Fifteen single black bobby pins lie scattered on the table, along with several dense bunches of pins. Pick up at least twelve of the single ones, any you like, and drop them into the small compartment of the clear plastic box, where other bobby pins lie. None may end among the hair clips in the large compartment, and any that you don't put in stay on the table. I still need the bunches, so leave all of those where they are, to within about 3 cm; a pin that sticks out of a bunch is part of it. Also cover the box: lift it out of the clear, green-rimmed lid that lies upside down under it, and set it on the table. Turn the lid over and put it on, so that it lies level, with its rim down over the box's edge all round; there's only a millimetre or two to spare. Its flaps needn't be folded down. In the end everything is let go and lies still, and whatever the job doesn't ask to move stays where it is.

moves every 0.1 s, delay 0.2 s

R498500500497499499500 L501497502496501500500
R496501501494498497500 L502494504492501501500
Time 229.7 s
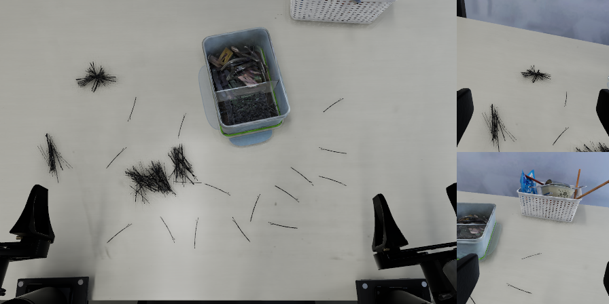C576 R562608261485523596599500515100 L419609260499522597598483505100

R493501502488495495490 L504487508486502502488
R490499502485493493490 L506482511481503503488
R487499504483491492488 L509482516478504504485
R487500505482491490492 L510484520476505504490
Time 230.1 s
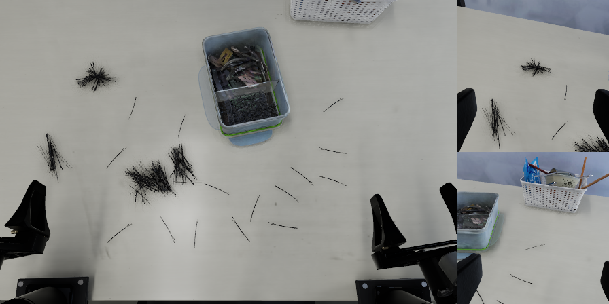C576 R560610261483532593598499518093 L420607262500533594599484506091

R486501507482491490489 L511489525476505504487
R487502507482491490492 L512492528476506504491
R487504508482491489489 L514497532476506504488
R486506509482490489493 L516501534476507503491
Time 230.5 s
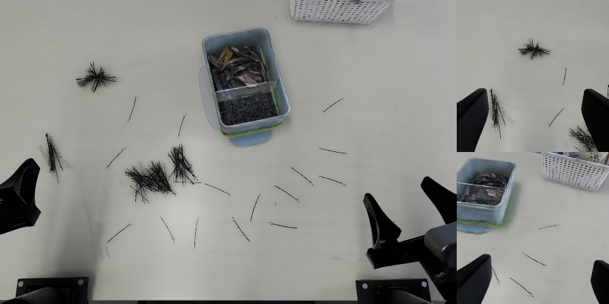C576 R555611263478555580595495530076 L423601270502559581600491504071

R485507510482489489490 L517507535476507503488
R485508510482489489492 L518511535477507503492
R484510510482489489489 L518516533478507503489
R483511510482489490492 L518519532479506503492
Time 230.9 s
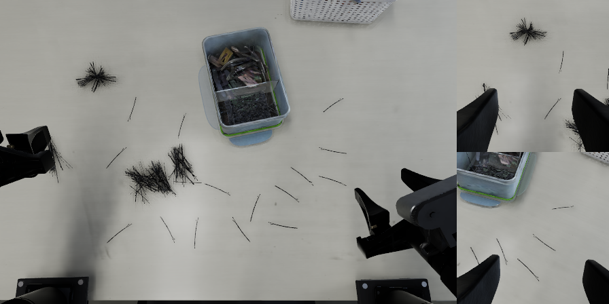C576 R551613265477571566591492540064 L427602281504577564600495500058

R483514510483489489490 L518522530480506503490
R484515510483489489493 L518524529481506503493
R484518509483489489489 L518528526481507503491
R485519509483488488492 L518530524482507502494
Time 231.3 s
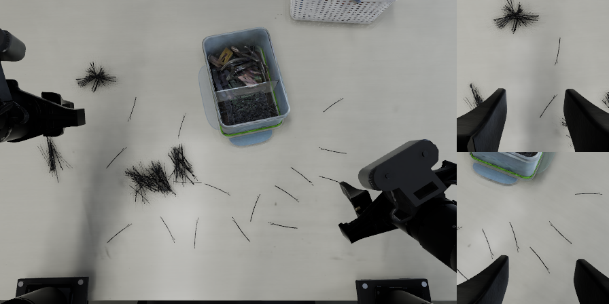C576 R545618269479587544584493553049 L433610293503591541600499494043

R485521509483488488489 L518532521482506502491
R485524508483487488493 L518533519483506502494
R485525507483487488490 L517534516483506502492
R486526506484488488492 L516533513484506502494
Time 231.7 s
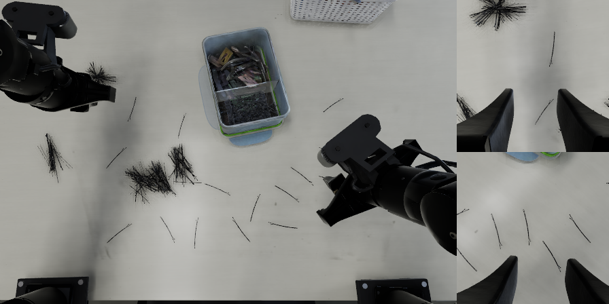C576 R539625271486596522577496564035 L438621302502598522599501488032

R491518504489491491500 L512523507489504501500
R494516503491492492493 L510520505490504501494
R495515502492493493493 L509519504491503501494
R495515502492493493500 L509519504491504501500
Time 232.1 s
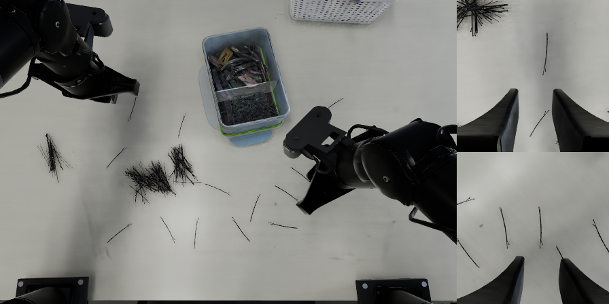C576 R535632272494600506570500572024 L441630306500600509599501484024

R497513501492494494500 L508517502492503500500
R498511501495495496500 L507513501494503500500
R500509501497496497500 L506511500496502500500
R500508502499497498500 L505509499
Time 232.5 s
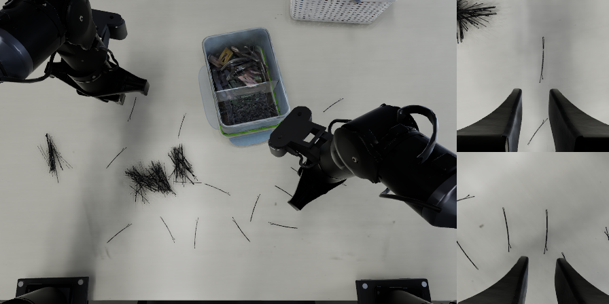C576 R533637273499600498566502575021 L443636308499600501598501481021

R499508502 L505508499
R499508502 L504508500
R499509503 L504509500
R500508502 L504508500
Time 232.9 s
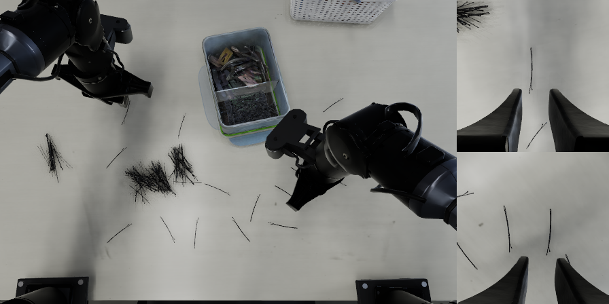C576 R533639272500600496565503576021 L444639307499600499598501481021

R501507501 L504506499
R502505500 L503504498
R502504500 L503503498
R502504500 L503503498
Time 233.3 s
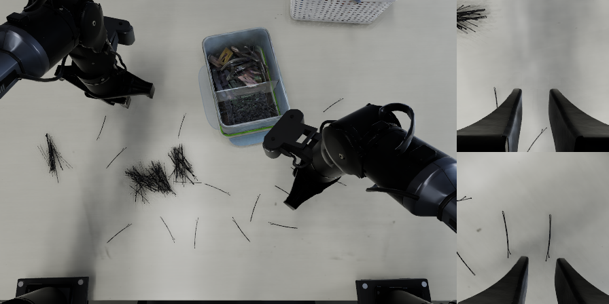C576 R533640273499600497565503576021 L444640308499600499598501480021

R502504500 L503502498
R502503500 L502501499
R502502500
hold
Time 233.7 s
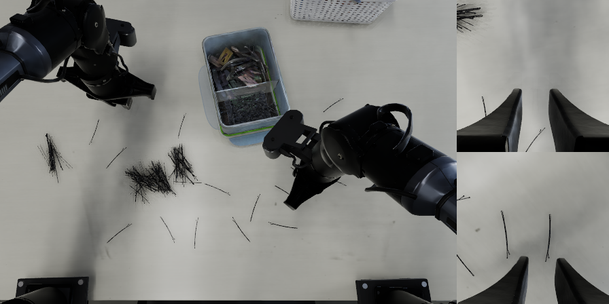C576 R533641273500600497564502577021 L445641307499600498598501480021

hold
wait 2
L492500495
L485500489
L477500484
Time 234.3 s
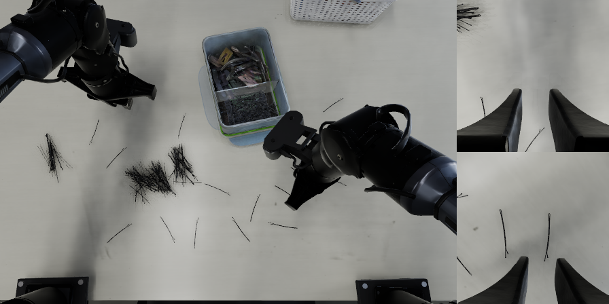C576 R533641273500600497564502577021 L445641307499600498598501480021

L471496484
L479495491
L481494491
L482495491
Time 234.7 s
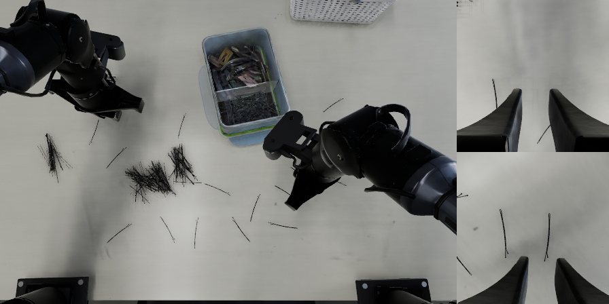C576 R533641273501600497564502577021 L438643302499600496598500479021

L481495490502500500500
L486495495
L488495496
L488495496
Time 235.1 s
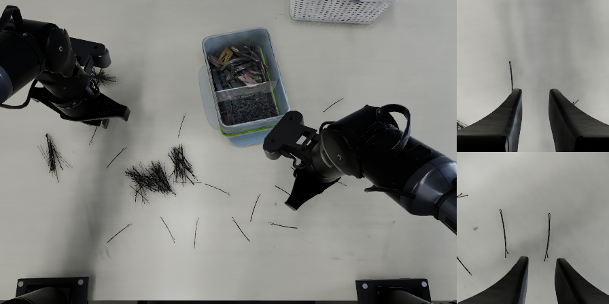C576 R533641273501600497564502577021 L433642298499600496598500479021

L488495496
L489495496
L489496497
L489496497
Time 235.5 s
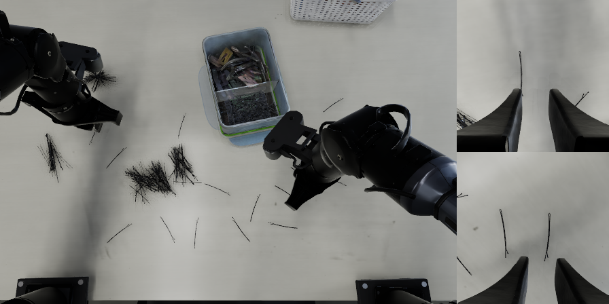C576 R533641273501600497564502577021 L430642296499600496598500478021

L489496497
L492495498
L494495500
L496495501
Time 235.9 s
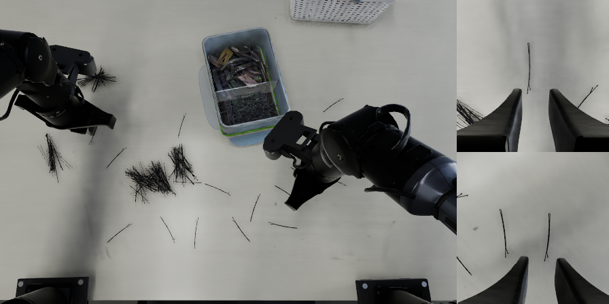C576 R533641273501600497564502577021 L428642295499600497598500478021

L497496501
L497496501
L497496501
L497496501
L498498501
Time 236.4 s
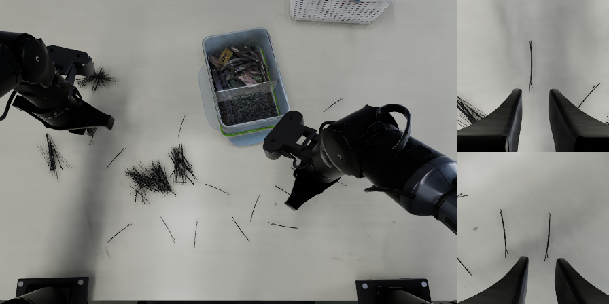C576 R533641273501600497564502577021 L427642294500600497598500479021

hold
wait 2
R500508502 L500508502500501500500
R500515504 L500516504
R501524506500501500500 L500526505
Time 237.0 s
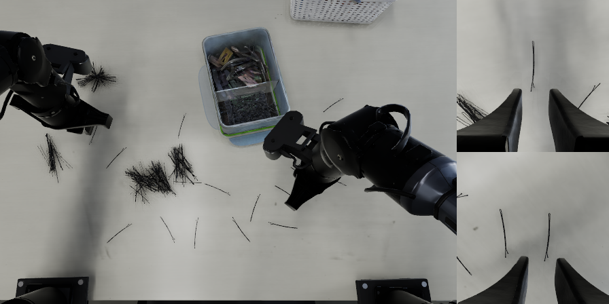C576 R533641273501600497564502577021 L427641295500600498598500479021

R501529506 L500533504
R501527505 L500533502
R500523503 L500529501
R499514502 L501519500
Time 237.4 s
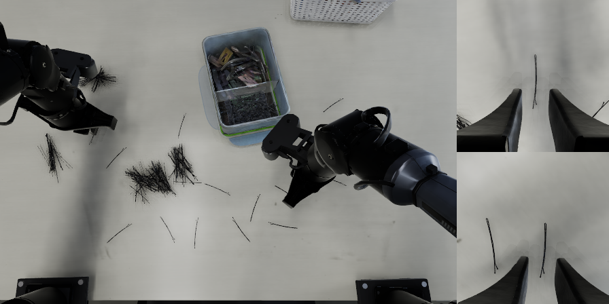C576 R534649274501600496564502577021 L427648296500600499598500479021

R499506501 L501512499
R499502500 L501507499
R499502500 L501505498
R499502500 L501505498
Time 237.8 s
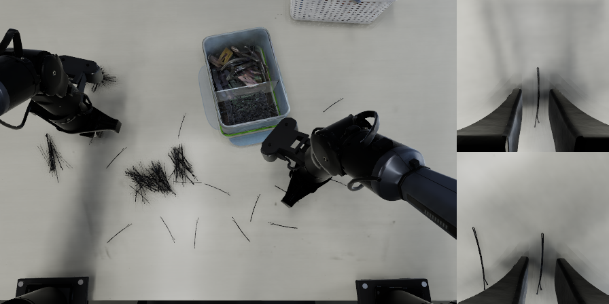C576 R534653275502600497564502577021 L427653297500600500598500479021

R499502500 L501505498
R499502500500501501479 L501505498498501500479
R499503500500501501479 L500505498498500500479
R499496499499501500493 L500498498498500500493
R499489498 L500491498
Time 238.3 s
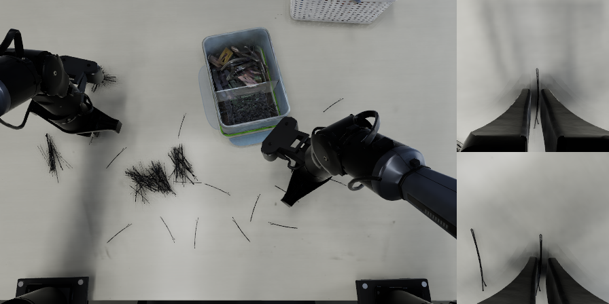C576 R534653275501600498564501577001 L427653297500600500598500478001

R499476498 L500477499
R499462499 L500464499
R497460502 L500461501
R498465503 L500463502
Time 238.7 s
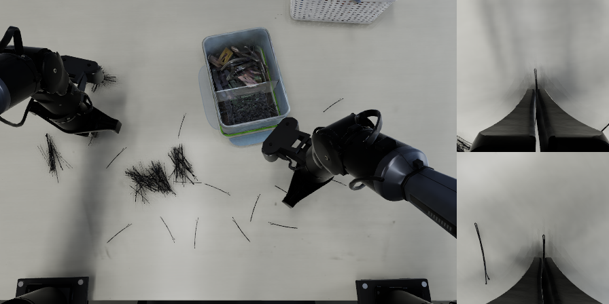C576 R534651274502600496564502577001 L427651296499600497598500478001

R499477503 L499475502
R500485502 L499484502
R499489502 L499488502
R499490503 L499490503
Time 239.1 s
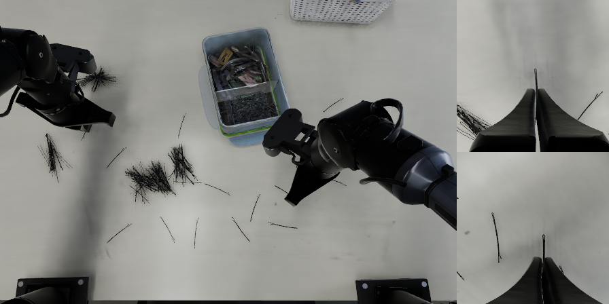C576 R534643274501600495564503577001 L427644296500600496598500478001

R499491503 L499490503
R499491504 L499489503
R499492503 L499491502
R500495502 L500495501
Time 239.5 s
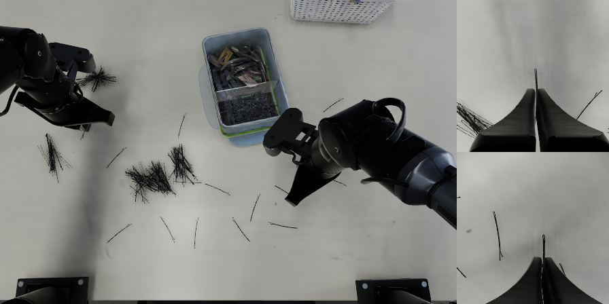C576 R534642274501600496564503577001 L427643296500600497598500478001

R500498501 L500498501
hold
hold
hold
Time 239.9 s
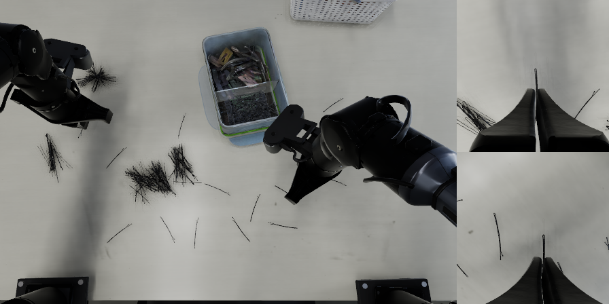C576 R533641275501600496564502577001 L427641297500600498598500478001

hold
R494493508500499500500
R488486515500498500500
R482481522500497500500
R480481524499495500500
R478484525498495499500
R476486526498494499500
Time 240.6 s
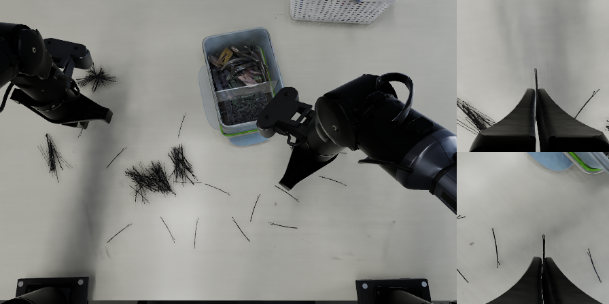C576 R529635282500600499564501577001 L427641297500600498598500478001

R474492527498494499500
R473497528500493500500
R473501529502493501500
R472503530503493502500
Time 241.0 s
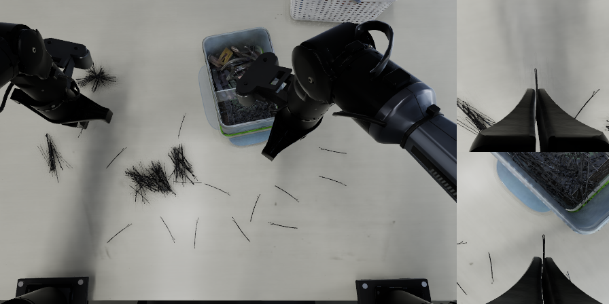C576 R522629292499600499560501580001 L427641297500600498598500478001

R472507530503493502500
R472511530503493502500
R479522520500493500500 L511497501500504500500
R486532511496494498500 L523495503500509500500
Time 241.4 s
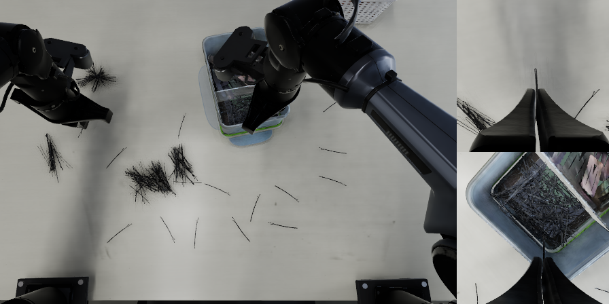C576 R512629305496600504555499583001 L427641297500600498598500478001

R492526503496495497500 L534493504500513500500
R494516499497497498500 L540492504500516500500
R495507497 L542493503499516500500
R496504498 L543494503499516500500
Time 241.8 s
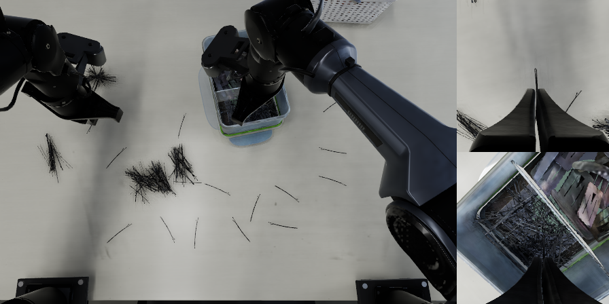C576 R510636308498600501552500585001 L436638299500600500595500468001

R500493495501497501520 L542495503498516500500
R503482492503495502520 L542495503498517501500
R513480484501494501512 L542495503499517501500
R521483479499494500500 L542496502499517500500
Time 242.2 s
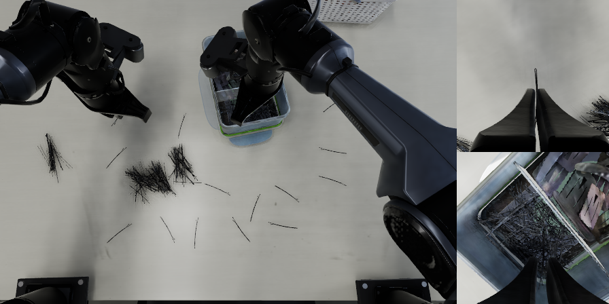C576 R510635308498600501551500586013 L448635301500600500588500453001

R528493475497495498500 L542496502501516499500
R531499473496496498500 L542496503503516499500
R531502473497496498500 L543496503504516499500
R530503474498496499500 L543496504504517498500
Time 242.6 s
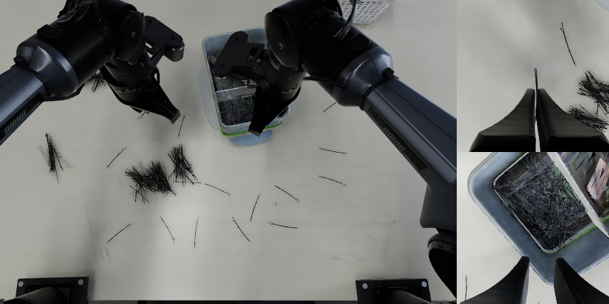C576 R516630301499600501546500589020 L462632302501600502578500438001

R529504476500495500500 L543497504504517498500
R529506477500495501500 L543499504504517498500
R528509477500495501500 L543501504504516499500
R527511477500496501500 L543502503504516499500
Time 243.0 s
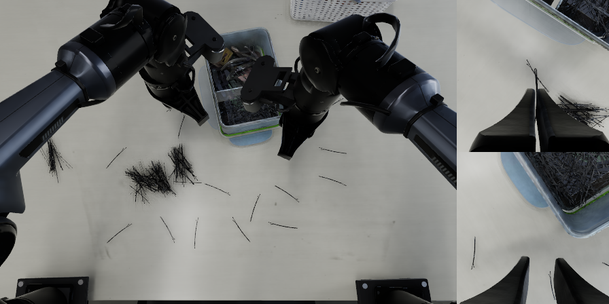C576 R528630291501600497541502591020 L478629304505600508564503423001

R526514477500496501500 L543503503504516499500
R526516477501496501500 L543504504505517498500
R526517478501496501500 L542508504505518499500
R526518478500496501500 L542512504505519499500
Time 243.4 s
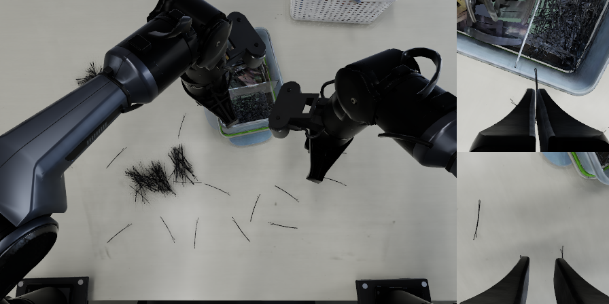C576 R536633284502600496537503593020 L490629306509599511552505415001

R518513484500497501500 L531522503502518502500
R511509489 L520530502500517504500
R506506493 L510524501499511503500
R505505495 L505514501500506502500
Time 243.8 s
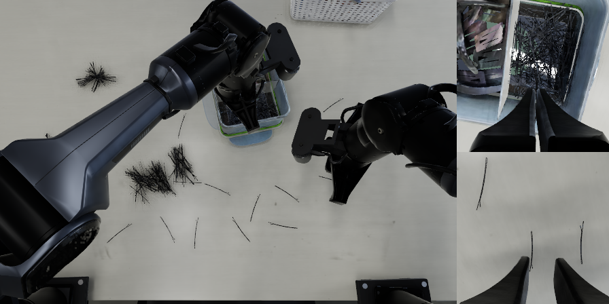C576 R544638277502600495533504594020 L502634307511599512532508406001

R504505495 L504505501
R504505495501499501500 L504502501
R503505495 L503492497502506500520
R503505495 L502481494503512499520
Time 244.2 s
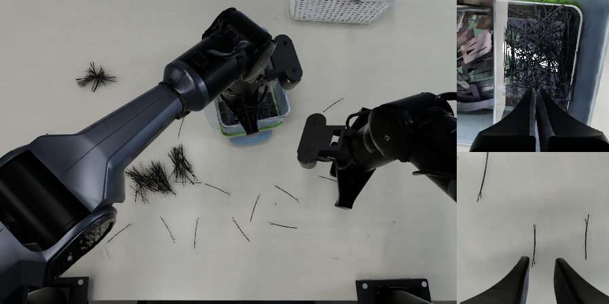C576 R546638275502600496533503594020 L502637307510599510528507404001

R503504496 L497478482502517501512
R503504496 L492480470500519503500
R502504496 L489489461497519505500
R502504496 L488497458496518506500
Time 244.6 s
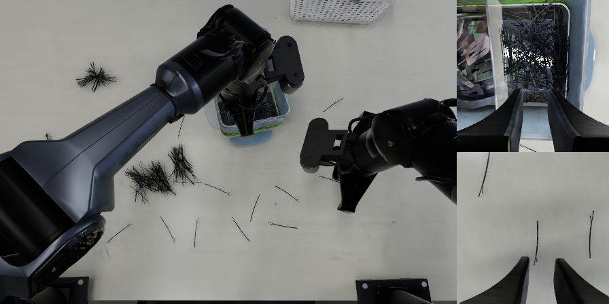C576 R547639274502600496532503595020 L501631303511599511513509401019

R502503497 L487501457495517506500
R502503497 L487503457495516506500
R501503497 L488507458496517505500
R500503497 L488510459497517504500
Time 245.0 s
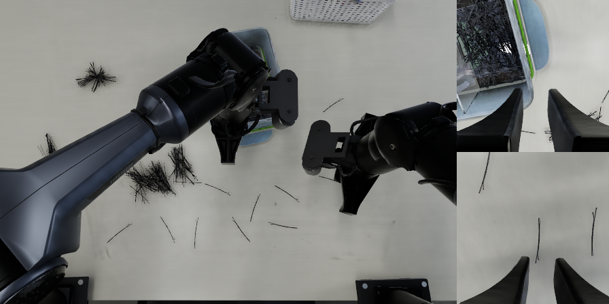C576 R548640274502600496532503595020 L497631290505600504493505400019

R500503498 L493508473499512502500
R500502498 L495511478499510501500
R500502498 L496512480499509501500
R500502498 L495513479499510501500
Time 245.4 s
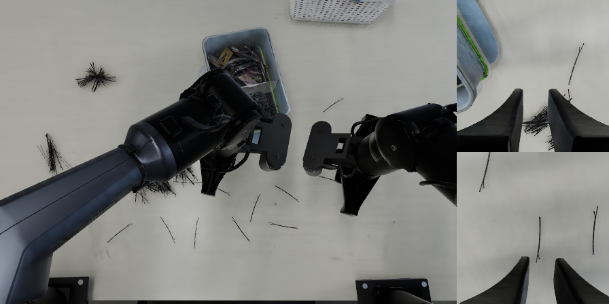C576 R548640273502600496532503595020 L493633280502600501479501402019

L497509485500507501500
L498508488500506501500
L498507489500505500500
L497508489500505500500
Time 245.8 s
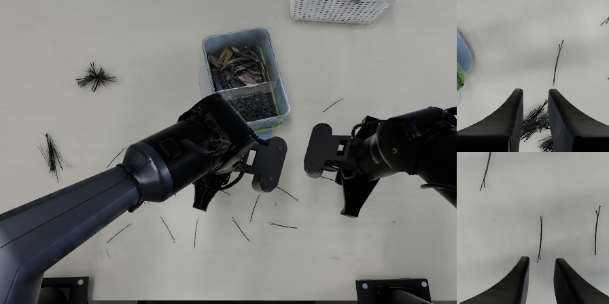C576 R548640273501600497532503595020 L492637274500600499470499405019

L497507490500505500500
L498506491500505501500
L498505491500505501500
L498506491500504501500
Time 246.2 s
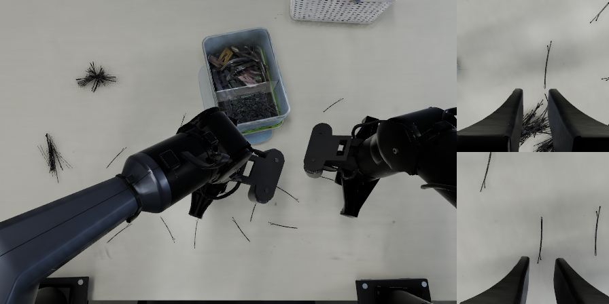C576 R548640273501600497532503595020 L491639271499600499465499406019

L498505492500504500500
L498504495
L499502497
L499501498
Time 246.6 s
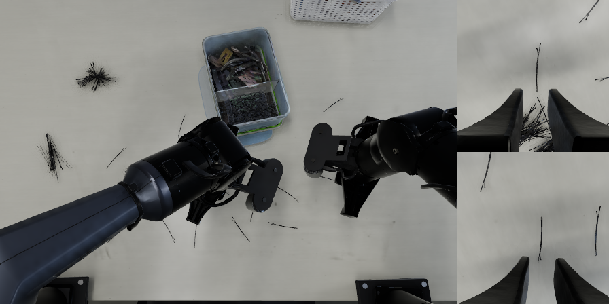C576 R548640273501600497532503595020 L490640269498600498463498407019

L500500498
L500500498
L500500498
hold
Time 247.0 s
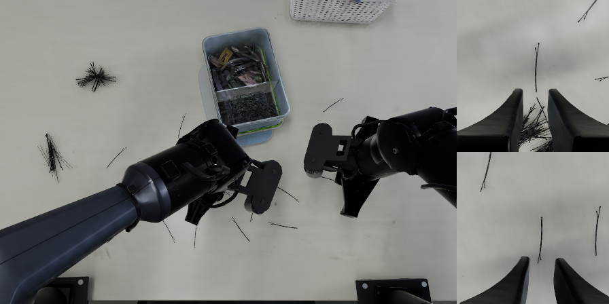C576 R548640273501600497532503595020 L490641269499600499462498408019

hold
hold
hold
R500508500 L501508499
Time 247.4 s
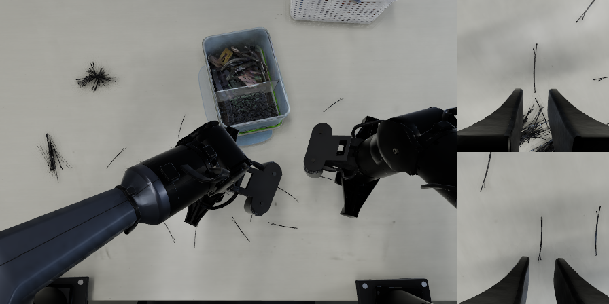C576 R548640273501600497532503595020 L490641269499600499461498408019

R501516500 L502517499
R501526500499501500495 L503527499500500501494
R501533500499501500495 L502535499499500501494
R500532500 L501534498
R500528500 L500530499
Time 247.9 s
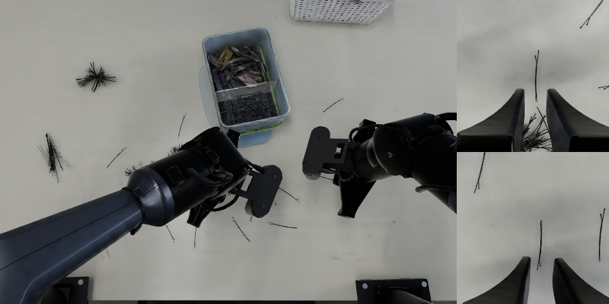C576 R548645273501600497532502595017 L491645268500600499460499408016

R499518500 L500520499
R499510499 L499512499
R499505499 L499507499
R499504498 L498506499
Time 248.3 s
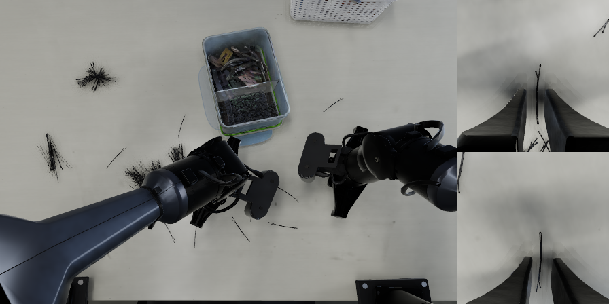C576 R549652273501600498533502594015 L491653268500600500460499408014

R499504498 L498506499
R500504498 L498506499
R499503498499500500485 L498505499499499501486
R499503499499500500485 L499504499499500501486
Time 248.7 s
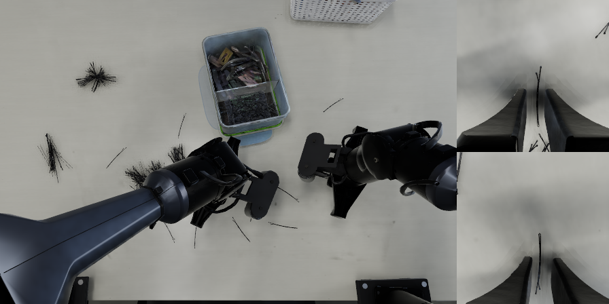C576 R549653273501600498533502594015 L491653268499600500460499408014

R499495499 L498498499
R500488499 L498491499
R500475500 L499477499
R499462501 L499464500
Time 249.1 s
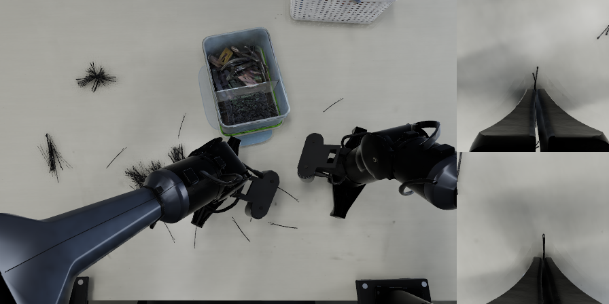C576 R549653273501600497533503594001 L491653268499600500460499408001

R499461503 L501460501
R501467502 L502464502
R502479502 L501476502
R503487502 L501485502
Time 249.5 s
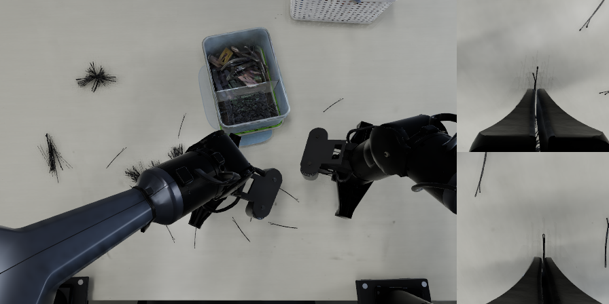C576 R548645272500600496533504594001 L491646268498600498460497408001

R503491503 L501489502
R503492504 L502491502
R503493504 L502491503
R503493505 L502491503
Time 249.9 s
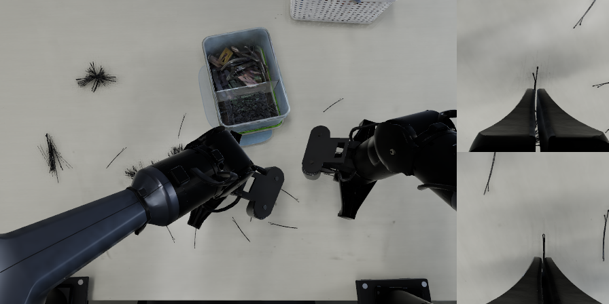C576 R547642272500600495532505594001 L491643267497600498460497409001

R502494504 L501492502
R502496502 L501495501
R501498501 L500498501
hold
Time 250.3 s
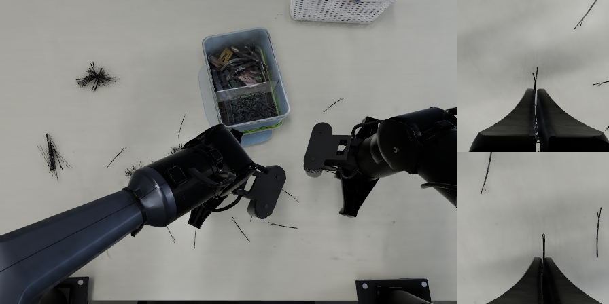C576 R548640273500600497533503594001 L492641268499600499460498409001

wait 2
L503491512500495500500
L507482523500491500499
L505485520500492500499
L504488521500490501499
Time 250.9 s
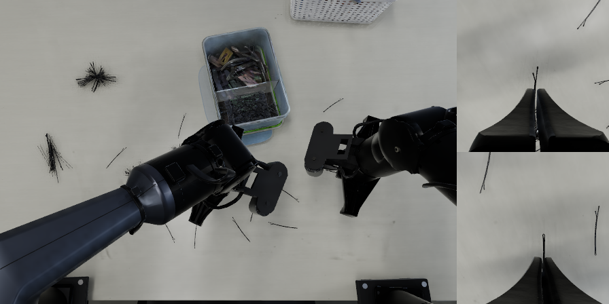C576 R548640273500600497533503594001 L493638270500600499461499408001

L506489524500489500499
L509489532502487498499
L510491535503486496499
L510497537504486495499
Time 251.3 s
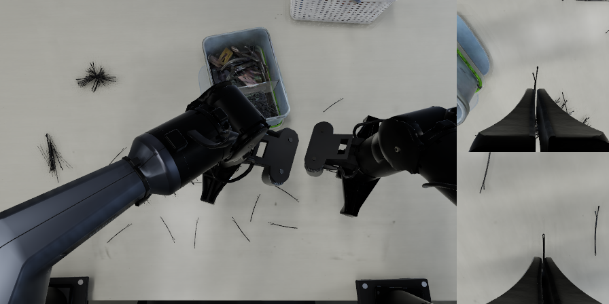C576 R548640273500600497533503594001 L496631280503600502473502404001

L511501538504486495499
L512504539504486495499
L513505540503487495499
L512509539503486495499
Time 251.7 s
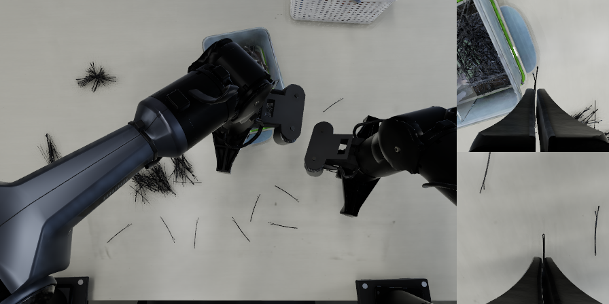C576 R548640273500600497533503594001 L500629292509599508488509401001

L511513537503485495499
L507523526500485498499
L505532516497486500500
L503526508497491501499
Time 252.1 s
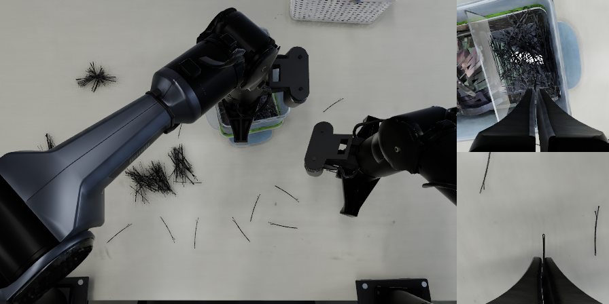C576 R548640273500600497533503594001 L504631304512598512504512401001

L501517504498495501499
L501508502
L501504502
L496493500501495499519
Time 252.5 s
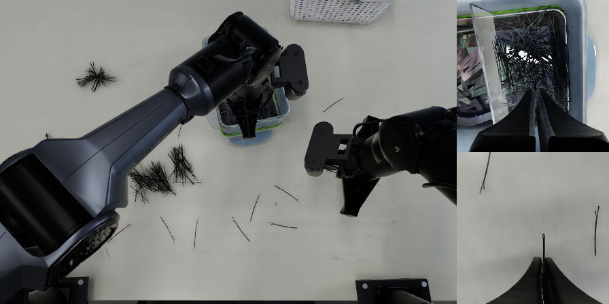C576 R548640273500600497533503594001 L505637306510599511511509401001

L491481498501490498519
R492496506500504500500 L480480493499487499512
R485491513500508500500 L471482490498485500500
R477487519500512500500 L465492488496486502500
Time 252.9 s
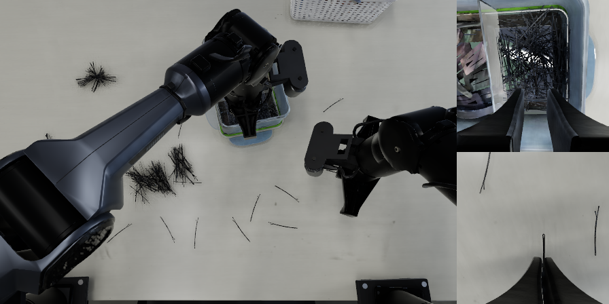C576 R548640273500600497534503594001 L503634305511599512517510402018

R473487520499514499500 L463499487495487503500
R471487520498515499500 L463502486495488503500
R471487520498515499500 L464501486496489502500
R472489520498516499500 L466502487497489502500
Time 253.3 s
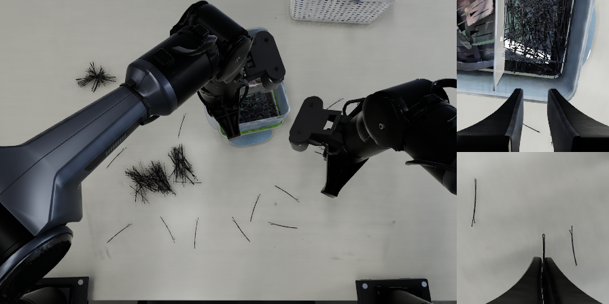C576 R539634282500600499548501588001 L491630301507599509533506406019

R471490520498516499500 L468502488498489501500
R470493521498516499500 L471504490499490500500
R470495522498516499500 L472505491500490500500
R469499522499516500500 L473506491500491500500
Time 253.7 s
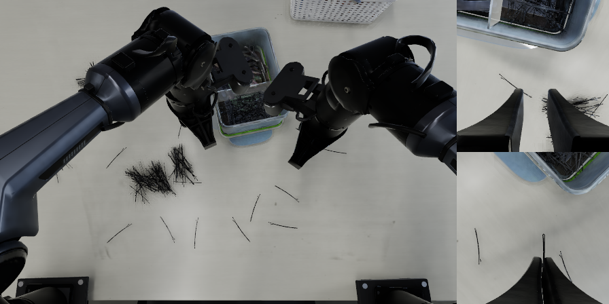C576 R530630290499600498563502578001 L479631297503600505544503410019

R469501522501516501500 L474507491500491500500
R468502523503515502500 L474507492500491500500
R468502524504515503500 L475508492499491500500
R469507523503516503500 L476507492499491500500
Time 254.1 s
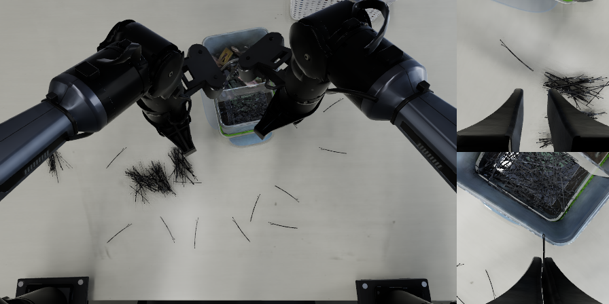C576 R521629298498600500575501566001 L471632294502600504552502414019

R470511522502518503500 L477507492499492500500
R479521514499517501500 L478507493500492499500
R487529507496516499500 L479507493500492499500
R494523502496510498500 L481507493500493500500
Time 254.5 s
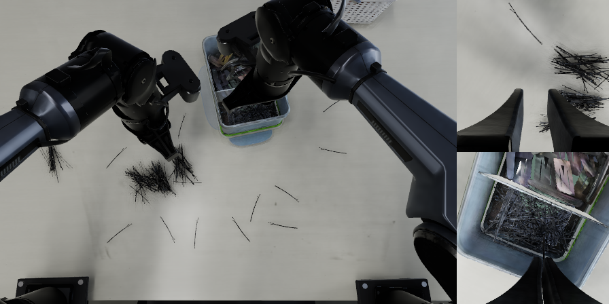C576 R510631307495600505587502549001 L461635291501600502560501420019

R497514500497505499500 L482507493500493500500
R497505499 L483507493500493500500
R498502499 L482506494500493500500
R498491495501504501520 L483506494500494499500
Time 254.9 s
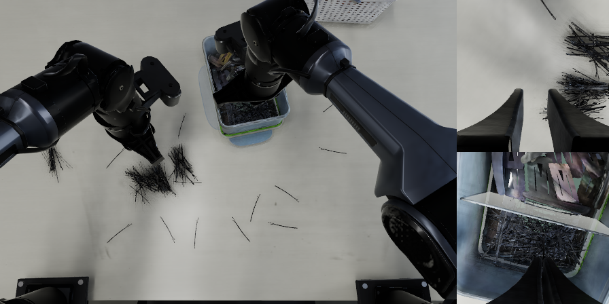C576 R509637308496600502591502540001 L455636288500600501566501425019

R498481491503509502520 L484506494500494499500
R499479478501515502512 L486506494500495500500
R500482467499518501500 L487505495499495500500
R501491459497518499500 L488505495500495500500
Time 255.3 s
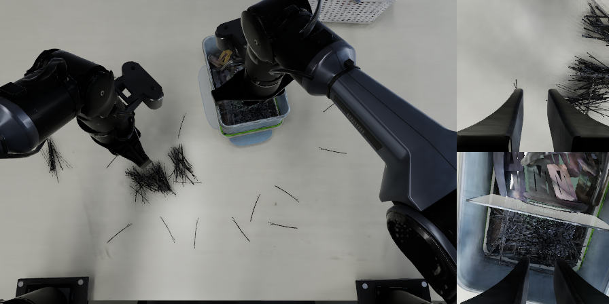C576 R509632306495600504595503533020 L449638286499600500571500429019

R502498456496517498500 L488505495500495500500
R502502455496517497500 L489505495500496499500
R502504456496517498500 L490504496500496499500
R502507457497516499500 L491504496500497500500
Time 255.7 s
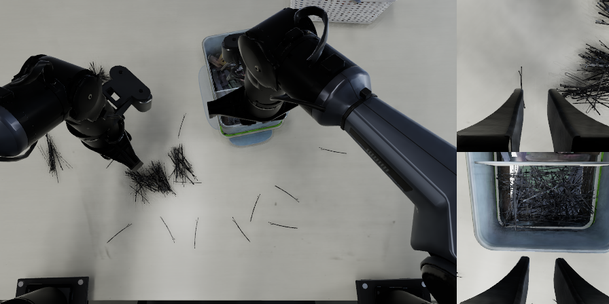C576 R509630295497600502599503515020 L445639285499600499574500433019

R502509458498516499500 L493504496500497500500
R501513460499516500500 L494504497
R500515461500516500500 L494503497500498499500
R499511474501511501500 L496502498
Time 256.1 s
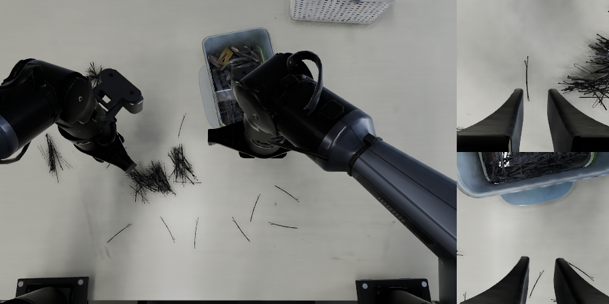C576 R510632280500600498600500497020 L442640284499600498576500435019

R499510477501510501500 L497502498
R499510478500509501500 L499502498501499499500
R499511477500510501500 L499503498
R499508483500507501500 L500502499
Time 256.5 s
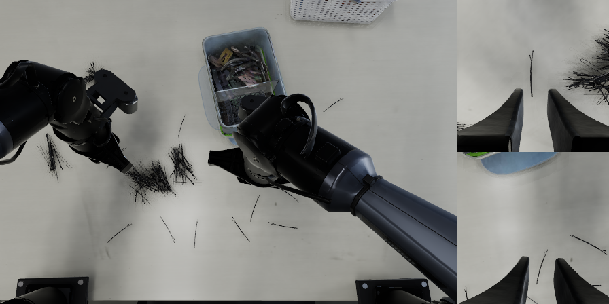C576 R510635271501600498599499483020 L440640283499600498578499437019

R499507485500506501500 L500502499
R499506486500505501500
R500506486500505501500
R500506487500505501500
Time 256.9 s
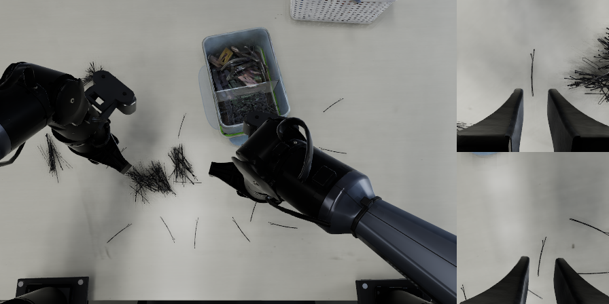C576 R511638265501600498597498474020 L440640283499600498578500437019

R499505488500504501500
R499505488500504501500
R499505488499504501500
R500505489499504501500
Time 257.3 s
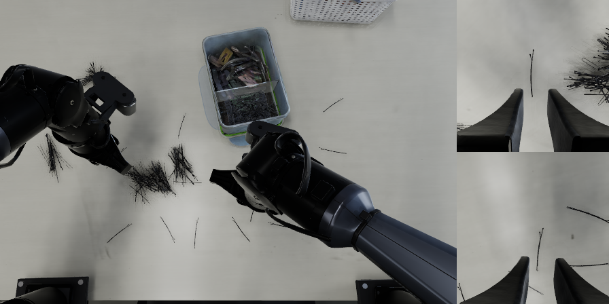C576 R511639262501600498595498470020 L440641283499600498578499437019

R499504492
R499502494
R499501495
R499502496
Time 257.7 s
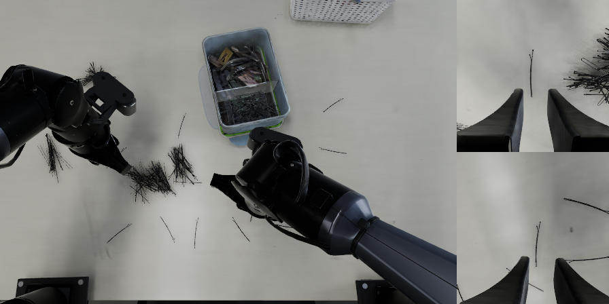C576 R511640261502600498594498467020 L440641283500600498578499437019

R499502496
R499502496
R500501496
R500500497
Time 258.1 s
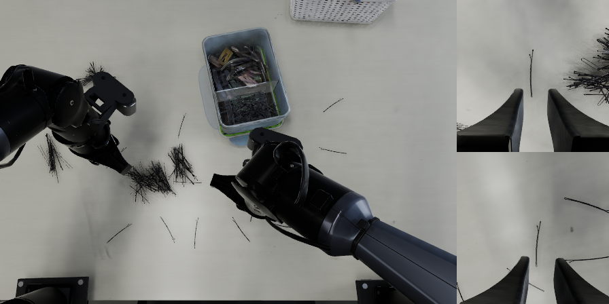C576 R511640260501600498594498467020 L440641283500600498578499437019

hold
hold
hold
hold
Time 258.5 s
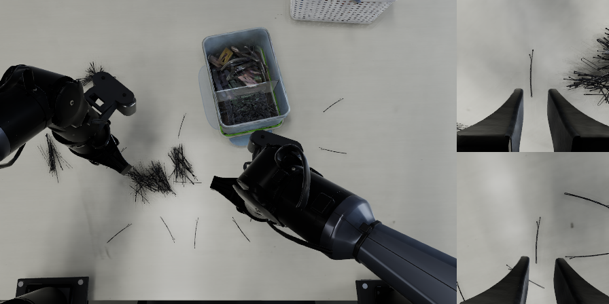C576 R511640259501600497594499467020 L440641283500600498578499437019

R499509500 L499509500
R498518499 L498517500
R497529499500502500495 L498527501500500500495
R497537498500502499495 L498534500499500501495
R498535499 L498533500
R499531499 L499529500
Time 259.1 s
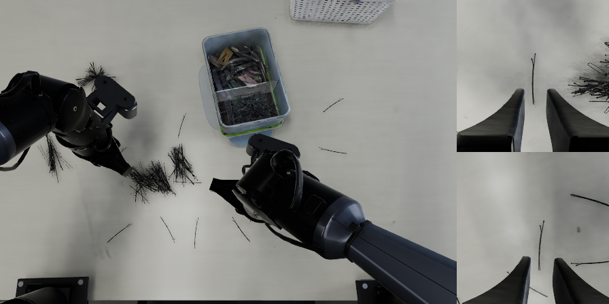C576 R510645259500600498594500466017 L440645283500600500578500437016

R500520500 L500519500
R501512500 L500511499
R501506500 L500506499
R501505499 L500505498
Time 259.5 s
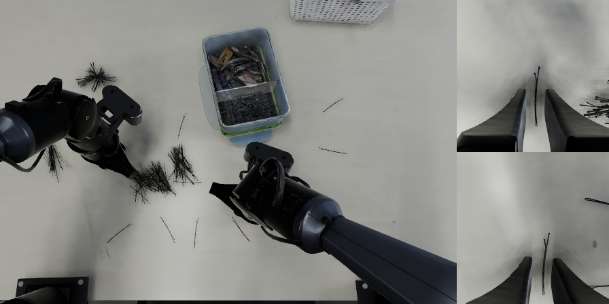C576 R509653259500600499594500465015 L439653284500600500578500437014

R501506499 L500505498
R501506500 L500505498
R501506500499500499485 L499504498498500500485
R501506499499500499485 L499505498498500500485
R500500500500500500504 L500500500500500500504
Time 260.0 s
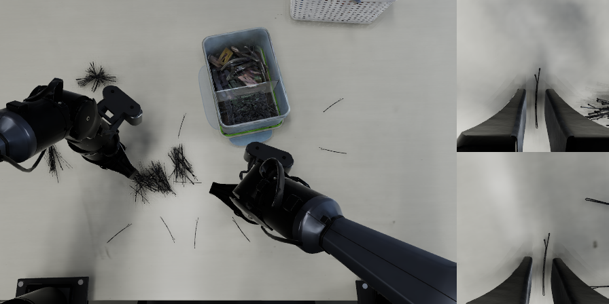C576 R509653259499600499594500465009 L439653284500600500578500437008

R500500500500500500506 L500500500500500500506
R500501500500500500505 L500501499500500500505
hold
R500501500500500500496 L500501500500500500496
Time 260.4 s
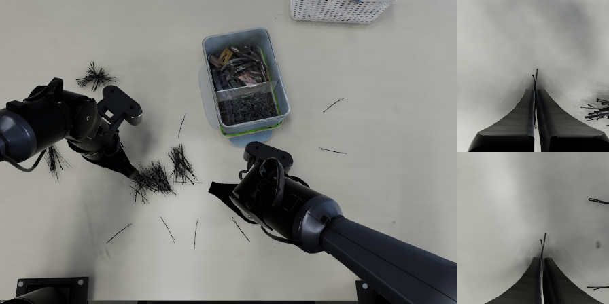C576 R509653259499600499594501465002 L439653284500600500578500437002

R500502500 L500502500
L500502500
hold
hold
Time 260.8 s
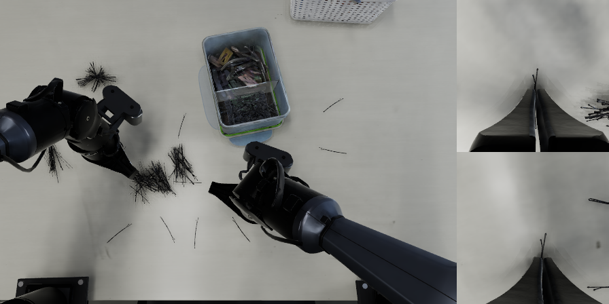C576 R509653259499600500594501465001 L439653284500600500578500437001

hold
R501496500 L500495500
R501490500 L500489500
R501478500 L500476499
R500466500 L500464500
R500464500 L501463501
R500468502 L500468501
R500479502 L499479501
R501487503 L499486501
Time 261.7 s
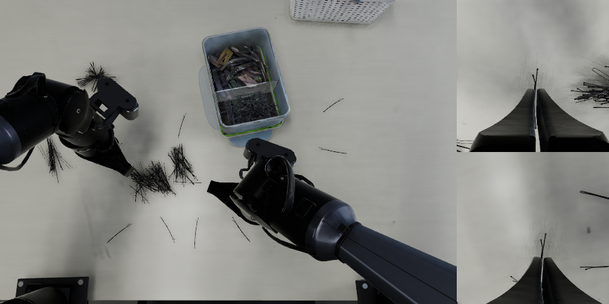C576 R508646259498600499594501465001 L440645284500600500578500437001

R501491503 L499490501
R500492503 L499491502
R500492504 L499492502
R501492503 L499492502
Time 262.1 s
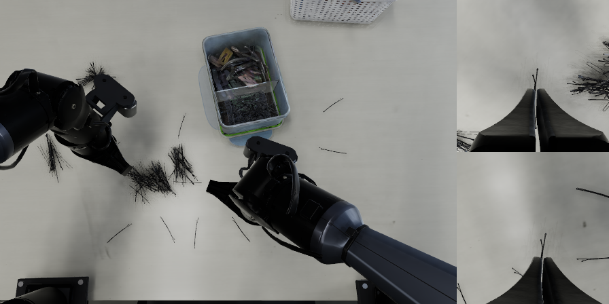C576 R508644258499600499594501465001 L440643283500600499578500437001

R501493503 L499493502
R501496503 L499496501
R501498502
hold
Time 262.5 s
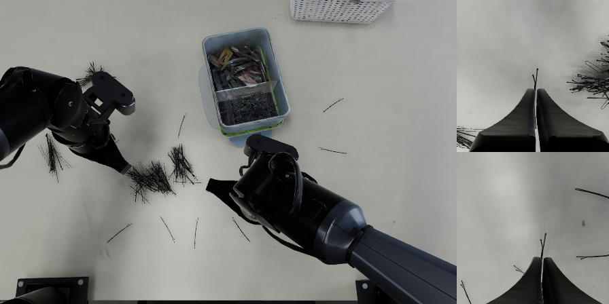C576 R508642259498600499594501465001 L440641284500600500578500437001

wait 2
R500495511500502500500
R500490521500504500500
R500485531499505499500
R501486535499505498500
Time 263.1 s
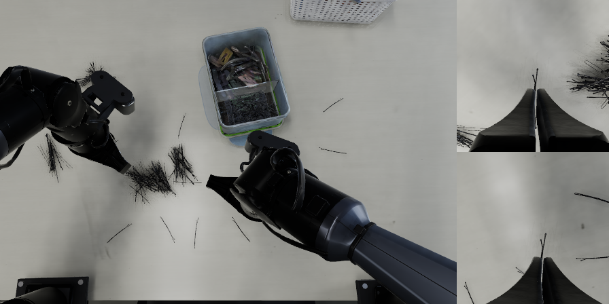C576 R508640261498600500593502463001 L440641284500600500578500437001

R502487536498505498500
R502487536498505498500
R502489536498505499500
R501492537499505499500
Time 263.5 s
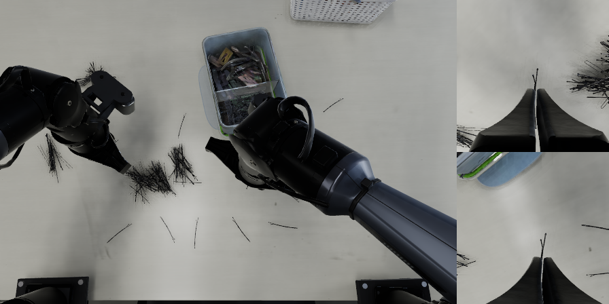C576 R508634273497600501590503456001 L440641284500600500578500437001

R501496538500505500500
R501499539502505502500
R501502540503505503500
R500503541503505503500
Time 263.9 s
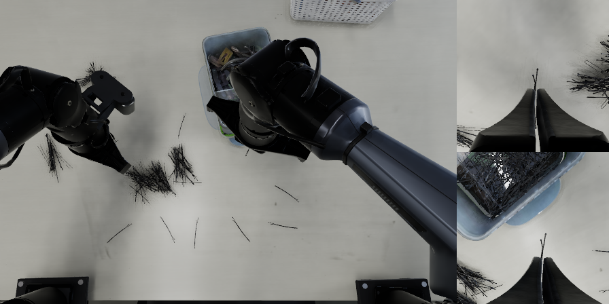C576 R508630287496600502586504450001 L440641284500600500578500437001

R499508541503505502500 L510497504500497500500
R499512540502506502500 L521494508500494500500
R500523527499506500500 L531491511499491500500
R500532516496506498500 L537493510498490500500
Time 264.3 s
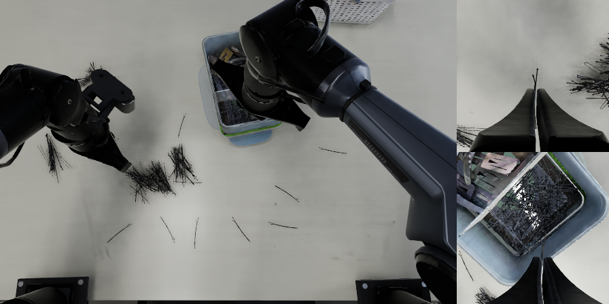C576 R508629301493600507582510444001 L441640285501600501579500439001

R499526506496504498500 L538494509497489501500
R499516503497502499500 L539494509497488501500
R499507502 L539494510498488501500
R499504501 L539494510498488501500
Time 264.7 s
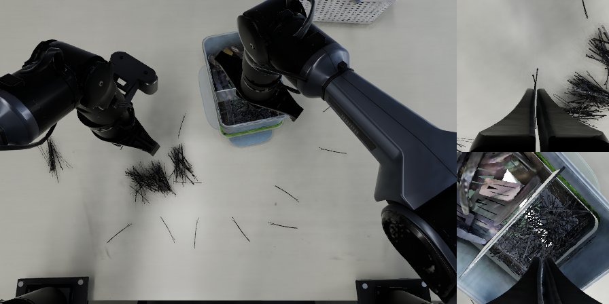C576 R508637306495600504579507439001 L454635290501600501586500449001

R505493501501503501520 L538494510498488500500
R510481501503505502520 L538494510499488500500
R521480502502507502512 L539495510501488499500
R529484502501507501500 L540495510503488497500
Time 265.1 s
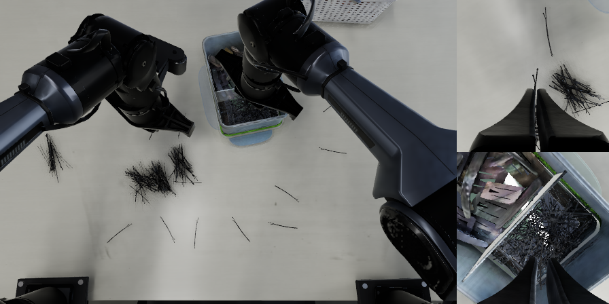C576 R509635307494600506578508438019 L467632295501600501592500460001

R534494502499507500500 L540497510503488496500
R535500501498506499500 L540499511504488495500
R533502501498505499500 L541501511503488495500
R530502501498503499500 L543503511503488494500
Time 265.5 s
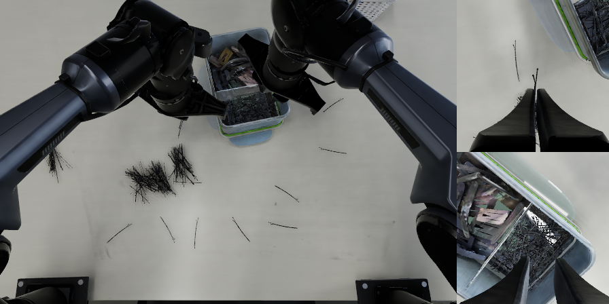C576 R518630309494599508572510432020 L478629298504600506596498471001

R528502502498503499500 L543504512503488494500
R527502502498503499500 L543504511502489494500
R526504501498503499500 L542508511503488492500
R525506499497502499500 L541512510504487490500
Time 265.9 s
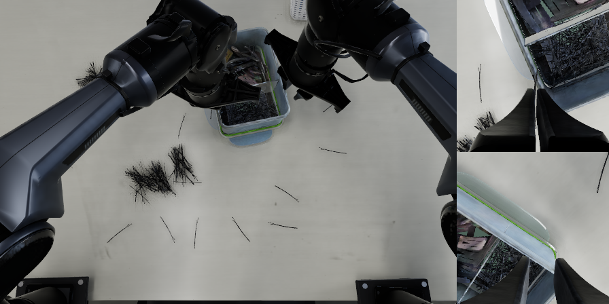C576 R529631311495600506568508427020 L493629304510599513598492485001

R523507499497502499500 L530523506500487494500
R521508499497502499500 L523531505496488497500
R519510499497502499500 L514525501496493499500
R518512498496502499500 L508515498497496500500
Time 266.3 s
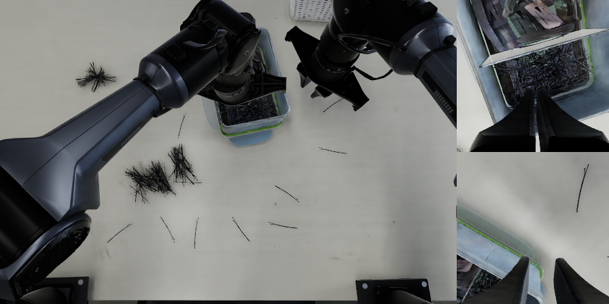C576 R536631311496600505565506424020 L501633306513598517599487496001

R516514498496501499500 L506507497
R515515498496501498500 L507503497
R514516498496501498500 L505492491498495499519
R513515498496501499500 L505481485498491499519
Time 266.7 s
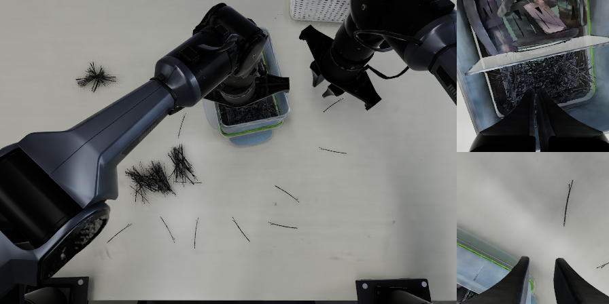C576 R541633312497600503562505422020 L503637307513598515599487501001

R512515498496501499500 L503480473497488499513
R511514498497501499500 L503481465496487500500
R509513498 L501490458495487501500
R509513498 L500498455495487503500
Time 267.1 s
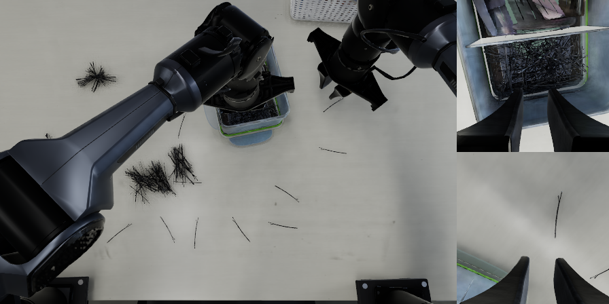C576 R545636313498600501561502420020 L504632302512598514598486511019

R508512498498500499500 L498502455495488504500
R507512499 L498503456495488504500
R506511500 L498505458495488503500
R506510500 L498507458496488502500
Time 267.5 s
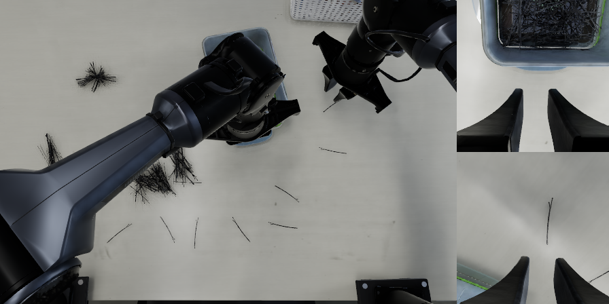C576 R548638312498600498559500420020 L504631286507599509596491527019

R505510499499500500500 L499509458497488502500
R504510499 L500511459497488501500
R503510499 L501512460498488501500
R503509499 L501513461498488501500
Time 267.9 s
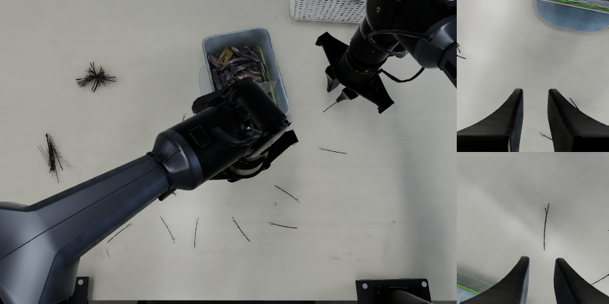C576 R549638312498600498559500419020 L502633273502600505592496539019

R502508499 L502508473499492500500
R501508499 L502507476499493500500
R501508499 L501507476498493499500
R501508499 L501508475498492500500
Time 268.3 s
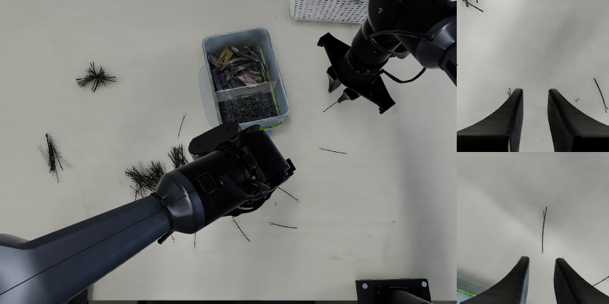C576 R550639312498600498559499419020 L502637262499600503587499549019

R501508499 L501506482499495500500
R501506499 L502504484499495499500
R500504499 L502503485499496499500
L502504485498496499500
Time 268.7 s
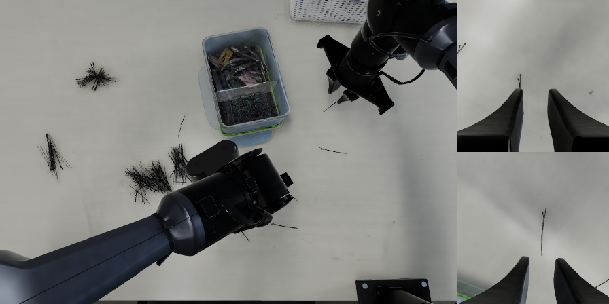C576 R550640312498600498559499419020 L502639256498600502584501554019

L501504486498496499500
L501504488499496499500
L501503488499497499500
L502503488499497499500
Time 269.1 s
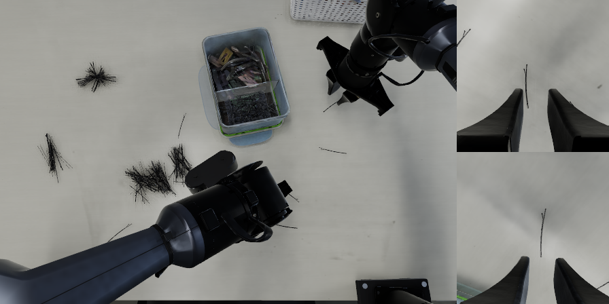C576 R550641312498600498559499419020 L502640252498600501582501557019

L502503489
L501502492
L501501494
L501500496
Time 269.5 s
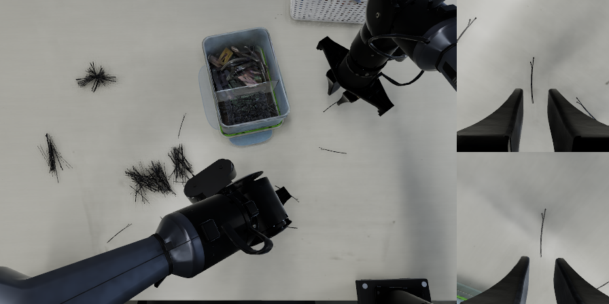C576 R550641312498600498559499419020 L502641249498600500581501559019

L501500496
L501500496
L501500496
L501501497
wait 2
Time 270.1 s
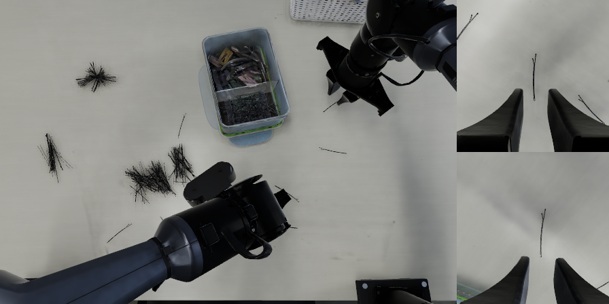C576 R550641312498600498559499419020 L502641249499600500580501560019

hold
hold
R502508501 L501508499
R503516502500501500500 L501517498
R505526503 L502527498500500501494
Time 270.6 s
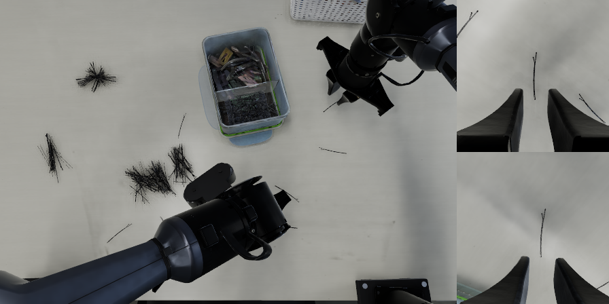C576 R551641312498600498559499419020 L502641248499600500580501560019

R506532503500502500500 L502535498499500501494
R505530502 L501534498
R503526502 L500531499
R501515502 L499520500
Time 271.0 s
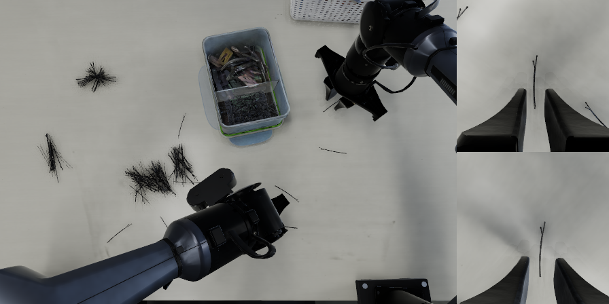C576 R552650312499600497558498419020 L503648248500600500580500560014

R500506502 L499512500
R500504501 L498507500
R500504501 L498505499
R500504501 L498506499
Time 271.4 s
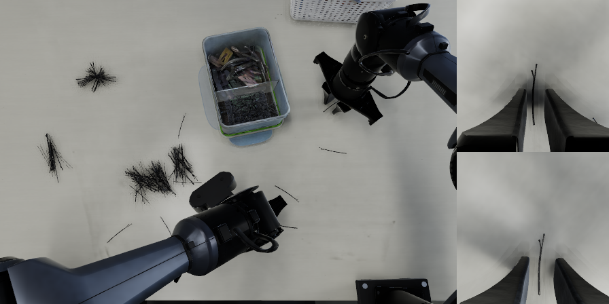C576 R552653312499600497558498419020 L503653248500600500580500560014

R500504501 L498506499
R500505502501501500481 L498505499500501502486
R500505501501501500481 L498505499500500502486
R500498499499501500494 L498498500
R501491497 L498492500
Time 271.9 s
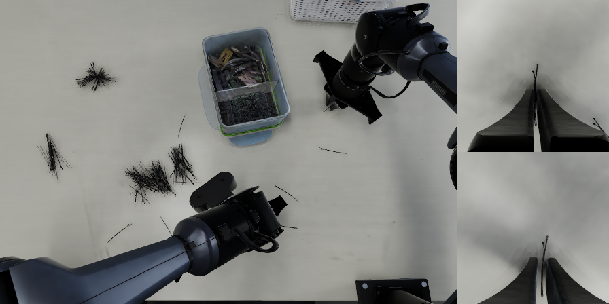C576 R552653313499600499558500419004 L503653248500600500580500560002

R501477497 L498478500
R500463498 L499464500
R500459501 L501461501
R499460504 L501463502
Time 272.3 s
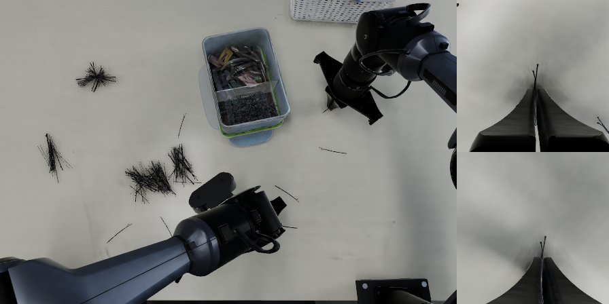C576 R552652312499600496558498418001 L502651247498600498580503560001

R500472504 L500476502
R500481503 L500484503
R500486503 L500489503
R500487503 L501490503
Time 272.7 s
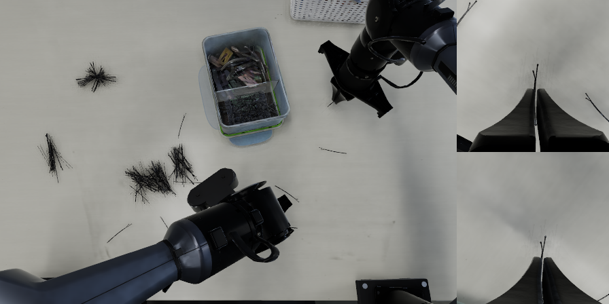C576 R552645312499600496558497419001 L503643247498600498580503560001

R500487503 L501491503
R500487504 L501491503
R500489503 L500492503
R500493502 L500495502
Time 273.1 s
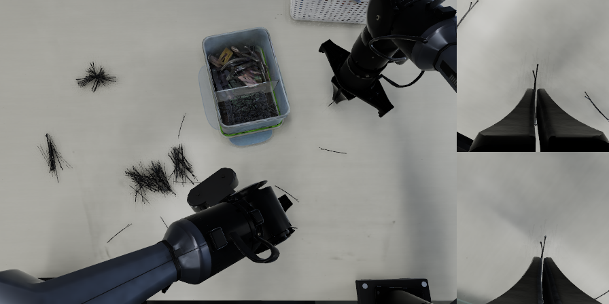C576 R552643312499600496558498418001 L503642247498600498580503560001

R500497500 L500498502
hold
hold
hold
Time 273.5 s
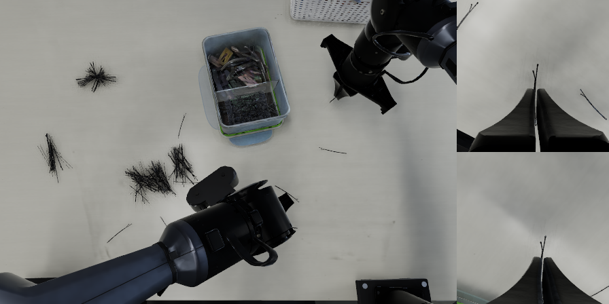C576 R552641313498600497558499418001 L503641247498600499580502560001

L500497510
L500493520
L500491531
L498492536499502501499
L497493537499503501499
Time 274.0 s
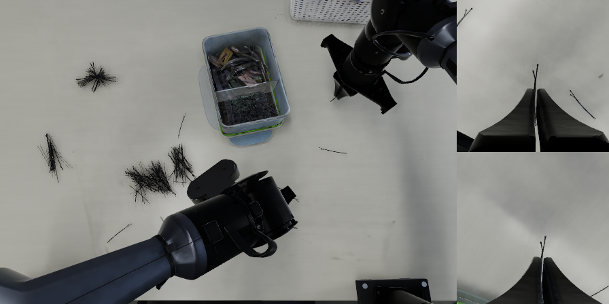C576 R552641313498600497557499418001 L504638251500600500579500561001

L497494537499503501500
L498493537500502499499
L499494537502502498500
L499494537503502497499
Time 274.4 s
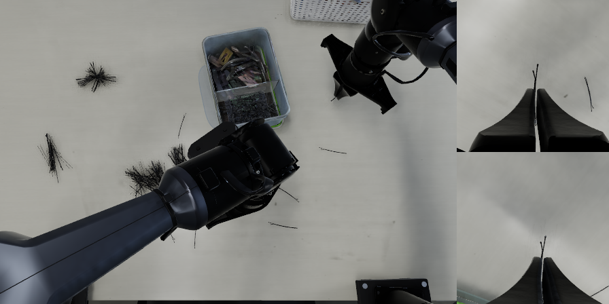C576 R552641313498600497557499418001 L504634265501600501580499560001

L499495537503502496499
L499497539503502496499
L499498540504502496499
L500501539504502497499
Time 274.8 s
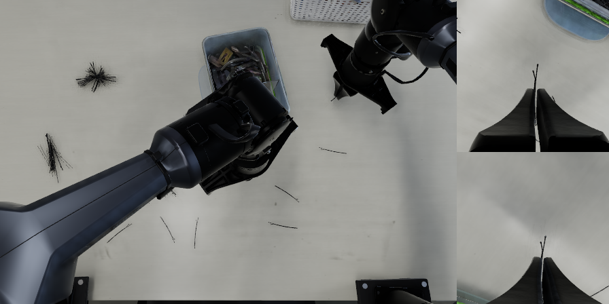C576 R552641313498600497557499418001 L505630278507600505580492560001

L501502539503502497499
L501504540504502497499
L500505540504502497499
L500509538504502497499
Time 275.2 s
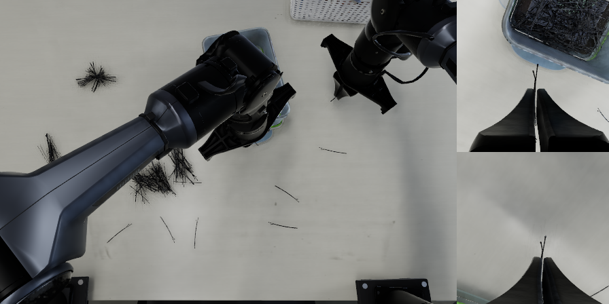C576 R552641313498600497557499418001 L505629291511599510580485558001

L501514538505502497499
L501523527501502499499
L502530518498502501499
L502524508498502502499
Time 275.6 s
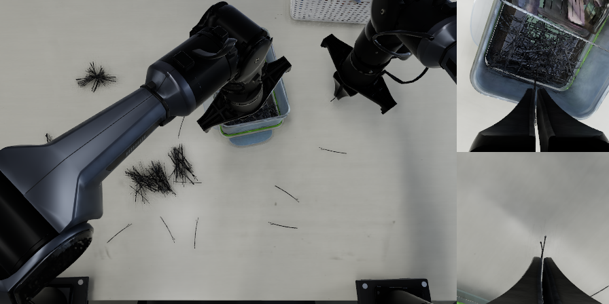C576 R552641313498600497557499418001 L505631302513598514580482557001

L502515503
R492495499501495500500 L502507502
R484489498501489500500 L502504501
R474482496503483500500 L500493497500501499519
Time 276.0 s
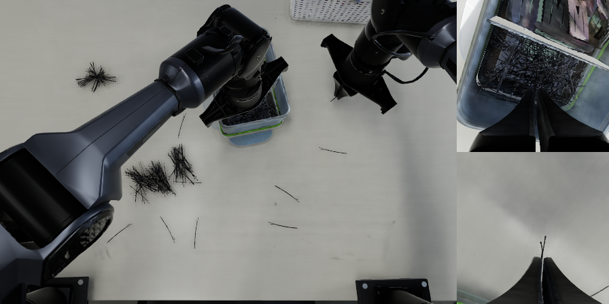C576 R552641313498600498558499418001 L505637305511599512581484557001

R467478495504479501500 L497482493501501499519
R462477496505477501500 L490481482499501500512
R460479496505476501500 L484482473497502502500
R459484496505476501500 L481491467496502503500
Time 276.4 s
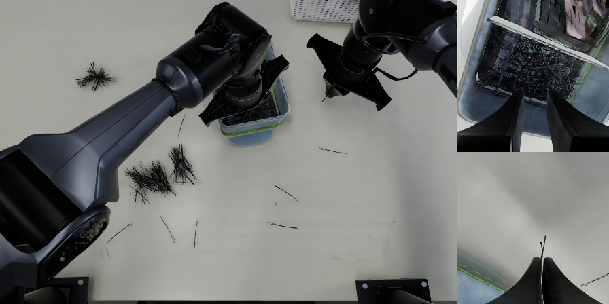C576 R545636312498600500570502429001 L504634304512598513581483557018

R458488496504476501500 L480498465495502504500
R456493496504476501500 L482501465496502503500
R455495496503477501500 L483501466497501502500
R455497496503477501500 L484502468
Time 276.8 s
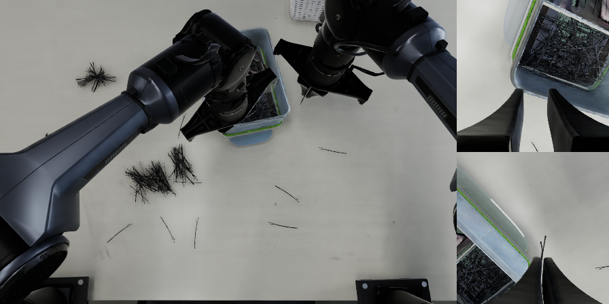C576 R530631310497600505588505452001 L496631292507599507582490557018

R454499496503477501500 L485502470499501500500
R459508496501476500500 L486504471
R463515496499475499500 L486505472499501500500
R475523497497478497500 L487506473
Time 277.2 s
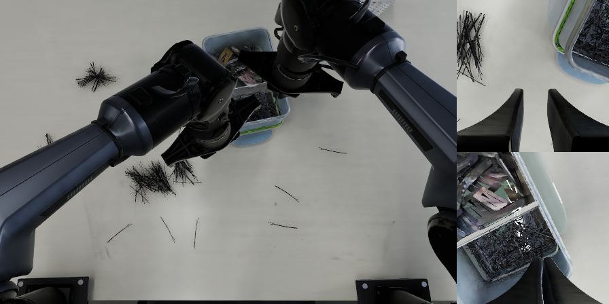C576 R516630308495600507597507476001 L489631282505600505583493556019

R484527498496480497500 L487507473499500500500
R491520499497487498500 L488508474
R494512501498493499500 L488508475499500500500
R495504501499497500500 L489508476499500500500
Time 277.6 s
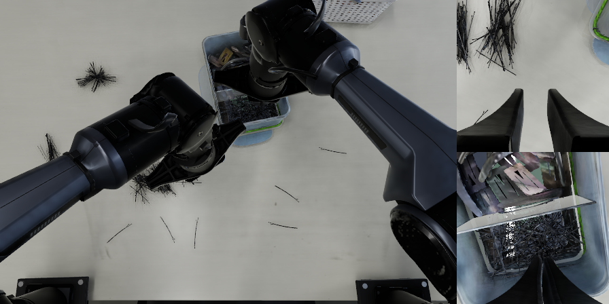C576 R511637307497600503600503497001 L484633273503600504583495555019

R495502501 L489508476499500501500
R496494499501493501520 L490508477
R497486497502488502520 L489508477499500500500
R501481488502482501512 L489507479
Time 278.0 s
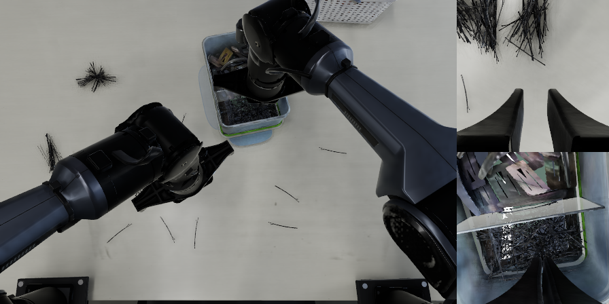C576 R511637308497600503600503499004 L480635266502600502584497555019

R505480480501478500500 L490507480499500500500
R509487470498476499500 L491507480
R512495464496476497500 L491507481
R513500460496477498500 L492506482499500500500
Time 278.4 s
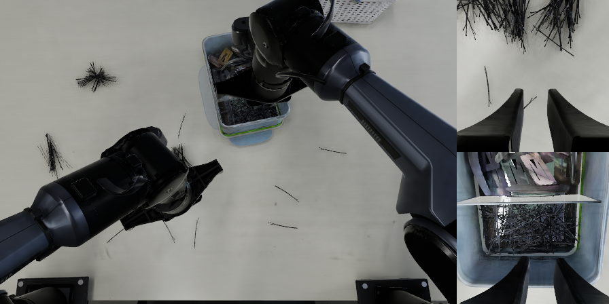C576 R512632304497600504598503518020 L475637260501600501584499554019

R513502459497477499500 L492506483
R512505460498477500500 L493506483
R510508463500477501500 L493506484499499500500
R509512465500477501500 L494505486
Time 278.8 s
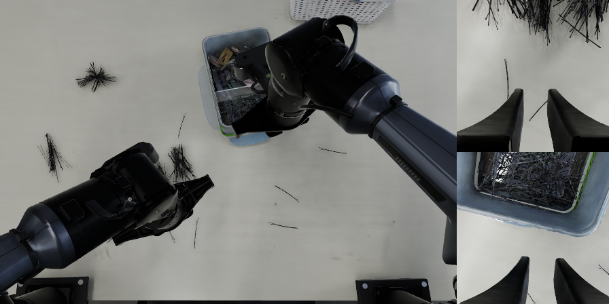C576 R518631291500600498590500543020 L472639254500600500584500554019

R509515466500478501500 L495505487
R504511478500485501500 L497504491
R503510481500486502500 L498504492
R503510482501487502500 L499503493
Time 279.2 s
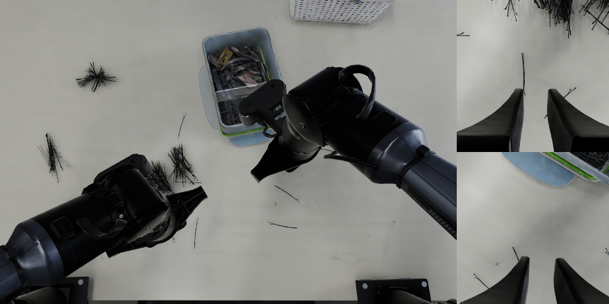C576 R524635278502600496576501565020 L469640250499600499584501554019

R504511481501487502500 L499503493
R501508486500491502500 L499502495
R500507489500492502500 L500502495499500500500
R500506490500493502500 L500502496
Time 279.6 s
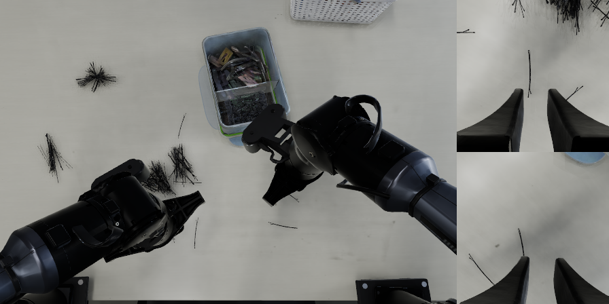C576 R526637273503600496568501574020 L469640249499600500584501554019

R500506490500494502500 L500502496
R499505491500495501500 L500502497
R499505492501495501500 L500502496
R499505492501495502500 L500502496
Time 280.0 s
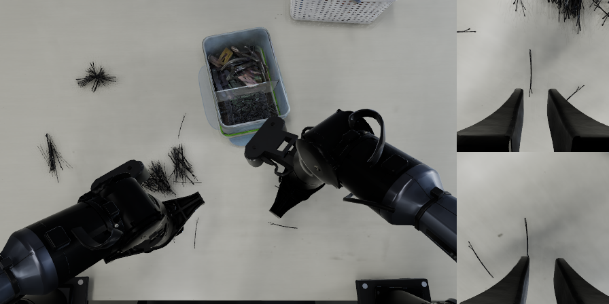C576 R527639270503600496562501579020 L468640249499600500584501553019

R500505492501495502500 L500502496
R499504494500496502500 L500502497
R498503496 L501501498
R497502498
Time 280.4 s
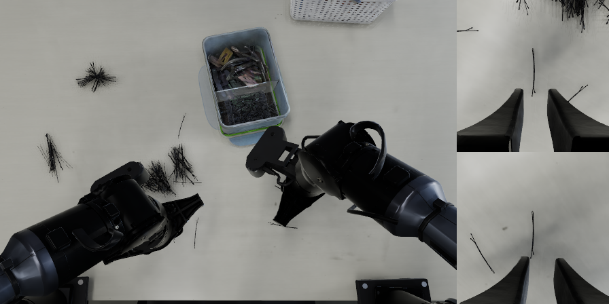C576 R528641267503600496558501582020 L468641248498600499585502553019

R497501498
R497501498
R497501499
R497501499
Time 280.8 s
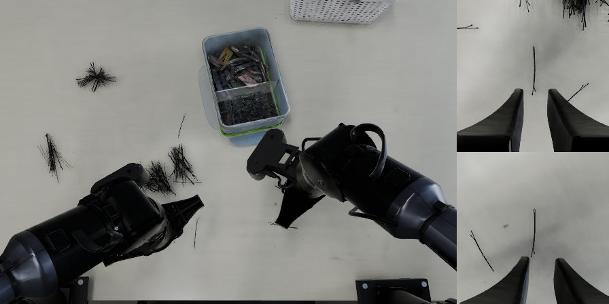C576 R528641267503600496556502583020 L468641247499600499584502554019

R498500499
hold
hold
hold
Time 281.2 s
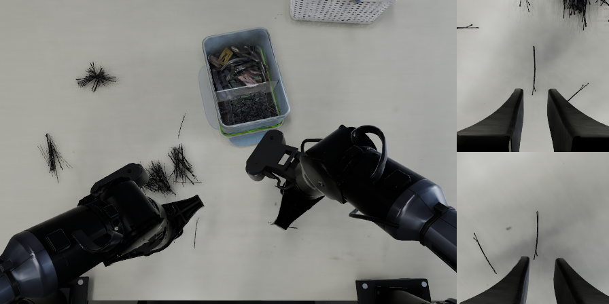C576 R527641266501600496556502583020 L468641247499600499584502554019

hold
R499508500 L499508500
R497517500 L499516501
R497526499500501499495 L499526501500500500495
R497533499499502499495 L499533501500500501495
R498532499 L499532501
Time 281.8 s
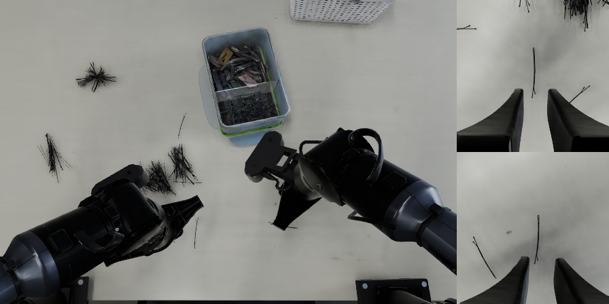C576 R527643266501600497556502583019 L468643247499600500584501554018

R499529500 L500528501
R500519500 L500517501
R500511500 L499510500
R501505499 L499505499
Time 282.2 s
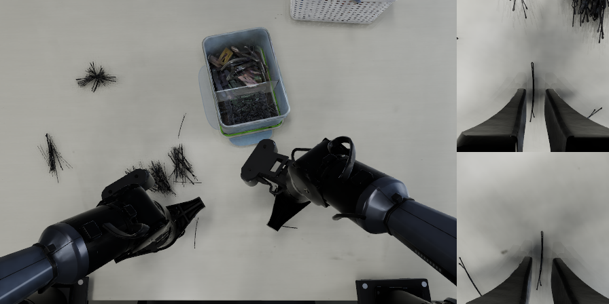C576 R526652266501600497556502583015 L468652248500600500584500554014

R501504498 L498504499
R502504498 L498504498
R502504498 L498504498
R502504499499501499485 L498504499499500501486
R502504499499501499485 L498504498498500501486
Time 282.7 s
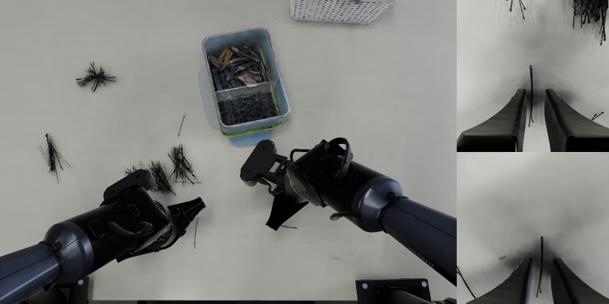C576 R526653266501600498556502583015 L469653248500600501584500554014

R502498498 L498498499
R502491498 L498491499
R502477498 L499478500
R501464499 L500464500
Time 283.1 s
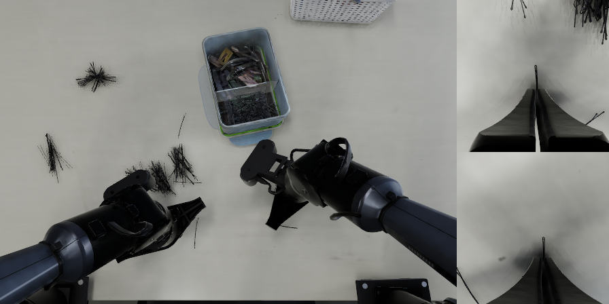C576 R526653266501600497557502582001 L468653248499600500584501555001

R499462502 L501463502
R499467504 L499469502
R500478504 L498481502
R501486504 L498489502
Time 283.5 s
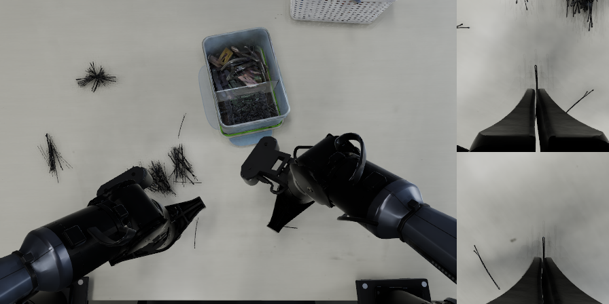C576 R525645265501600496557503582001 L469644247499600498584501554001

R501491505 L499494503
R501492505 L499495504
R501492505 L500495504
R501492505 L500496503
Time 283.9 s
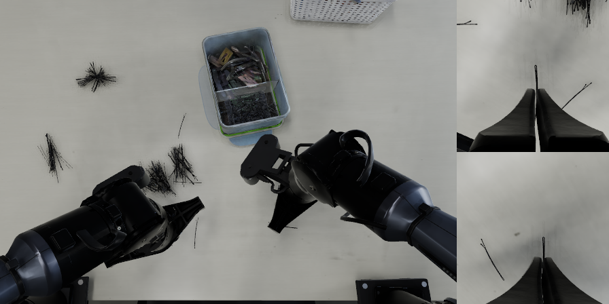C576 R525643265501600495557503582001 L468642247499600498584502554001

R501493505 L499497502
R501496503 L499498502
R501498502
hold
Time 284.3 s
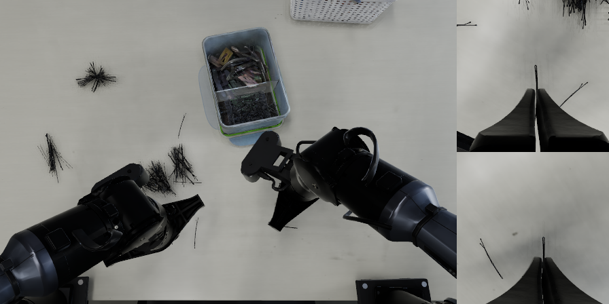C576 R525641266501600496557503582001 L469641247500600498584501554001

hold
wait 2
R496495509500499500500
R492490518500498500500
R488486526500496500500
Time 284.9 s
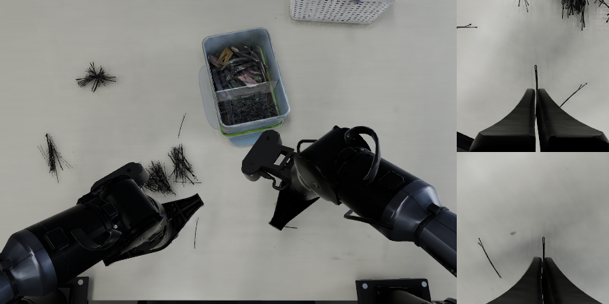C576 R525641267501600497557502582001 L468641248499600499584501554001

R488486529499495499500
R488487530499494499500
R489488530498494498500
R488491531498494498500
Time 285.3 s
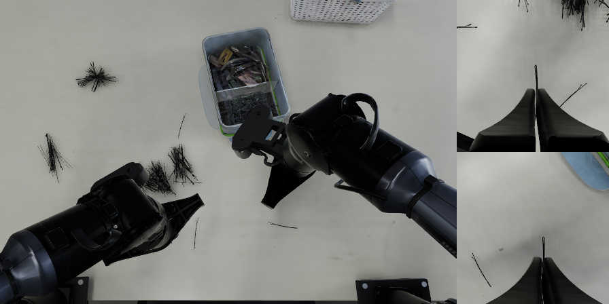C576 R520634277500600499555501584001 L468641248499600499584501554001

R488493532498495498500
R487496533499495499500
R486499534500495500500
R486502535502494502500
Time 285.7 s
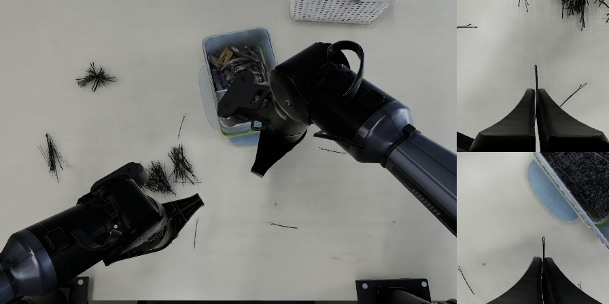C576 R516630289500600499550501586001 L468641248499600499584501554001

R486504535503494502500
R486509534503494502500
R485513533503494501500
R489523523499494499500
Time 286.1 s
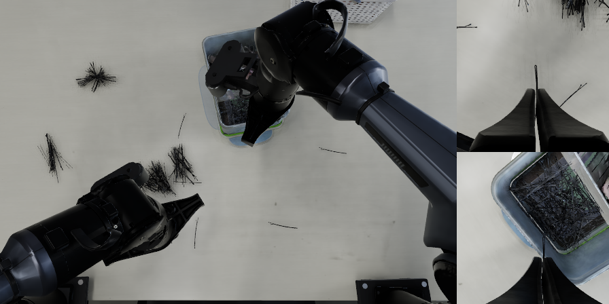C576 R512629300498600502546499589001 L468641248499600499584501554001

R494531513496494498500
R498526505496496498500
R500516501497498499500
R498507500
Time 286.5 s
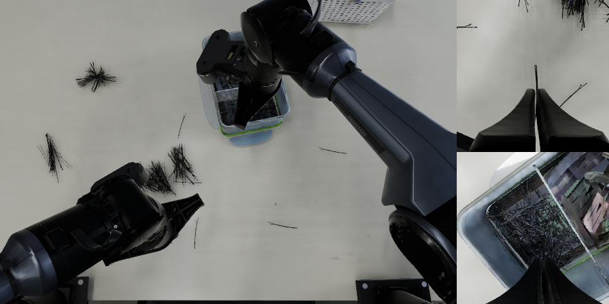C576 R509635307498600502541499591001 L468641248499600499584501554001

R498504500
R502493498501497501520 L506497509500502500500
R506482496503496502520 L511494518500503500499
R517480491501495501513 L516492527500505500499
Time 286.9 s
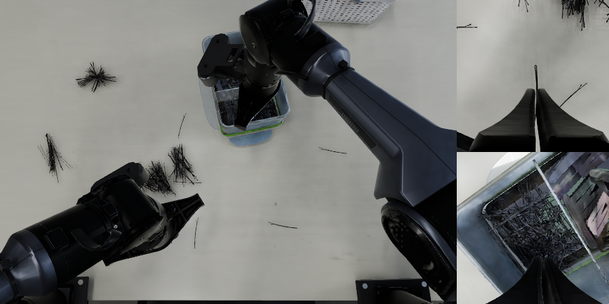C576 R509637307499600501540499592004 L469640248500600499584501554001

R526483486500494500500 L518493530500506501499
R534493482497494498500 L519493533499507501499
R537500480496495498500 L519492534499508502499
R535503480495495498500 L518493532499508502499
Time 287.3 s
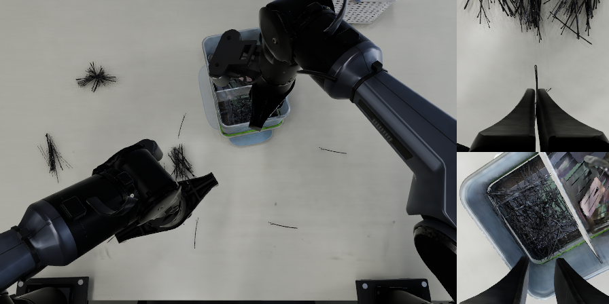C576 R516630304499600502535498594020 L476636259501600500586499551001

R535504481497495499500 L518493531499507502499
R534505481498495500500 L518493532498507502499
R532506483499495500500 L518493531498507501499
R531510484500495500500 L518494531500507500499
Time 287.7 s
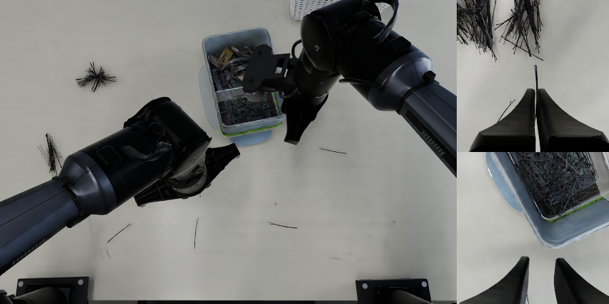C576 R527630299501600498531502595020 L482633269501600500589499546001

R530513485500495501500 L518495531502507498499
R529518485500495501500 L519497532504507497499
R528521486500495501500 L520498534505507496499
R527523486500495501500 L521500535505507496499
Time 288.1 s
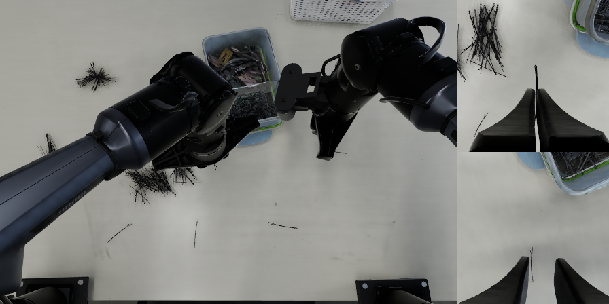C576 R540634293502600496525503597020 L490630281503600502591496540001

R526523486500495501500 L521502535505507496499
R516516491500497501500 L521503535505507496499
R506509495 L521503534506507496499
R499503498 L521507534507507496499
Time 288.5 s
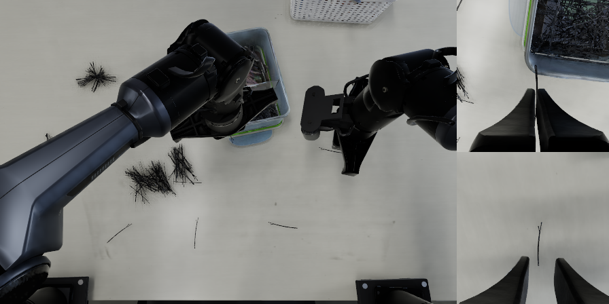C576 R549640288503600495520504598020 L498629293509599509593488534001

R498502498 L521511533508507495499
R498502498 L515521524504507498499
R498502498 L511529517501507501499
R499502498 L506523509499505502500
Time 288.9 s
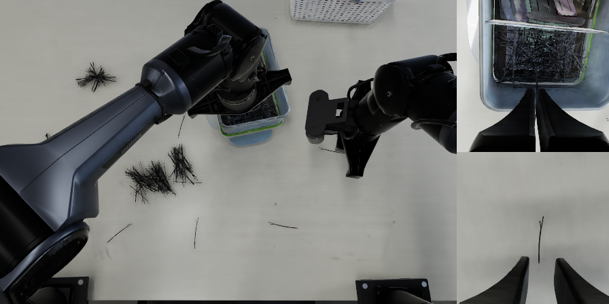C576 R549641288502600496520504598020 L503632303514598514595483527001

R499501499 L504514504500504501499
L502505502
L502502501
L500490496501504500519
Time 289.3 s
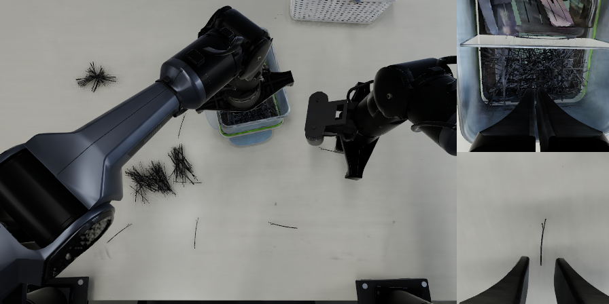C576 R549641288501600496520504598020 L504637305512598513596485525001

L498479492501506500519
L494478479499507501512
L490481468498507503500
L486491460496507504500
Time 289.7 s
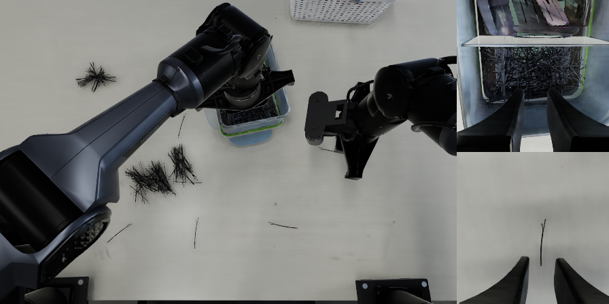C576 R549641288501600496520504598020 L504633304513598513597484521019

L487498455496508504500
L487501457496508504500
L488503458497507503500
L489503459499507502500
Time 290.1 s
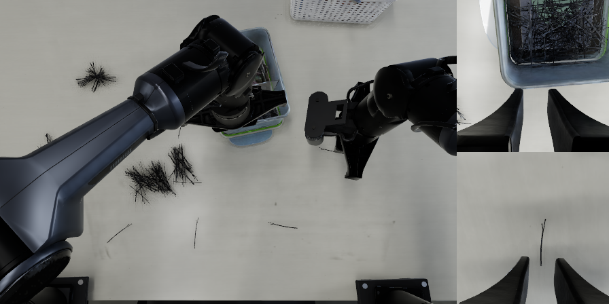C576 R549641288501600496520504598020 L498631292509599508598490516019

L490504461499507502500
L490506462499507501500
L489509461499507501500
L489510463499507501500
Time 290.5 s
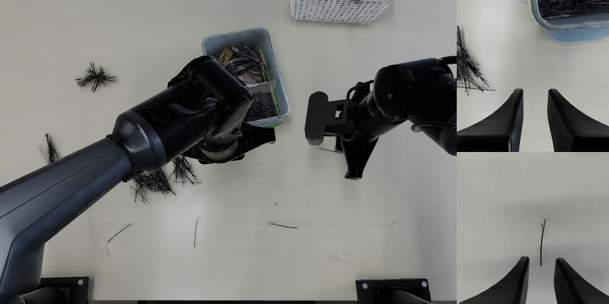C576 R549641288501600496520504598020 L493632279505600504599494510019

L490511462499507502500
L489512461499507502500
L489512462499506502500
L490511466499505501500
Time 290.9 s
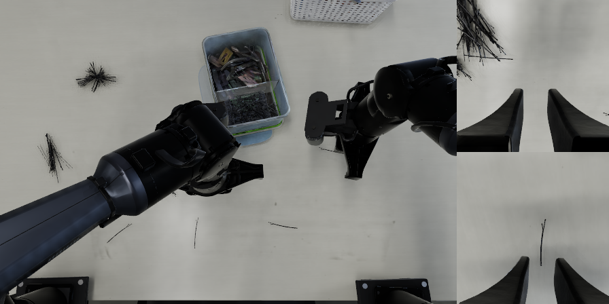C576 R549641288501600496520504598020 L488635266502600502600497504019

L492510471499504501500
L493508475500504500500
L496506483
L497505486500502500500
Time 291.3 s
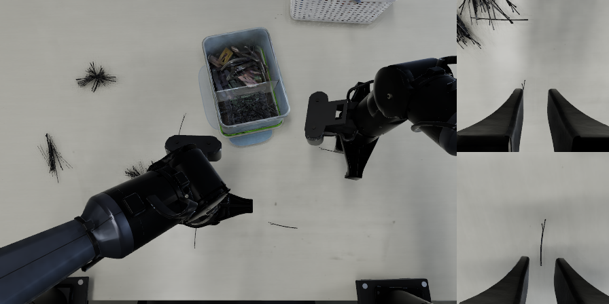C576 R549641288501600496520504598020 L484638255500600500600500497019

L498504487
L497504486500502500500
L497504488
L498504489
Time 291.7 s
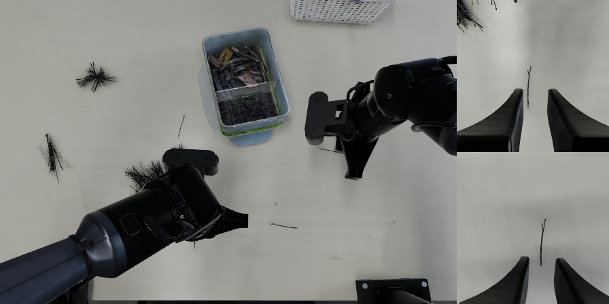C576 R549641288501600496520504598020 L483639251499600499600501495019

L498504490500501500500
L498503490
L498503490499502500500
L499502493
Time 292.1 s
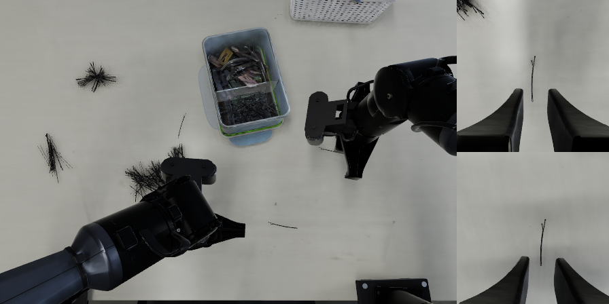C576 R549641288501600496520504598020 L481640248498600499600502494019

L500502495
L501501496
L501501496
L501501496
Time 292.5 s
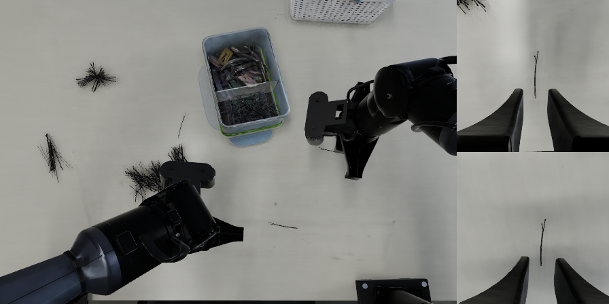C576 R549641288501600496520504598020 L481641247498600499600502494019

L501501496
L501501497
hold
hold
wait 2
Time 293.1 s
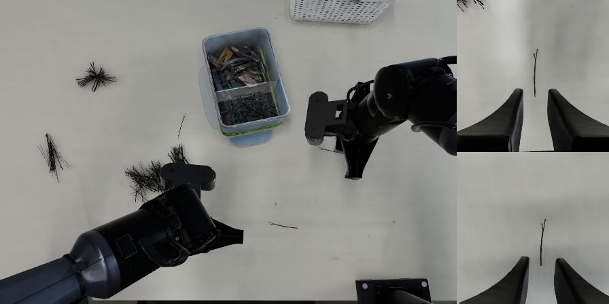C576 R549641288501600496520504598020 L481641247498600499600502493019

R501508500 L500508500
R502517500500501500500 L501516500
R502527500500502500494 L501526500500500500495
R503534500500502500494 L500534499500501501495
R502533500 L500533499
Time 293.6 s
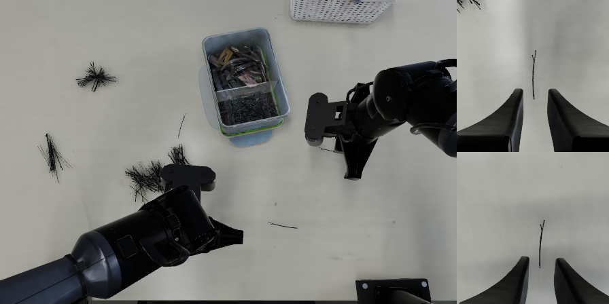C576 R549644288501600497520503598018 L481644247500600499600500493017

R501529500 L500529500
R500519500 L500519500
R500511500 L499511500
R500506499 L499506499
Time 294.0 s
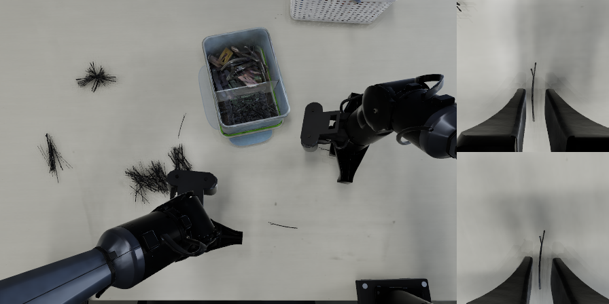C576 R550653288501600498522502598015 L482653246500600500600500492015

R500505498 L498504499
R500505498 L498504499
R500505498 L498504499
R500504498499500500486 L498504499499500501485
R500504498499500500486 L498505499499500501485
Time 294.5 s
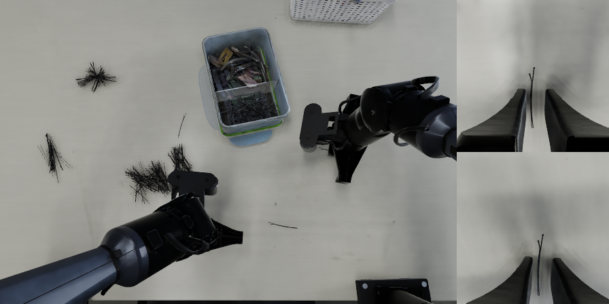C576 R550653288501600498522502598015 L482653247500600500600500492015

R500497497 L498498499
R500490497 L498491499
R500477497 L498477499
R500463498 L499464500
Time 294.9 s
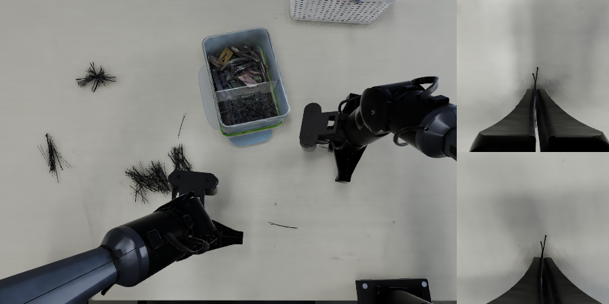C576 R550653289501600498522501598001 L482653246500600500600500491001

R499460503 L501461502
R500464505 L502466502
R501476504 L501478502
R501484504 L500486502
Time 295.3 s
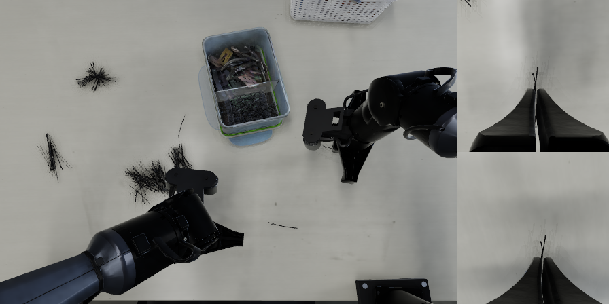C576 R550646287501600495521504598001 L481645246498600498600502491001

R501488505 L501491503
R500489505 L501492503
R500490505 L501492503
R501490505 L501492504
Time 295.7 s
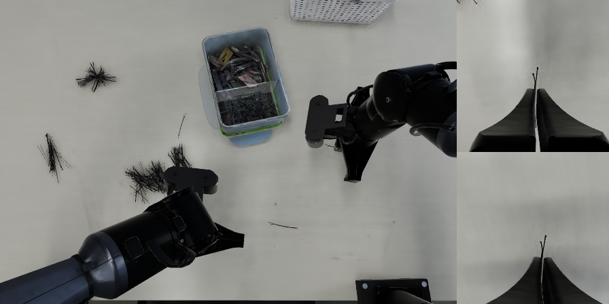C576 R550643287501600495521505598001 L481643245498600498600502491001

R501492505 L501494503
R501495503 L501496502
R501498501 L500498501
hold
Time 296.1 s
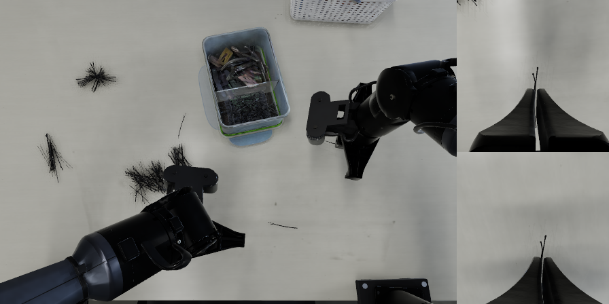C576 R549641288500600497522503598001 L482641246499600499600501491001

hold
hold
hold
L504497511500498500499
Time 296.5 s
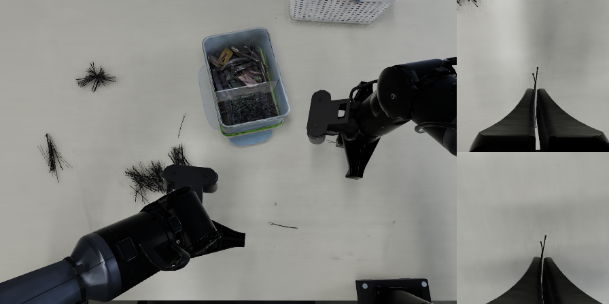C576 R550641288500600497522503598001 L482641246499600499600501491001

L508493522
L511491532500497501499
L511492535499497502499
L511492536499498502499
L511492537499498502500
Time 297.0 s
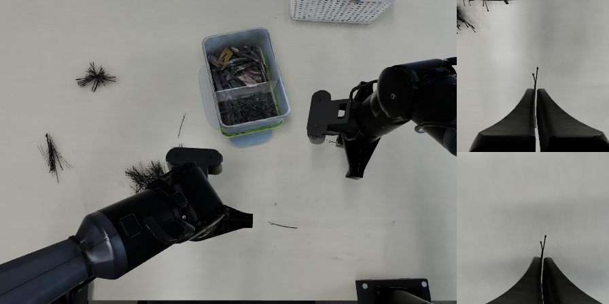C576 R550641288501600497522503598001 L486637255501600500600499497001

L511493537
L511493537499498502499
L512494537500498500499
L512494537502498498499
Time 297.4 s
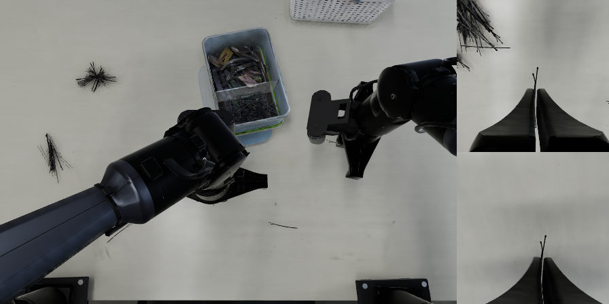C576 R550641288501600497522503598001 L491633266501600500600499500001

L512496538504498497499
L513497538504498496499
L514500539504498496499
L514502540504498496499
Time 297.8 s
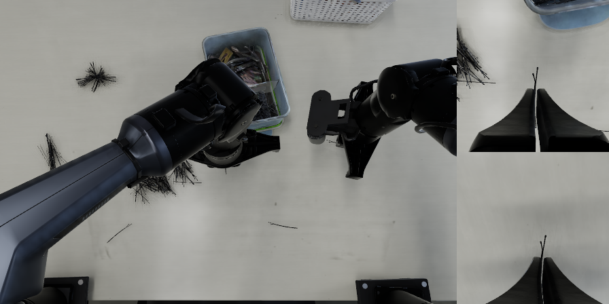C576 R550641288501600497522503598001 L496629281506600504600494505001

L514504540505498496499
L514505539505498496499
L515508539506498495499
L515512539507498493500
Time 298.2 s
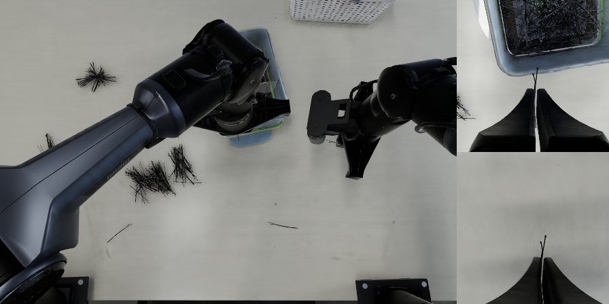C576 R550641288501600497522503598001 L501629294511599510599488509001

L511523528503498497499
L508531519500498500499
L506525509
L504516504
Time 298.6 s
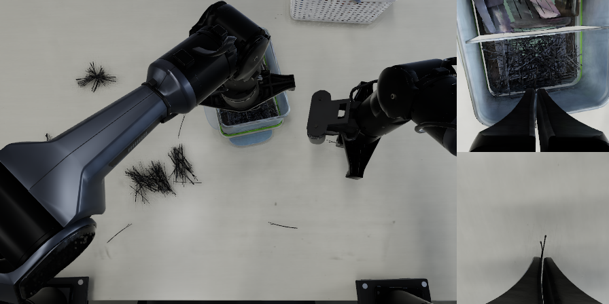C576 R550641288501600497522503598001 L504633303514598515598484512001

L503507503
L503504503
L498492500500499499514
L493480498500497499514
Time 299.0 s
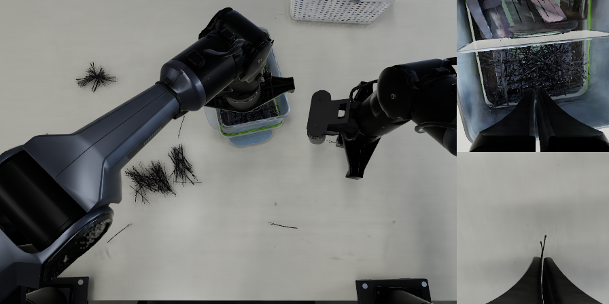C576 R550641288501600497522503598001 L505637304513598513598486512001

R491493504500498500500 L481479492498496501510
R483487508500496500500 L470481486496495502500
R474480513500494500500 L463491482495495504500
R469478514499493500500 L461499480494496504500
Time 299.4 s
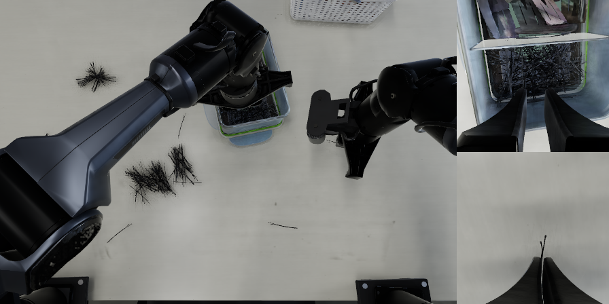C576 R548639289501600497521503598001 L500631304512598514598486516014

R466481514499493499500 L463502480494496504500
R465485514498493499500 L464501482496497503500
R464490515498493499500 L466500483497497502500
R463493515498493499500 L467500484498498501500
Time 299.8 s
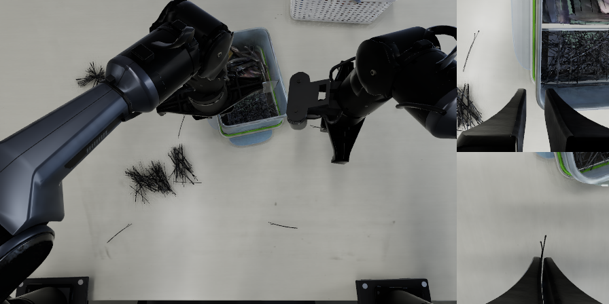C576 R539633294500600498514501599001 L489631298507599508597492522014

R462497516500493500500 L469500486498498501500
R461499516502493501500 L470500486498499501500
R461501517503493502500 L472499487498499501500
R461501517504493502500 L473499487498499501500
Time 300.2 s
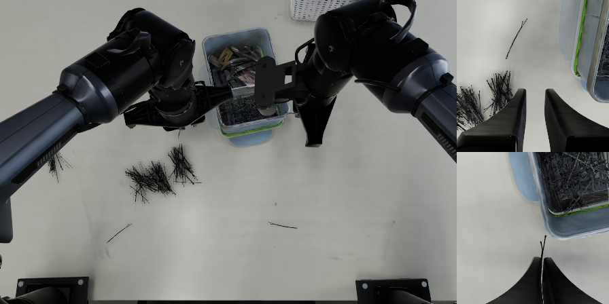C576 R525630300500600499505501600001 L476630293504600504596495527014

R461505516503492502500 L475499488498499501500
R462509516502492501500 L475500488498499501500
R472520511499492499500 L477500488
R482528506497492498500 L478500488499499500500
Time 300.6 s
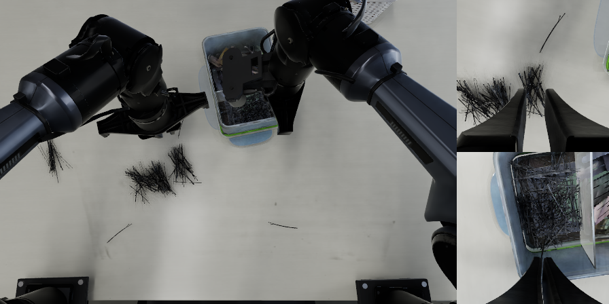C576 R515630305498600504498496600001 L468629289502600502596498529014

R492522501497494498500 L480500489499499500500
R495513501498496499500 L481500490499499500500
R495504501 L482500491499500501500
R495502502 L483500492499500501500
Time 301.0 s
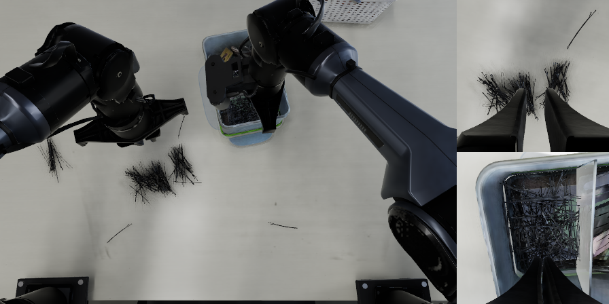C576 R510638307500600500492500600001 L459629285501600500595499532014

R495494502500497504520 L485501492
R495487502500495508520 L486501492499500501500
R493484508500493513512 L488501493
R492482513501493516500 L491501495
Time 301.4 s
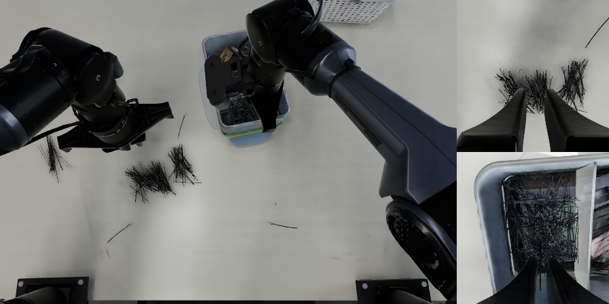C576 R510637307499600501489499599013 L455628283500600499594500534014

R492485514501494514500 L492501496499501500500
R491489514501495512500 L494501497
R490492513501497510500 L496501497
R491497512501497508500 L498501497
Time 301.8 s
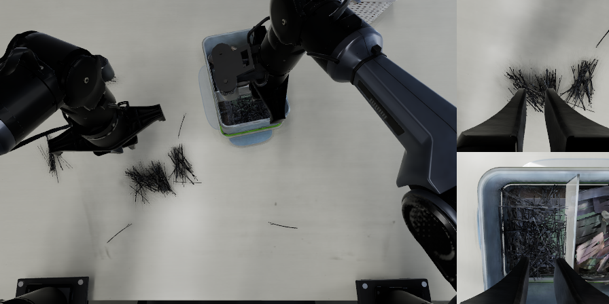C576 R508633311484599500482497598020 L452628283500600499594500535014

R493500510500498507500 L498501497
R494501510500498506500 L498502497
R494500511500498506500 L498502497
R494500510500498506500 L499501498
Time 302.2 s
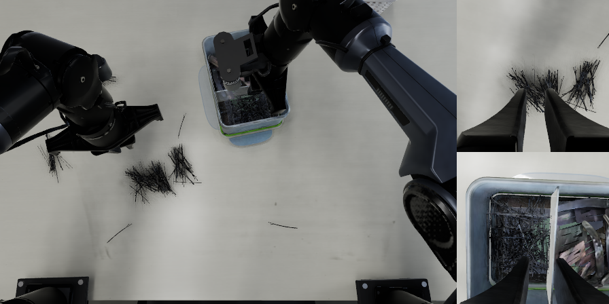C576 R507632313478598500479496598020 L452628282500600499594500534014

R495500507500499505500
R497500504499500503500
R497500502
R498500502
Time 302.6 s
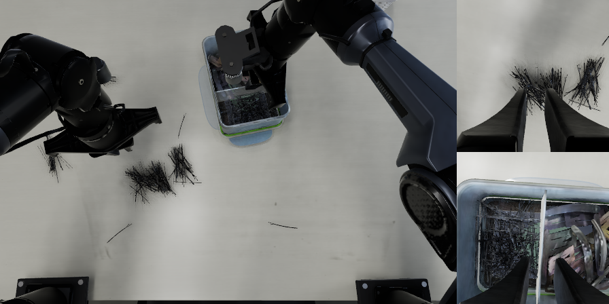C576 R506632316474597500478494597020 L451628281500600498594501533014

R498500501
hold
hold
hold
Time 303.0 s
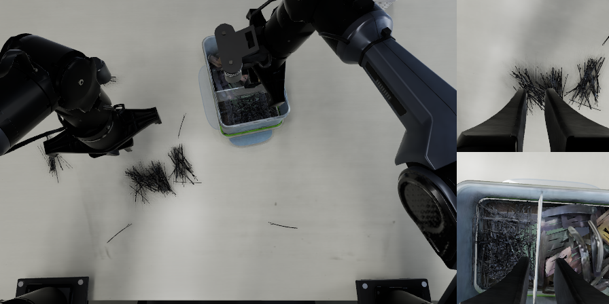C576 R505632317473596500478494597020 L451628281500600498594501533014

hold
hold
hold
R501506500499500499500
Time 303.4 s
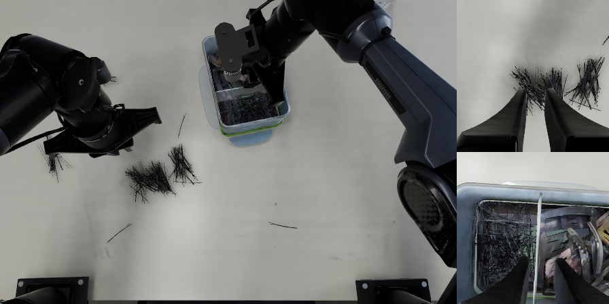C576 R505632317472596499478494597020 L451628281500600498594501533014

R501512500498501499500
R501523499496501497500
R501530499495501496500
R501531499495501496500
R500529500496500496500
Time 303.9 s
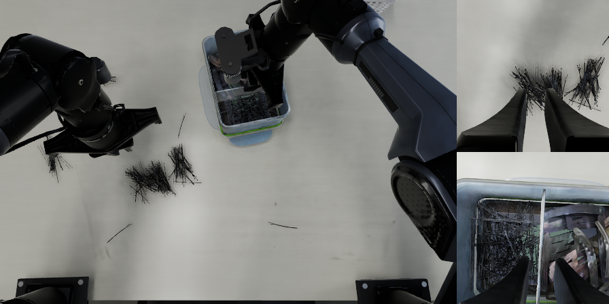C576 R505637316474596496479498598020 L451628281500600498594501533014

R499518500498500498500
R499508500
R499502501
hold
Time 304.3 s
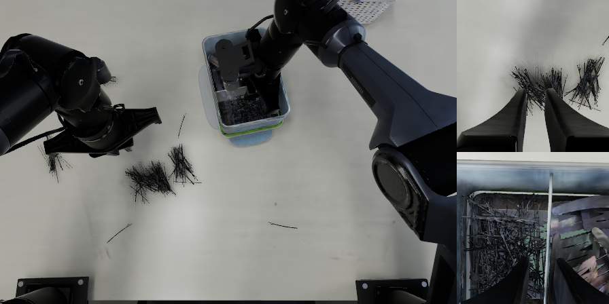C576 R506645316476597491480504598020 L451628281500600498594501533014

hold
hold
R498500501501500499481
R499500500501499499481
R499500500501500499494
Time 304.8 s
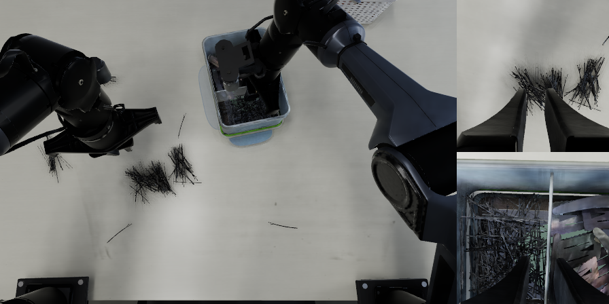C576 R506645316476597491480504598013 L451628281500600498594501533014

hold
R501495499
R501489499500500500500
R505481495
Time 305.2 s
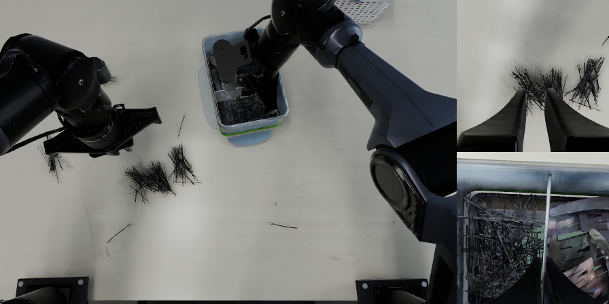C576 R505645316476597492479503598002 L451628281500600498594501533014

R509474490501500501499
R512472487
R512474488
R509480494
R505485498
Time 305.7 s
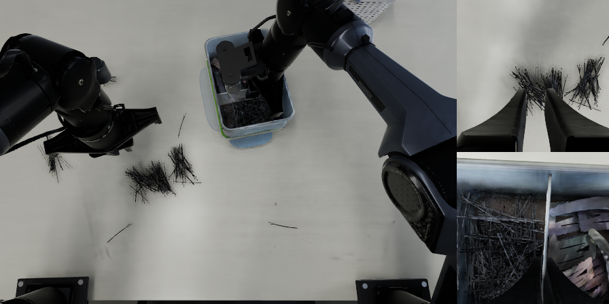C576 R508641312478597491480504598002 L451628281500600498594501533014

R502488501
R501489502
R501490502
R500494501
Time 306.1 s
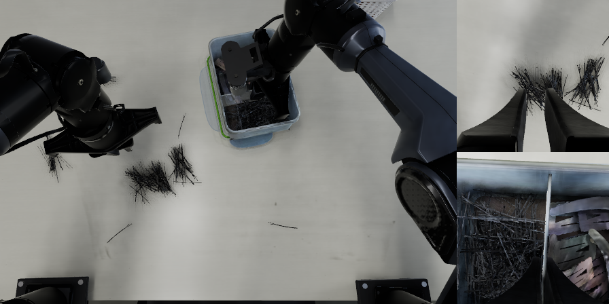C576 R509639312477597492480503598002 L451628281500600498594501533014

R499497499
R498499499
hold
hold
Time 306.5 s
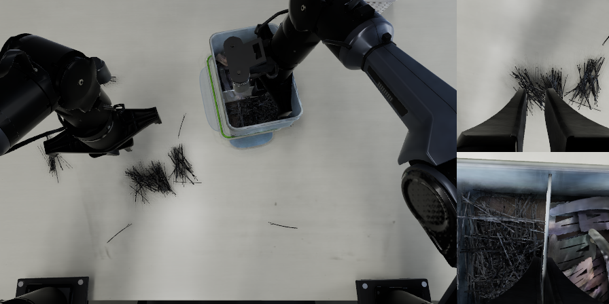C576 R509637312476597493479502598002 L451628281500600498594501533014

hold
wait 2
R505500494 L500500501
R510501489 L500500502502500500500
R519501481 L501500504503500499500
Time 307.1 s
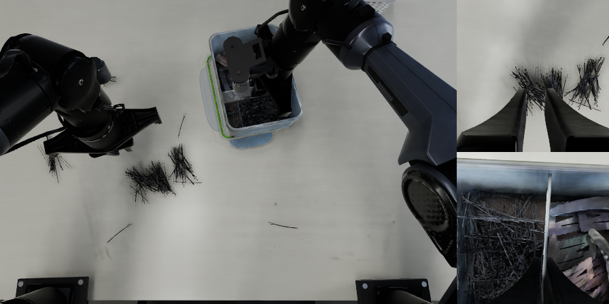C576 R509637311476597493479502598002 L451628281500600498594501533014

R525501478 L501500505505500499500
R528501476 L502500507507500498500
R529502475502500500499 L502499509508500498500
R529502474 L502499510509500498500
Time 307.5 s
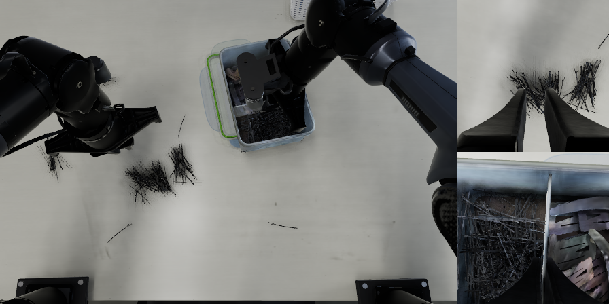C576 R517637302476597491479504598002 L451629283502600502594498533014

R529503474 L502499510510500498500
R530503473 L502499511511500497500
R530503473 L502498512511500497500
R530503473 L502497513511500497500
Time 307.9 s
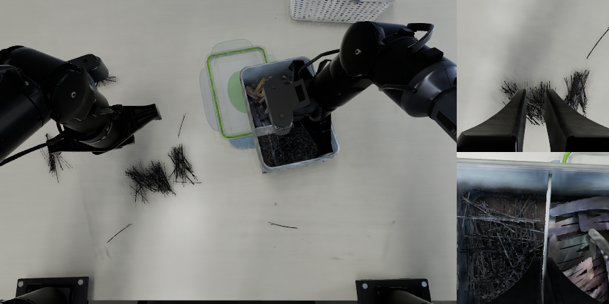C576 R526637292476597491479504598002 L452628285505599513594491533014

R529503473501500499499 L502497513510500497500
R529504473 L502496513510500497500
R530504472 L502495512511500498500
R531505471 L502495512511500498500
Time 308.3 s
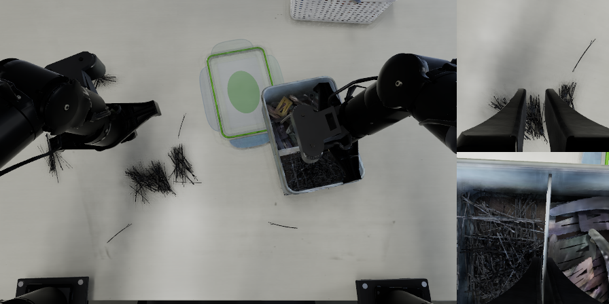C576 R536636282476597492479503598002 L453628289509597523594484531014

R531505471 L502494511511500497500
R529508473 L503494511511500497500
R527511474 L503493511511500497500
R518519483 L503493511510500497500
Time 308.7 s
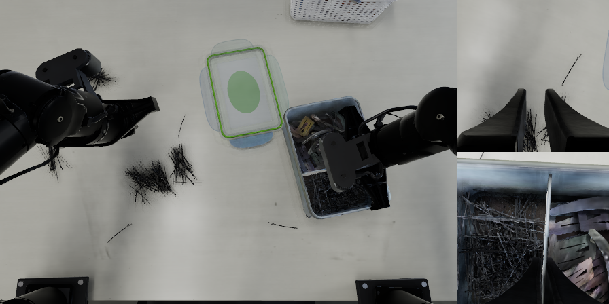C576 R544637273476597492479503598002 L453627292511594533593478530014

R510525491 L503492510510501497500
R504525498 L503491510511501496500
R503524499 L503491510511501496500
R502517499 L503490510511501497500
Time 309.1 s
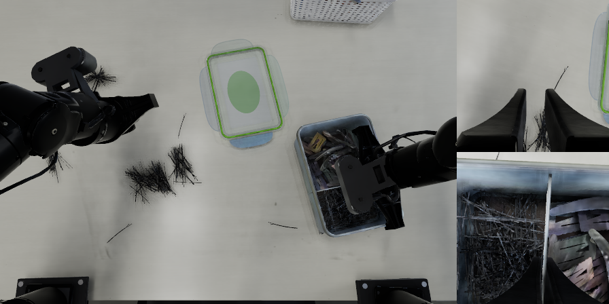C576 R549642268476597494478501598002 L454625295515589544592471526014

R502512497 L503490509511501497500
R502508497 L504489509511501496500
R502507496 L504489508511501496500
R502507496497500499499 L504488508511501496500
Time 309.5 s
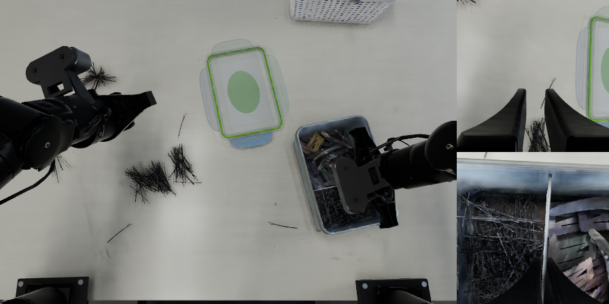C576 R549644269476597495478500598002 L455622297519582553591465522014

R502507496497500499499 L503488508511501497500
R502506497498500500515 L503487508511501497500
R502504498498500500515 L503487507511501496500
R501492499499504500510 L504486506511501496500
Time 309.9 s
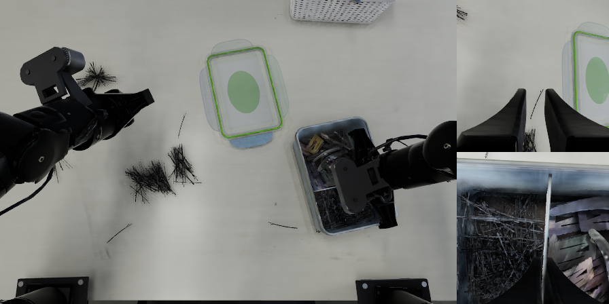C576 R550646268476597493479502598006 L456619299523575562590459517014

R501482498499508500500 L504486506511501496500
R499469501499514500500 L503486506511501496500
R498459505499518499500 L503486505510501496500
R498466505499515499500 L503488504508501497500
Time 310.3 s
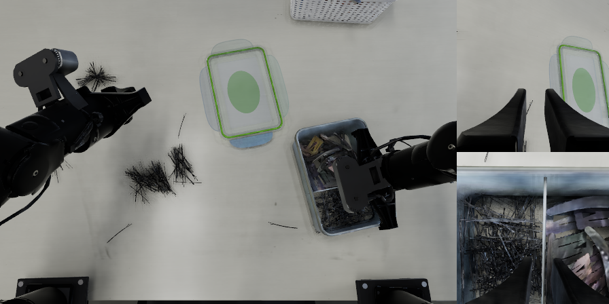C576 R549642268475597495486502599016 L456616301526567570588454512014

R494477512499517498500 L503488504508500497500
R489486520498518497500 L502487503509500496500
R484490530498522497500 L503485503510501496500
R482495534498524497500 L503483503511501496500
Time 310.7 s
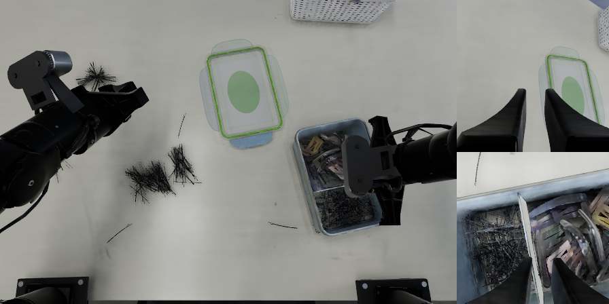C576 R548634271475597498505503600016 L457613301528561574587451507014

R482498535498525497500 L503483503511501496500
R482498537498525497500 L503483502511501496500
R482497540499525496500 L504483501511502496500
R481497540499525496500 L504482500511502496500
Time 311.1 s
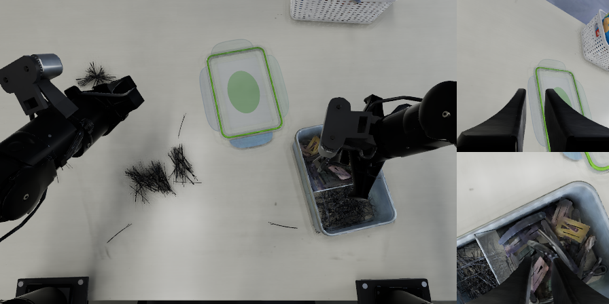C576 R542632281477597501531507595016 L457609302531552580585447502014

R481498539499525496500 L504481499511502495500
R481498538499525497500 L503480499511502495500
R482499537499524496500 L503479498511502495500
R482499536498524496500 L503479497511502495500
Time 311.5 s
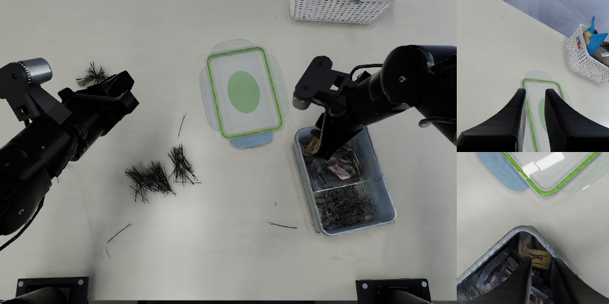C576 R536632294482598504557507582016 L457604301534541584582443495014

R482502534498524496500 L503481497511501496500
R483505533498525496500 L502482497511501496500
R483509533498525496500 L501483497511501496500
R485510530498523496500 L503484497510502496500
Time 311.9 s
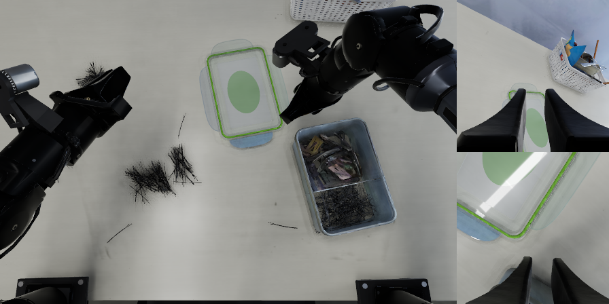C576 R530634307487599507578506563016 L458599300537530588579441487014

R489507521499516497500 L503487498508502497500
R491506517499513497506 L502489499506501497500
R492504516499511497506 L502491499504501498500
R492504516500511498500 L502492499504501498500
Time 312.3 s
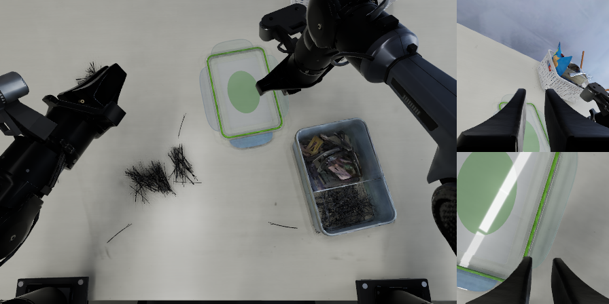C576 R525638316492599507591505541018 L458595299539520590577439480014

R493503513500510498500 L502493499503501498500
R495502511500508498500 L502494499503501498500
R496500509500506497500 L502494499503501498500
R496500508500505497500 L502495499503501499500
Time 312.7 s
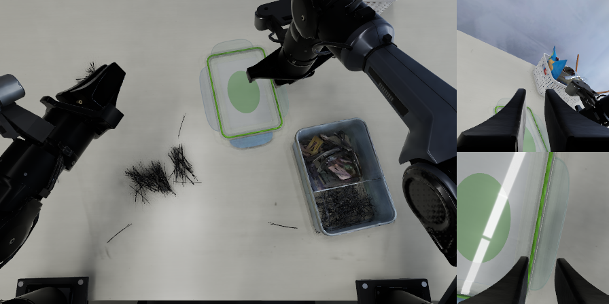C576 R523641321493600506595504530021 L458594299540518590576439479014

R496500507500505498500 L502495500
R496500507500505498500 L502495500
R497500506500504498500 L502495500
R498498504501502498500 L502495500
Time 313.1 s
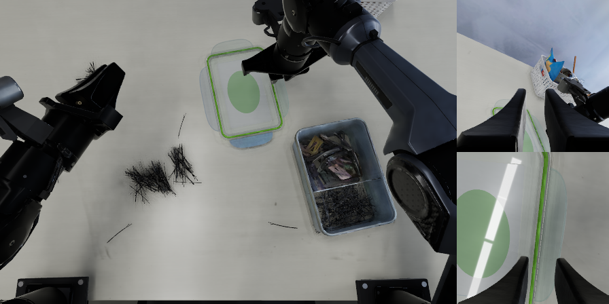C576 R522642323495600506597504524021 L458593299540517590576438478014

R499497502 L502496500
R499497502 L501496500
R499496502 L501497501
R499496502 L501498501
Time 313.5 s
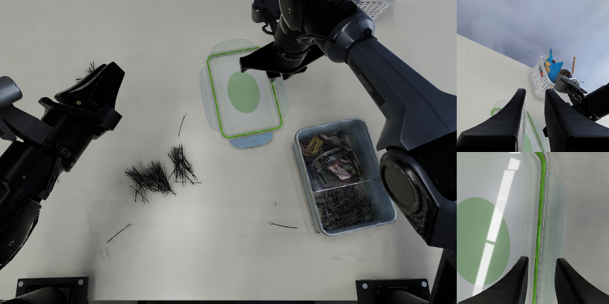C576 R521642324495600506598503521021 L458593299540516590575438477014

R500497501 L501498501
hold
hold
hold
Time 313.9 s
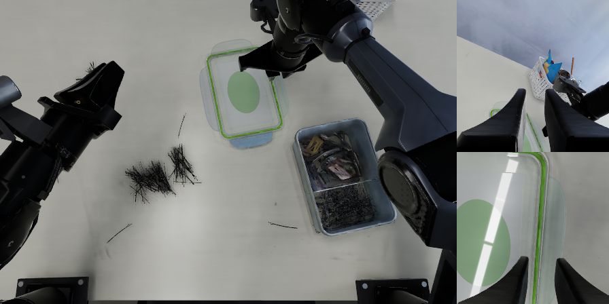C576 R521642324497600507598502522021 L458592299540515590575438477014

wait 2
R499507499499501500500
R499515499497502499500
R499523498497502499500
R500528498497502499500
R500526498
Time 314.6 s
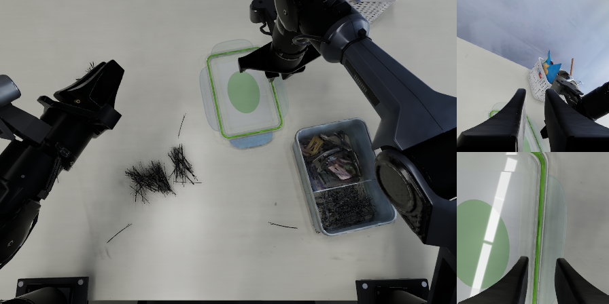C576 R521644324497600505598501521021 L458592299540515590575438477014

R501525499
R500518500
R500511500
R500506500
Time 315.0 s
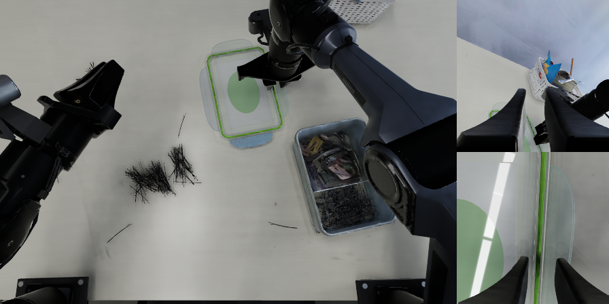C576 R521651323499600502598501519021 L458592299540515590575438477014

R500504499
R500504499
R500505499
R500503500500500500479
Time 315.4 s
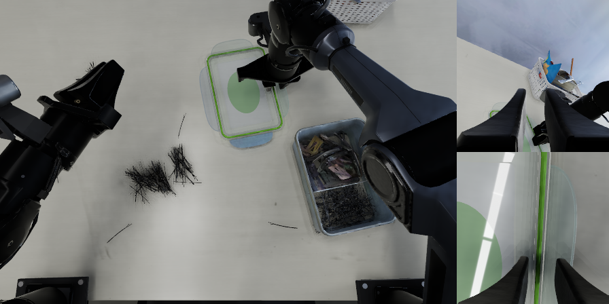C576 R521652323499600503598501519021 L458592299540515590575438477014

R500501500500500500479
R501501499500500500493
R501502499
R501491499
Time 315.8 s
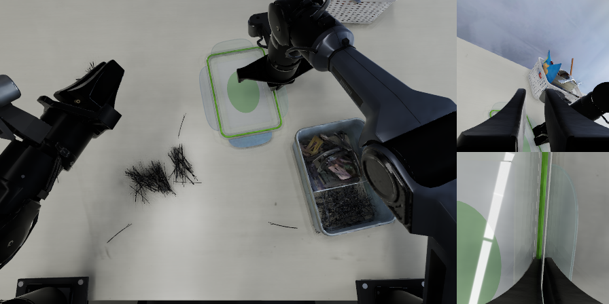C576 R521652323498600503598501519002 L458592299540515590575438477014

R501481498
R503468492502499502500
R504456487506498504500
R504449485509497505500
R500450485510493510500
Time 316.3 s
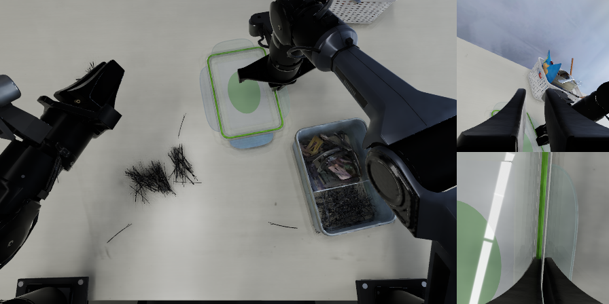C576 R522649321498600503598501520002 L458592299540515590575438477014

R497452484510490514500
R494456484509488518500 L509500495500503499500
R493458483508487520500 L518501491500506500500
R493460482510487519500 L528502485500510500500
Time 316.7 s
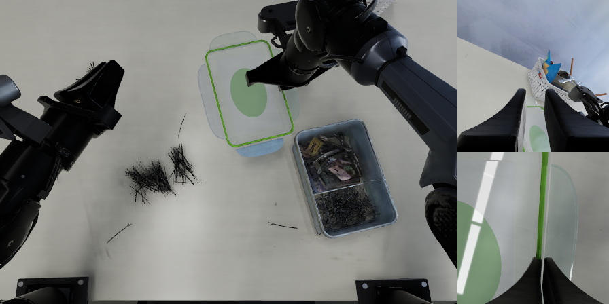C576 R522633315486598513595510529002 L459592298541515590575438476014

R493459483513488519500 L533501482500512500500
R494458485516489519500 L535502479500513500506
R496457487517490518500 L535502477500513500506
R500456488520492516500 L535502475500513500505
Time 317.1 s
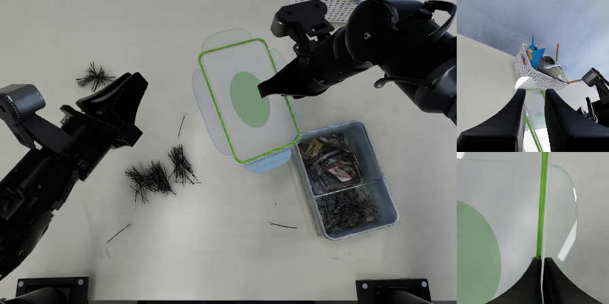C576 R521624308467593517588523542002 L468592294550515585572438468016

R502456488522495515500 L534502474500513500500
R507457488523497513500 L532503473500513501500
R510460489523498512500 L529502474500512501500
R508469494517499508500 L519502482500508501500
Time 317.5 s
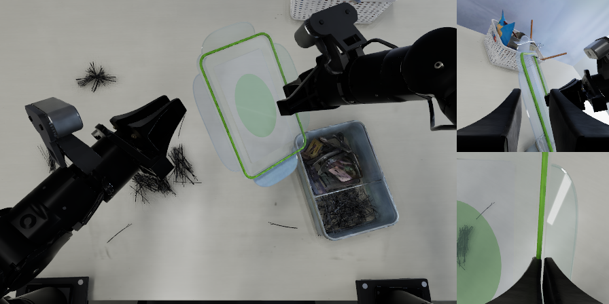C576 R521612301449580532578528555002 L482593284565515575565438456022

R509474496516501506500 L516502483500507501505
R509477496515502505500 L514502484500506501505
R510478496515503504500 L513502484500506501500
R508479497513503504500 L511502487500505500500
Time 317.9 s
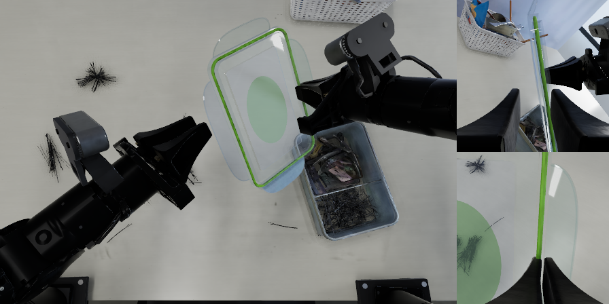C576 R524606298444571543576524560002 L488593278571516568561438451025

R507481499511502503500 L508502489500505500500
R505484500508502503500 L506502491500504500500
R504485501507502503500 L506502492500503500500
R504486501506502503500 L506502492500503501500
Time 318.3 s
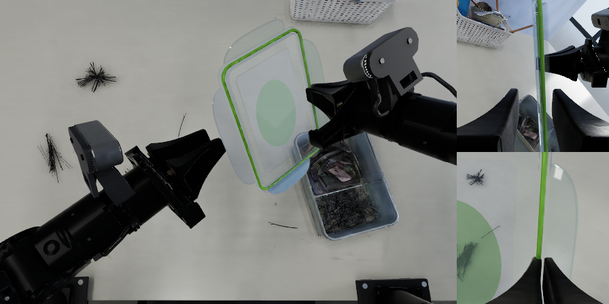C576 R527603296443564552577518561002 L492593274576516563557438447026

R504486500506501502500 L505502492501503501500
R504486500506501502500 L505502493
R503487501505501502500 L503502495501502501500
R502488502504501502500 L501502498
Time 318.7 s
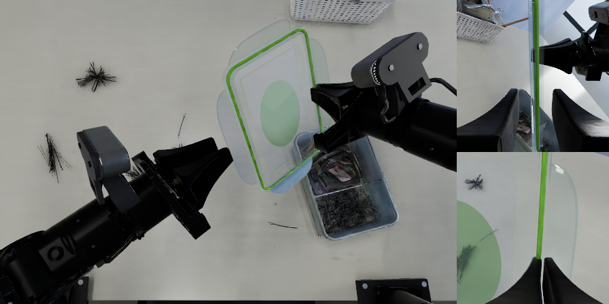C576 R528601296443561555577516561002 L494593271578516560555438444026

R501489502504501502500 L500502500
R500490502503501502500 L499502500
R500490502503501502500 L499502500
R500490502503501502500
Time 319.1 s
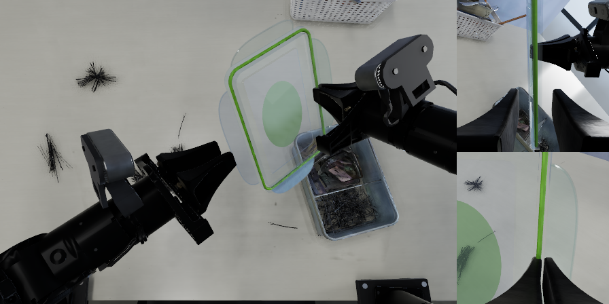C576 R528601296444561556578516561002 L495593270579516560555438444026

R500491502503501502500 L499502500
R500494502 L499502500
R500497501 L499502500
L499502500
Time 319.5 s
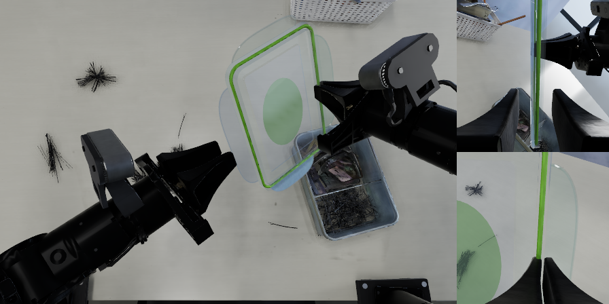C576 R528599296443558558578516561002 L495593270579515560555438444026

hold
hold
hold
hold
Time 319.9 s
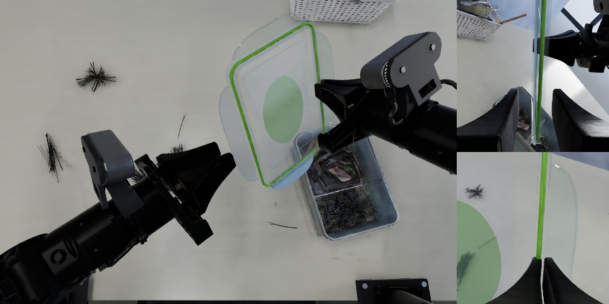C576 R528599296443558558578515561002 L495594270579516560555438444026

L502501503
L505502506
L510502510500500500488
L513499512500500499488
L512497511501500499494
L510496509501500499494
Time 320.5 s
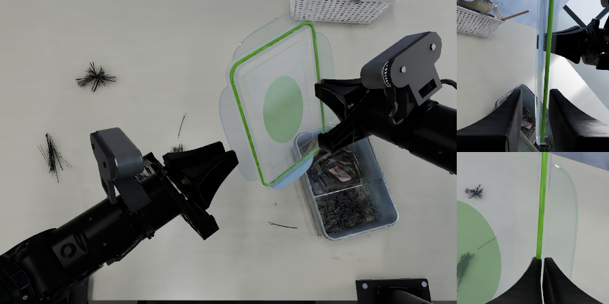C576 R528599296443558558578515561002 L496596272579517559556439444018

L509496508501500499494
L509496508
L509496508
L509496508
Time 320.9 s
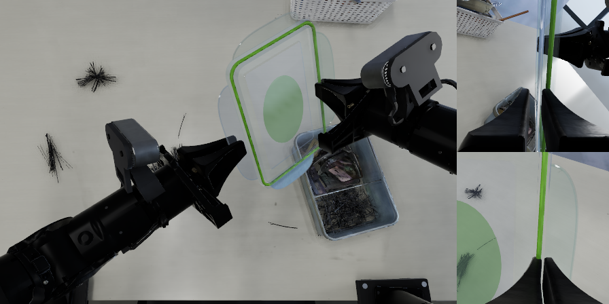C576 R528599296443558559578515561002 L500596274579517559555438444009

L508497507
L506496505
R497500498 L504496504
R496500497 L503495503
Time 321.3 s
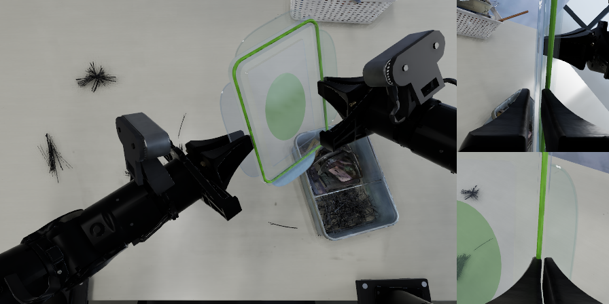C576 R529598297444558560579514560002 L502597276579517559555438444009

R497500497 L503495503
R497500498 L503496503500499499491
R498500498 L503496503501499499491
R497500497 L502498503
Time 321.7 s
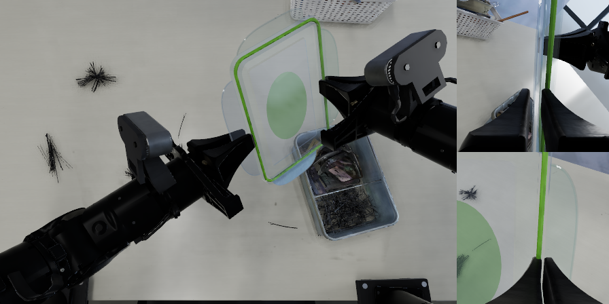C576 R530598297445557560579514559002 L503597276579517559555438444005

R496500497 L501498503
R496501497 L501498502
R496500497 L500498502
R496500497 L500500500500500500499
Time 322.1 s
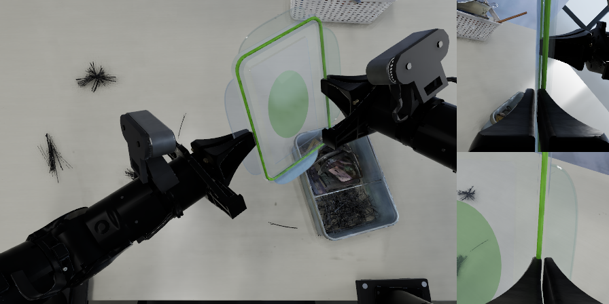C576 R530598298445557561580514559001 L503596277579517559555439443002

R496500497
R496500497
R496500497
R496500497
R496500497
R496500497
R496500497
R496500497
R496500497
R496500497
R496500497
R496500497499498501518
R496500497499498501518
R497500498499498500511
R501499502 L500498500
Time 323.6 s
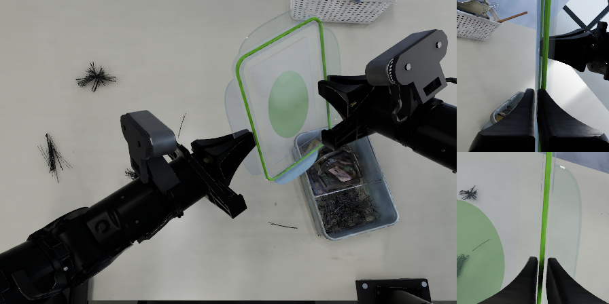C576 R529599296443558559578516560018 L503597277579517559556439444002

R502499502 L500498500
R501500502
R507494497
R513487491
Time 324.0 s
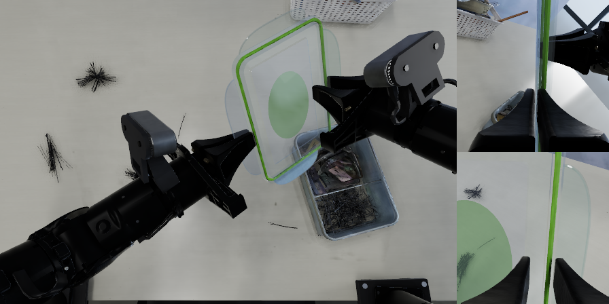C576 R529599296443558558578516560019 L503597277579517559556439444002

R523486495
R532489502
R537496512 L499501500503500503499
R544501522502503498500 L499501500506501505499
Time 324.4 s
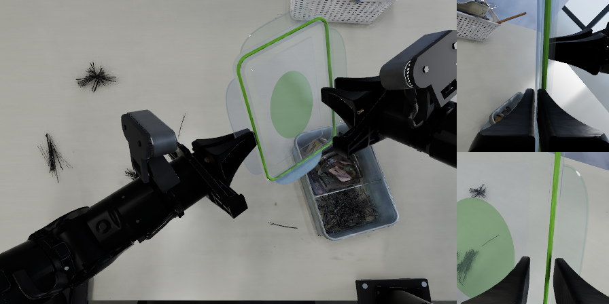C576 R532595293440558555576518563019 L503596277579516559555439443002

R546507523501507497500 L499501500512502509499
R547510519500510497500 L499501499515503512499
R547512509497515496500 L499501499524504519499
R549515501494520494500 L500501499530506524499
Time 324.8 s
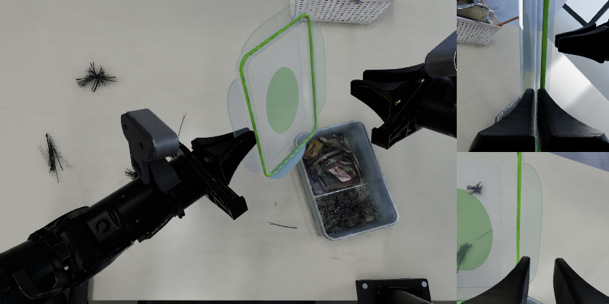C576 R542595297441558556576518563019 L503596277579516559558447438002

R549518493491523493500 L500501498540508532499
R551519487490525492500 L500501498547509537499
R552519485492526492500 L501501498552510541499
R552517485494527492500 L500502498553510542499
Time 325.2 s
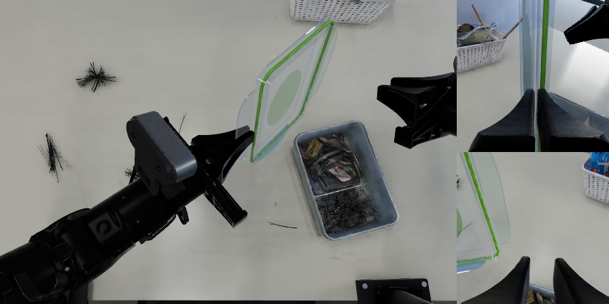C576 R553598294453566558586519548019 L503596278579517560561497421002

R552515485496527492500 L500503497554511542499
R552513485498527492500 L500503497553511542499
R551512484499527492500 L500503497552510541499
R550510483499527492500 L501503497552510540499
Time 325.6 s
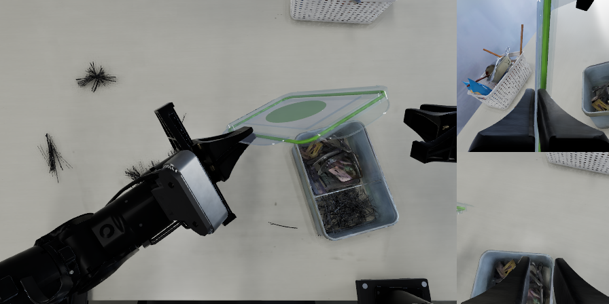C576 R565603286471574561595517525019 L503595278578517560535567435002

R549508483500527493500 L500503497546509535499
R548506483502526493500 L500503497539508531499
R546505483503525492500 L509506495525508520499
R545503483504525492500 L517509493513509511499
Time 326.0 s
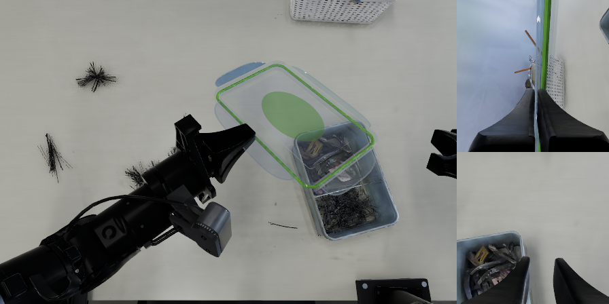C576 R574606280487577562599513504019 L503595278578517560500596473002

R544501484505524492500 L527511490504511505499
R542500484506523492500 L535510487501513502499
R540499484506522492500 L539510486500514501499
R538498484507521492500 L540511485500514501499
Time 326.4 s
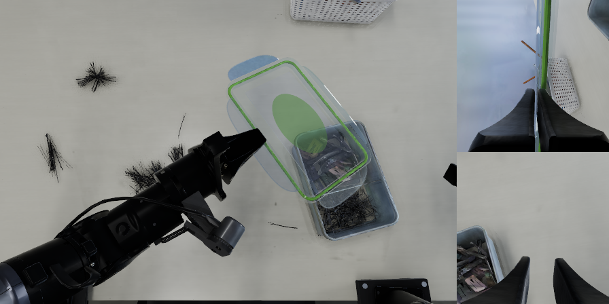C576 R584607273505578563598508482019 L508598277581519555484598489002

R535497485507520492500 L540511485499514501499
R533496486508518492500 L539511485499514501499
R530495489508516493500 L539512485499515500499
R526495491507513493500 L537512485499514501499
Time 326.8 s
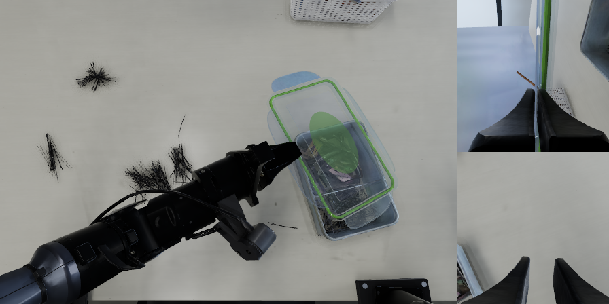C576 R592608267521576562593504463019 L521603274588522543481598491002

R521495496506510494500 L526508487499511500499
R517495498505507495500 L519511489499508500499
R515494499505506495500 L515514491499506500499
R514494500505505495500 L514515491499506500499
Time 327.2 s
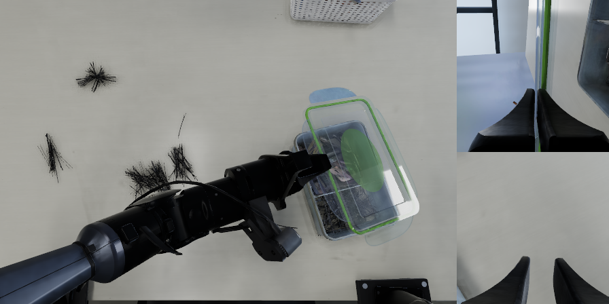C576 R597608263531573561588503452019 L531607271593523530478597493002

R514495500505505495500 L512513491500505499499
R513496501505504495500 L508510492500504499499
R513495501505504495500 L506508493
R512495502504503495500 L504507495
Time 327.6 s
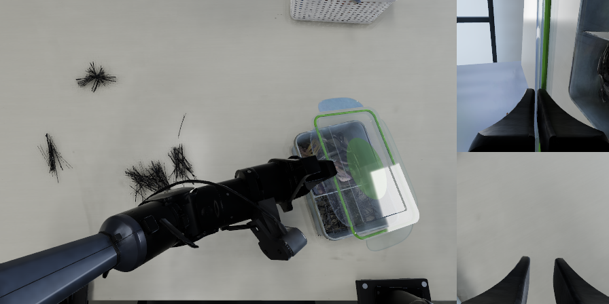C576 R598607262533572561587502450019 L534612269593524526477597493002

R512495502504503495500 L503507495
R512495502504503495500 L503507495
R511495502505503496500 L503507495
R511495502505503496500 L502504496
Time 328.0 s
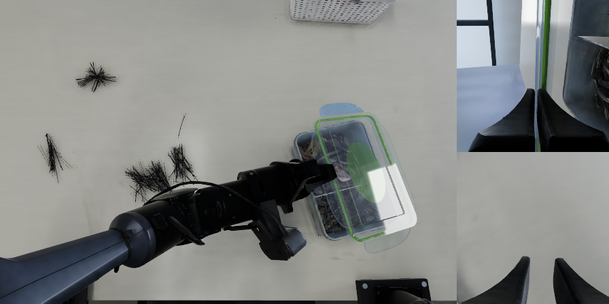C576 R599607261535572561586502449019 L535615269594524525477597493002

R510495503505503496500 L501502497
R509495503504502496500 L500500497
R509495504505502496500 L500500497
R508495503504502496500 L500500497
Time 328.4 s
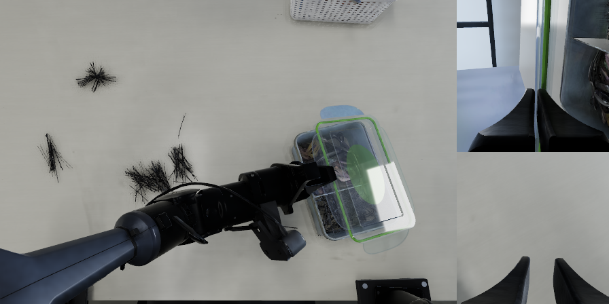C576 R599607261536571560585502448019 L536617269594524524477597494002

R506496502503501497500 L500500497
R504497501 L500501497
R502499501 L500501497
L500501498
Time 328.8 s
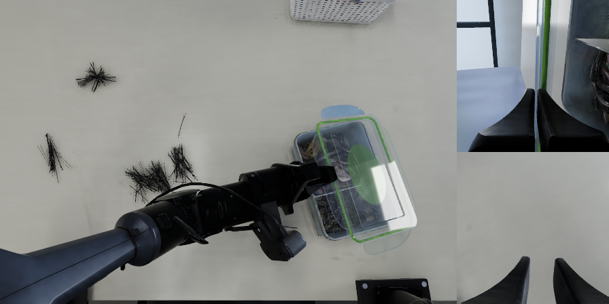C576 R601606262539568562584501447019 L536616268594523524478597494002

hold
hold
hold
L499508503500499500499
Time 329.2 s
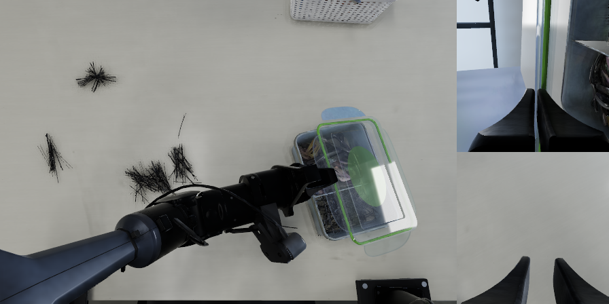C576 R602606262539567562584500446019 L536616268594523524477597494002

L498515507
L498520507500498500499
L498521506
L497519506
L497517504
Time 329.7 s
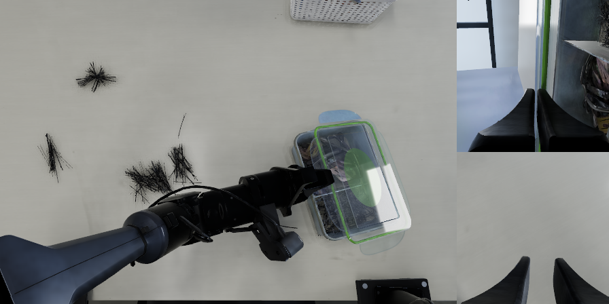C576 R602606262539567562584500446019 L536621268594524524477597493002

L497511503
L495510503
L494511503
L493512503
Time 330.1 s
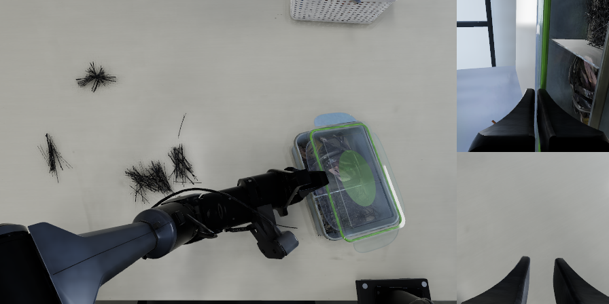C576 R602606262539567562584500446019 L536626268594523525478597494002

L494510503
L494509503
L494510503
L494511503
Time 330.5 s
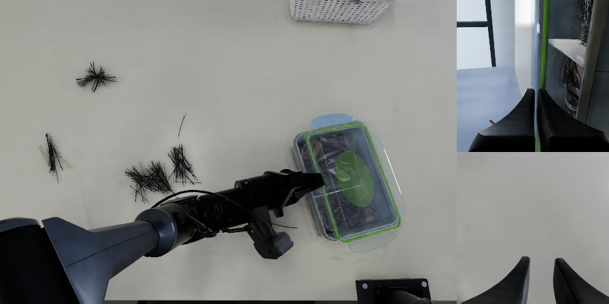C576 R602606262539567562584500446019 L534629268594522525478597494002

L494511503
L495508503
L496505503
L497504503
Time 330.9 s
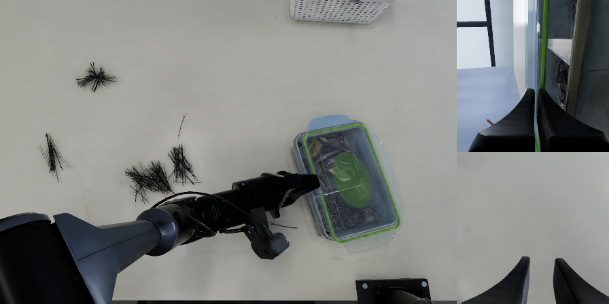C576 R602606262539567562584500446019 L533631268594522525478597494002

L497503504
L497503504
L497503504
L498503503
L498503501
L499502500
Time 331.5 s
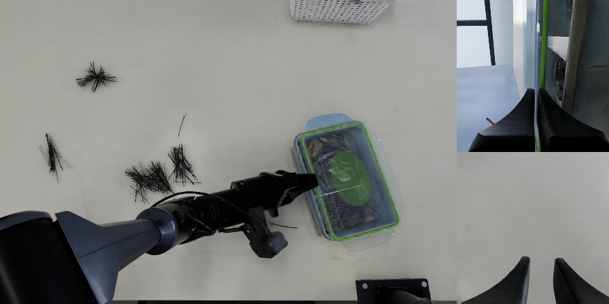C576 R602606262539568562584500446019 L533631269594522525479597494002

hold
hold
hold
L499503500
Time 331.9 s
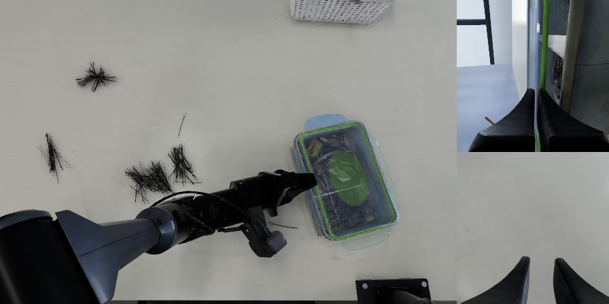C576 R602606262539568562584500446019 L533632269594523526478597494002

L498505500
L496505499
L495504498
L496500498
L497499498
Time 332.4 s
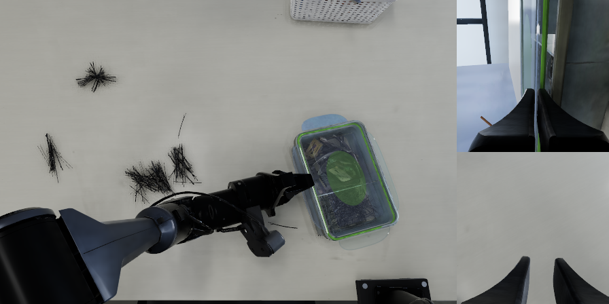C576 R602606262539568562584500446019 L531634269594524526477597493002

L497498499
L498498499
L498498499501500499514
L497497499501500499509
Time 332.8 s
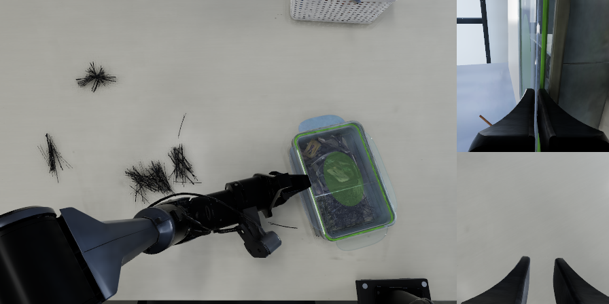C576 R602606262539568562584500446019 L531634268594524526477597492002

L495497498501501499516
L493496498501501499511
L486492495501502501509
L480488491500503504500
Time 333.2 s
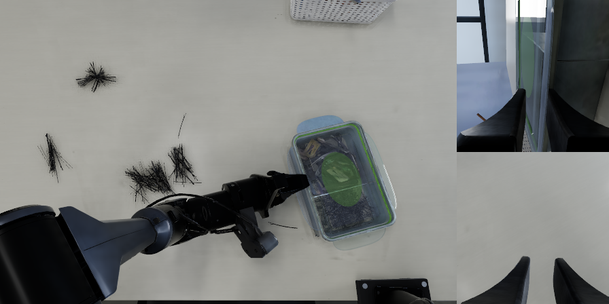C576 R602606262539568562584500446019 L529635269593525526477597491018

L475478489500504505500
L473474489499503507500
L470463488499503507500
L467454487499502508500
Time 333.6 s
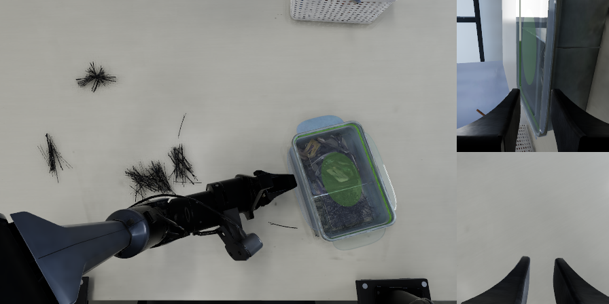C576 R602606262539568562584500446019 L522631267592529525473596490024

L471458488499502507500
L476468490499501506500
L486484494499501504500
L493494496500501503500
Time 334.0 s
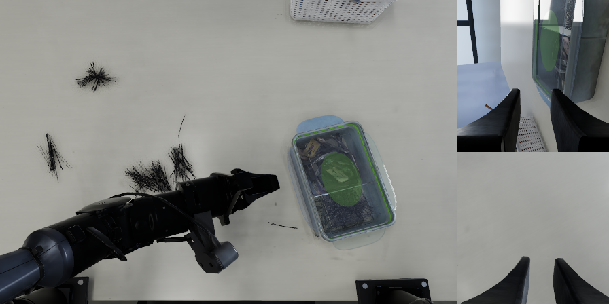C576 R602606262539568562584500446019 L512616264591535523466594490024

L498498497
L499498498
L500498499
L500497499
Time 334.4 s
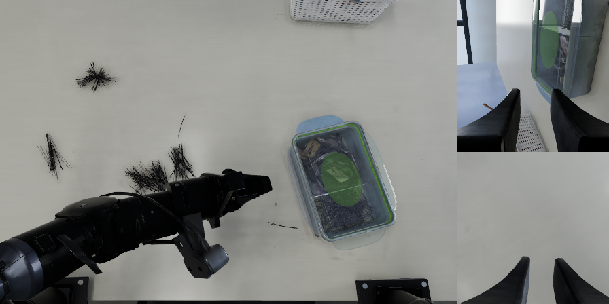C576 R602606262539568562584500446019 L509614263590538523464592488024

L500498499
hold
hold
hold
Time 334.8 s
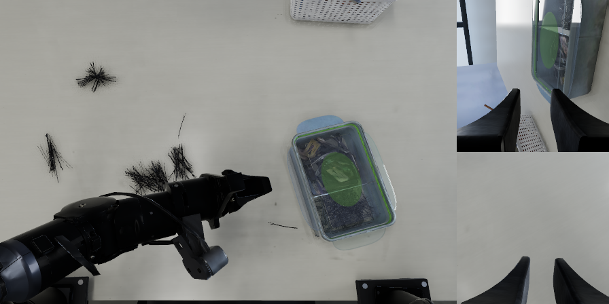C576 R602606262539568562584500446019 L509614263590538522463592489024

hold
hold
hold
hold
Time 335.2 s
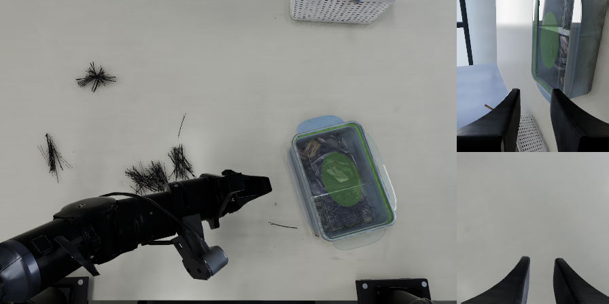C576 R602606262539568562584500446019 L509614263590538522463592489024

hold
hold
hold
hold
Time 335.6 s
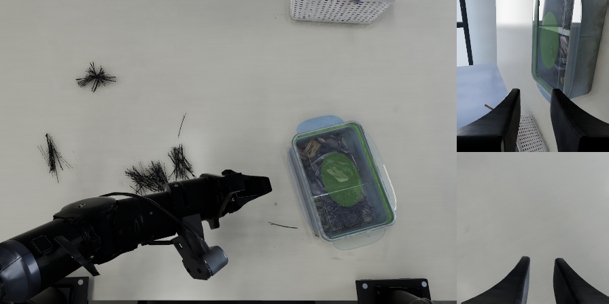C576 R602606262539568562584500446019 L509614263590538522463592489024

hold
hold
hold
hold
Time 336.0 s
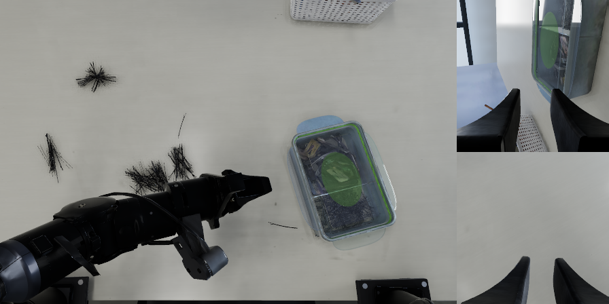C576 R602606262539568562584500446019 L509614263590538522463592489024

done
